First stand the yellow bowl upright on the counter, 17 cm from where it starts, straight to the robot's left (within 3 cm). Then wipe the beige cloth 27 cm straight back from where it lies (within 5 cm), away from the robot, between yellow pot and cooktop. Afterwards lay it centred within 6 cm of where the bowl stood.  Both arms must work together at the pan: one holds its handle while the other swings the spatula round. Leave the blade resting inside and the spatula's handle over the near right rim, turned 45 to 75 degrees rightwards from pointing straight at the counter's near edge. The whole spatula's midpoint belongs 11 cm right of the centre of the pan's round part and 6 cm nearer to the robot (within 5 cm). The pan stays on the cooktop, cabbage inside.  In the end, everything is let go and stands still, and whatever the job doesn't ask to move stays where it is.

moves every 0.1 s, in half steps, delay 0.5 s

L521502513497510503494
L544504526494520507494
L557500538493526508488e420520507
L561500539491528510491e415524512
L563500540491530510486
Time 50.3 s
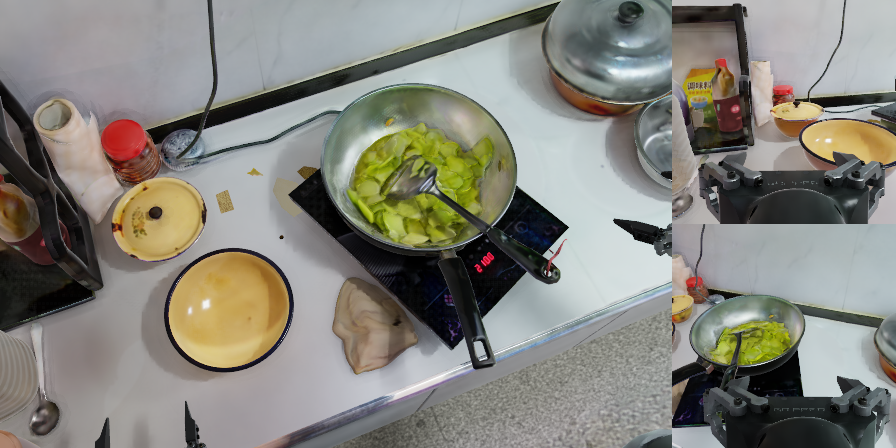C565 R593678345444558559574502567102e639639212 L430711284479528594598501522102e466655130

L563498540493530508490
L561498539493528508486
L562498537491528510491
L563496540493528510487
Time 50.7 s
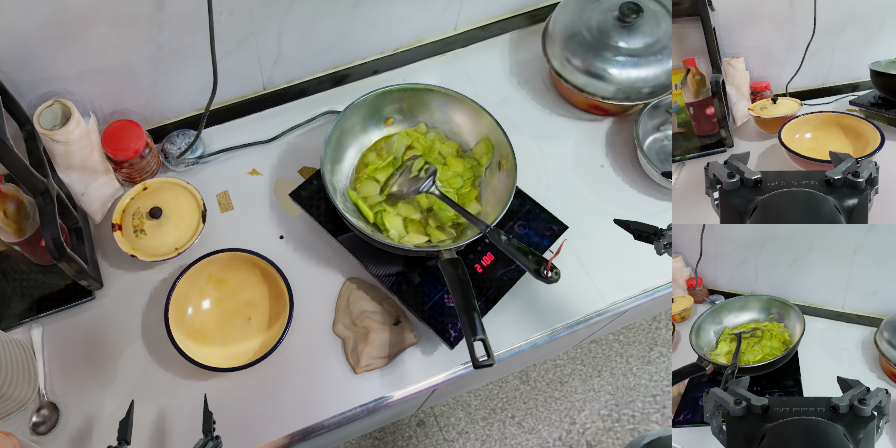C565 R593678345444558559574502567102e639639212 L439713289490533594599507508093e459658132

L559496539493528508491
L537498524496518505494
L531496522498514506491
L538504520494516505492
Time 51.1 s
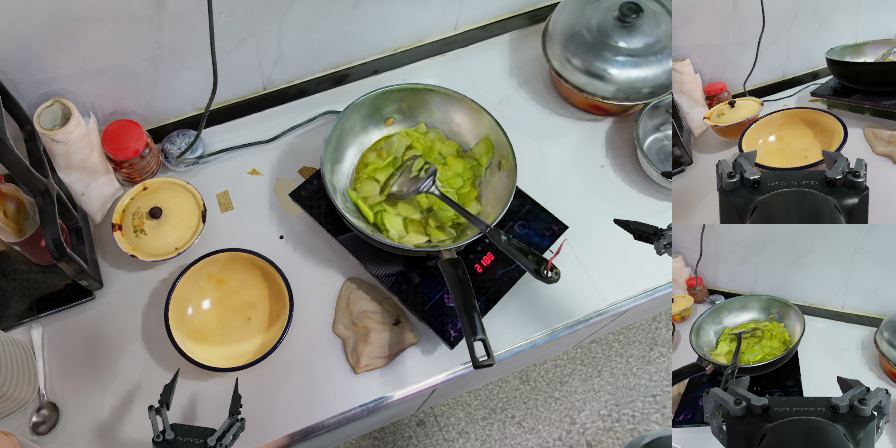C565 R593678345444558559574502567102e639639212 L453714297509541591598514484075e445667138

L535500521496516505494
L523500515497512503500
L519502512497510503493
L517502512497508503494
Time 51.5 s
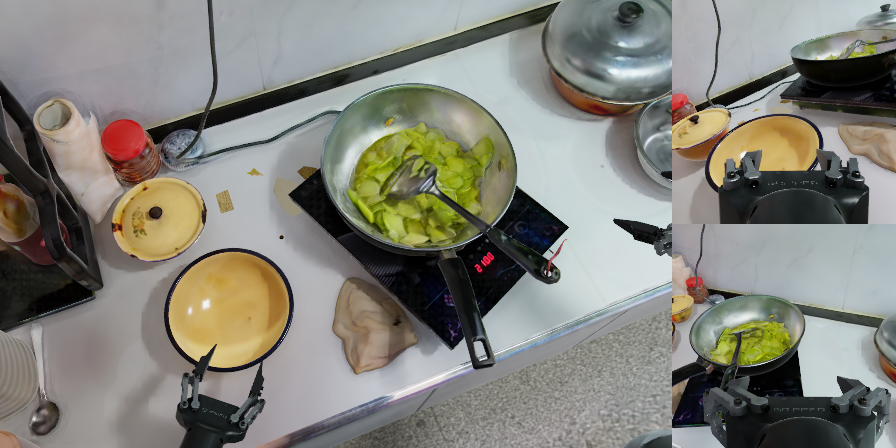C565 R593678345444558559574502567102e639639212 L462714303520545587593518469064e436675146

L516502509498506501495
L514500508498506501500
L514502508498506501500
L514500508499508504500
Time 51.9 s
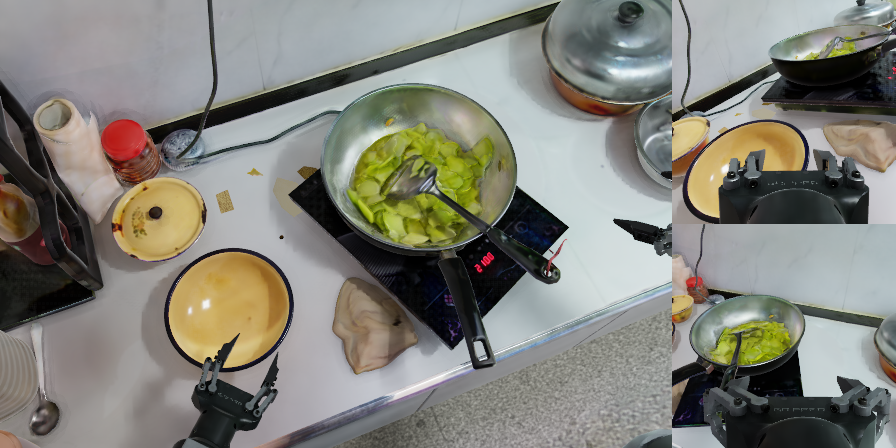C565 R593678345444558559574502567102e639639212 L467714307527548583590519460057e431680153

L513502506499506504500
L507502504
hold
hold
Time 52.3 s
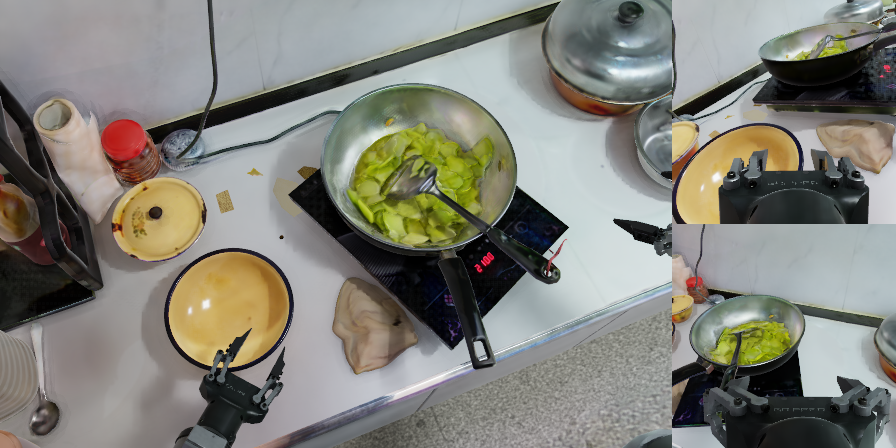C565 R593678345444558559574502567102e639639212 L470714309530550581588519456053e428683157

hold
hold
L505526504496504505500
L510550507490508512500
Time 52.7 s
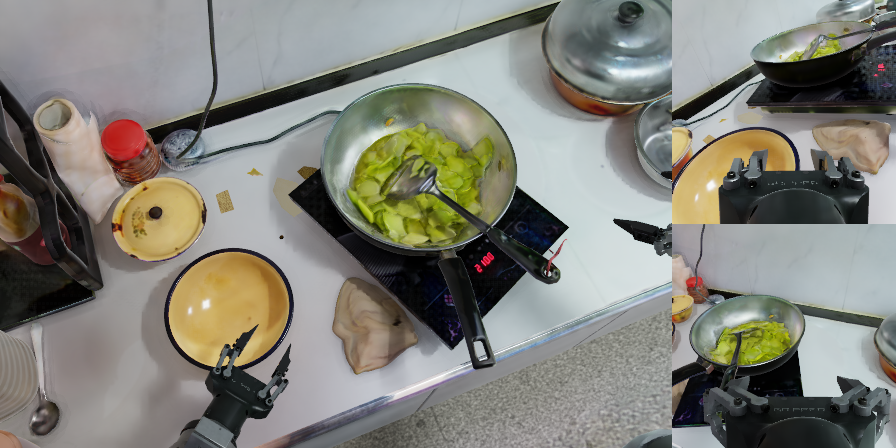C565 R593678345444558559574502567102e639639212 L472715309531551580586520454053e426684160

L509542505491506508500
L509534505496504507500
L510538503495504509500
L507538504493504508500
L505522504494504505500
L504508501498502501460
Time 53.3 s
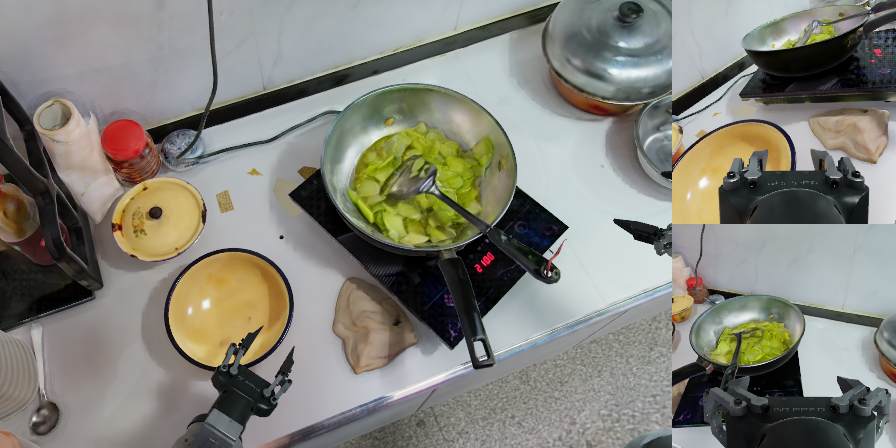C565 R593678345444558559574502567102e639639212 L473721310531556577584523450053e425686164

L500502500500500500460e511504497
L501502498500500500460e512502495
L498502499500500500477
L501502498500500500491
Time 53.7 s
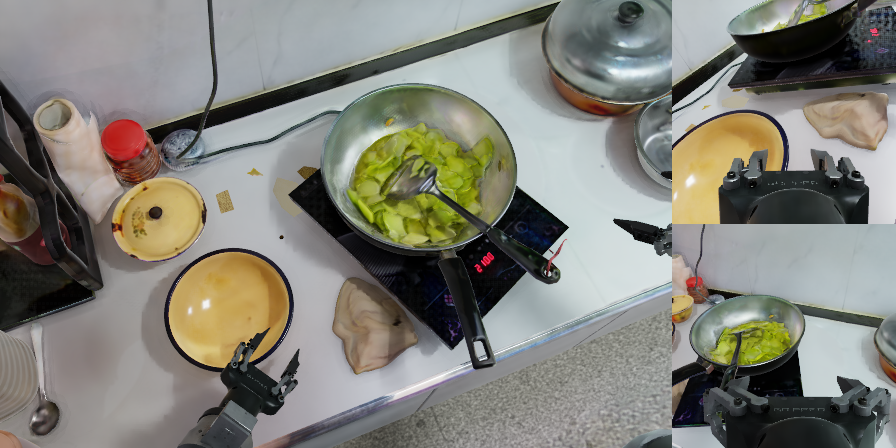C565 R593678345444558559574502567102e639639212 L475727311530560574581525447053e424688167

L501502498
L500502500
L500502500
L493480496
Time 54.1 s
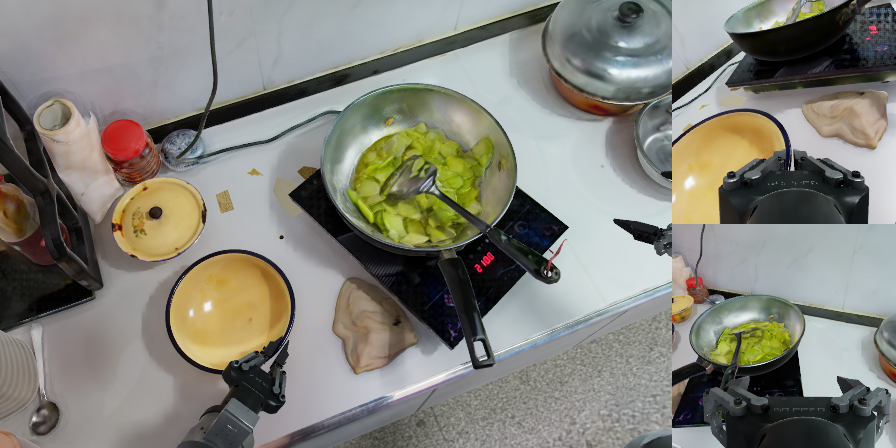C565 R593678345444558559574502567102e639639212 L475727311530560574581525447005e425689167

L485456493
L488460498
L496472505
L501490504
L501490504
L501490504
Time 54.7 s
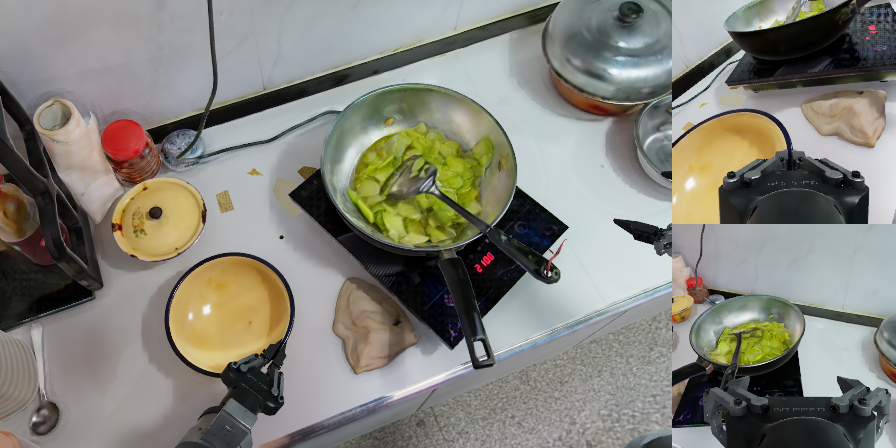C565 R593678345444558559574502567102e639639212 L474725310530562573581524446005e424689167

L501490504
L499492504
L499494504
L499496502
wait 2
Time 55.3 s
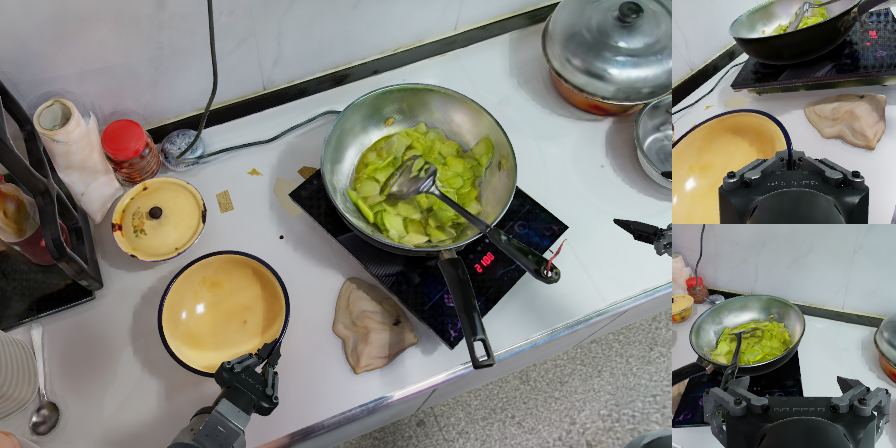C565 R593678345444558559574502567102e639639212 L473723310530561574581525447005e423688167

hold
hold
L477500493
L457500485
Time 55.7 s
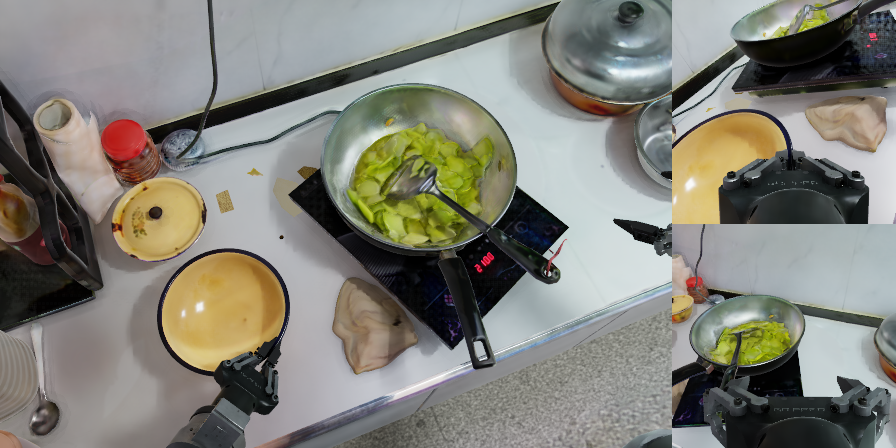C565 R593678345444558559574502567102e639639212 L473722310530560574581525447005e423687166

L440504478
L440502478
L435502478
L434504476
L434508476
L434508476
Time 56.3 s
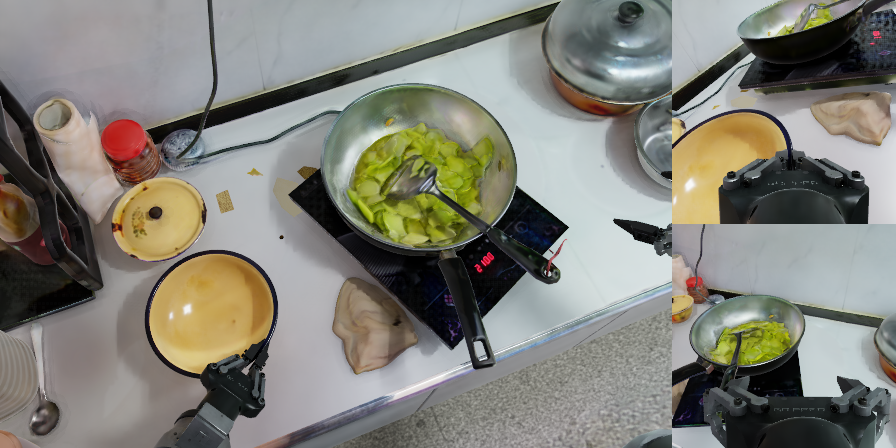C565 R593678345444558559574502567102e639639212 L466721308530560574581525447005e420683163

L434506476
L436506477
L458506485
L466510488
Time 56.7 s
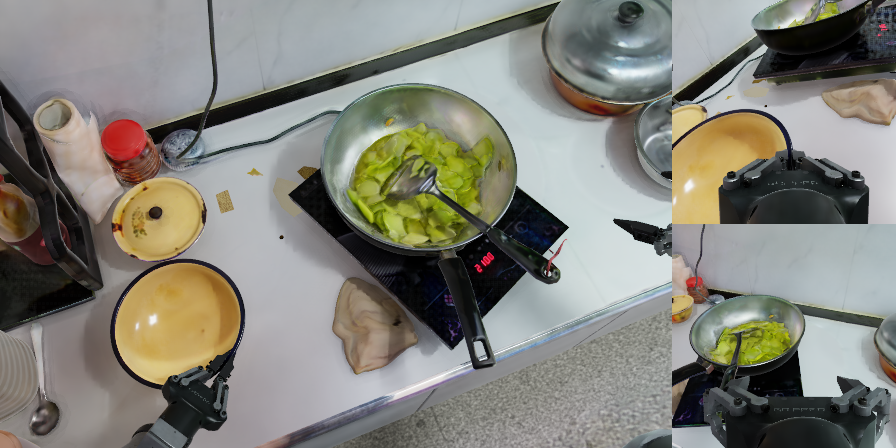C565 R593678345444558559574502567102e639639212 L454721304531559574581525447005e417675157

L469510486
L462514487
L472512488
L482516490
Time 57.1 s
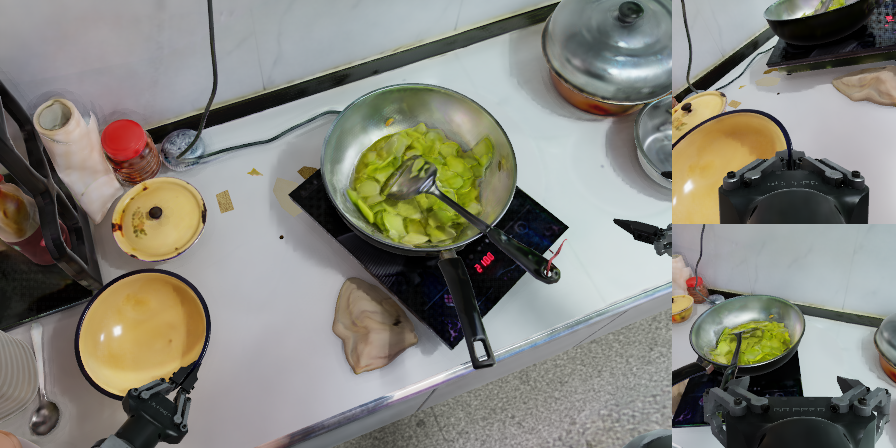C565 R593678345444558559574502567102e639639212 L443721300530560574581526447005e416669152

L488520492
L492520493
L493520494
L493520494
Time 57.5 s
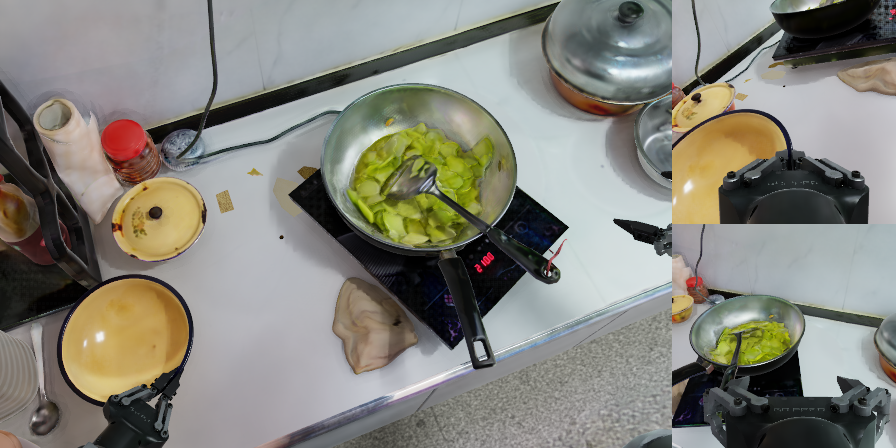C565 R593678345444558559574502567102e639639212 L437722299530560574581526447005e416667151

L493520494
L495516494
L497510497498500499540
L499506498498500499540
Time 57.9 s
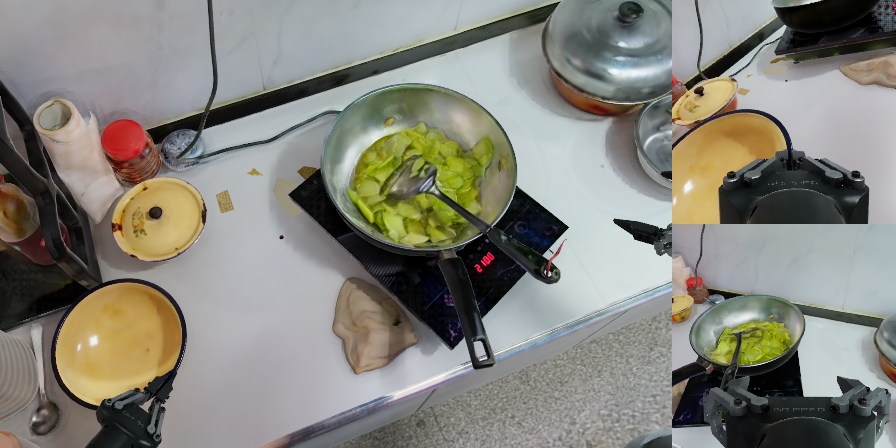C565 R593678345444558559574502567102e639639212 L435725298530560574581526447005e416667150

L499506496498500499532
L499508496498500499513
L499508496
L501506496
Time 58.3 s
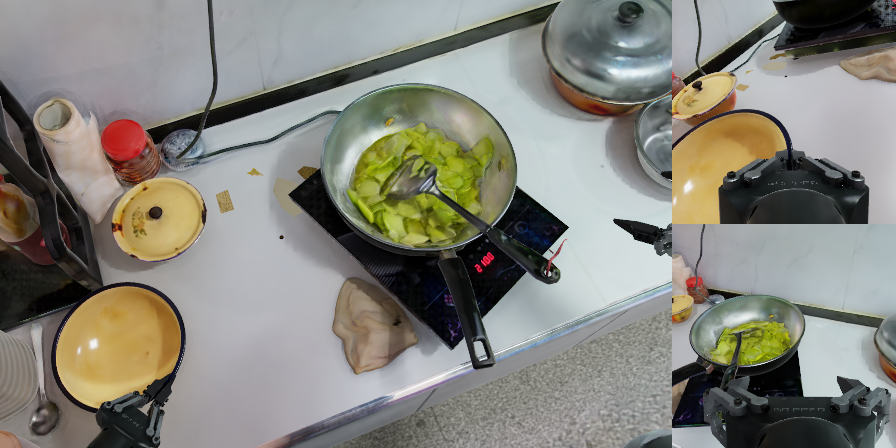C565 R593678345444558559574502567102e639639212 L435726298530560574581526447012e416667150

L501504496
L501504498
hold
hold
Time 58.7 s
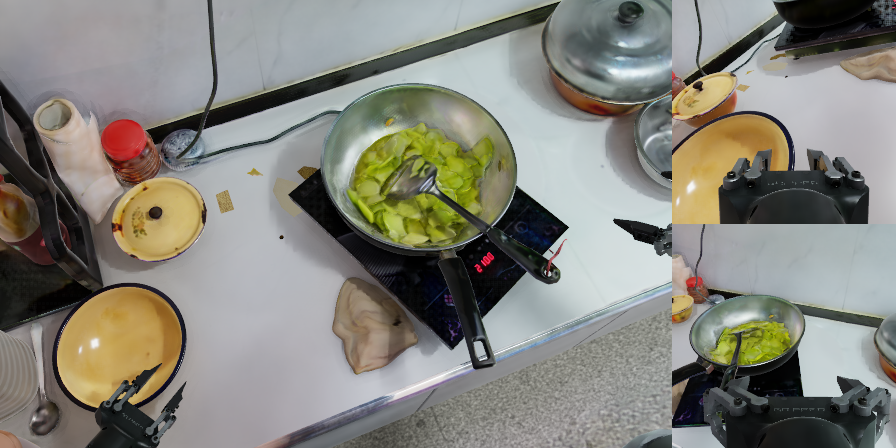C565 R593678345444558559574502567102e639639212 L434727298530560574581526447044e416667150

hold
hold
L505474497
L510448495
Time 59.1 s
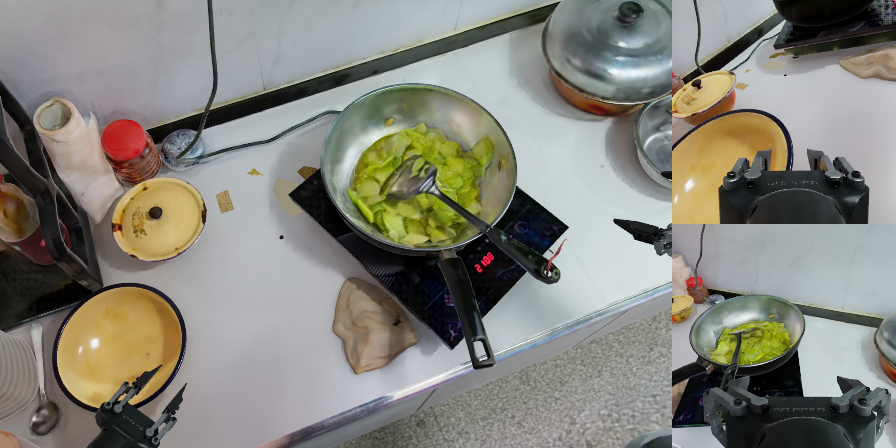C565 R593678345444558559574502567102e639639212 L435727297530560574581525446044e416666150

L532438499501504498500
L547446504501506498500
L561472512499508496500
L571492519498510493500
L574504518496512493505
L573504520498512493505
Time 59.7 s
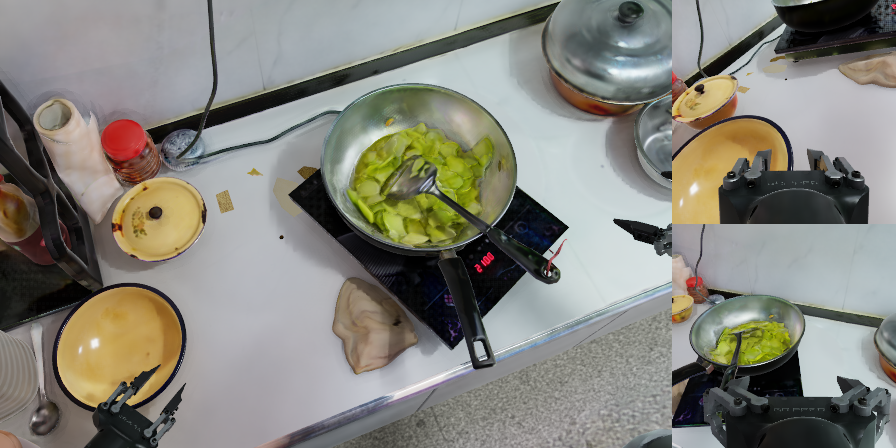C565 R593678345444558559574502567102e639639212 L437721297531561573581524446044e416666150

L571504519498512493500
L571508519498512493500e477526547
L570508519498510493500e481528551
L570510517496510493500
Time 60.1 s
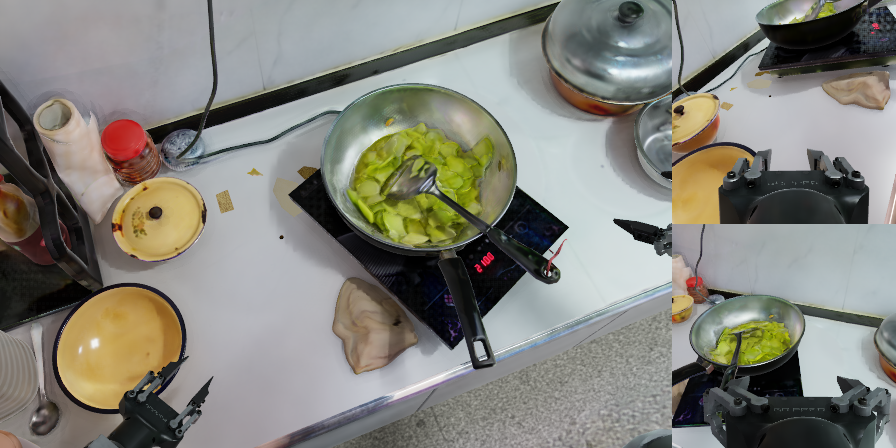C565 R593678345444558559574502567102e639639212 L450718299538561570578520441045e413669155

L571508519496510493500
L571508521496512493500
L571510519496512493505
L565512520496512493505
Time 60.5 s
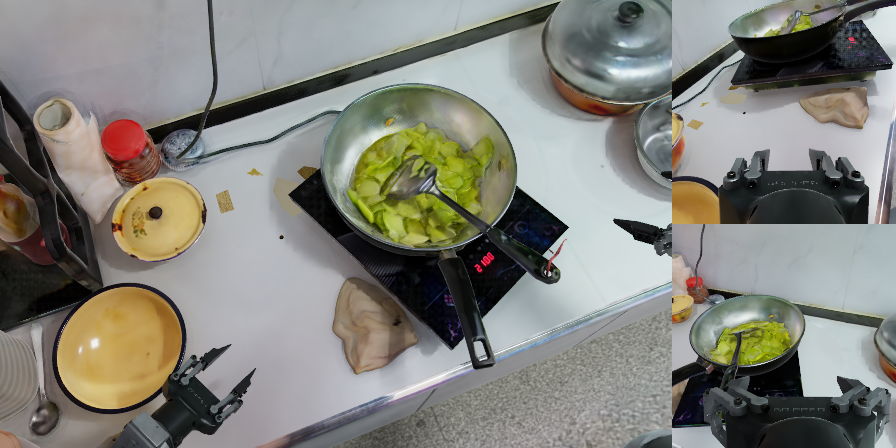C565 R593678345444558559574502567102e639639212 L464720303546560565574515434048e409675164

L540506512497508495500
L531508514497506495511
L538510513497508495511e495514538
L538510513497510495508e494512540
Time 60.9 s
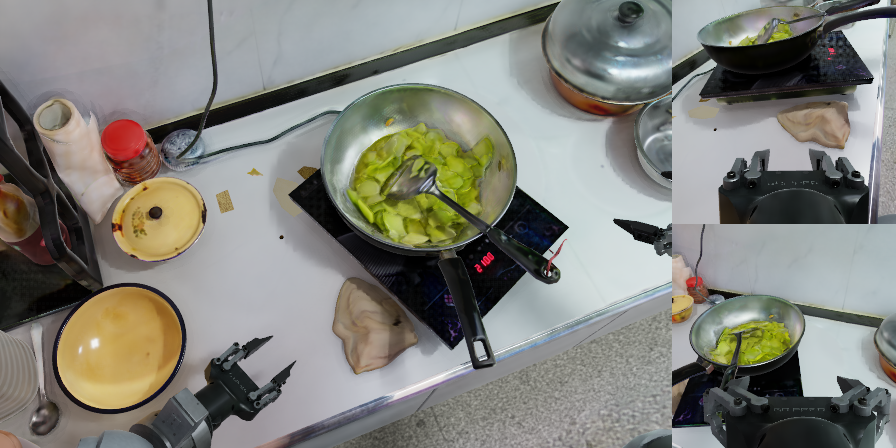C565 R593678345444558559574502567102e639639212 L479722307554559560569509428050e409682174

L524508509499506498500
L520506508497504495514
L519506506497506495513
L514504508499504498509
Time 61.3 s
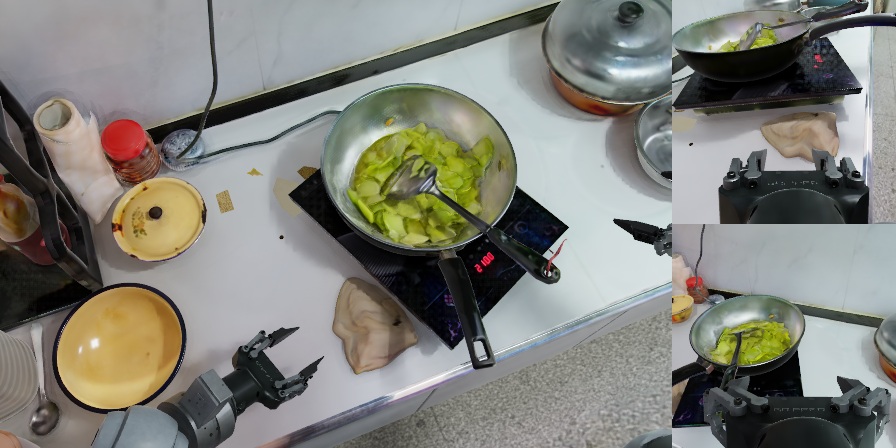C565 R593678345444558559574502567102e639639212 L488723310560558555565505424061e411688182

L515504507499504498500
L515504505e490500520
L513504506499504498500e488498519
L513504506
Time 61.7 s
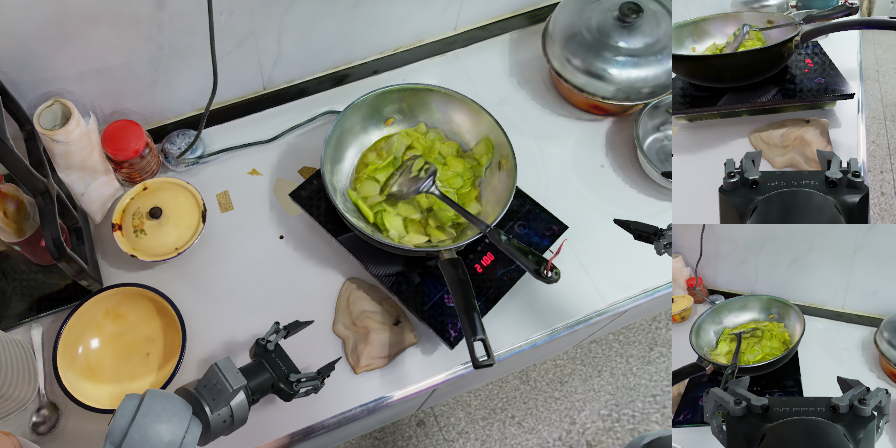C565 R593678345444558559574502567102e639639212 L493725311564558551561502421074e410690187

L508502507501502498500
L506500502
hold
hold
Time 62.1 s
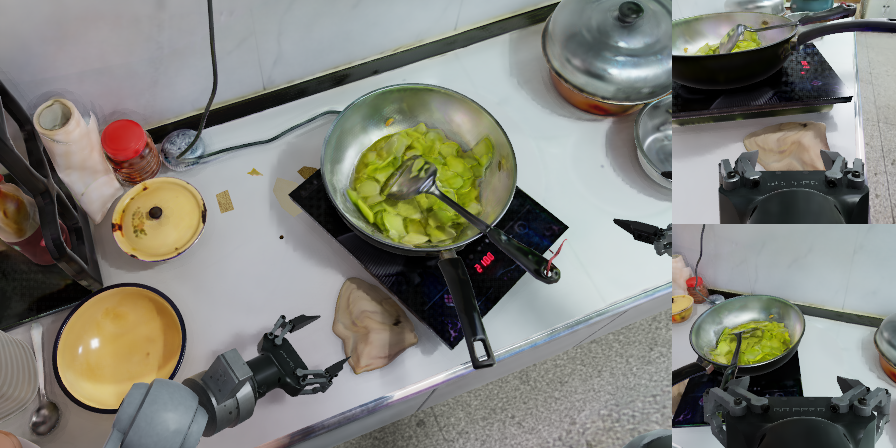C565 R593678345444558559574502567102e639639212 L496726312566557549559500419075e410691190

hold
L516510511
L529522521
L538532526
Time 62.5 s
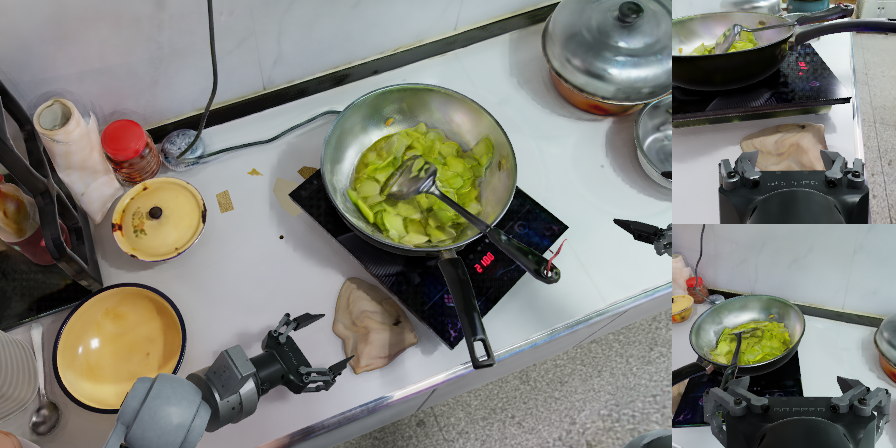C565 R593678345444558559574502567102e639639212 L497726313567557548558500419075e411692193

L534532527
L522522517
L513522512
L513524512e502504515
L514526510e501504517
L510520507
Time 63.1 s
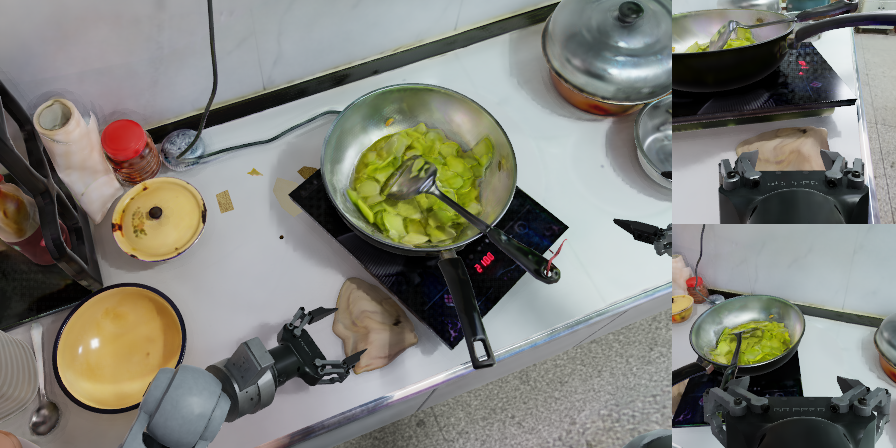C565 R593678345444558559574502567102e639639212 L504731317567556548558500419075e414695197

L505512504
L503510503
L501514504
L503516503
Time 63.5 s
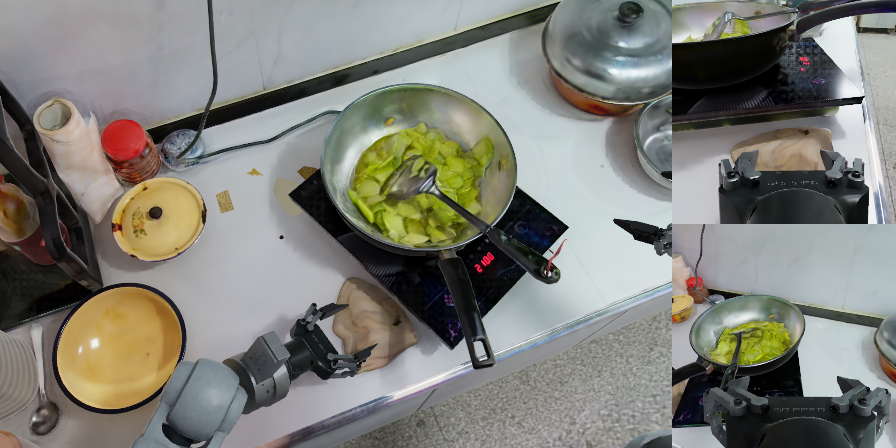C565 R593678345444558559574502567102e639639212 L507735320567556548558500419075e416697200

L501516504
L501516502
L499514502
L496512501498500501460
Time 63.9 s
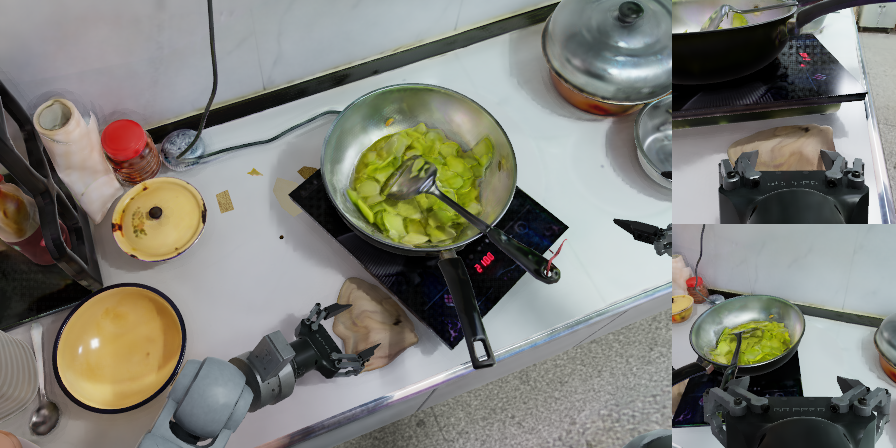C565 R593678345444558559574502567102e639639212 L508738320567556548558500419075e417697201

L496510501498500501460
L491510502499498502460
L491512502499498502460
L493514496498498501463
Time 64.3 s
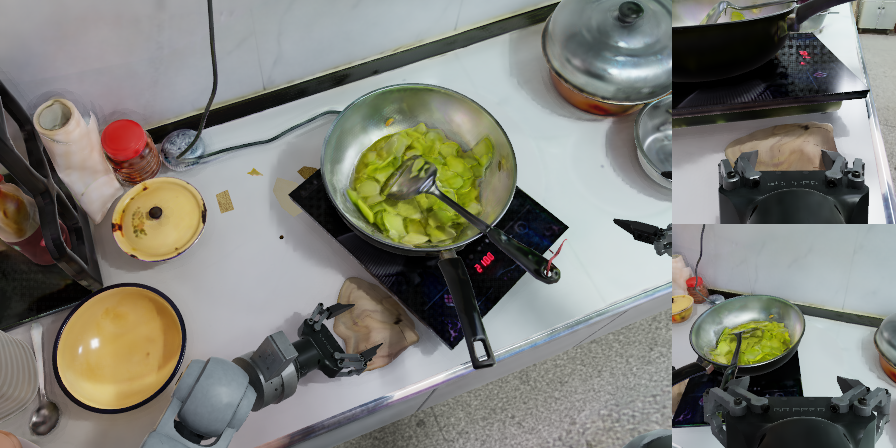C565 R593678345444558559574502567102e639639212 L509739321568556548558500419076e418698201

L493512496498500501464
L495512496498500501464e493496502
L495512496498500501464
L495510496
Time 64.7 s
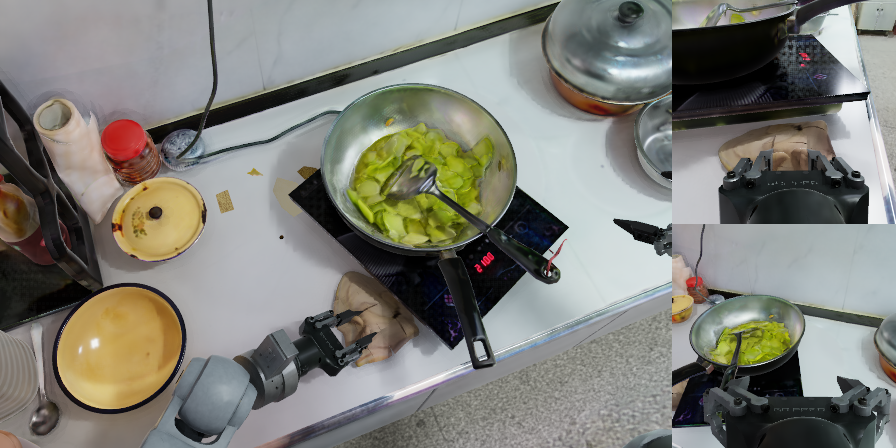C565 R593678345444558559574502567102e639639212 L509739322568555548558500418037e418698202

L495510496
L495510496
L495510496
L495510496
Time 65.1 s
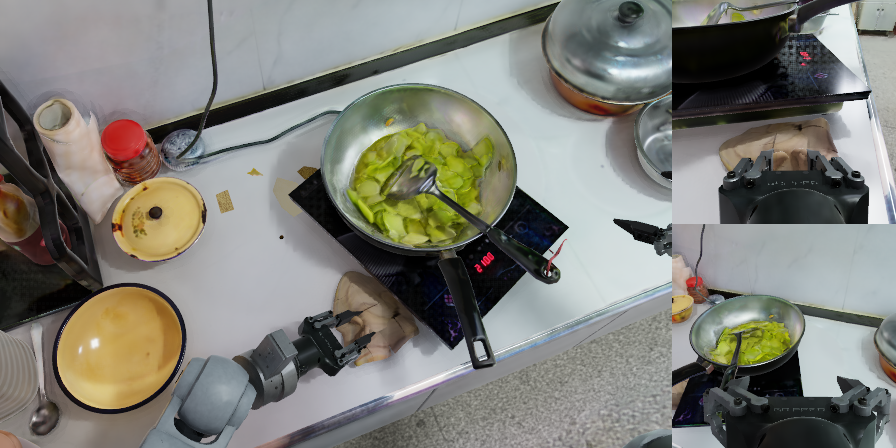C565 R593678345444558559574502567102e639639212 L509739322568555548558500418037e417698202

L495510496
L495510494
L495510494
L495510496
L497510497
L497510495
L497510495
L497510495
L495510494
L495510494
L497510495
L497510495
L497510495
L497510495
L497510495
L497510495
L497510495
L497510495
L497510495
L497510495
L497510495
L497510495
L497510495
L497510495
L497510495
L497510495
L497510495
L497510495
L497510495
L497510495
L479500508498496501490
L462492522500492500490
L441492537501484502490
L433494542501480502490
L438496540500480500490
L437496544500482500490
L440498547500482500490
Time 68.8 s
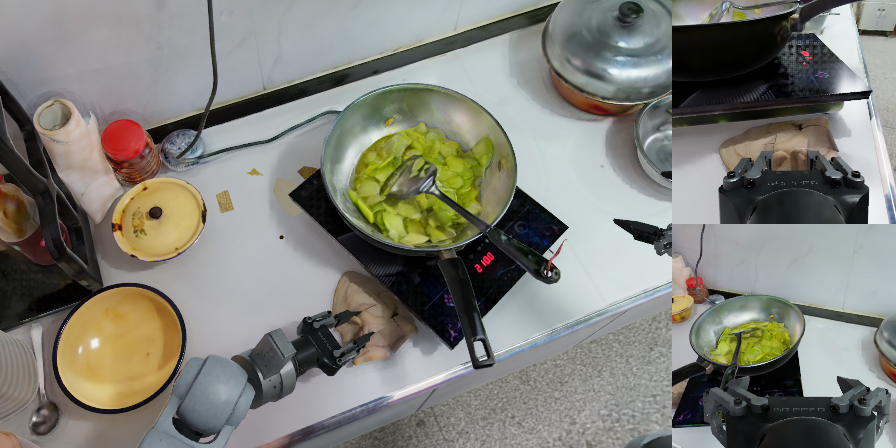C565 R593678345444558559574502567102e639639212 L506739323567556549559499419036e417697202

L439496551502480501490
L441496551502480501490
L441496551502482501490e495498517
L442496554502482501490e492498520
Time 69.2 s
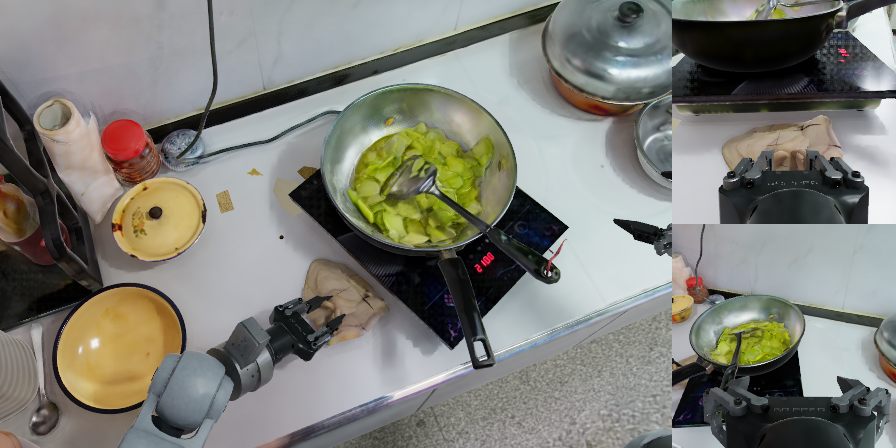C565 R593678345444558559574502567102e639639212 L494739330560556557569499428035e417697201

L438496552501482502490
L443496550501484502490
L440496553501484502490
L445496557502482501490
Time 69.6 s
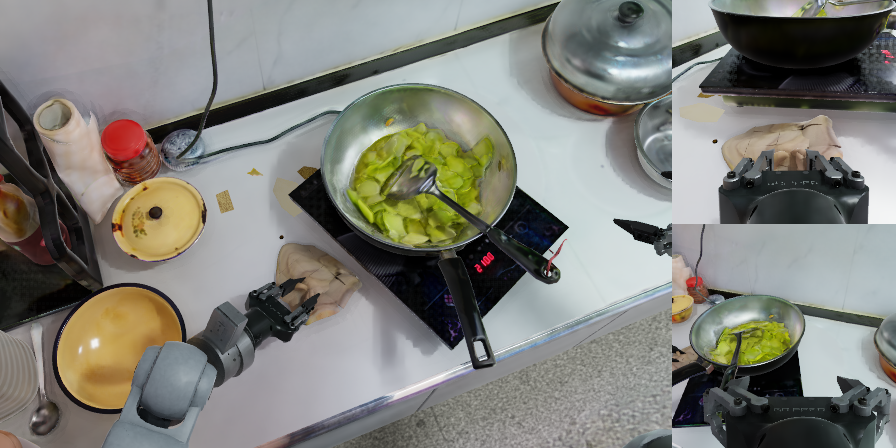C565 R593678345444558559574502567102e639639212 L483739339552556564578499437035e417698202

L449496560502480501490
L463496560501482502490
L471496562501484504490e508504548
L486496561499488504490e505500554
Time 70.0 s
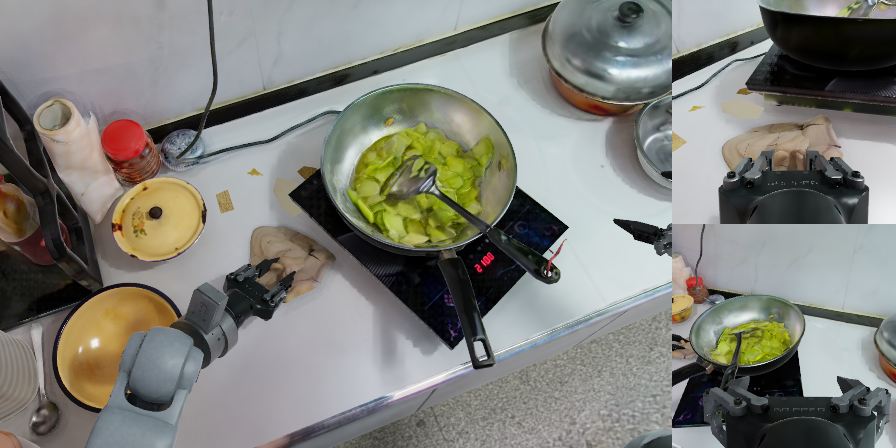C565 R593678345444558559574502567102e639639212 L471739348544557569584501446035e418698206

L498496556499492504490
L504496535
L506498529
L507498531499502502490
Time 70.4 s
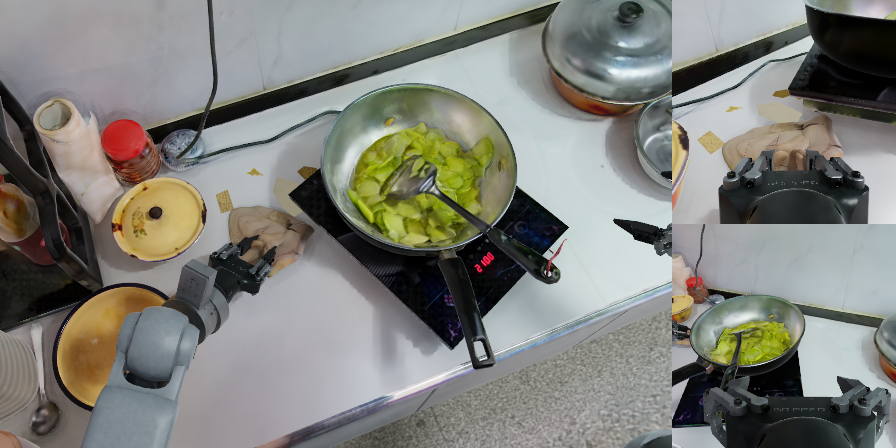C565 R593678345444558559574502567102e639639212 L463739360534557574590502457035e420700213

L509496534e490488541
L506496523e485488529
L504500516500502500490
L504500516498504499490
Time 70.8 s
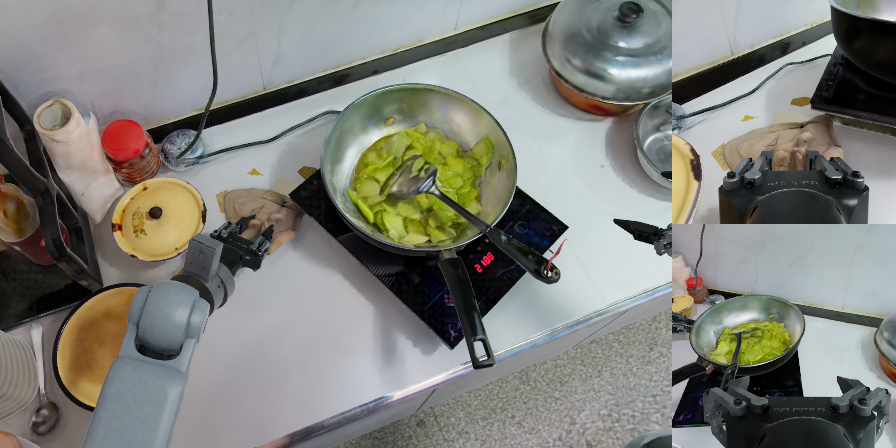C565 R593678345444558559574502567102e639639212 L463739367530559575592504460035e421700221

L505500518
L506502516498504499490
L506502514e480482523
L506500516499504502490e478480525
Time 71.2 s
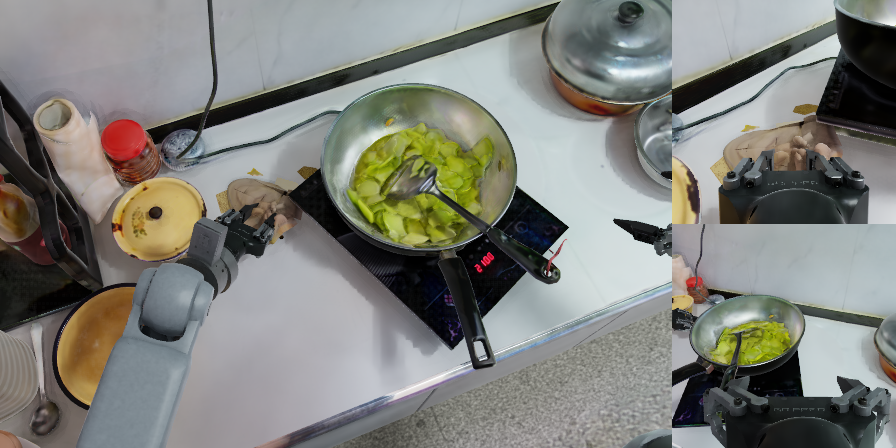C565 R593678345444558559574502567102e639639212 L464738372531559574591504459035e420698227

L505498512
L504496507
L503496503
L503496503
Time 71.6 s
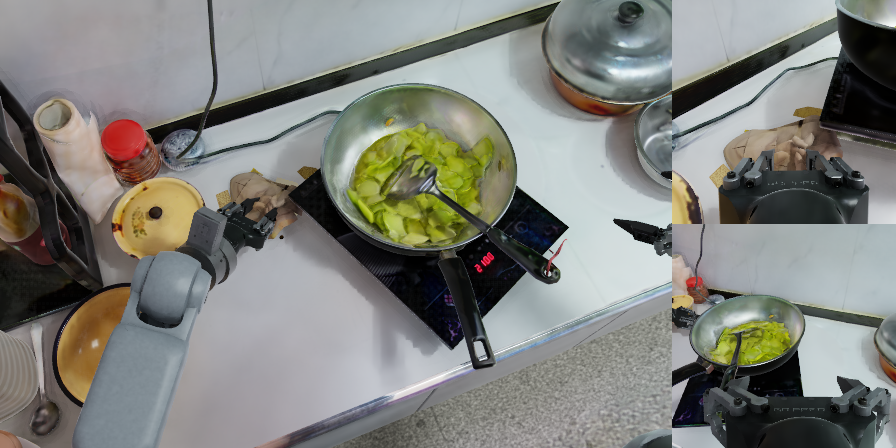C565 R593678345444558559574502567102e639639212 L464739375533561572590503456035e419696230

L503496503
L503496503
L504496501
L504498501
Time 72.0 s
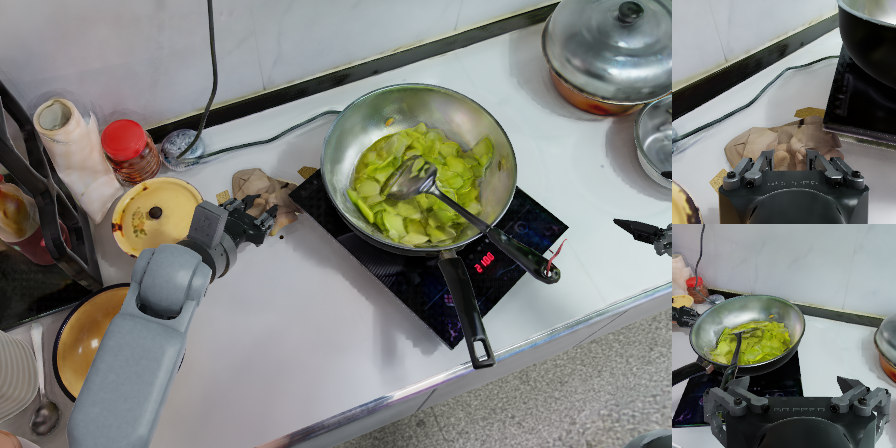C565 R593678345444558559574502567102e639639212 L464739376533561572589504455035e417695233

L504498501
L502498501
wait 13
L505500512499508498490
L510500524499516498490
L511500526498518499490
L513498525500518500490
L516498522501518498490
L518500518499520496490e485468543
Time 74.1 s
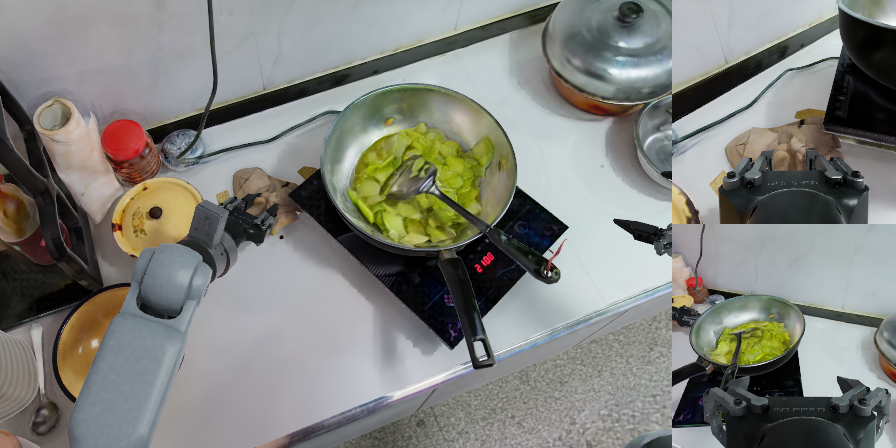C565 R593678345444558559574502567102e639639212 L465739377535561571588504453035e416693235

L519500514499520496490e485468542
L520500510499520496490
L523500507500518494490
L524500505500516494490
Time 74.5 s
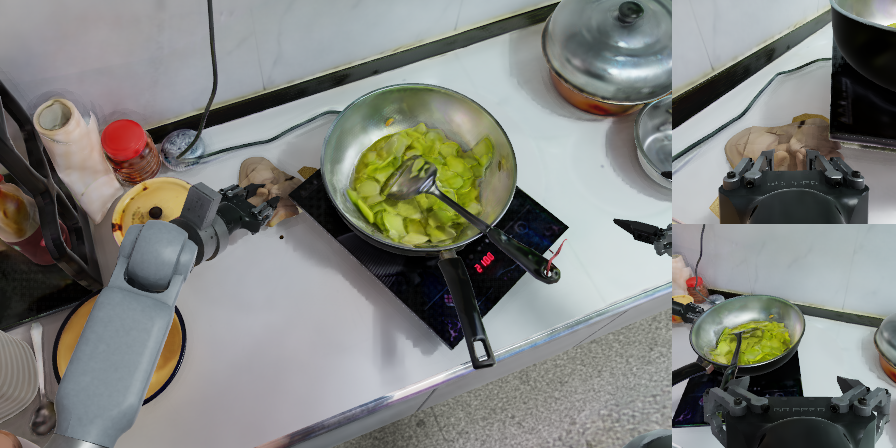C565 R593678345444558559574502567102e639639212 L467739382544561565581503442035e413688243

L524500503500516494490
L527500502499516496490
L529500500499516496490
L529500500500516494490
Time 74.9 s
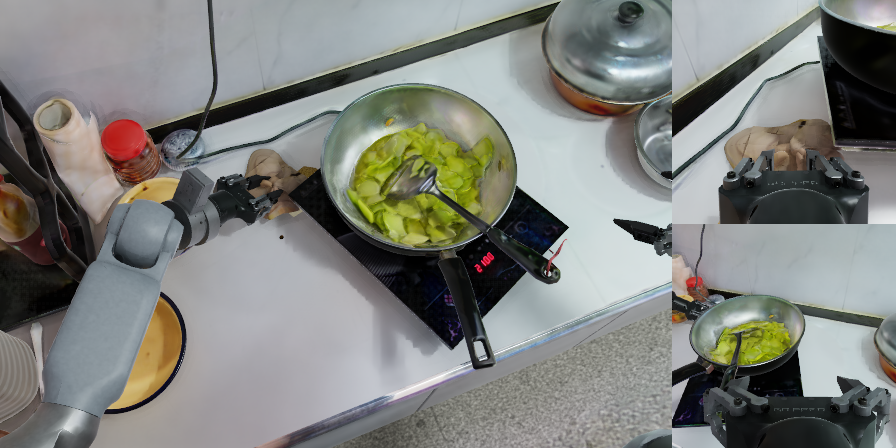C565 R593678345444558559574502567102e639639212 L469738385554560559573500432035e411683250

L532500499498516493490
L532500497498516493490
L530500497499512496490
L527500494499506498490
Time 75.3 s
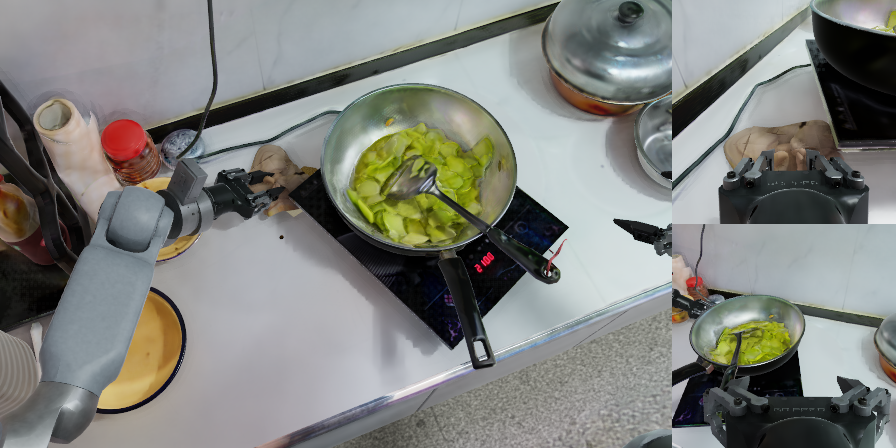C565 R593678345444558559574502567102e639639212 L470738386560559554567499426035e412681255

L526500491
L526498491
L526498491
L526500491
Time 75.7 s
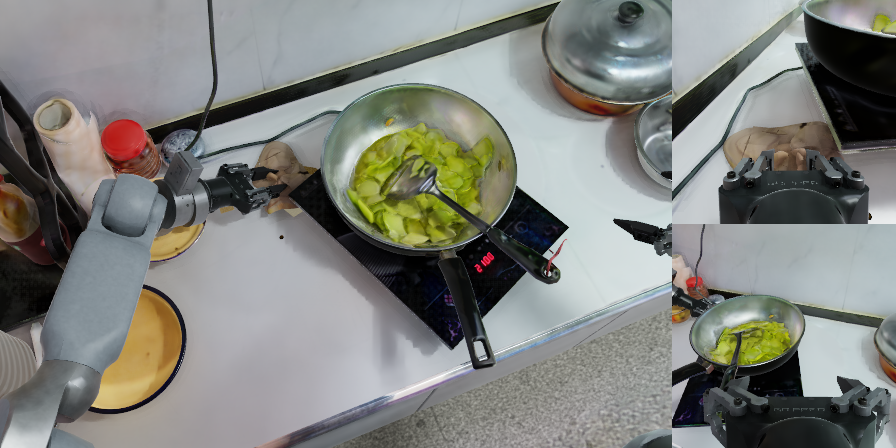C565 R593678345444558559574502567102e639639212 L471739387566557549561497421035e414678260

L526500491
L526498491
L526498491
L526500491
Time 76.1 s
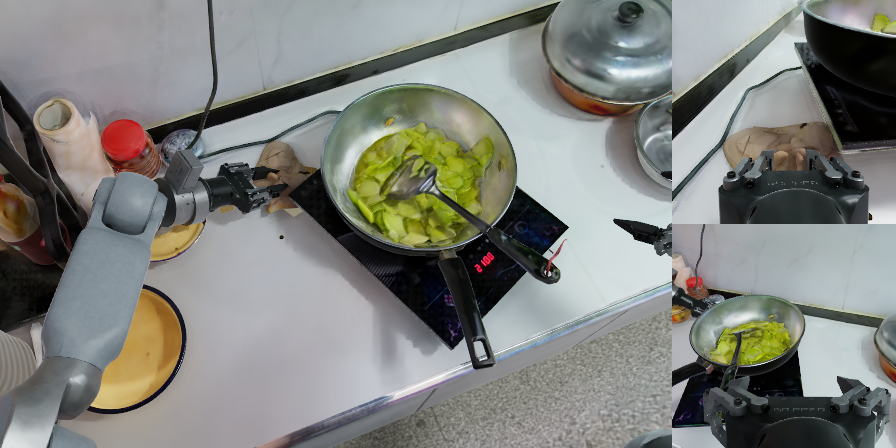C565 R593678345444558559574502567102e639639212 L472739387566557548561497421035e414677261

L526500491
L526498491
L526498491
L527500494499506496490
L531500495497506495490
L532498497494506492490
L534498498494506492490
L534498498496506493490
L537498496495504494490
L537498496493504494490
L539496497494506492490
L535496496498506493490
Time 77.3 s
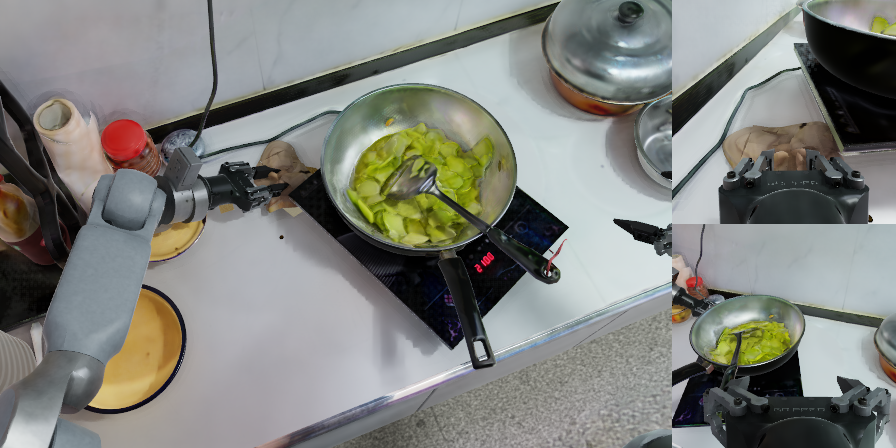C565 R593678345444558559574502567102e639639212 L472739388568557546560493420035e416677263

L533496493499506496490
L531496493499506496490
L531496493499504496490
L531496493
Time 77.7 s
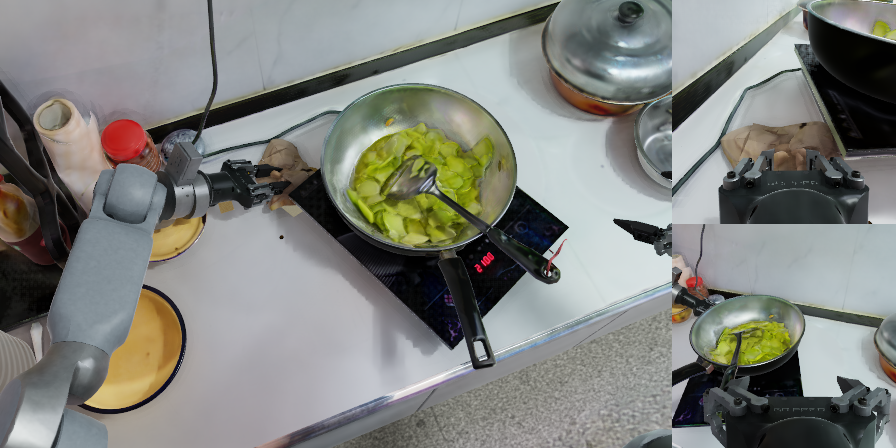C565 R593678345444558559574502567102e639639212 L473739389569557544560489420035e417676265

L531496493
L531496493
L531496493
L531496493
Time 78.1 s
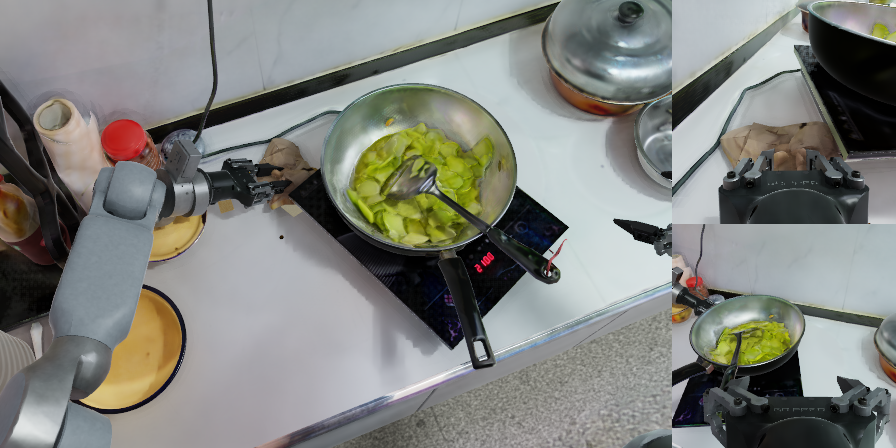C565 R593678345444558559574502567102e639639212 L474739389570556543559488420036e418675266

L531496493
L531496493
L531496493
L531496493
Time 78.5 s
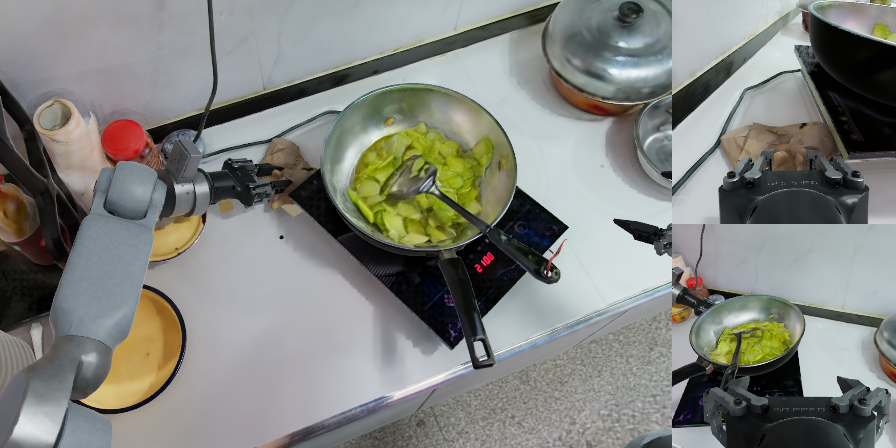C565 R593678345444558559574502567102e639639212 L474739389570556544559488420036e418675266

L531496493
L531496493
L531490493
L532484491
L532480491
L532478491501504496490
L532476491501504496490
L533474489501504496490
L530484490499504496467
L530490492500506494467
L530492492500506494468
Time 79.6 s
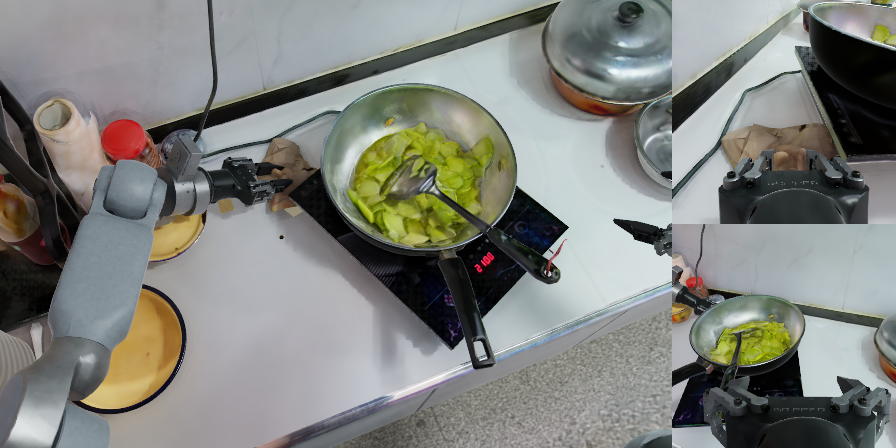C565 R593678345444558559574502567102e639639212 L474738389569557544560488421036e417675265

L530492492499504496490
L530492492
L531492493501504496490
L530492492501506496490
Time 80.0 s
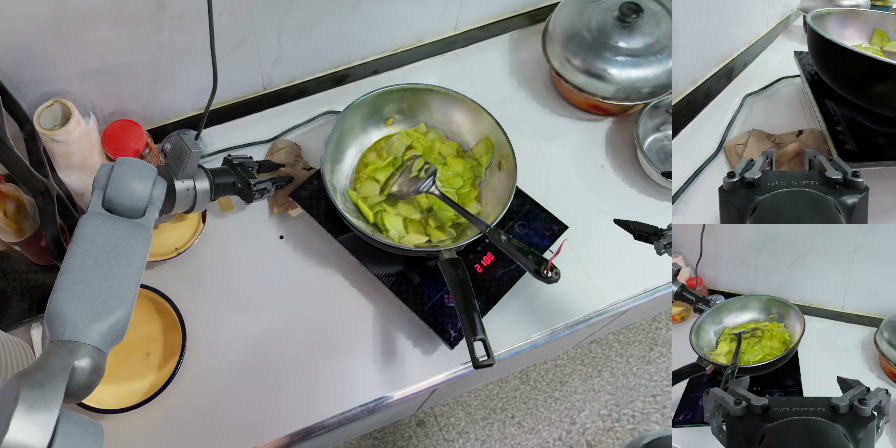C565 R593678345444558559574502567102e639639212 L474736389570557544560488421033e416675265

L530492492501506496490
L530492492501506496490
L530492492499504496490
L530492492499504496490
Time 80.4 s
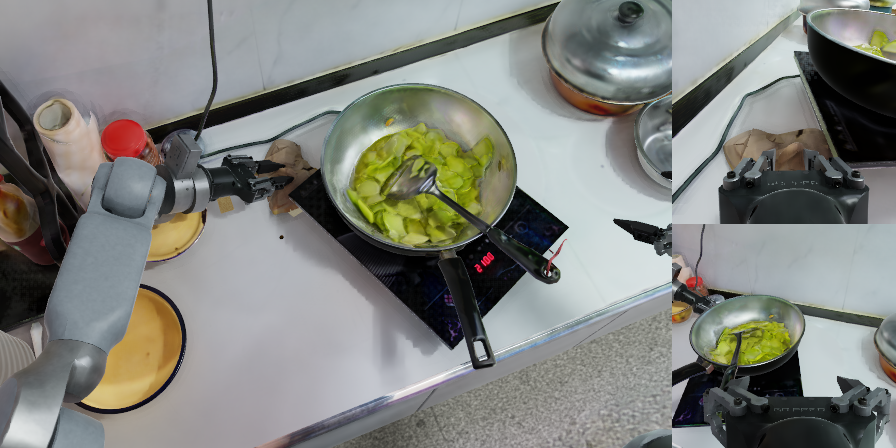C565 R593678345444558559574502567102e639639212 L474736389569557544560488421033e416675265

L530492492499506496490
L530492492501506496490
L530492492501504496490
L530492492501504496490
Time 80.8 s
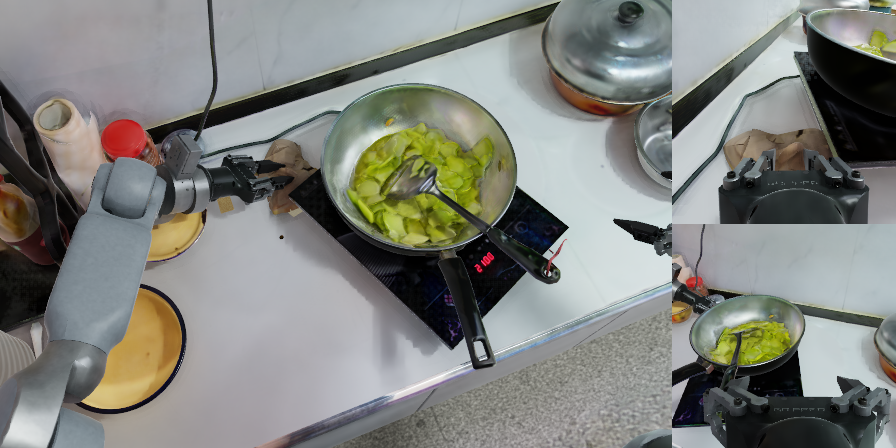C565 R593678345444558559574502567102e639639212 L474736389570557544560488421033e416675265

L530492492499506496490
L530492492499506496490
L530492492501504496490
L530492492501504496490
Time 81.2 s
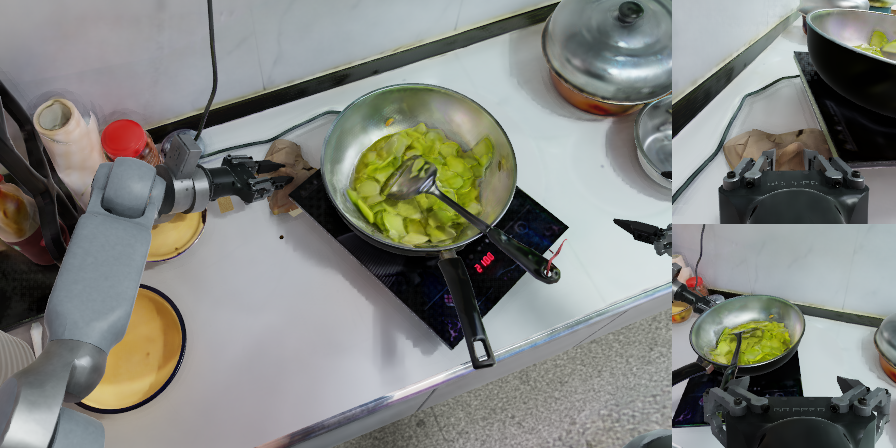C565 R593678345444558559574502567102e639639212 L474736389570557544560488421033e416675265

L530492490499506496490
L530492492499506496490
L530492492499506496490
L531492493501504496490
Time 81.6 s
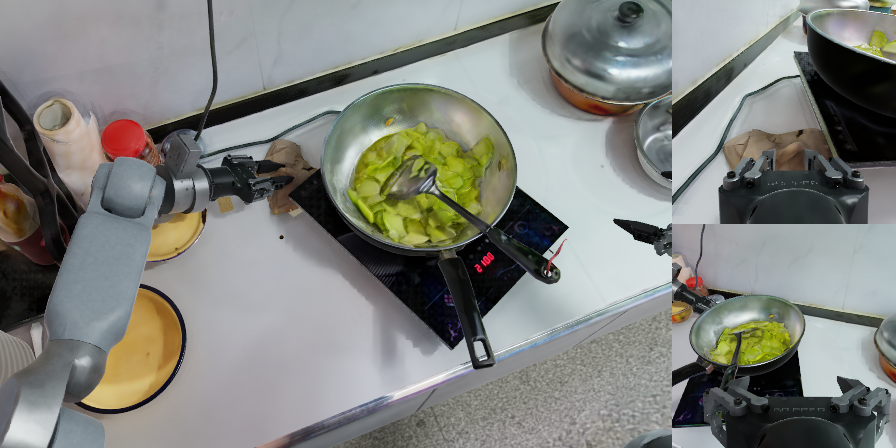C565 R593678345444558559574502567102e639639212 L474735389570557544560488421033e416675265

L531492493501504496490
L530492492501506496490
L530492490499506496490
L530492490499506496490
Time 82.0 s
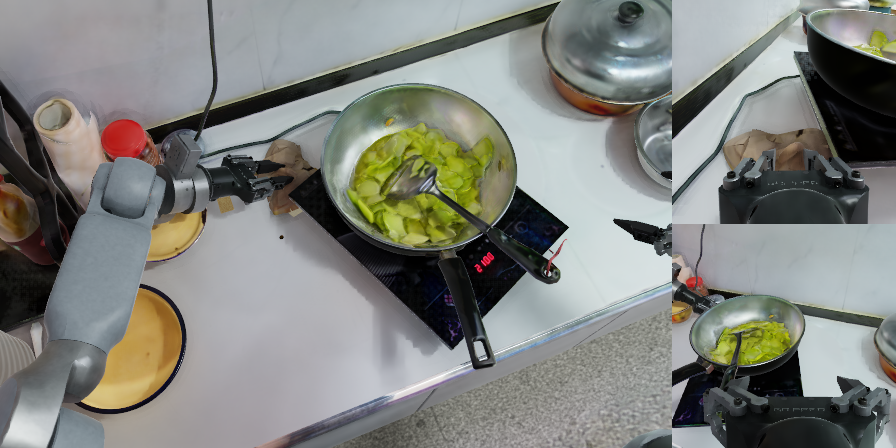C565 R593678345444558559574502567102e639639212 L474735389570557544560488421033e416675265

L530492492499504496490
L530492492499504496490
L530492492501506496490
L530492492501506496490
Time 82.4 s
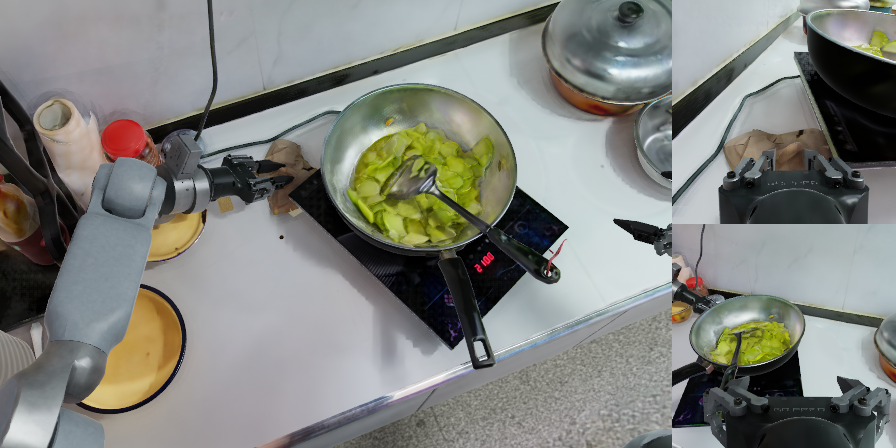C565 R593678345444558559574502567102e639639212 L474735389570556544560489421033e416675265

L530492492499506496490
L530492492499504496490
L530492492
L530492492501504496490
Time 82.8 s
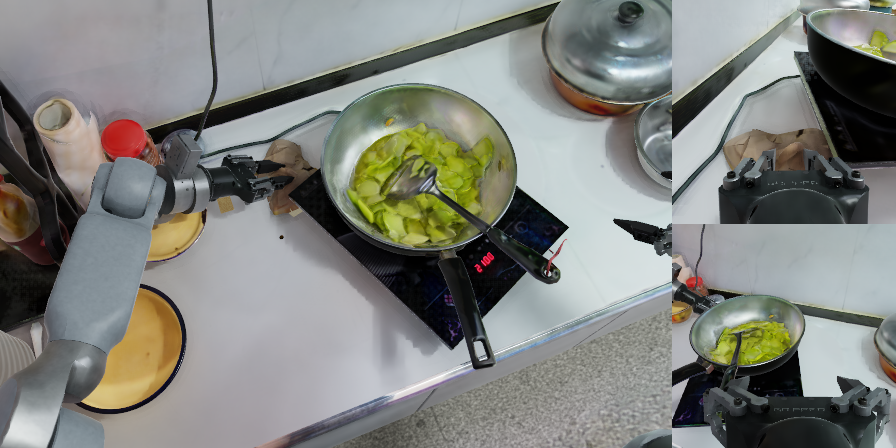C565 R593678345444558559574502567102e639639212 L474735389570557544560488421033e416675265

L530492492501506496490
L530492492501506496490
L530492492499506496490
L530492492499504496490
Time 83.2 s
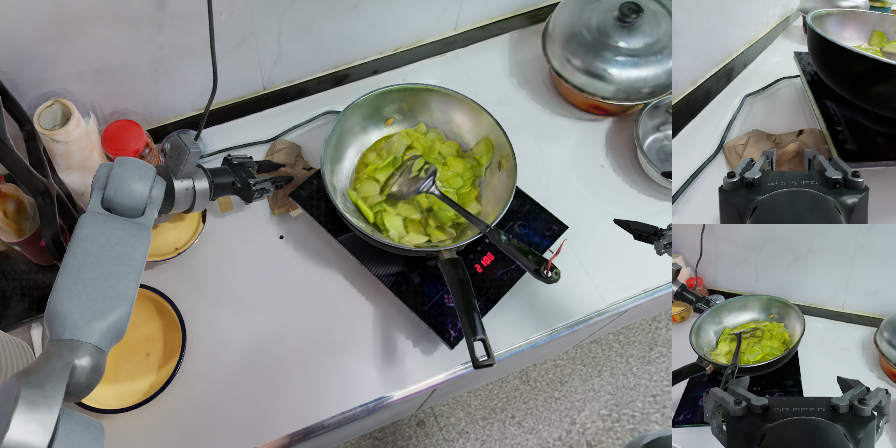C565 R593678345444558559574502567102e639639212 L474735389569557544560488421033e416675265

L530492492499504496490
L530492492501504496490
L530492492501506496490
L530492492501506496490
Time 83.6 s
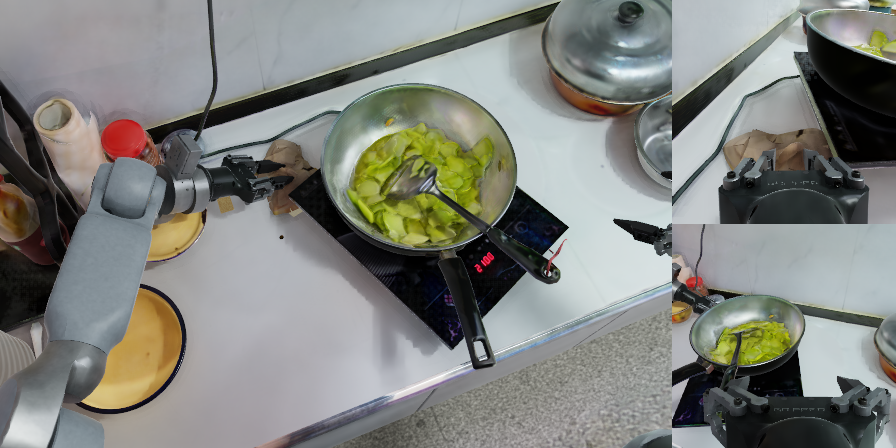C565 R593678345444558559574502567102e639639212 L474735389570557544560488421033e416675265

L530492492499506496490
L530492492499504496490
L530492492499504496490
L530492492501504496490
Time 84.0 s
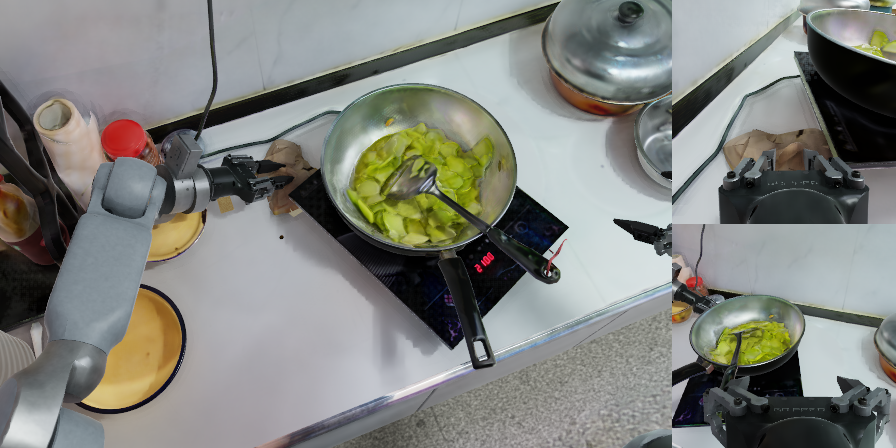C565 R593678345444558559574502567102e639639212 L474735389569557544560489421033e416675265

L530492492501506496490
L530492492501506496490
L530492492499506496490
L530492492499504496490
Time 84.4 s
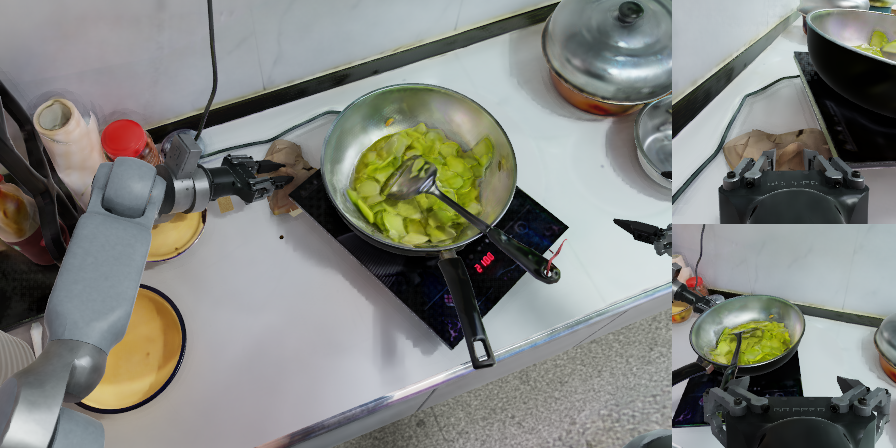C565 R593678345444558559574502567102e639639212 L474735389569557544560488421033e416675265

L530492492499504496490
L530492492501504496490
L530492492501506496490
L530492492501506496490
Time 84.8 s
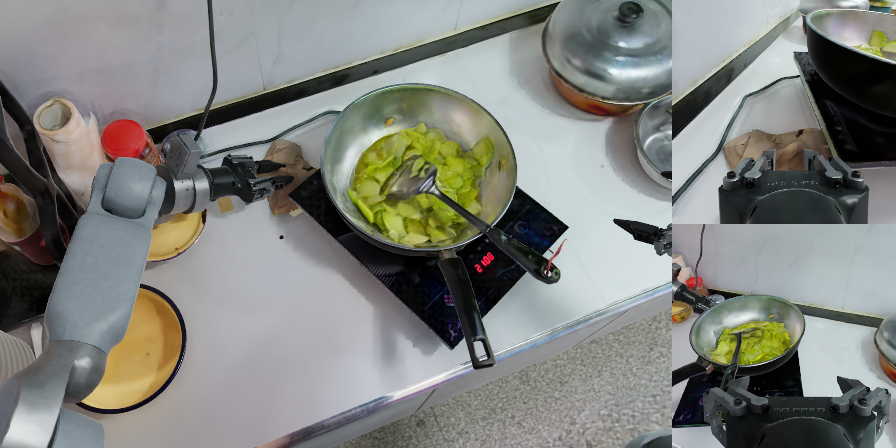C565 R593678345444558559574502567102e639639212 L474735389570557544560488421033e416675265

L530492492499506496490
L530492492499504496490
L530492492501504496490
L530492492501504496490
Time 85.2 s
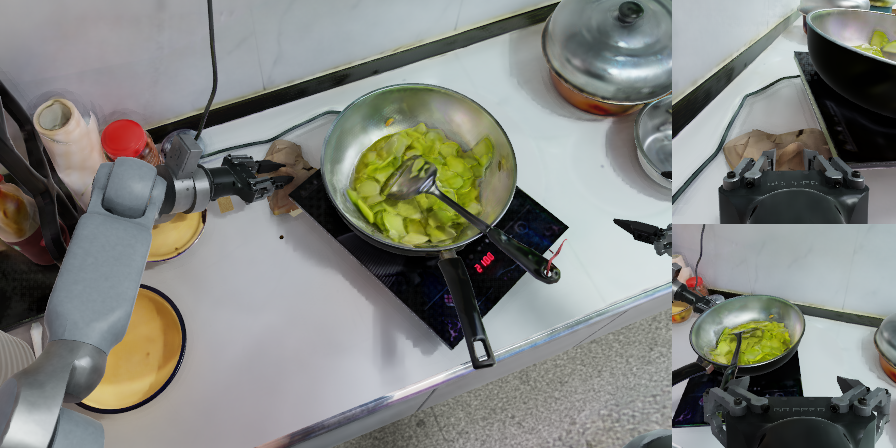C565 R593678345444558559574502567102e639639212 L474735389569557544560488421033e416675265

L530492492499506496490
L530492492499506496490
L530492492501506496490
L530492492501504496490
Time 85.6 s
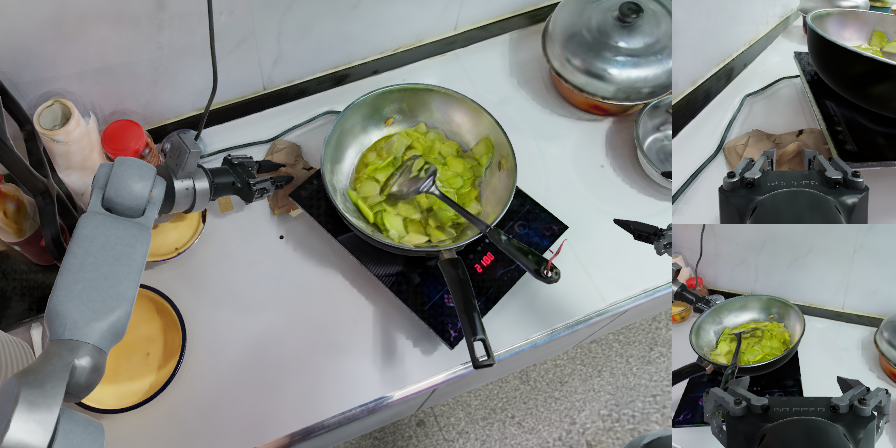C565 R593678345444558559574502567102e639639212 L474735389569557544560488421033e416675265

L530492492501504496490
L530492492499504496490
L530492492499506496490
L530492492499506496490
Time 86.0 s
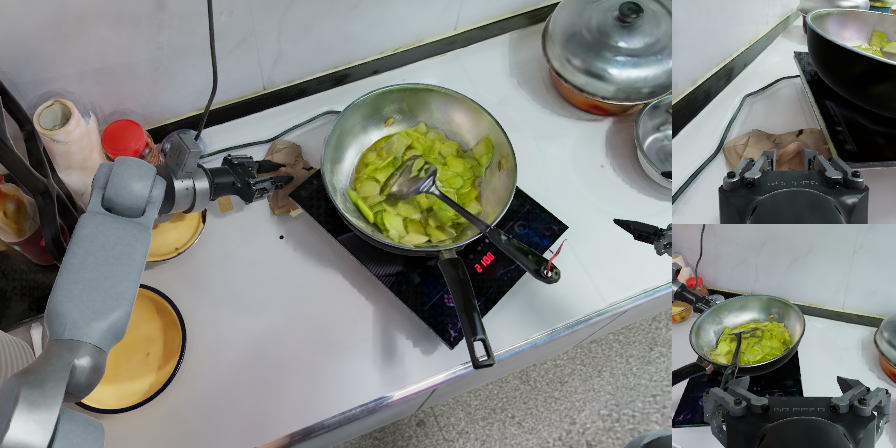C565 R593678345444558559574502567102e639639212 L474735389570557544560488421033e416675265

L530492492501506496490
L530492492501504496490
L530492492501504496490
L530492492499504496490
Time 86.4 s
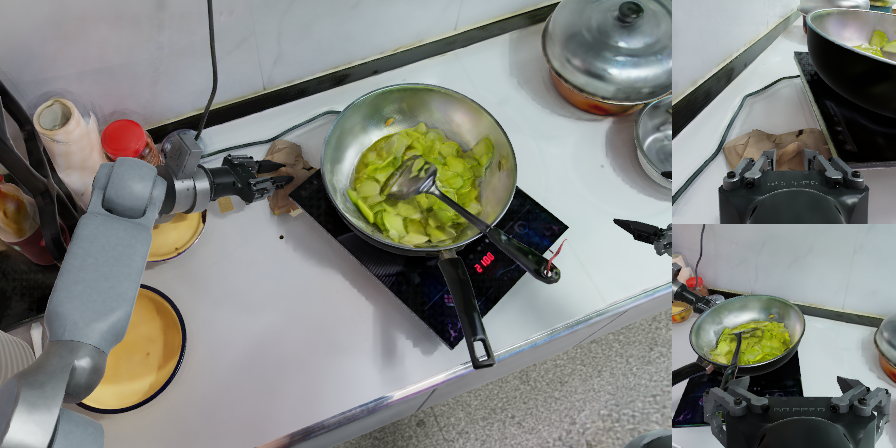C565 R593678345444558559574502567102e639639212 L474735389569557544560488421033e416675265

L530492492499506496490
L530492492499506496490
L530492492501506496490
L530492492501504496490
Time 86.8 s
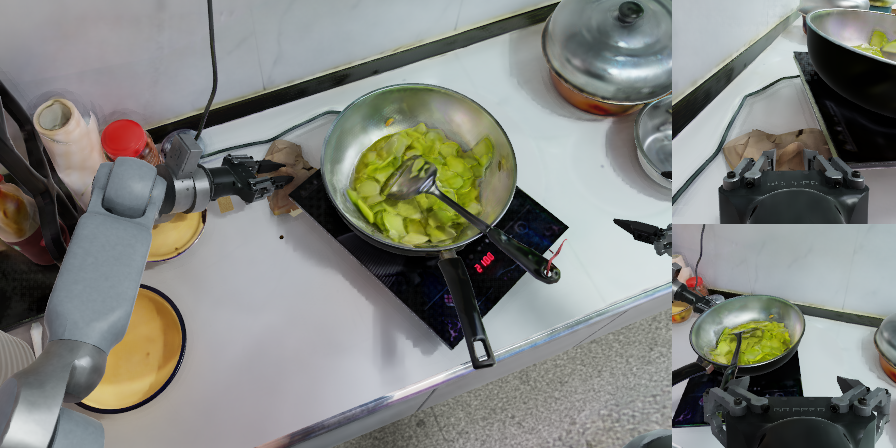C565 R593678345444558559574502567102e639639212 L474735389569557544560489421032e416675265

L530492492501504496490
L530492492499504496490
L530492492499506496490
L530492492499506496490
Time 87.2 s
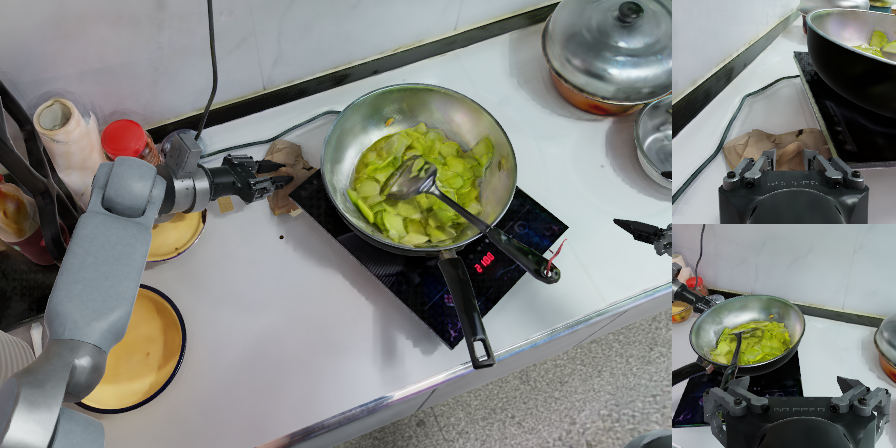C565 R593678345444558559574502567102e639639212 L474735389570557544560488421032e416675265

L530492492501506496490
L530492492501504496490
L530492492501504496490
L530492492499504496490
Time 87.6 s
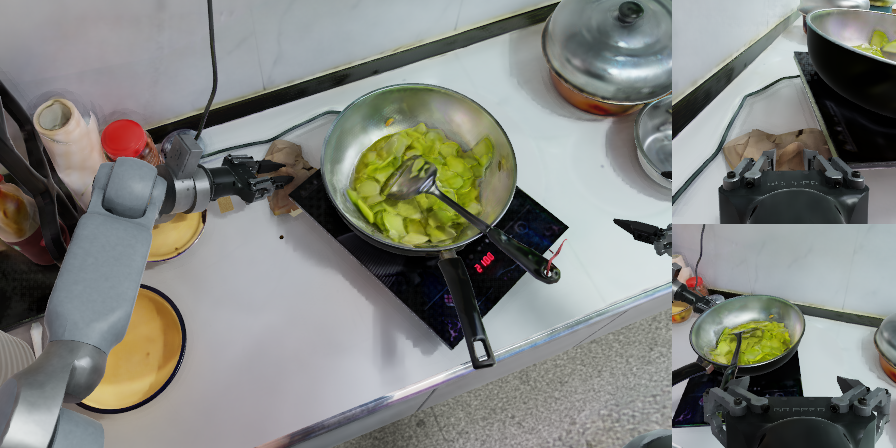C565 R593678345444558559574502567102e639639212 L474735389569557544560488421032e416675265

L530492492499506496490
L518494497500502494490
L508494502500496494490
L498494506497494495490
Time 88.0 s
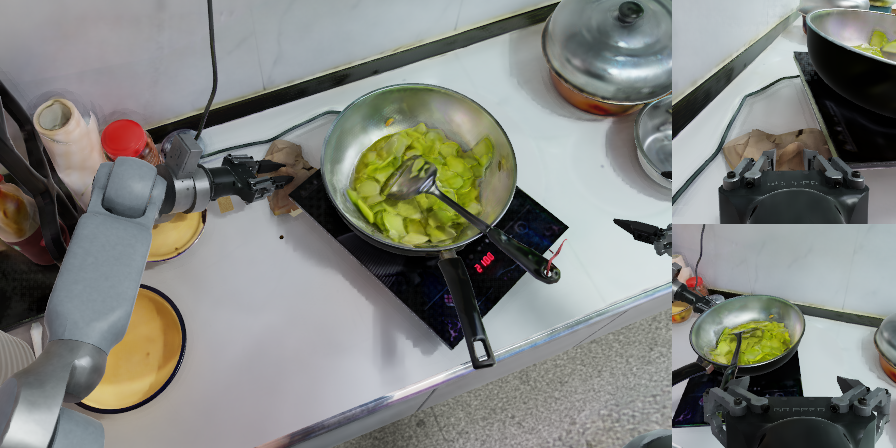C565 R593678345444558559574502567102e639639212 L474735389569557544560489421032e416675265

L489494507499492498490
L499494502499496498471
L511498493499498498472
L518498489499500498473
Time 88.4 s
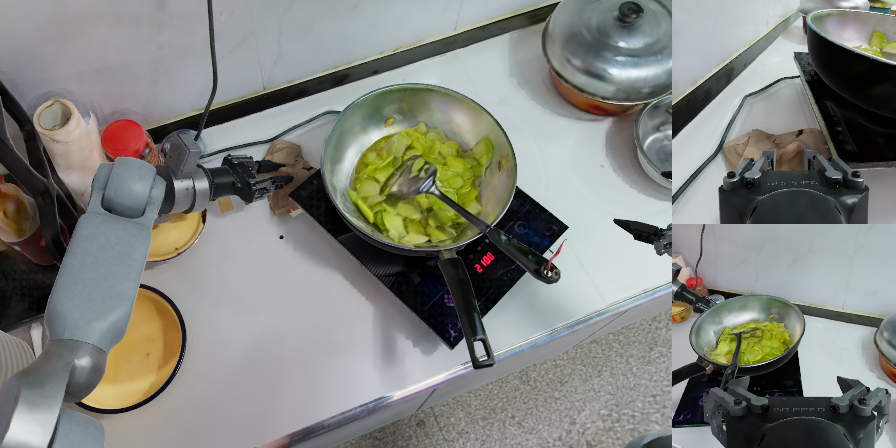C565 R593678345444558559574502567102e639639212 L474735389570556545561487422032e416676265

L522498488499502496473
L525496487
L530496484497504495490
L535496481497504495490
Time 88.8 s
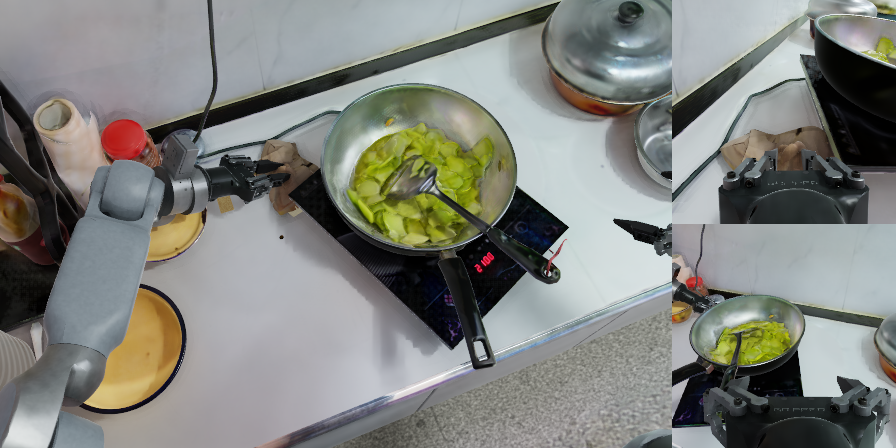C565 R593678345444558559574502567102e639639212 L473735389569556546563485424028e416676264

L540496479497504495490
L542496479498506493490
L542496479498508493490e499498502
L541496481498508493490e499498502
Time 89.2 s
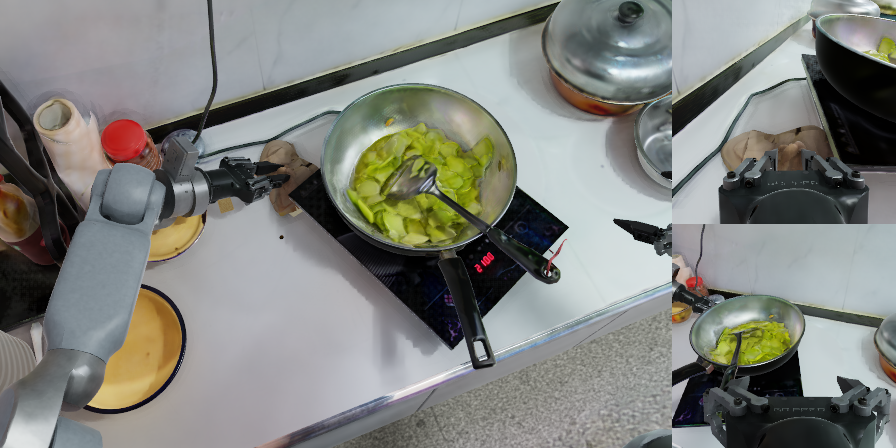C565 R593678345444558559574502567102e639639212 L473735389568556547564485425028e416677262

L541496481497508495490
L541496481497508495490
L541496481497508495490
L541496481498508493490
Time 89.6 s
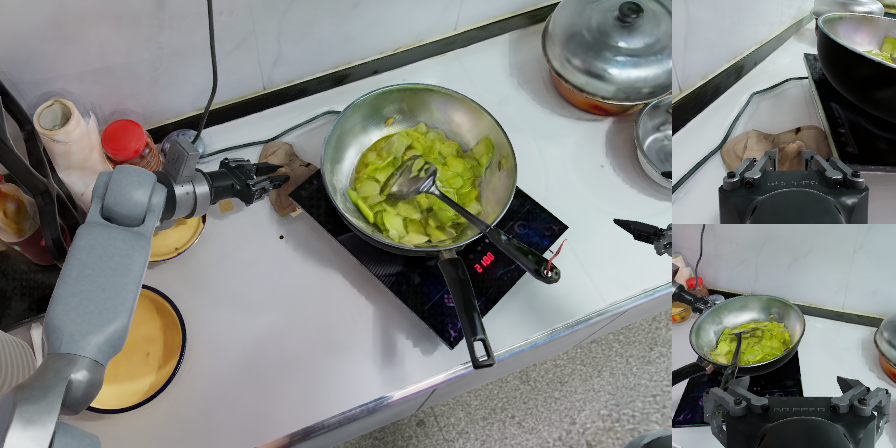C565 R593678345444558559574502567102e639639212 L473735388567556548566485426028e415677261

L541496481498508493490
L541496481498508493490
L541496481497508495490
L541496481497508495490
L541496481497508495490
L541496481498508493490
L541496481498508493490
L500500500500500500490
hold
L504500499
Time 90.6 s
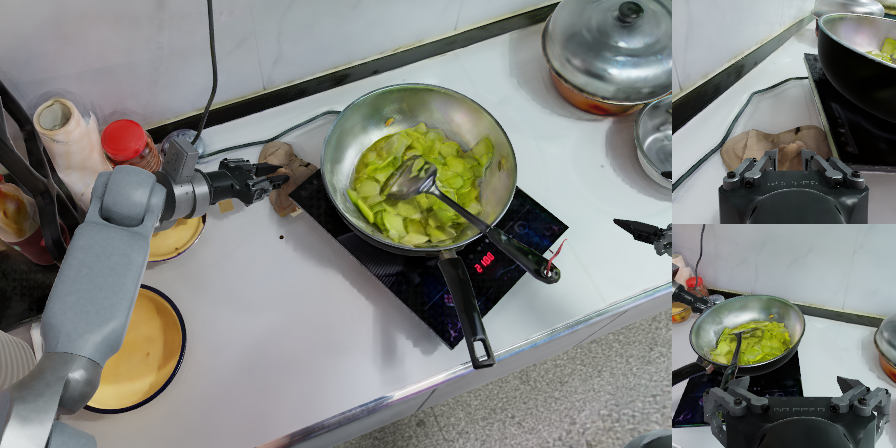C565 R593678345444558559574502567102e639639212 L473735388567556548566484426028e414677261

L505500497
L505500497
L505500497
L505500497
L505500497
L505500497
L504500499
L504500499
L504500499
L504500499
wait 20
L501496504498498499521
L498492508498496499521
L489492524496484499527
L478494537494472498515
L481496528496480499508
L479496527498482501510
L472496531498478501508
L477496529496480501506e498498501
L477498522498484501500e493492504
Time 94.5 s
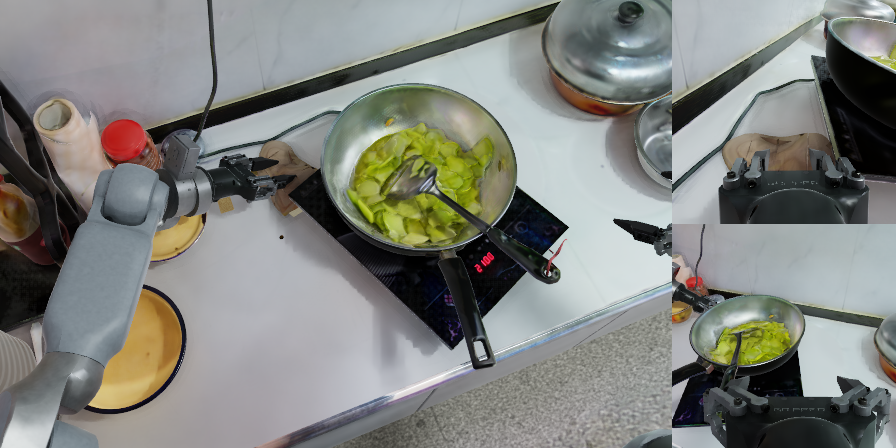C565 R593678345444558559574502567102e639639212 L472735391563557552572481434054e415678261

L475496522499486504507
L473498519499486504507
L477498520498486501505
L479498521498486499500
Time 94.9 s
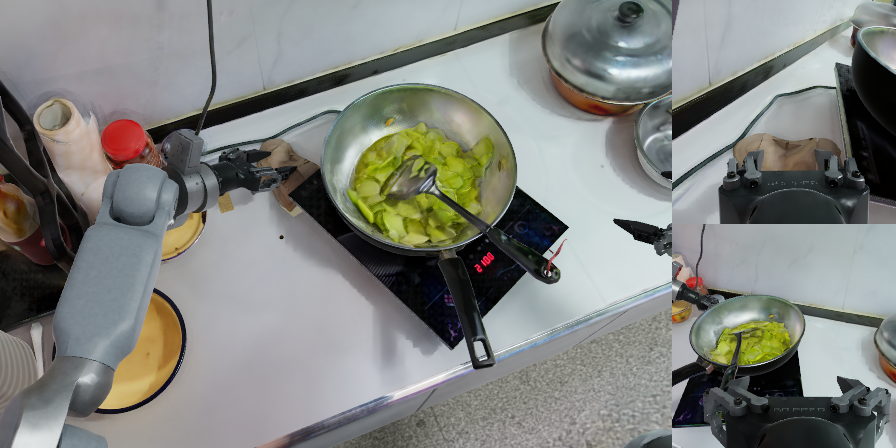C565 R593678345444558559574502567102e639639212 L471735395558559557579477443063e417679261

L477498520498488501500e492488506
L477500514499492502500e486486504
L476498511501496504500
L477500508
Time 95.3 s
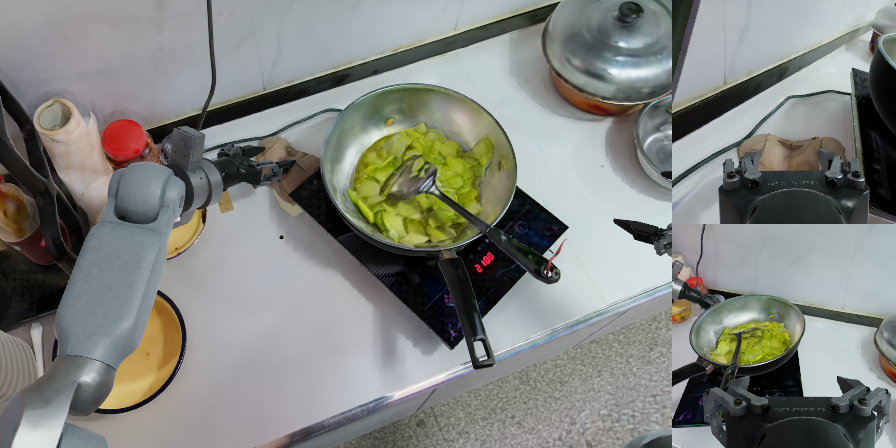C565 R593678345444558559574502567102e639639212 L469735397553560560583477450070e417679261

L479500508
L479498508
L479498508
L483498507
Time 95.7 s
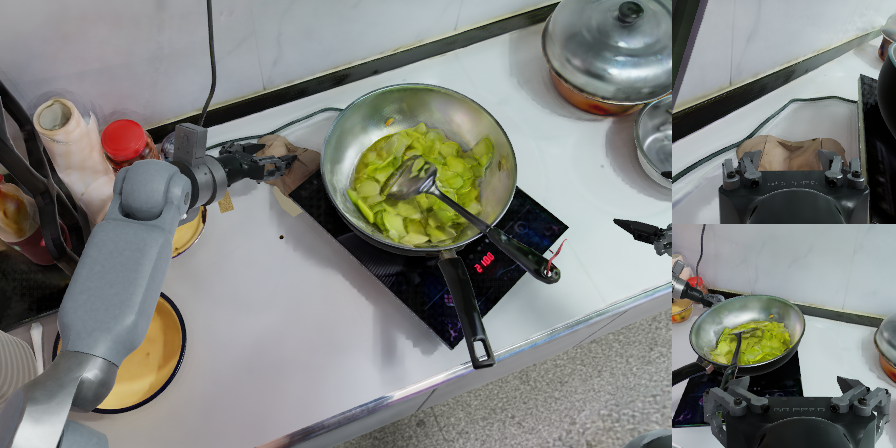C565 R593678345444558559574502567102e639639212 L469735399551560561585475453070e417678262

L489500503
L493500502
L496500501
hold
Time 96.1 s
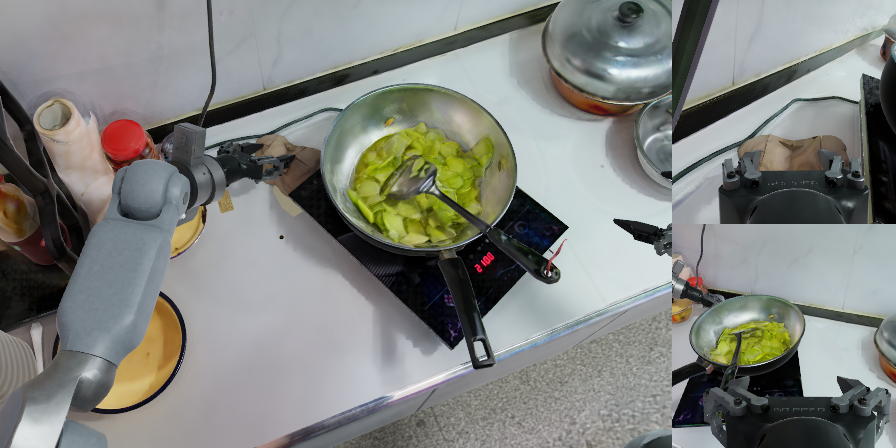C565 R593678345444558559574502567102e639639212 L468735399550561562585476454070e417678262

hold
hold
hold
hold
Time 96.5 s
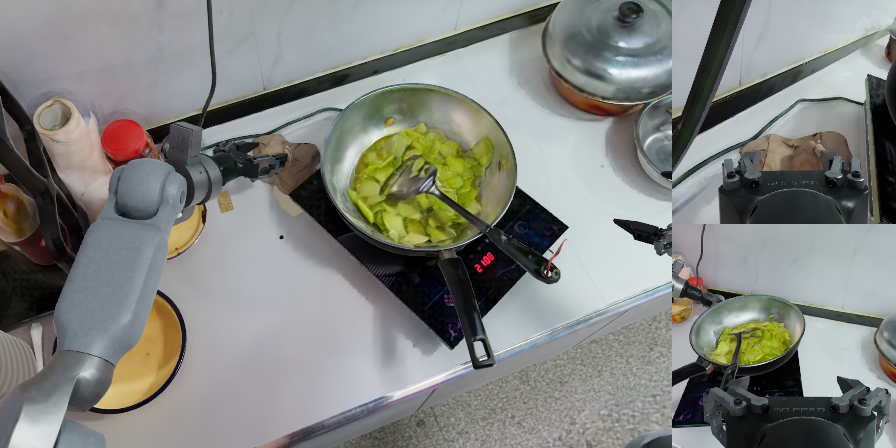C565 R593678345444558559574502567102e639639212 L466735400549561562586477455070e416678262

L511510499503506503512
L523520499505514504512
L520534496501510502509
L505536497
L499534498e500494506
L501526496e494490507
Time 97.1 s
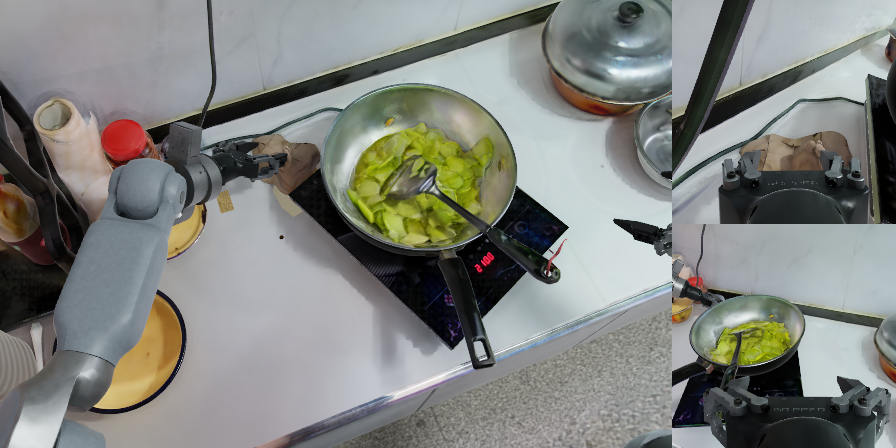C565 R593678345444558559574502567102e639639212 L466735400550560562586478453073e417678262

L500514492498500501488
L503508489498500501488
L509508484498500499479
L513510483498500499485
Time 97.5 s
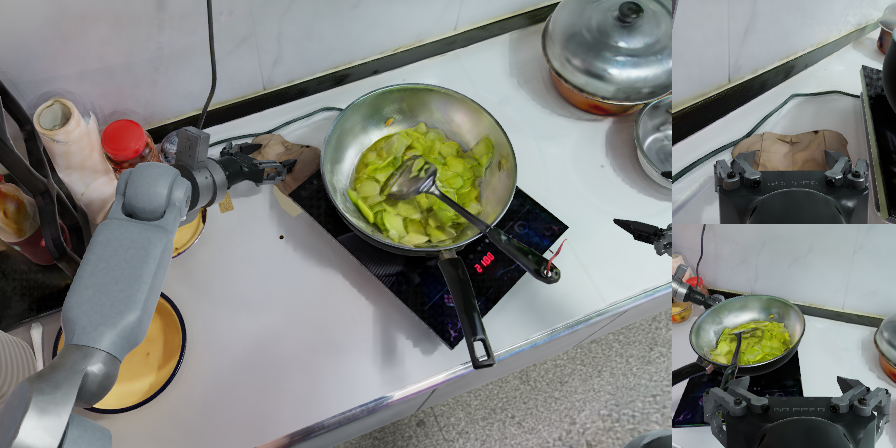C565 R593678345444558559574502567102e639639212 L469740400552559561583479449082e418677264

L513508485498500499478
L513508485498500499484e487496494
L510508486498500499460e489494497
L505512489497502503460
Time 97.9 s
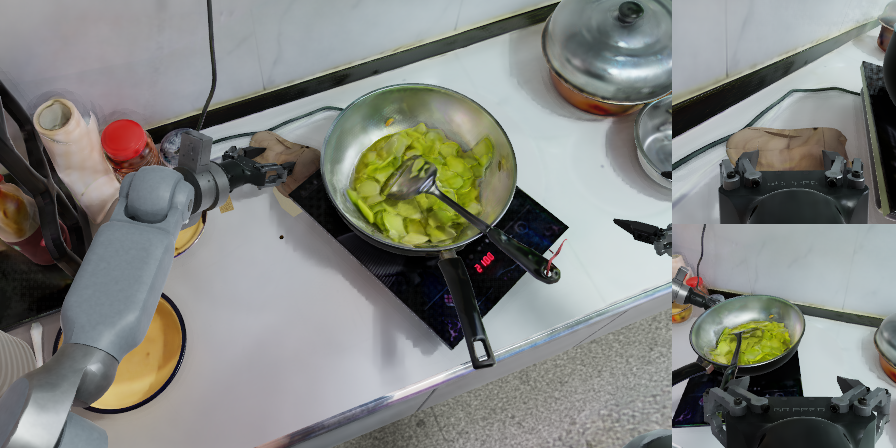C565 R593678345444558559574502567102e639639212 L470741399552560561584479449069e416676264

L500514492497502503460
L496514493498500501467
L496514493498500501467
L498514493498500501467
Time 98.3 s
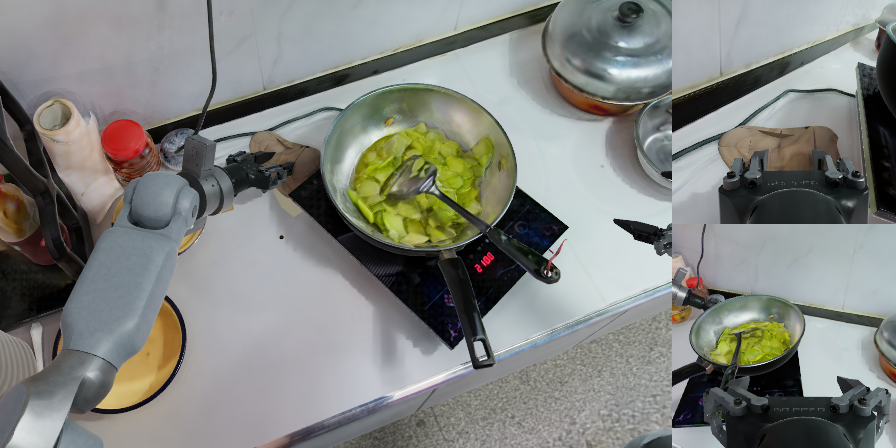C565 R593678345444558559574502567102e639639212 L472740398552559562584479449041e415677262

L498512493
L497512495
L497512495
L497510495
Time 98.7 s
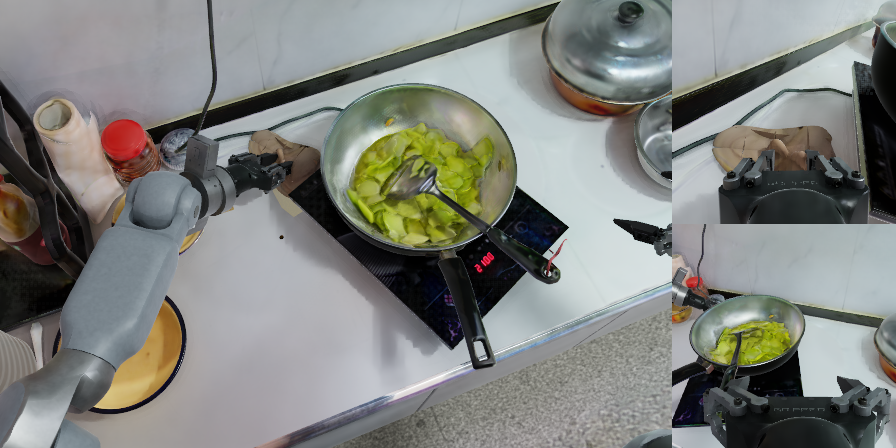C565 R593678345444558559574502567102e639639212 L472740397552559561583479449035e415676263

L497510495
L497510495
L497510495
L497510495
L497510495
L497510495
L497510495
L497510495
L497510495
L502500488500508500490
L503492482500514500490
L506486481500518500490
L508478486502518499490
L509476490504518499490
L511474493504518499490
L512474495505516497490
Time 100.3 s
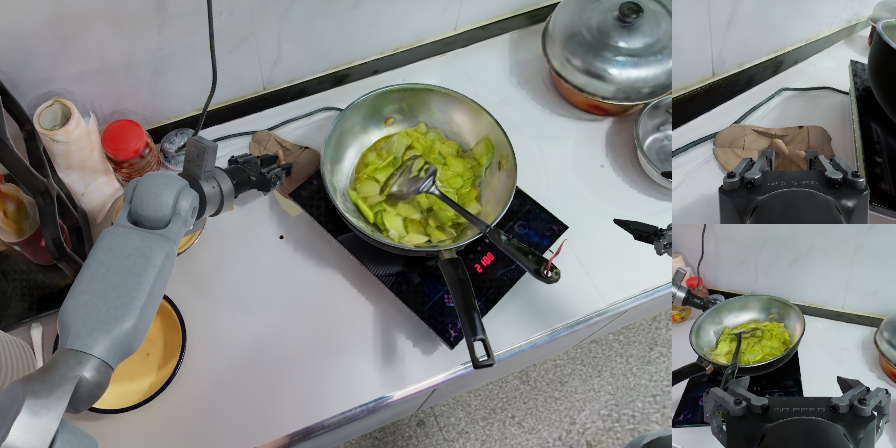C565 R593678345444558559574502567102e639639212 L472740395555559558581479445035e414675263

L512474495505516497490
L514478494504514499490e494478513
L516478496504510499490
L518478497505508497490
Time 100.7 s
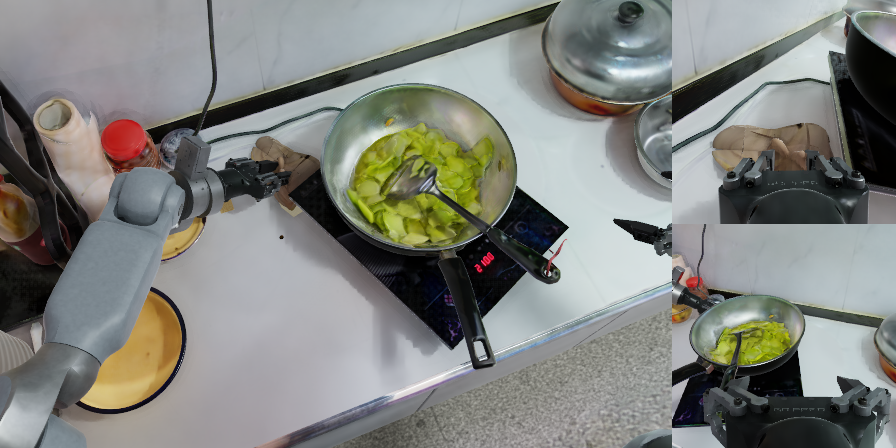C565 R593678345444558559574502567102e639639212 L474739391562560551573479435035e412672264

L521480494505508497490
L523482492502510499490
L526482489502510499490
L525484493503508497490
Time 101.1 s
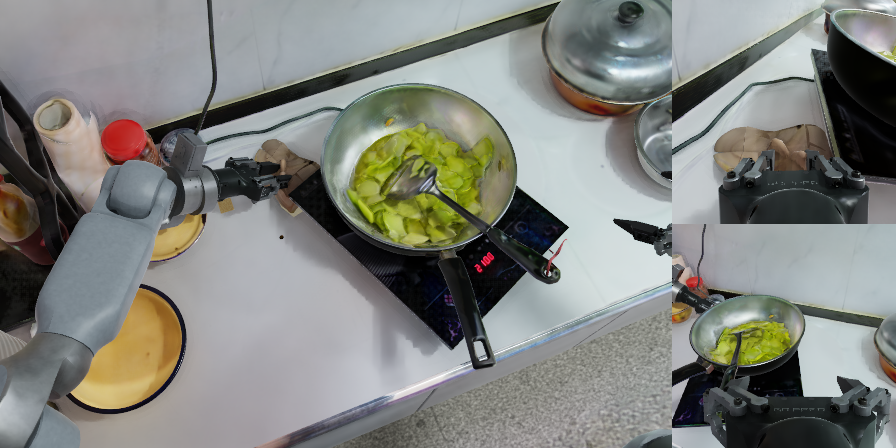C565 R593678345444558559574502567102e639639212 L474737389566559546568480429035e411669266

L525488493503506497490
L525490495
L523490494
L523490494
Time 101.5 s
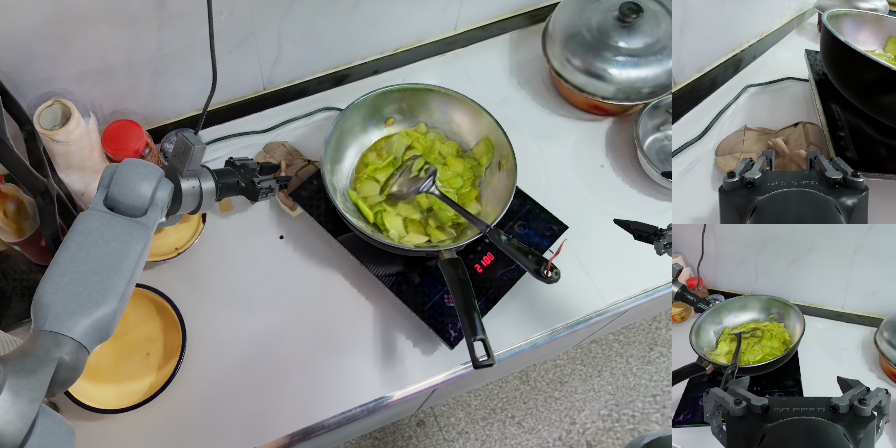C565 R593678345444558559574502567102e639639212 L475736388567559545566481427035e410668266

L523490494
L523492494
L523492494
L523492494
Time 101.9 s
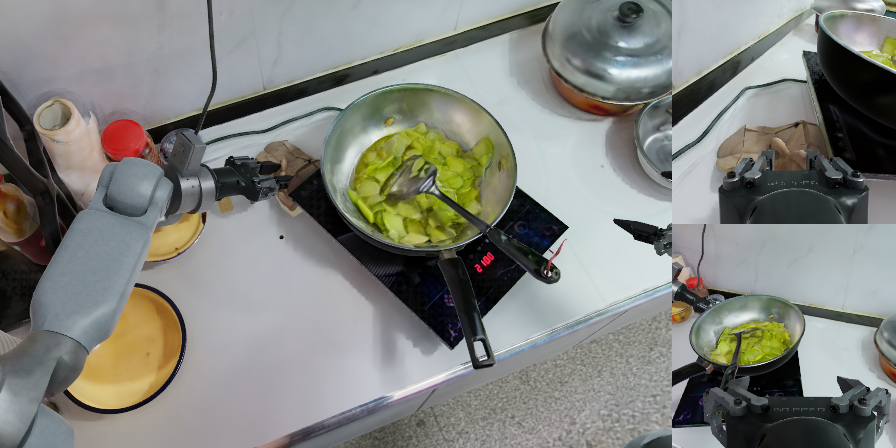C565 R593678345444558559574502567102e639639212 L475736388567559545565481427035e410668266

L523492494
L523492494
L523492494
L523492494
L523492494
L521492494
L521492494
L521492494
L521492494
L519492493
L519492493
L519494493
L519494493
L519494493
L519494493
L519494493
L519494493
L519494493
L519494493
L519494493
L519494493
L519494493
L519494493
L512502493502504499490
L506508493504502501490
L498516493506502502490
L493522494505502504490
L489518488503492505490
L486512483503482505490
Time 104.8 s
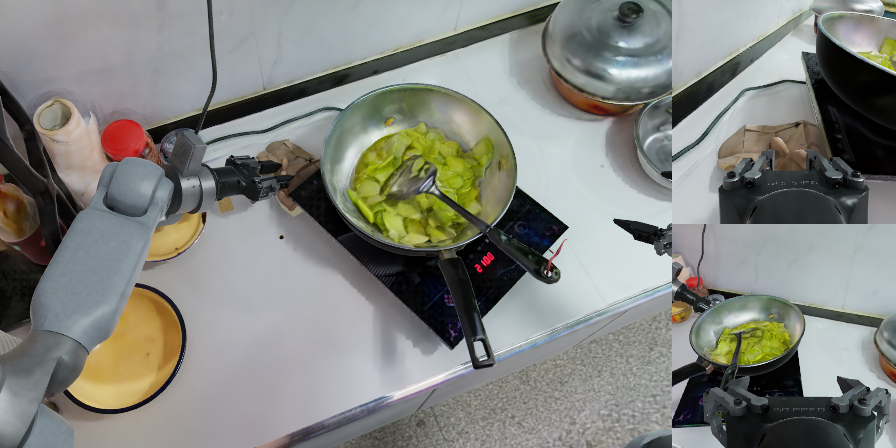C565 R593678345444558559574502567102e639639212 L475735389568558545565483426034e410668266

L485508479503478505490
L485508479501478504490
L488508478501480504490
L486508477501478504490
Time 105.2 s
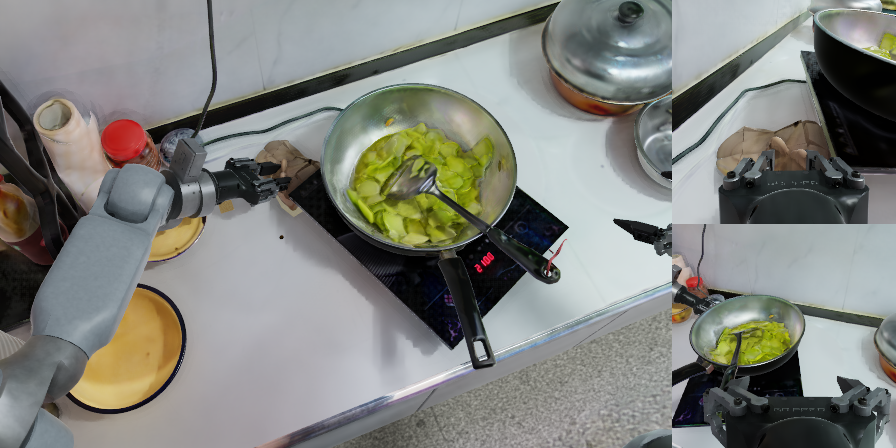C565 R593678345444558559574502567102e639639212 L474737389565557549567487426034e409670263

L485508475501476504490
L484508470501474502490
L484506464503472503490
L484504462503472505490
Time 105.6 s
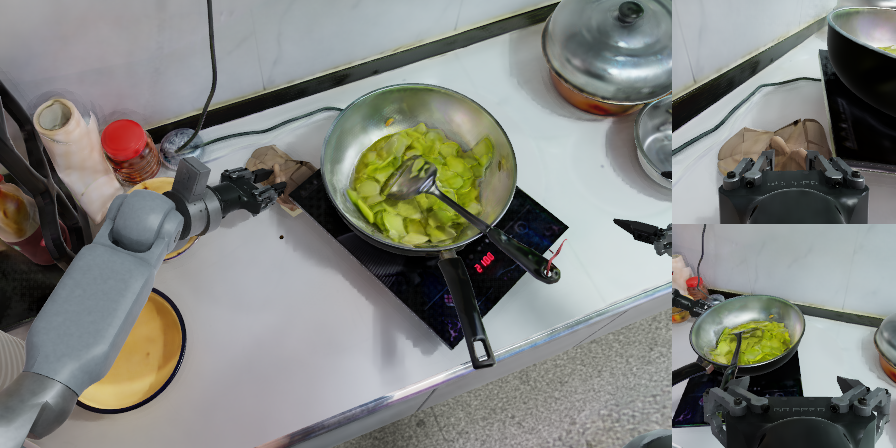C565 R593678345444558559574502567102e639639212 L470737386555558561578491438034e404674253

L485496458505474504490e491514447
L483494453505476504490e486508448
L486494450505484504490
L492494450503490503490
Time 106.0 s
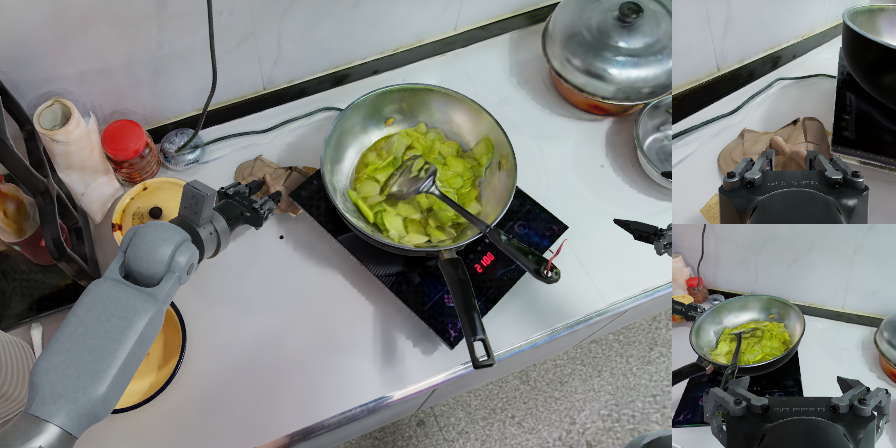C565 R593678345444558559574502567102e639639212 L466739380540558571589495454034e402679243

L488492448503494503490
L488490448
L488490444
L491490439
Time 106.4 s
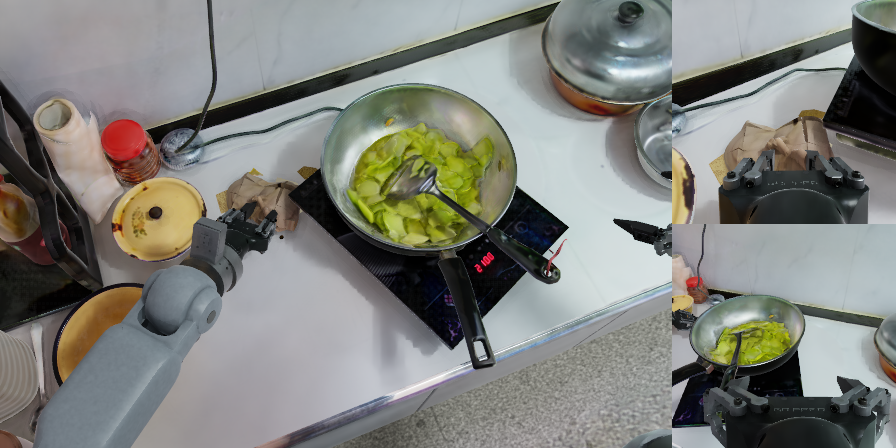C565 R593678345444558559574502567102e639639212 L464739371527557578595499468034e401682232

L496490436e473476450
L496490436e475474453
L494490436
L490490436502496499490
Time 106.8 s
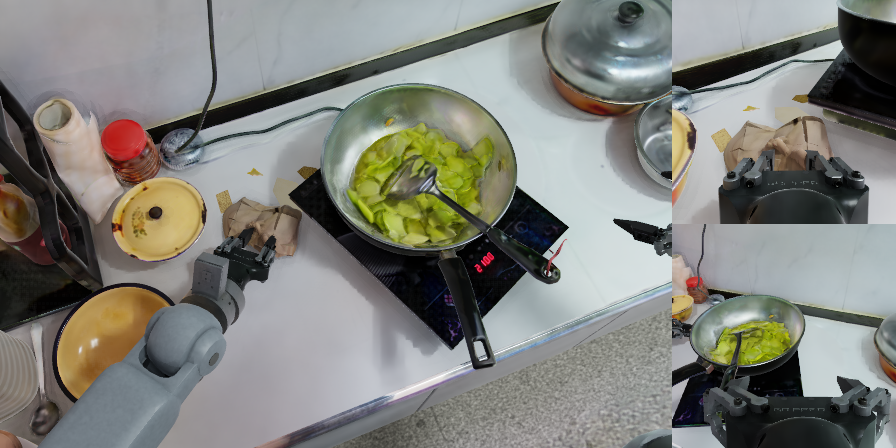C565 R593678345444558559574502567102e639639212 L463739358525557578595500470034e397682222

L485490437502494499490
L485490439502492501490
L487490467
L490490472
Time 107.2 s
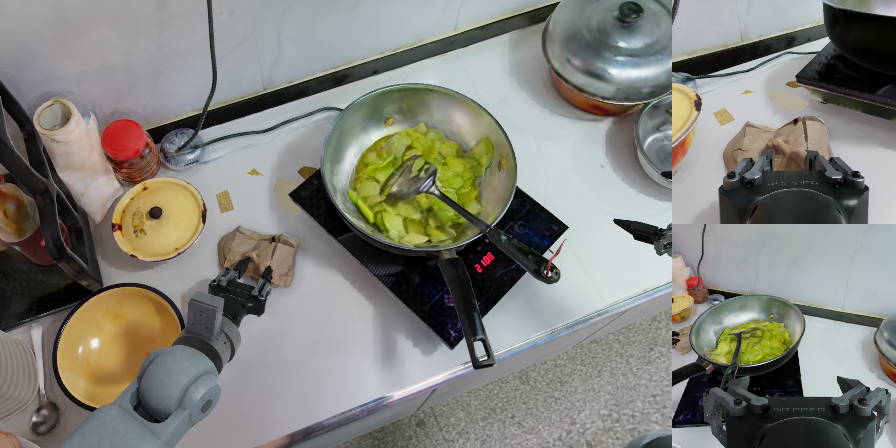C565 R593678345444558559574502567102e639639212 L463739344524557578596500470034e393677211

L484490470502494501490
L485494466502494501490
L494492479
L488494486
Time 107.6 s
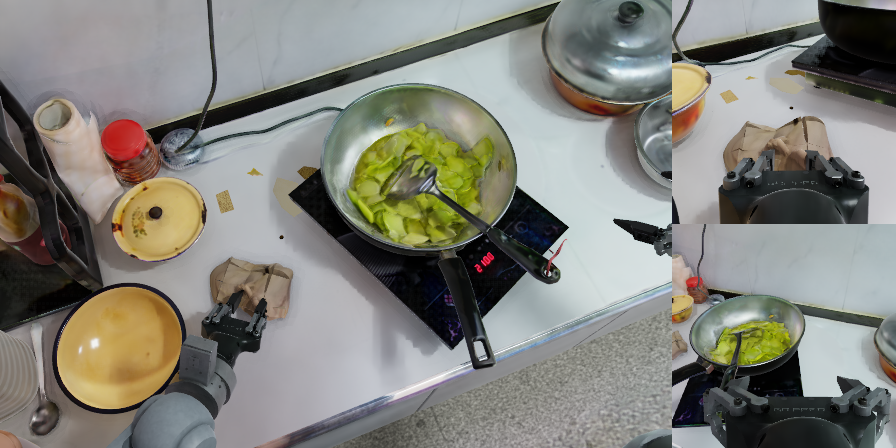C565 R593678345444558559574502567102e639639212 L461739332522557579597499474034e390673202

L487492488502496501490e501496482
L489494488e503498482
L490492493
L487492496501496502490
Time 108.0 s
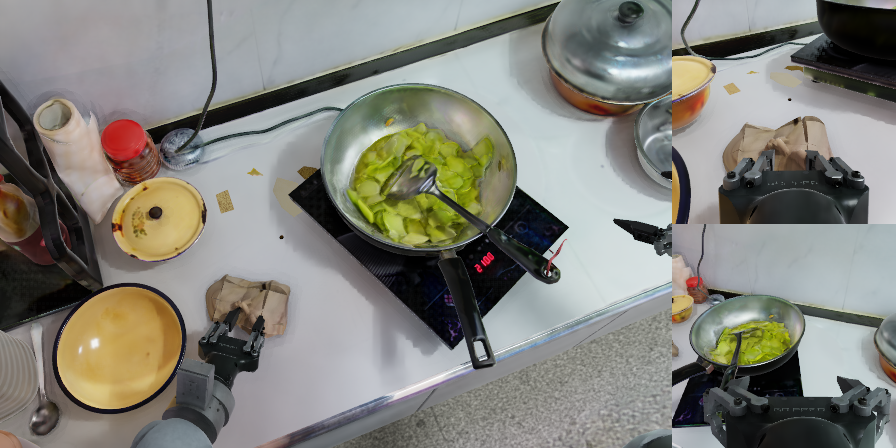C565 R593678345444558559574502567102e639639212 L460739325521557580597499476034e389670197

L487492496
L489492495
L488492498504496501529
L491492503504496501529
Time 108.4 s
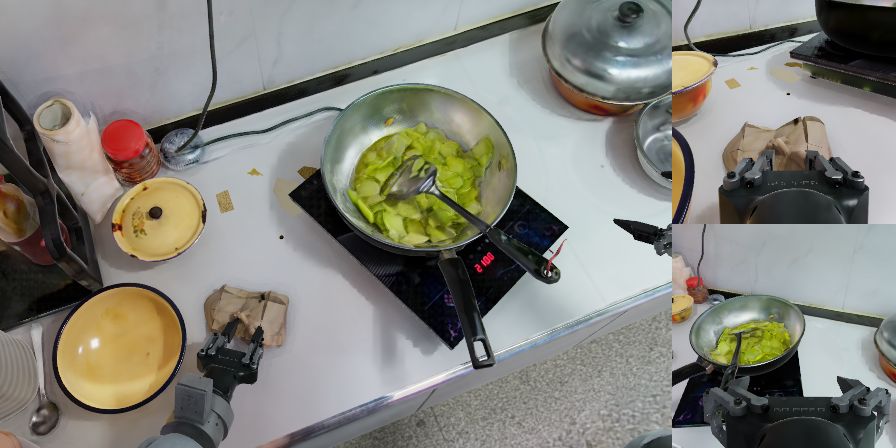C565 R593678345444558559574502567102e639639212 L460739321520557580597499476034e389669194

L492494506502498501526
L488502505499498502517
L488502505499498502515
L488502505499498502515
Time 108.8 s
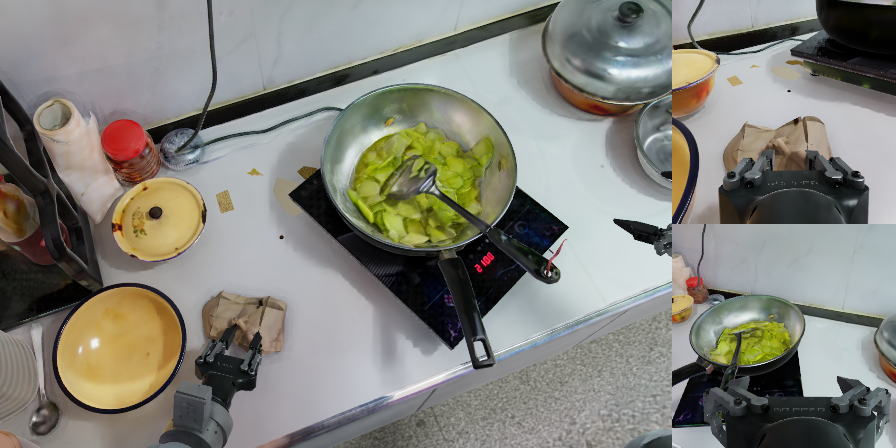C565 R593678345444558559574502567102e639639212 L459739319519557580598499478036e388668193

L491502503499498502515
L491502503500498500515
L493500504500498500515
L493502502499500502515
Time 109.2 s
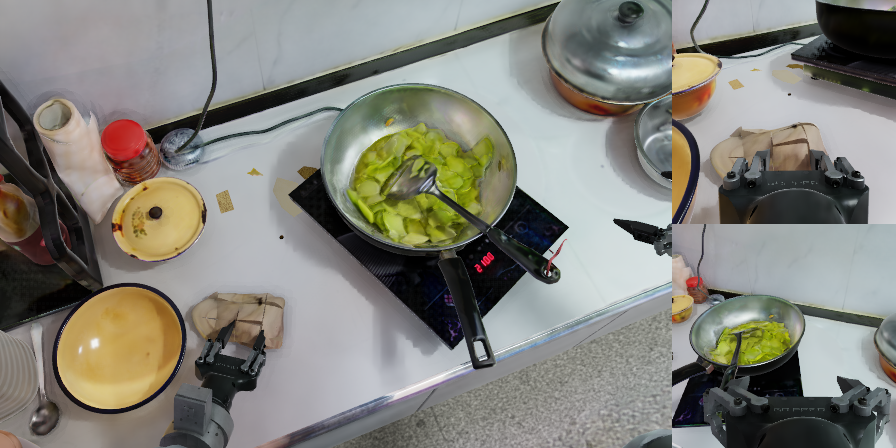C565 R593678345444558559574502567102e639639212 L459738319519556581598499478046e388668192

L496502501499500502515
L496500499500500500515
L498500499500500500515
L500502500500500500515
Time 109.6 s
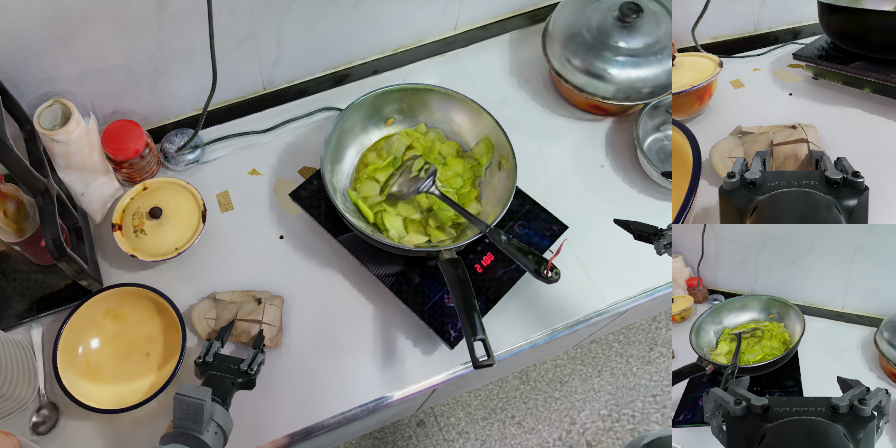C565 R593678345444558559574502567102e639639212 L459738320518556581598499479046e388668193

L502500499500500500515
L502500499500500500515
L502500499500500500515
L502500499500500500515
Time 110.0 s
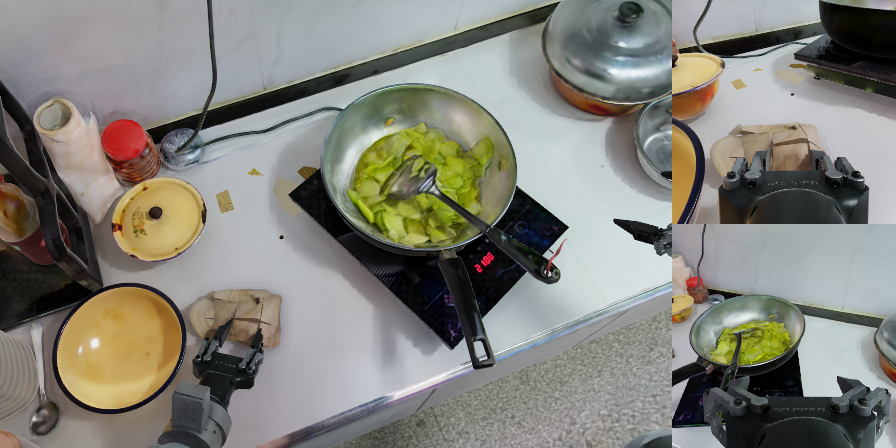C565 R593678345444558559574502567102e639639212 L458738320518556581598500479047e388668193

L502500499500500500515
L502500499500500500515
L502500499500500500515
L502500499500500500515
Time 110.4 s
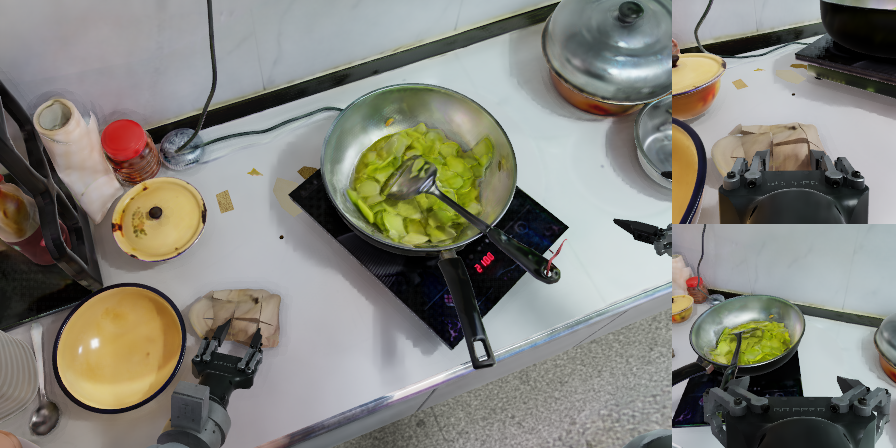C565 R593678345444558559574502567102e639639212 L458738320517556581598500479047e388668193

L502500499500500500515
L501500498500502500515
L501500498500502500515
L500500500500500500515
L502500501501500498515
L502502501499500498515
L500502500498500499515
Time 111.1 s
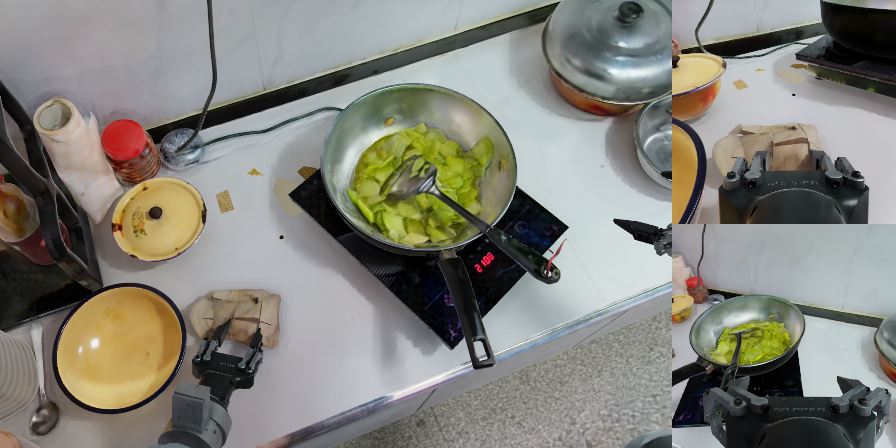C565 R593678345444558559574502567102e639639212 L458738320517556581598500479047e388668193

L500502500500500500515
L500500500500500500515
L500500500500500500514
L500500500500500500515
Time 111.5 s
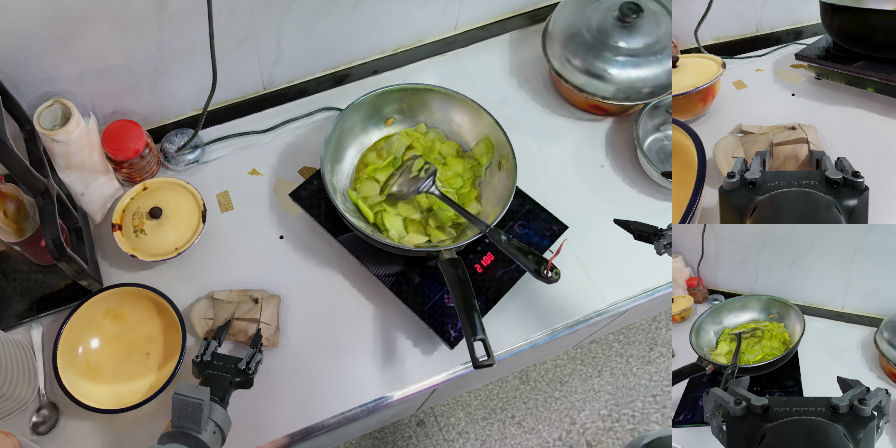C565 R593678345444558559574502567102e639639212 L458738320518556581598500479047e388668192

L500500500500500500514
L500500500500500500514
L500500500500500500514
L500500500500500500514
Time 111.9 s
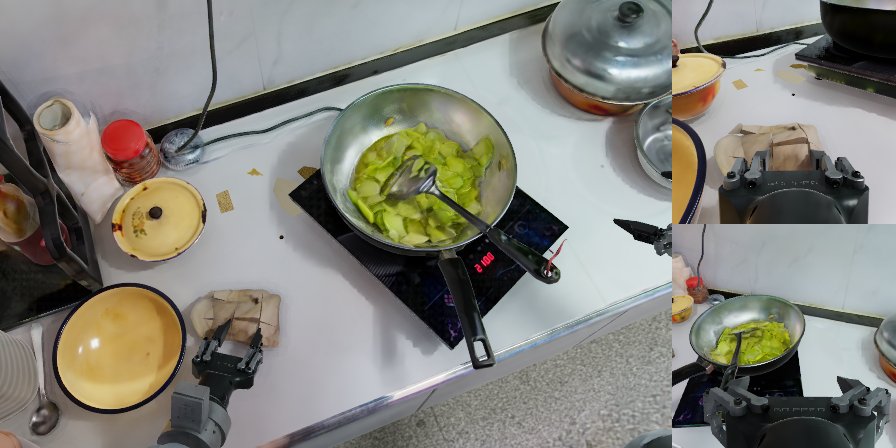C565 R593678345444558559574502567102e639639212 L458738320518556581598500479047e388667192

L500500500500500500514
L500500500500500500514
L500500500500500500514
L500500500500500500514
L501484498500500500492
L499468496500500500492
L499450498502500501494
L503434505
L506450508
L505468510
L502482509
L500484508
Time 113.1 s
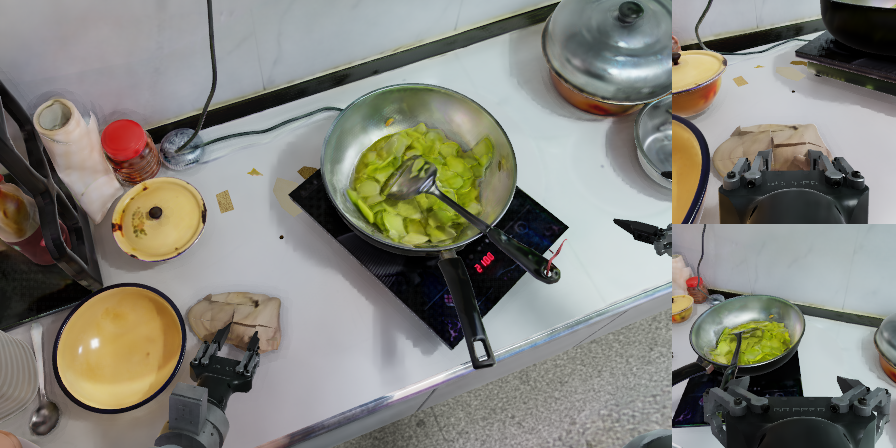C565 R593678345444558559574502567102e639639212 L457735318517558580598500479041e387666192

L500484508
L502484509
L502486507
L501492504
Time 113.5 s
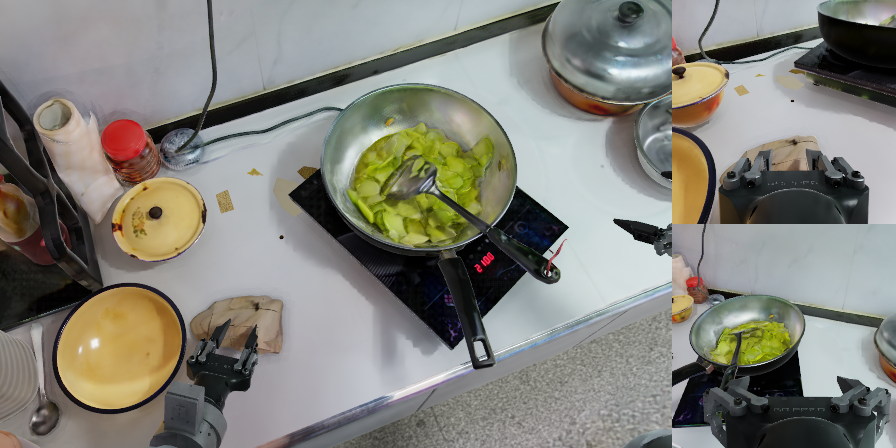C565 R593678345444558559574502567102e639639212 L458731318517558580598500479041e386664191

L499496504
hold
hold
hold
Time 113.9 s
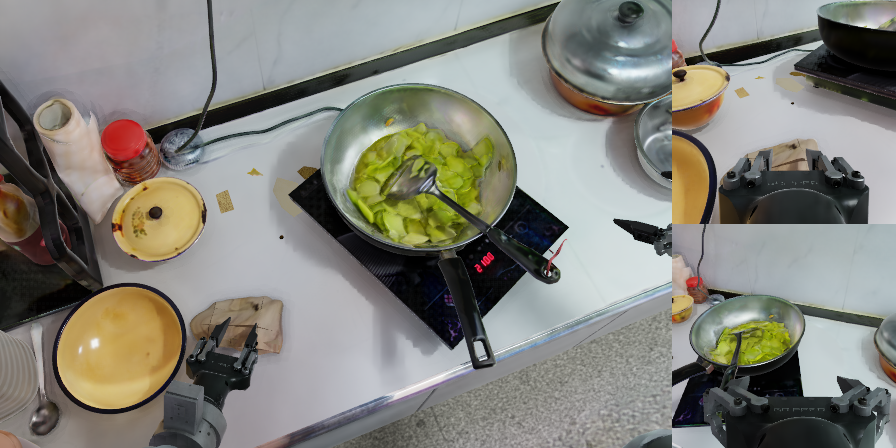C565 R593678345444558559574502567102e639639212 L458730318517557580598500479041e386663191

hold
R495504494501500502500 L509482497494500486500
R489506488505500504500 L521464494490502472500
R484510483507500504500e488480471 L540454493489502467500
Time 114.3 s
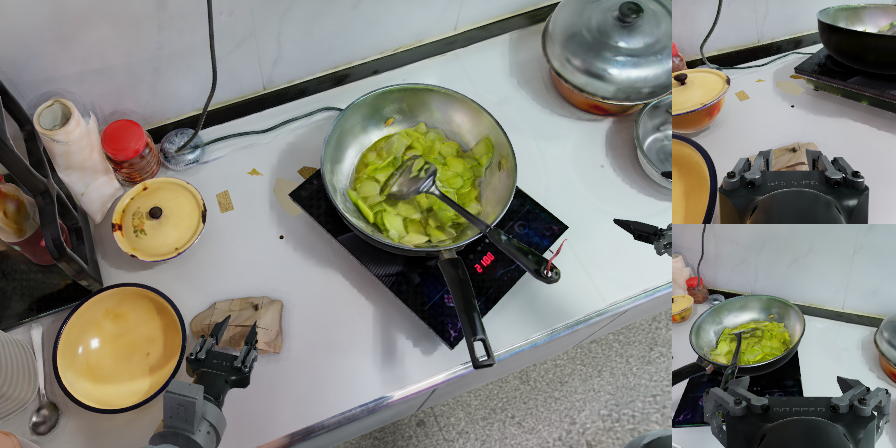C565 R593678345444558559574502567102e638639211 L458729319517556581598500479041e385663191

R481512480507500506500e488472469 L556462488489500467500
R480518475505498506500 L569466485489502467500
R480516477505498506500 L572468484487502467500
R480514477505500506500 L569472485487502467500
R479514479507500506500 L569470487489502466500
R479514481507500506500 L567472485488502465500
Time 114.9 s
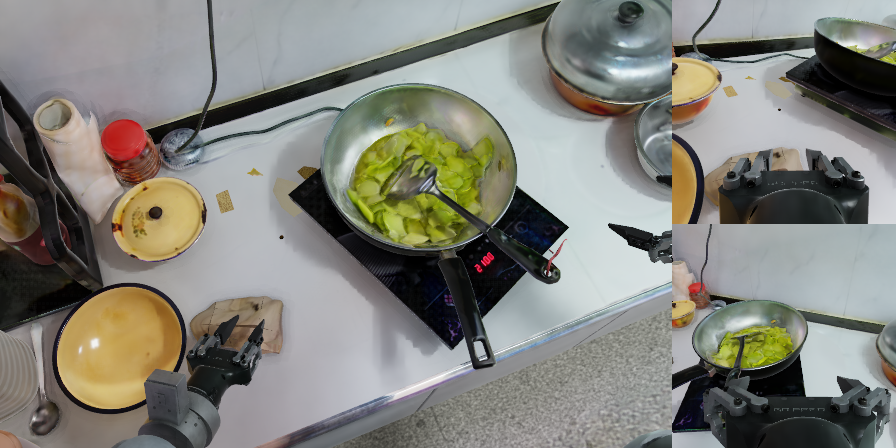C565 R590678343443554562574501567102e637638208 L463724317528558576596480480041e384660191

R478514483507500506500 L568472483486500464500e520532496
R478512483507500504493 L568472483486502464500e525536493
R478514483507500504493 L568474481486502462500
R478514483505500506490 L563476484486500462504
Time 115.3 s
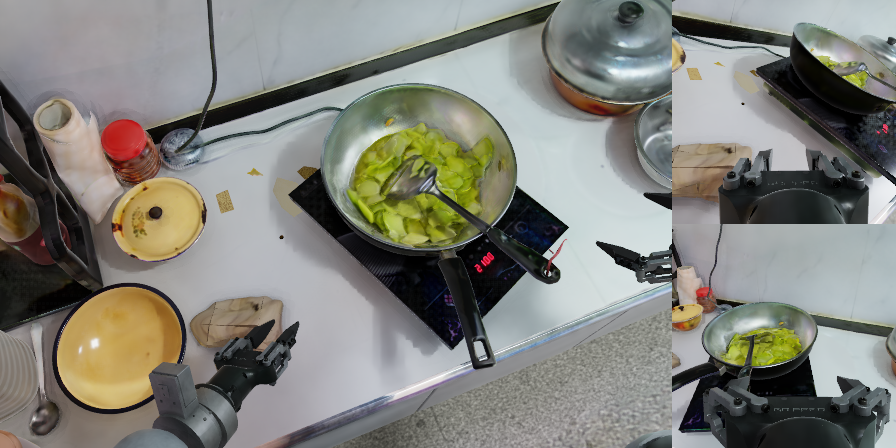C565 R586682338440549563573502568102e633637202 L479718314545555570586453482041e386664192

R477514485505500506494 L563480484484500464500
R477514485507500504491 L561480485484502464506
R475514484505500506494 L561480485484502462500
R475514486505500506490 L559482484484500462505
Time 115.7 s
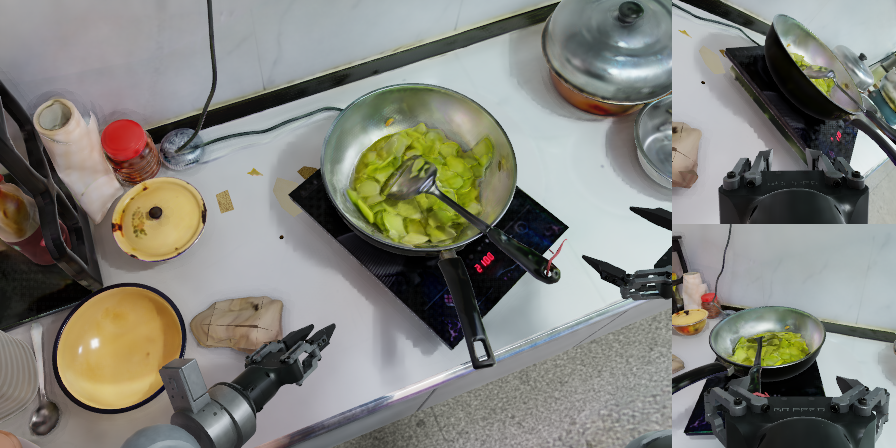C565 R582685335439544566573500568097e629640197 L493712310559548565571430487041e390670192

R476514489505498504493 L557484484484500464500
R476514489505498506489 L558486482484502464505
R476514489505500506492 L555486485486502464500
R485510493503502503495 L533496487490502478500e528524490
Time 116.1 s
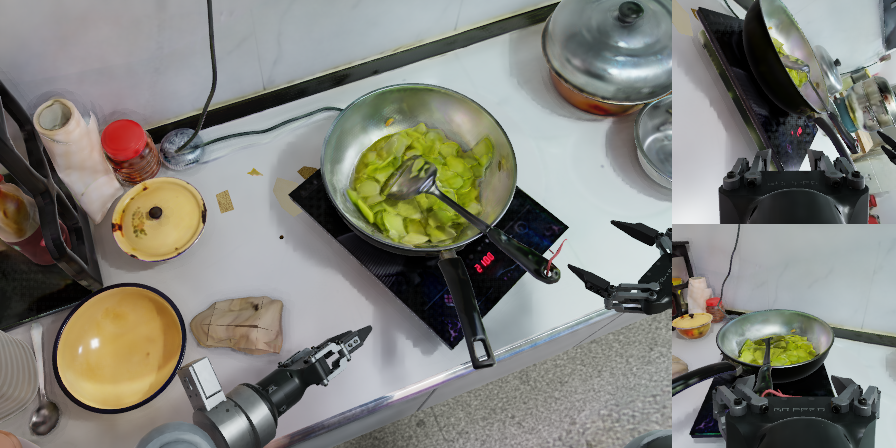C565 R578688331437539567573501568088e625641193 L507707307571537559549413495046e394676192

R487506494501500502491 L528498490491500481500e526522489
R487506496502500501492 L530490492490500478500
R485508495502500501494 L533494489489502480500
R489504497 L524496490492502485500
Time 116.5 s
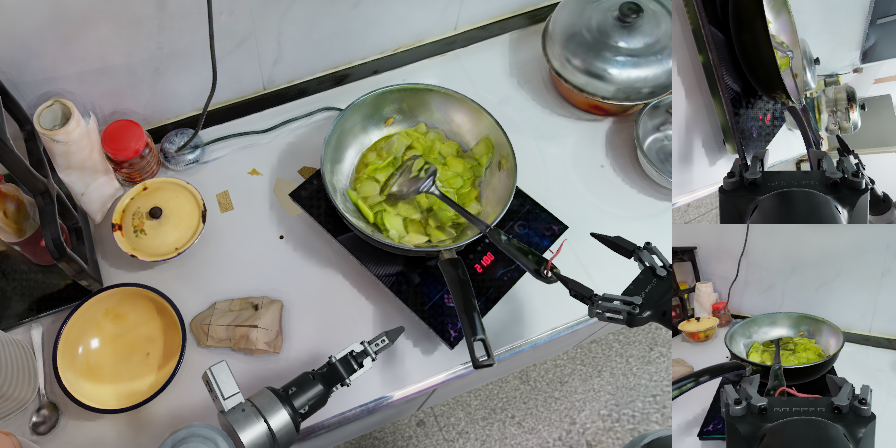C565 R573691329436535568573500569076e623643191 L519702305580522556524403504051e400682191

R492502498501500502494 L519498491493500488506
R494502498501500502495 L517498493495500488506
R494502498 L517498493495502490505
R496502499 L515500492494502492500
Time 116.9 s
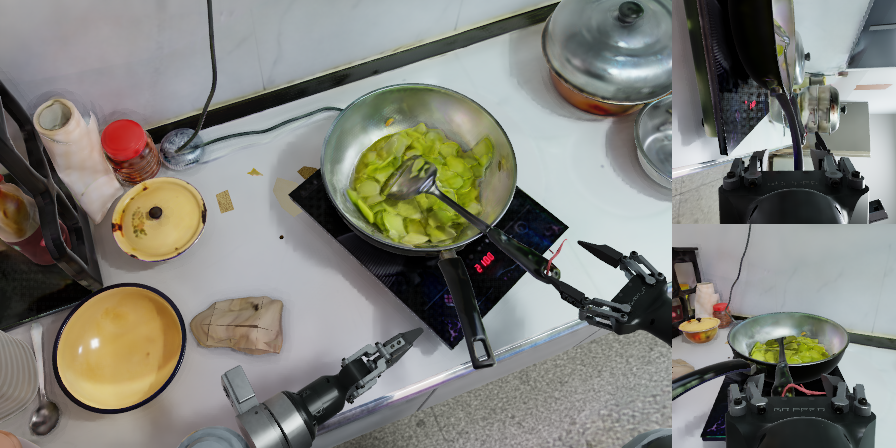C565 R571693328436534568573500569068e621644190 L524700303582515555511401510052e404686190

R498502499 L514498494496500493500
R496502499 L512498493496500493500
R496500499 L512500493496502493500
R496500499502500501500 L512500493496502493500
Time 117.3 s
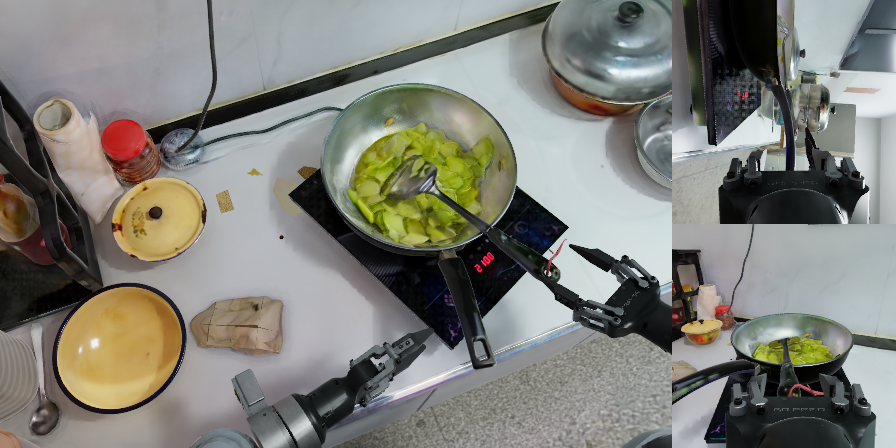C565 R570693328435533568573500569063e620644190 L527700303583510554504401513057e407688189

L508502494
L506502495
L504502495
L504500495
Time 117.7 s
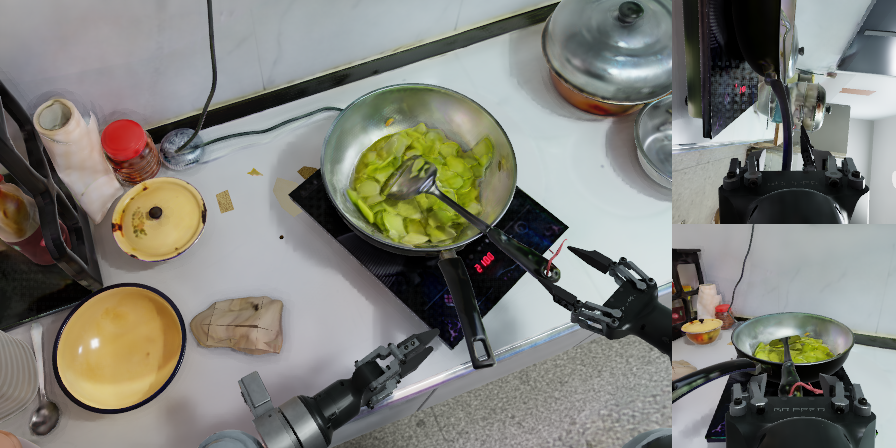C565 R569694327435533568573501569063e620645189 L529699302584507554499401515058e408689189

L504500495
L504500495
L504500495
hold
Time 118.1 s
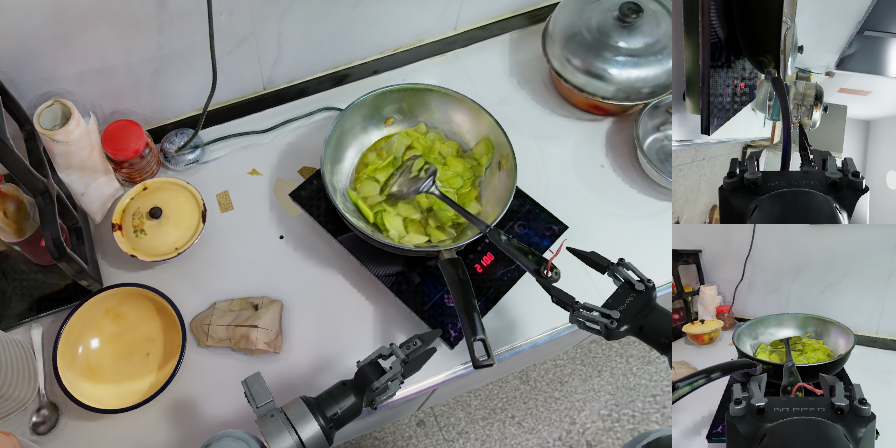C565 R569694327435533569573500569063e620645189 L530699302584506554497401516058e409689189

hold
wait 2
R490512512 L517502512
R479524523 L533504522
R472528525 L536504527
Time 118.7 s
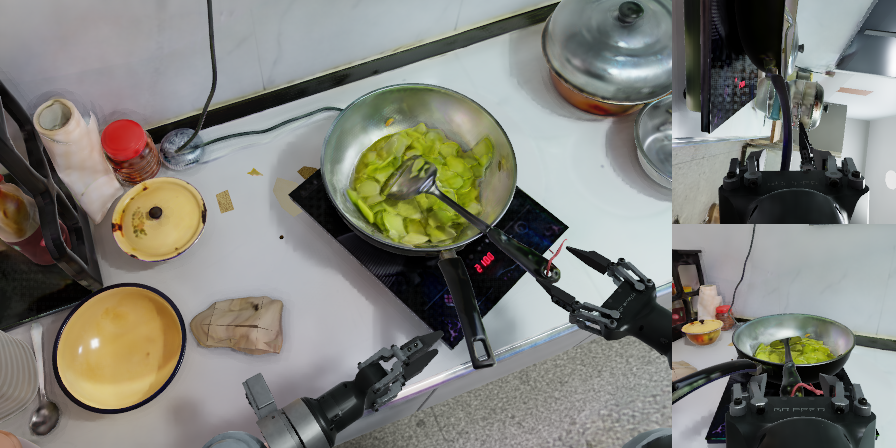C565 R569694327435532569573500569063e620646190 L530699301584506553497401516058e410690190

R475524520 L528508525
R482520518500498500500 L525506522
R488514513 L518504518
R491512510 L512504514
R491512508 L511504512
R491510508 L509504511
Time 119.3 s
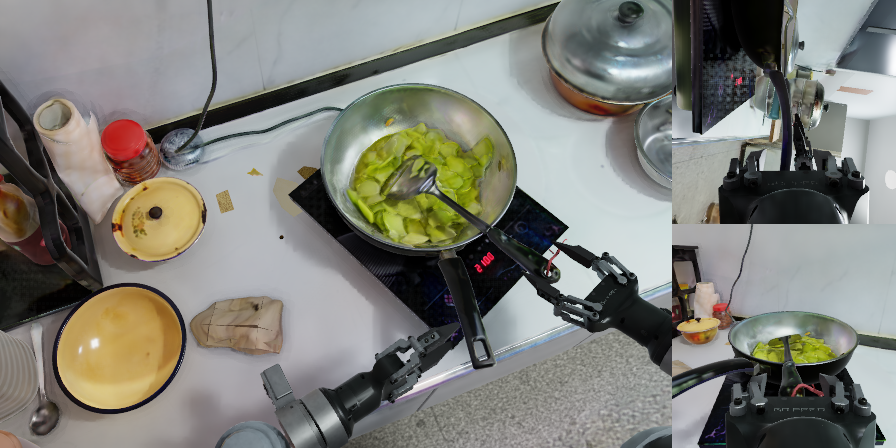C565 R565698332435532569573500568063e622650194 L537699305585506553497401516058e415694193

R492508506 L507502511
R494508505 L505504510
R494508505 L507504511e515508500
R494508507 L507504511e516508501
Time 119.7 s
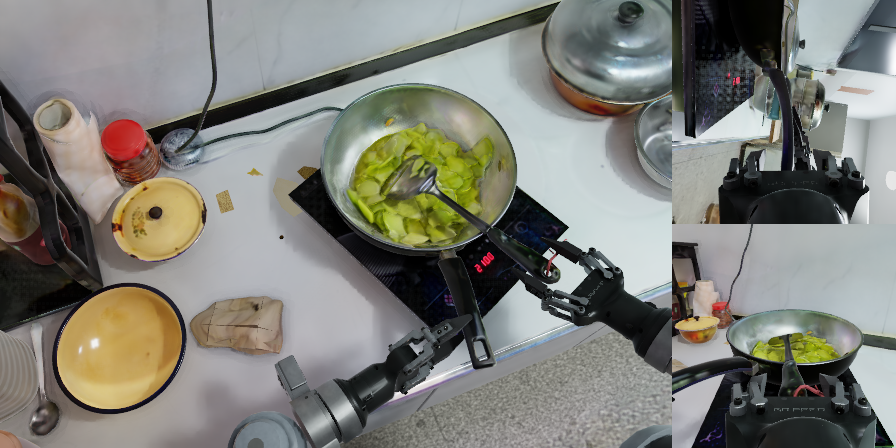C565 R563701334435532569572499569063e624653197 L541700307585506553497401516058e418697196

R494506505 L503502509
R498504501500498500460 L498502506502498501460
R500504500500498500460 L497502503502498501460
R500502500500498500460 L497502503500498500460
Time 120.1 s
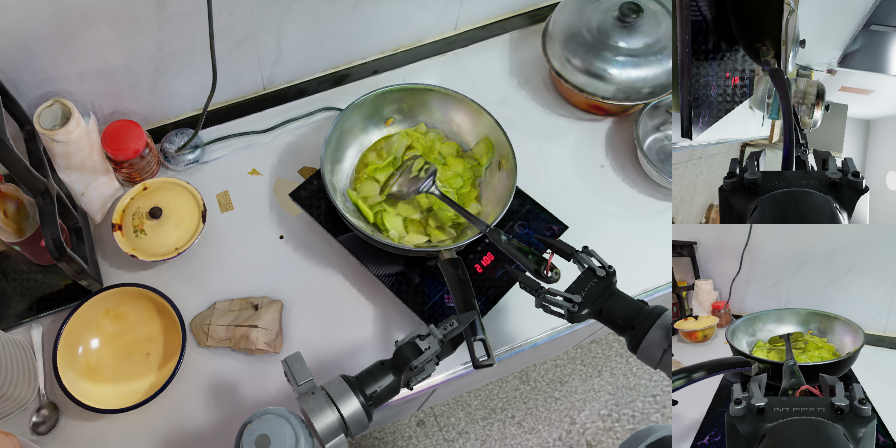C565 R561702335435532569572499569063e624654198 L543700308585506553497401516058e420698197

R500500500498500499466 L497502503500500500472
R500500500498500499468 L497502503500500500484
R500500500500500500468 L499500504500500500487
R500500500500500500468 L499500504500498500487
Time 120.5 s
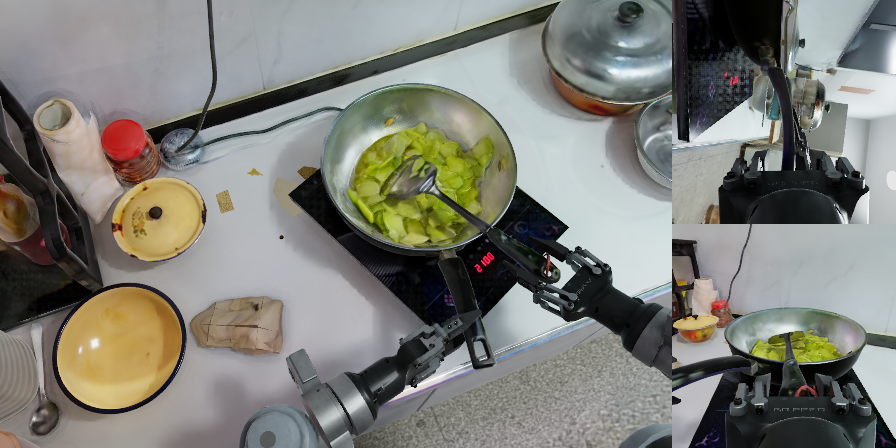C565 R561703336434532568572499569034e625655199 L544700309584505553497401516029e422699198

L499500504500498500487
hold
hold
hold
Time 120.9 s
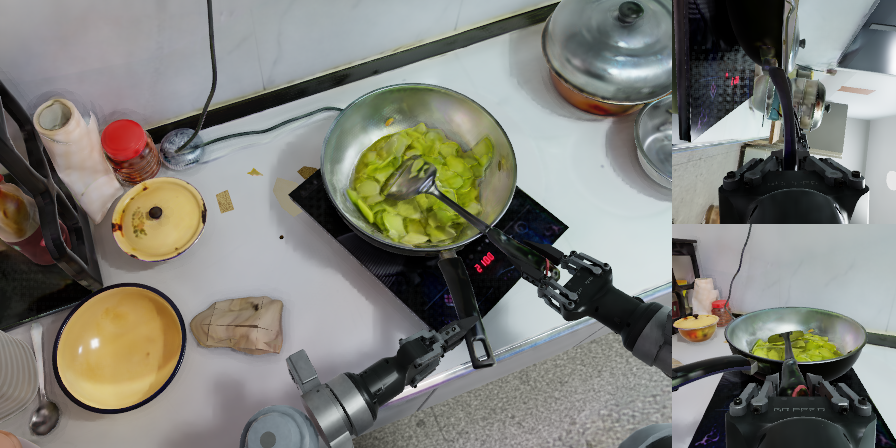C565 R561703336434532568572500569033e625655199 L543700309585506553497401516015e422699197

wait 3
R511488512500490500490
R524474524500482500490
R543478544502478499490
R547490552502474499490
R549496559502472499490
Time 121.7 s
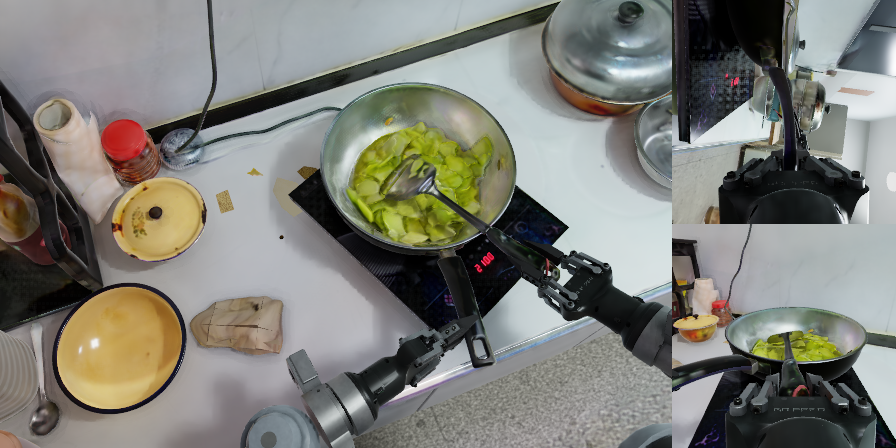C565 R561703336434532568572500569033e626655201 L543700309584506554497401516015e422699197

R548498562502472499490
R543500565502474499490
R539502566501474498490
R534502567500472500490
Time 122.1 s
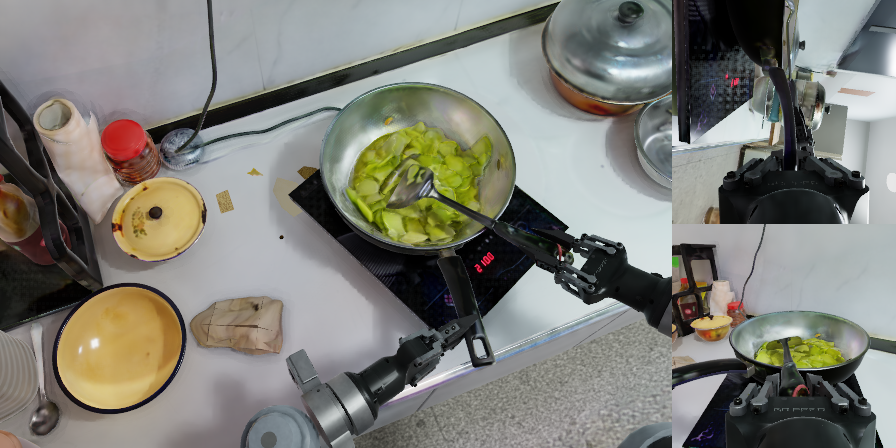C565 R565700340425532558561501579032e633654211 L543700310584506554497401516015e422699197

R530502567500474500490
R522502546501486498490
R517504541501488498490
R512504537500484500490
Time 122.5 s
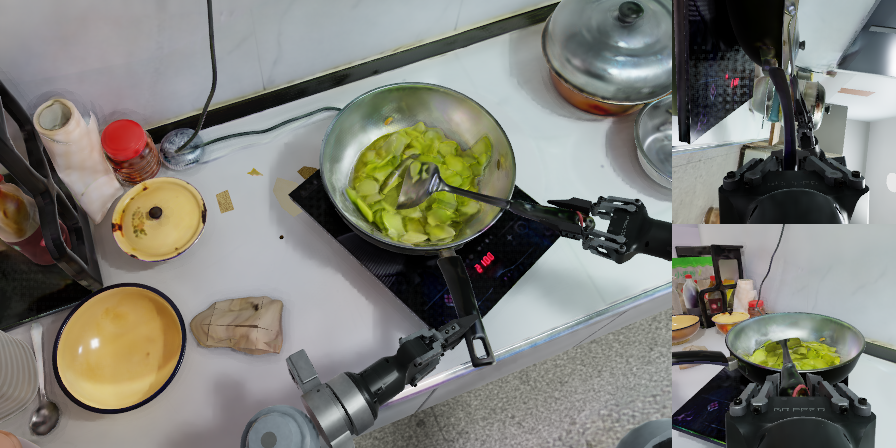C565 R572699351414532541543500590032e642653233 L543700310584506554497401516015e422699197

R513502541502486499490
R512502531502490499490
R510510524501494498490e495462557
R507512519501494498490e494474546
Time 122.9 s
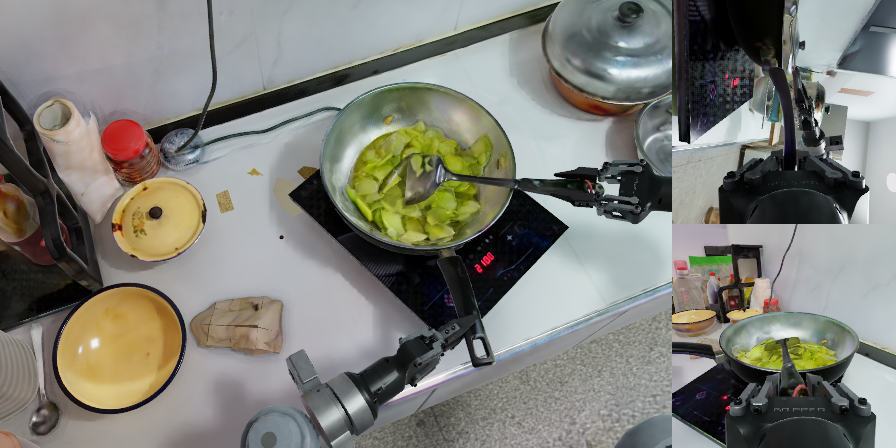C565 R576699361409532526528501596032e646648256 L543700310584506554497401516015e422699197

R506514514
R504508514500496500490
R502504513
R502502513502498501490
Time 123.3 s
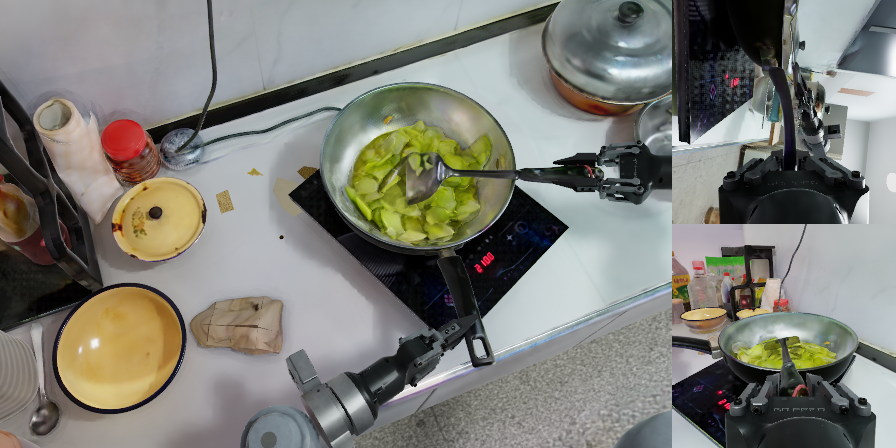C565 R577700367407531518519500598032e646643270 L543700310584506554497401516015e422699197

R501504511502496501490
R501506511
R502506509e495500515
R503504503e499490510
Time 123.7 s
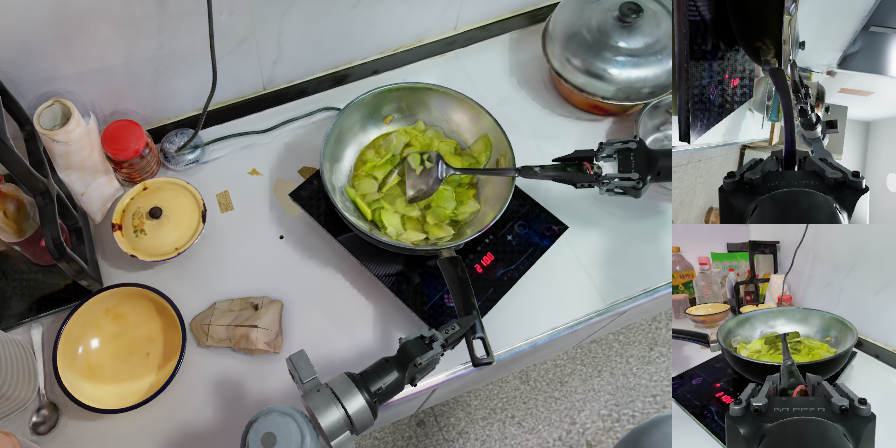C565 R578702370407533514515501599032e644643276 L543700310584506554497401516015e422699197

R504504501
R504502501
R502502501
hold
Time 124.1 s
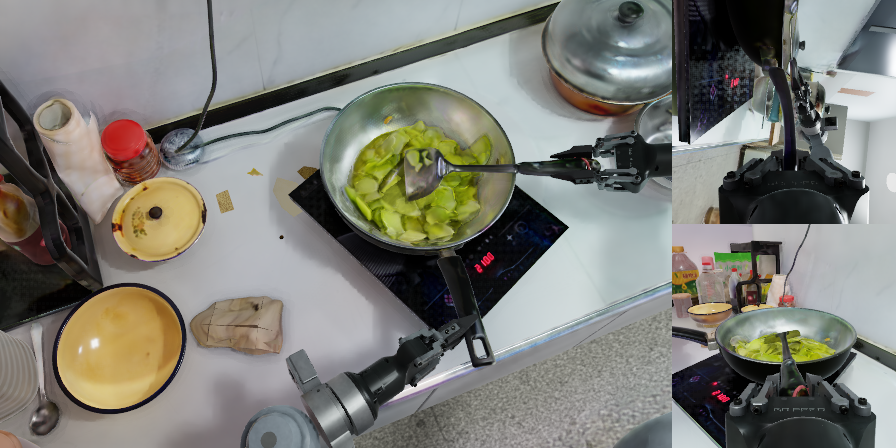C565 R578703371406532513513500599032e643646278 L543700310584506554497401516015e422699197

hold
R502502501500500500529 L500500500500502500537
R500502500500500500529 L500500500500500500537
R500500500500498500526 L500500500500500500531
R498498499500498500509 L501500498500500500512
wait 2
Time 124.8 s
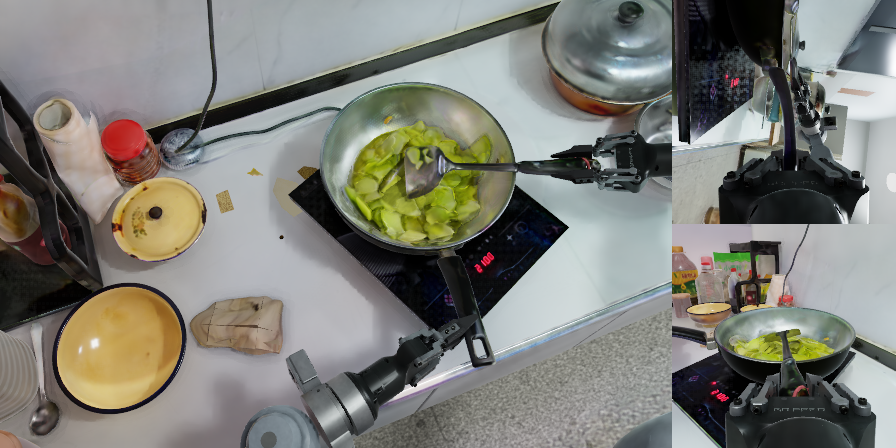C565 R579703371406532513513500599034e643645278 L543700310584505554496401516019e422699197

hold
hold
R504480499 L478498483
R509464498 L461498471
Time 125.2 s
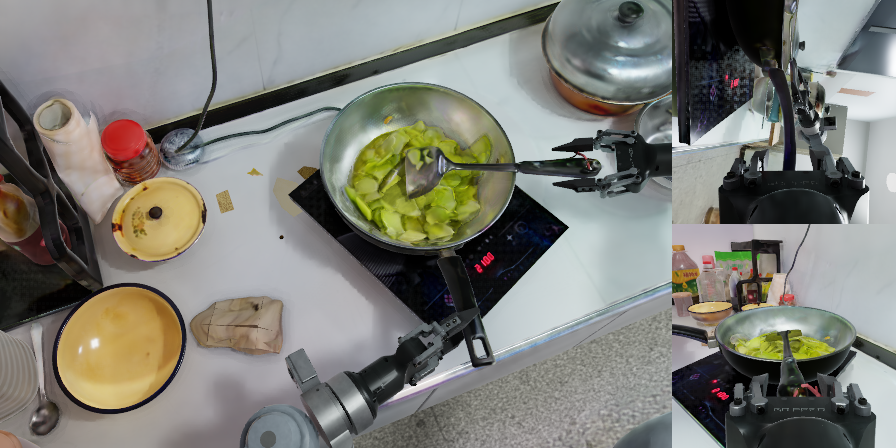C565 R579703371406532512513500599059e642646279 L543700310584506554497401516050e421699197

R508470500 L466498479
R507476498 L474494484
R507474496 L472494483
R509470498e507450504 L472498483
R505478497e507452506 L479496487
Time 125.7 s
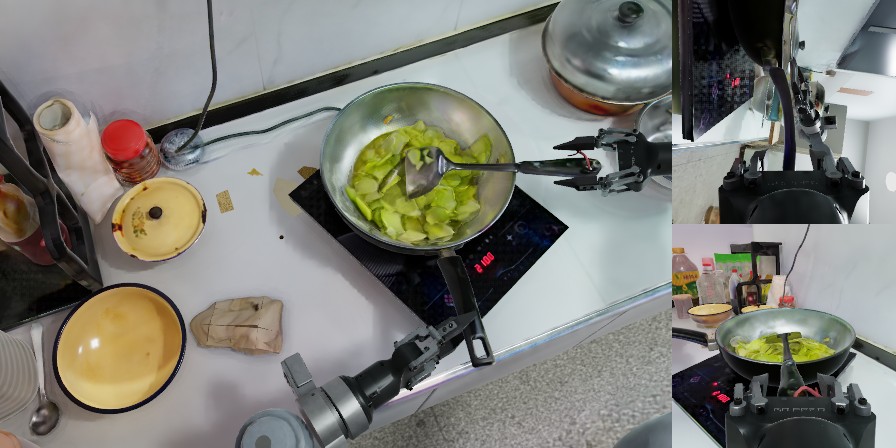C565 R579700372406532512513500599059e643643278 L539701307584506554497401516050e419697195

R506488495 L489496495
R506490495 L496496499
R505490497
R502490499
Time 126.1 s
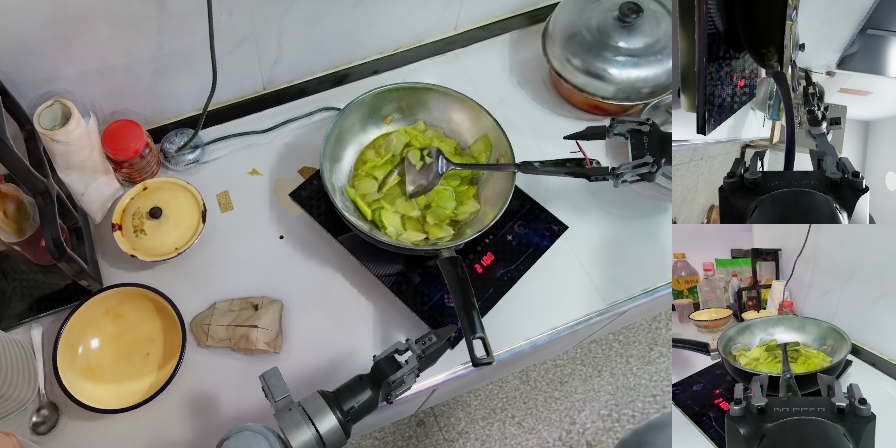C565 R581694372406532512513500599059e644637279 L534700303584506554497401516050e414693191

R502492499
R502492499
R502492501
R502494501
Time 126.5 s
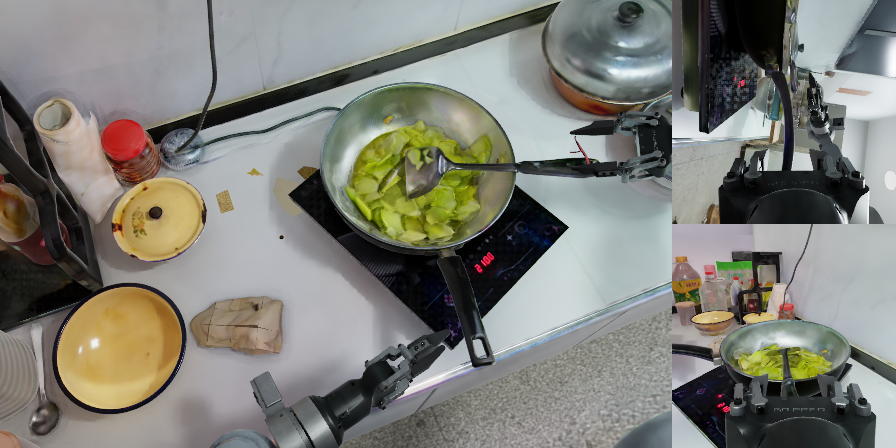C565 R582691371406532512513500599059e645630280 L533699302584506554496401516050e412692189

R502496501e498482506
Re499486504
hold
hold
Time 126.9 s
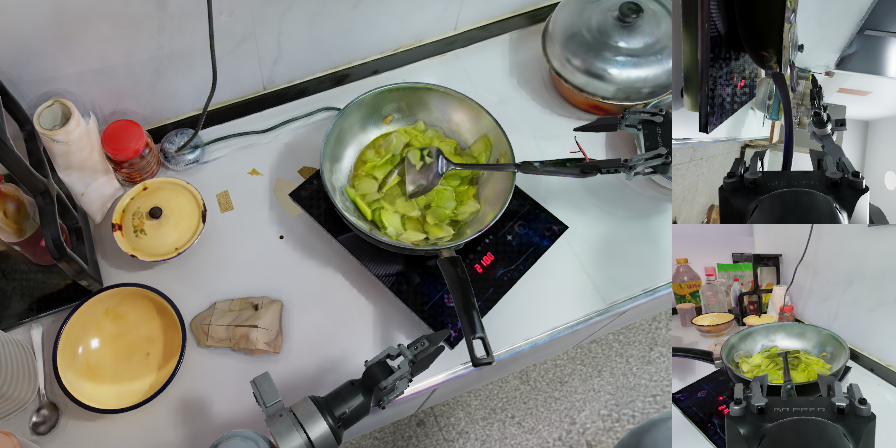C565 R582689371406532512513500599059e645626281 L532699302584506554496401516050e412692189

hold
hold
hold
hold
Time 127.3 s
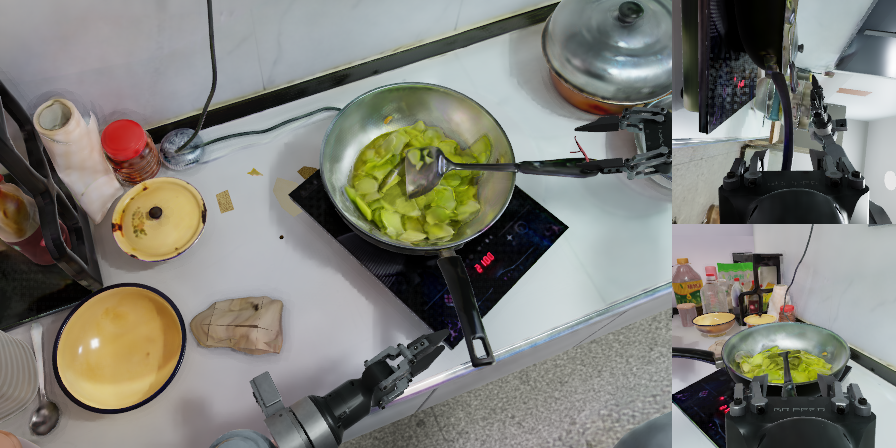C565 R582689371406533512513500599059e645624281 L532699302584505554496401516050e412692189

hold
hold
hold
hold
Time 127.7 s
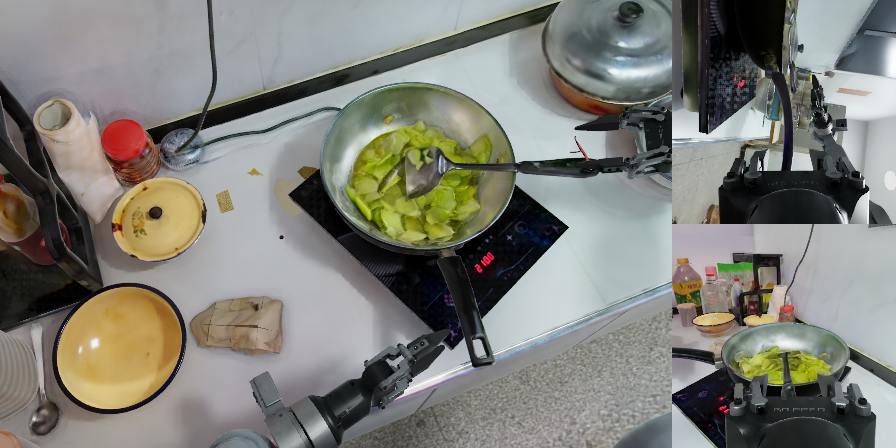C565 R582689371406532512513500599059e645624281 L532699302584505554496401516050e412692189

hold
hold
hold
hold
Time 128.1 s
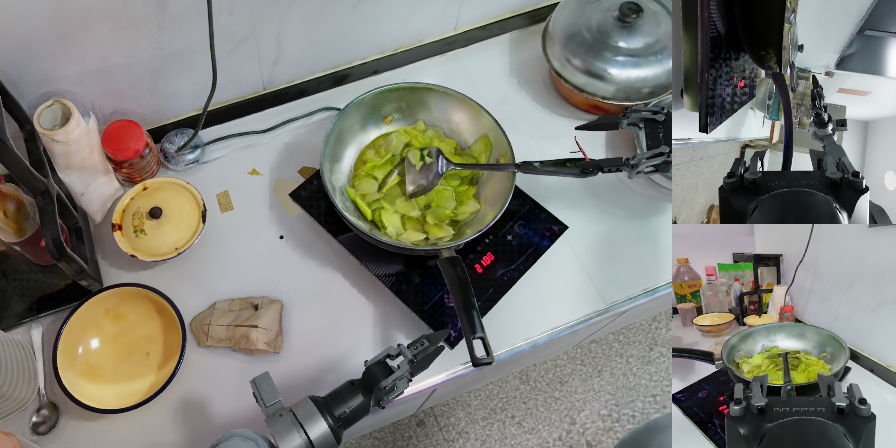C565 R582689371406533512513500599059e645624281 L532699302584506554496401516050e412692189

hold
hold
hold
hold
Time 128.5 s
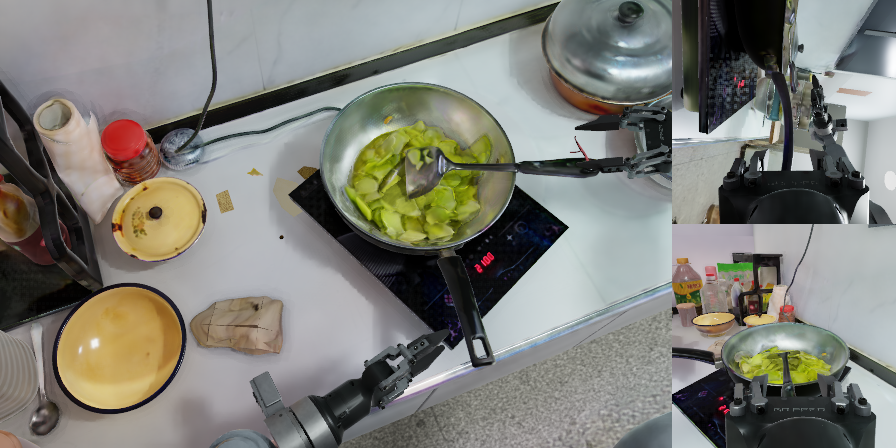C565 R582689371406533512513500599059e645624281 L532699302584506554496401516050e412692189

done
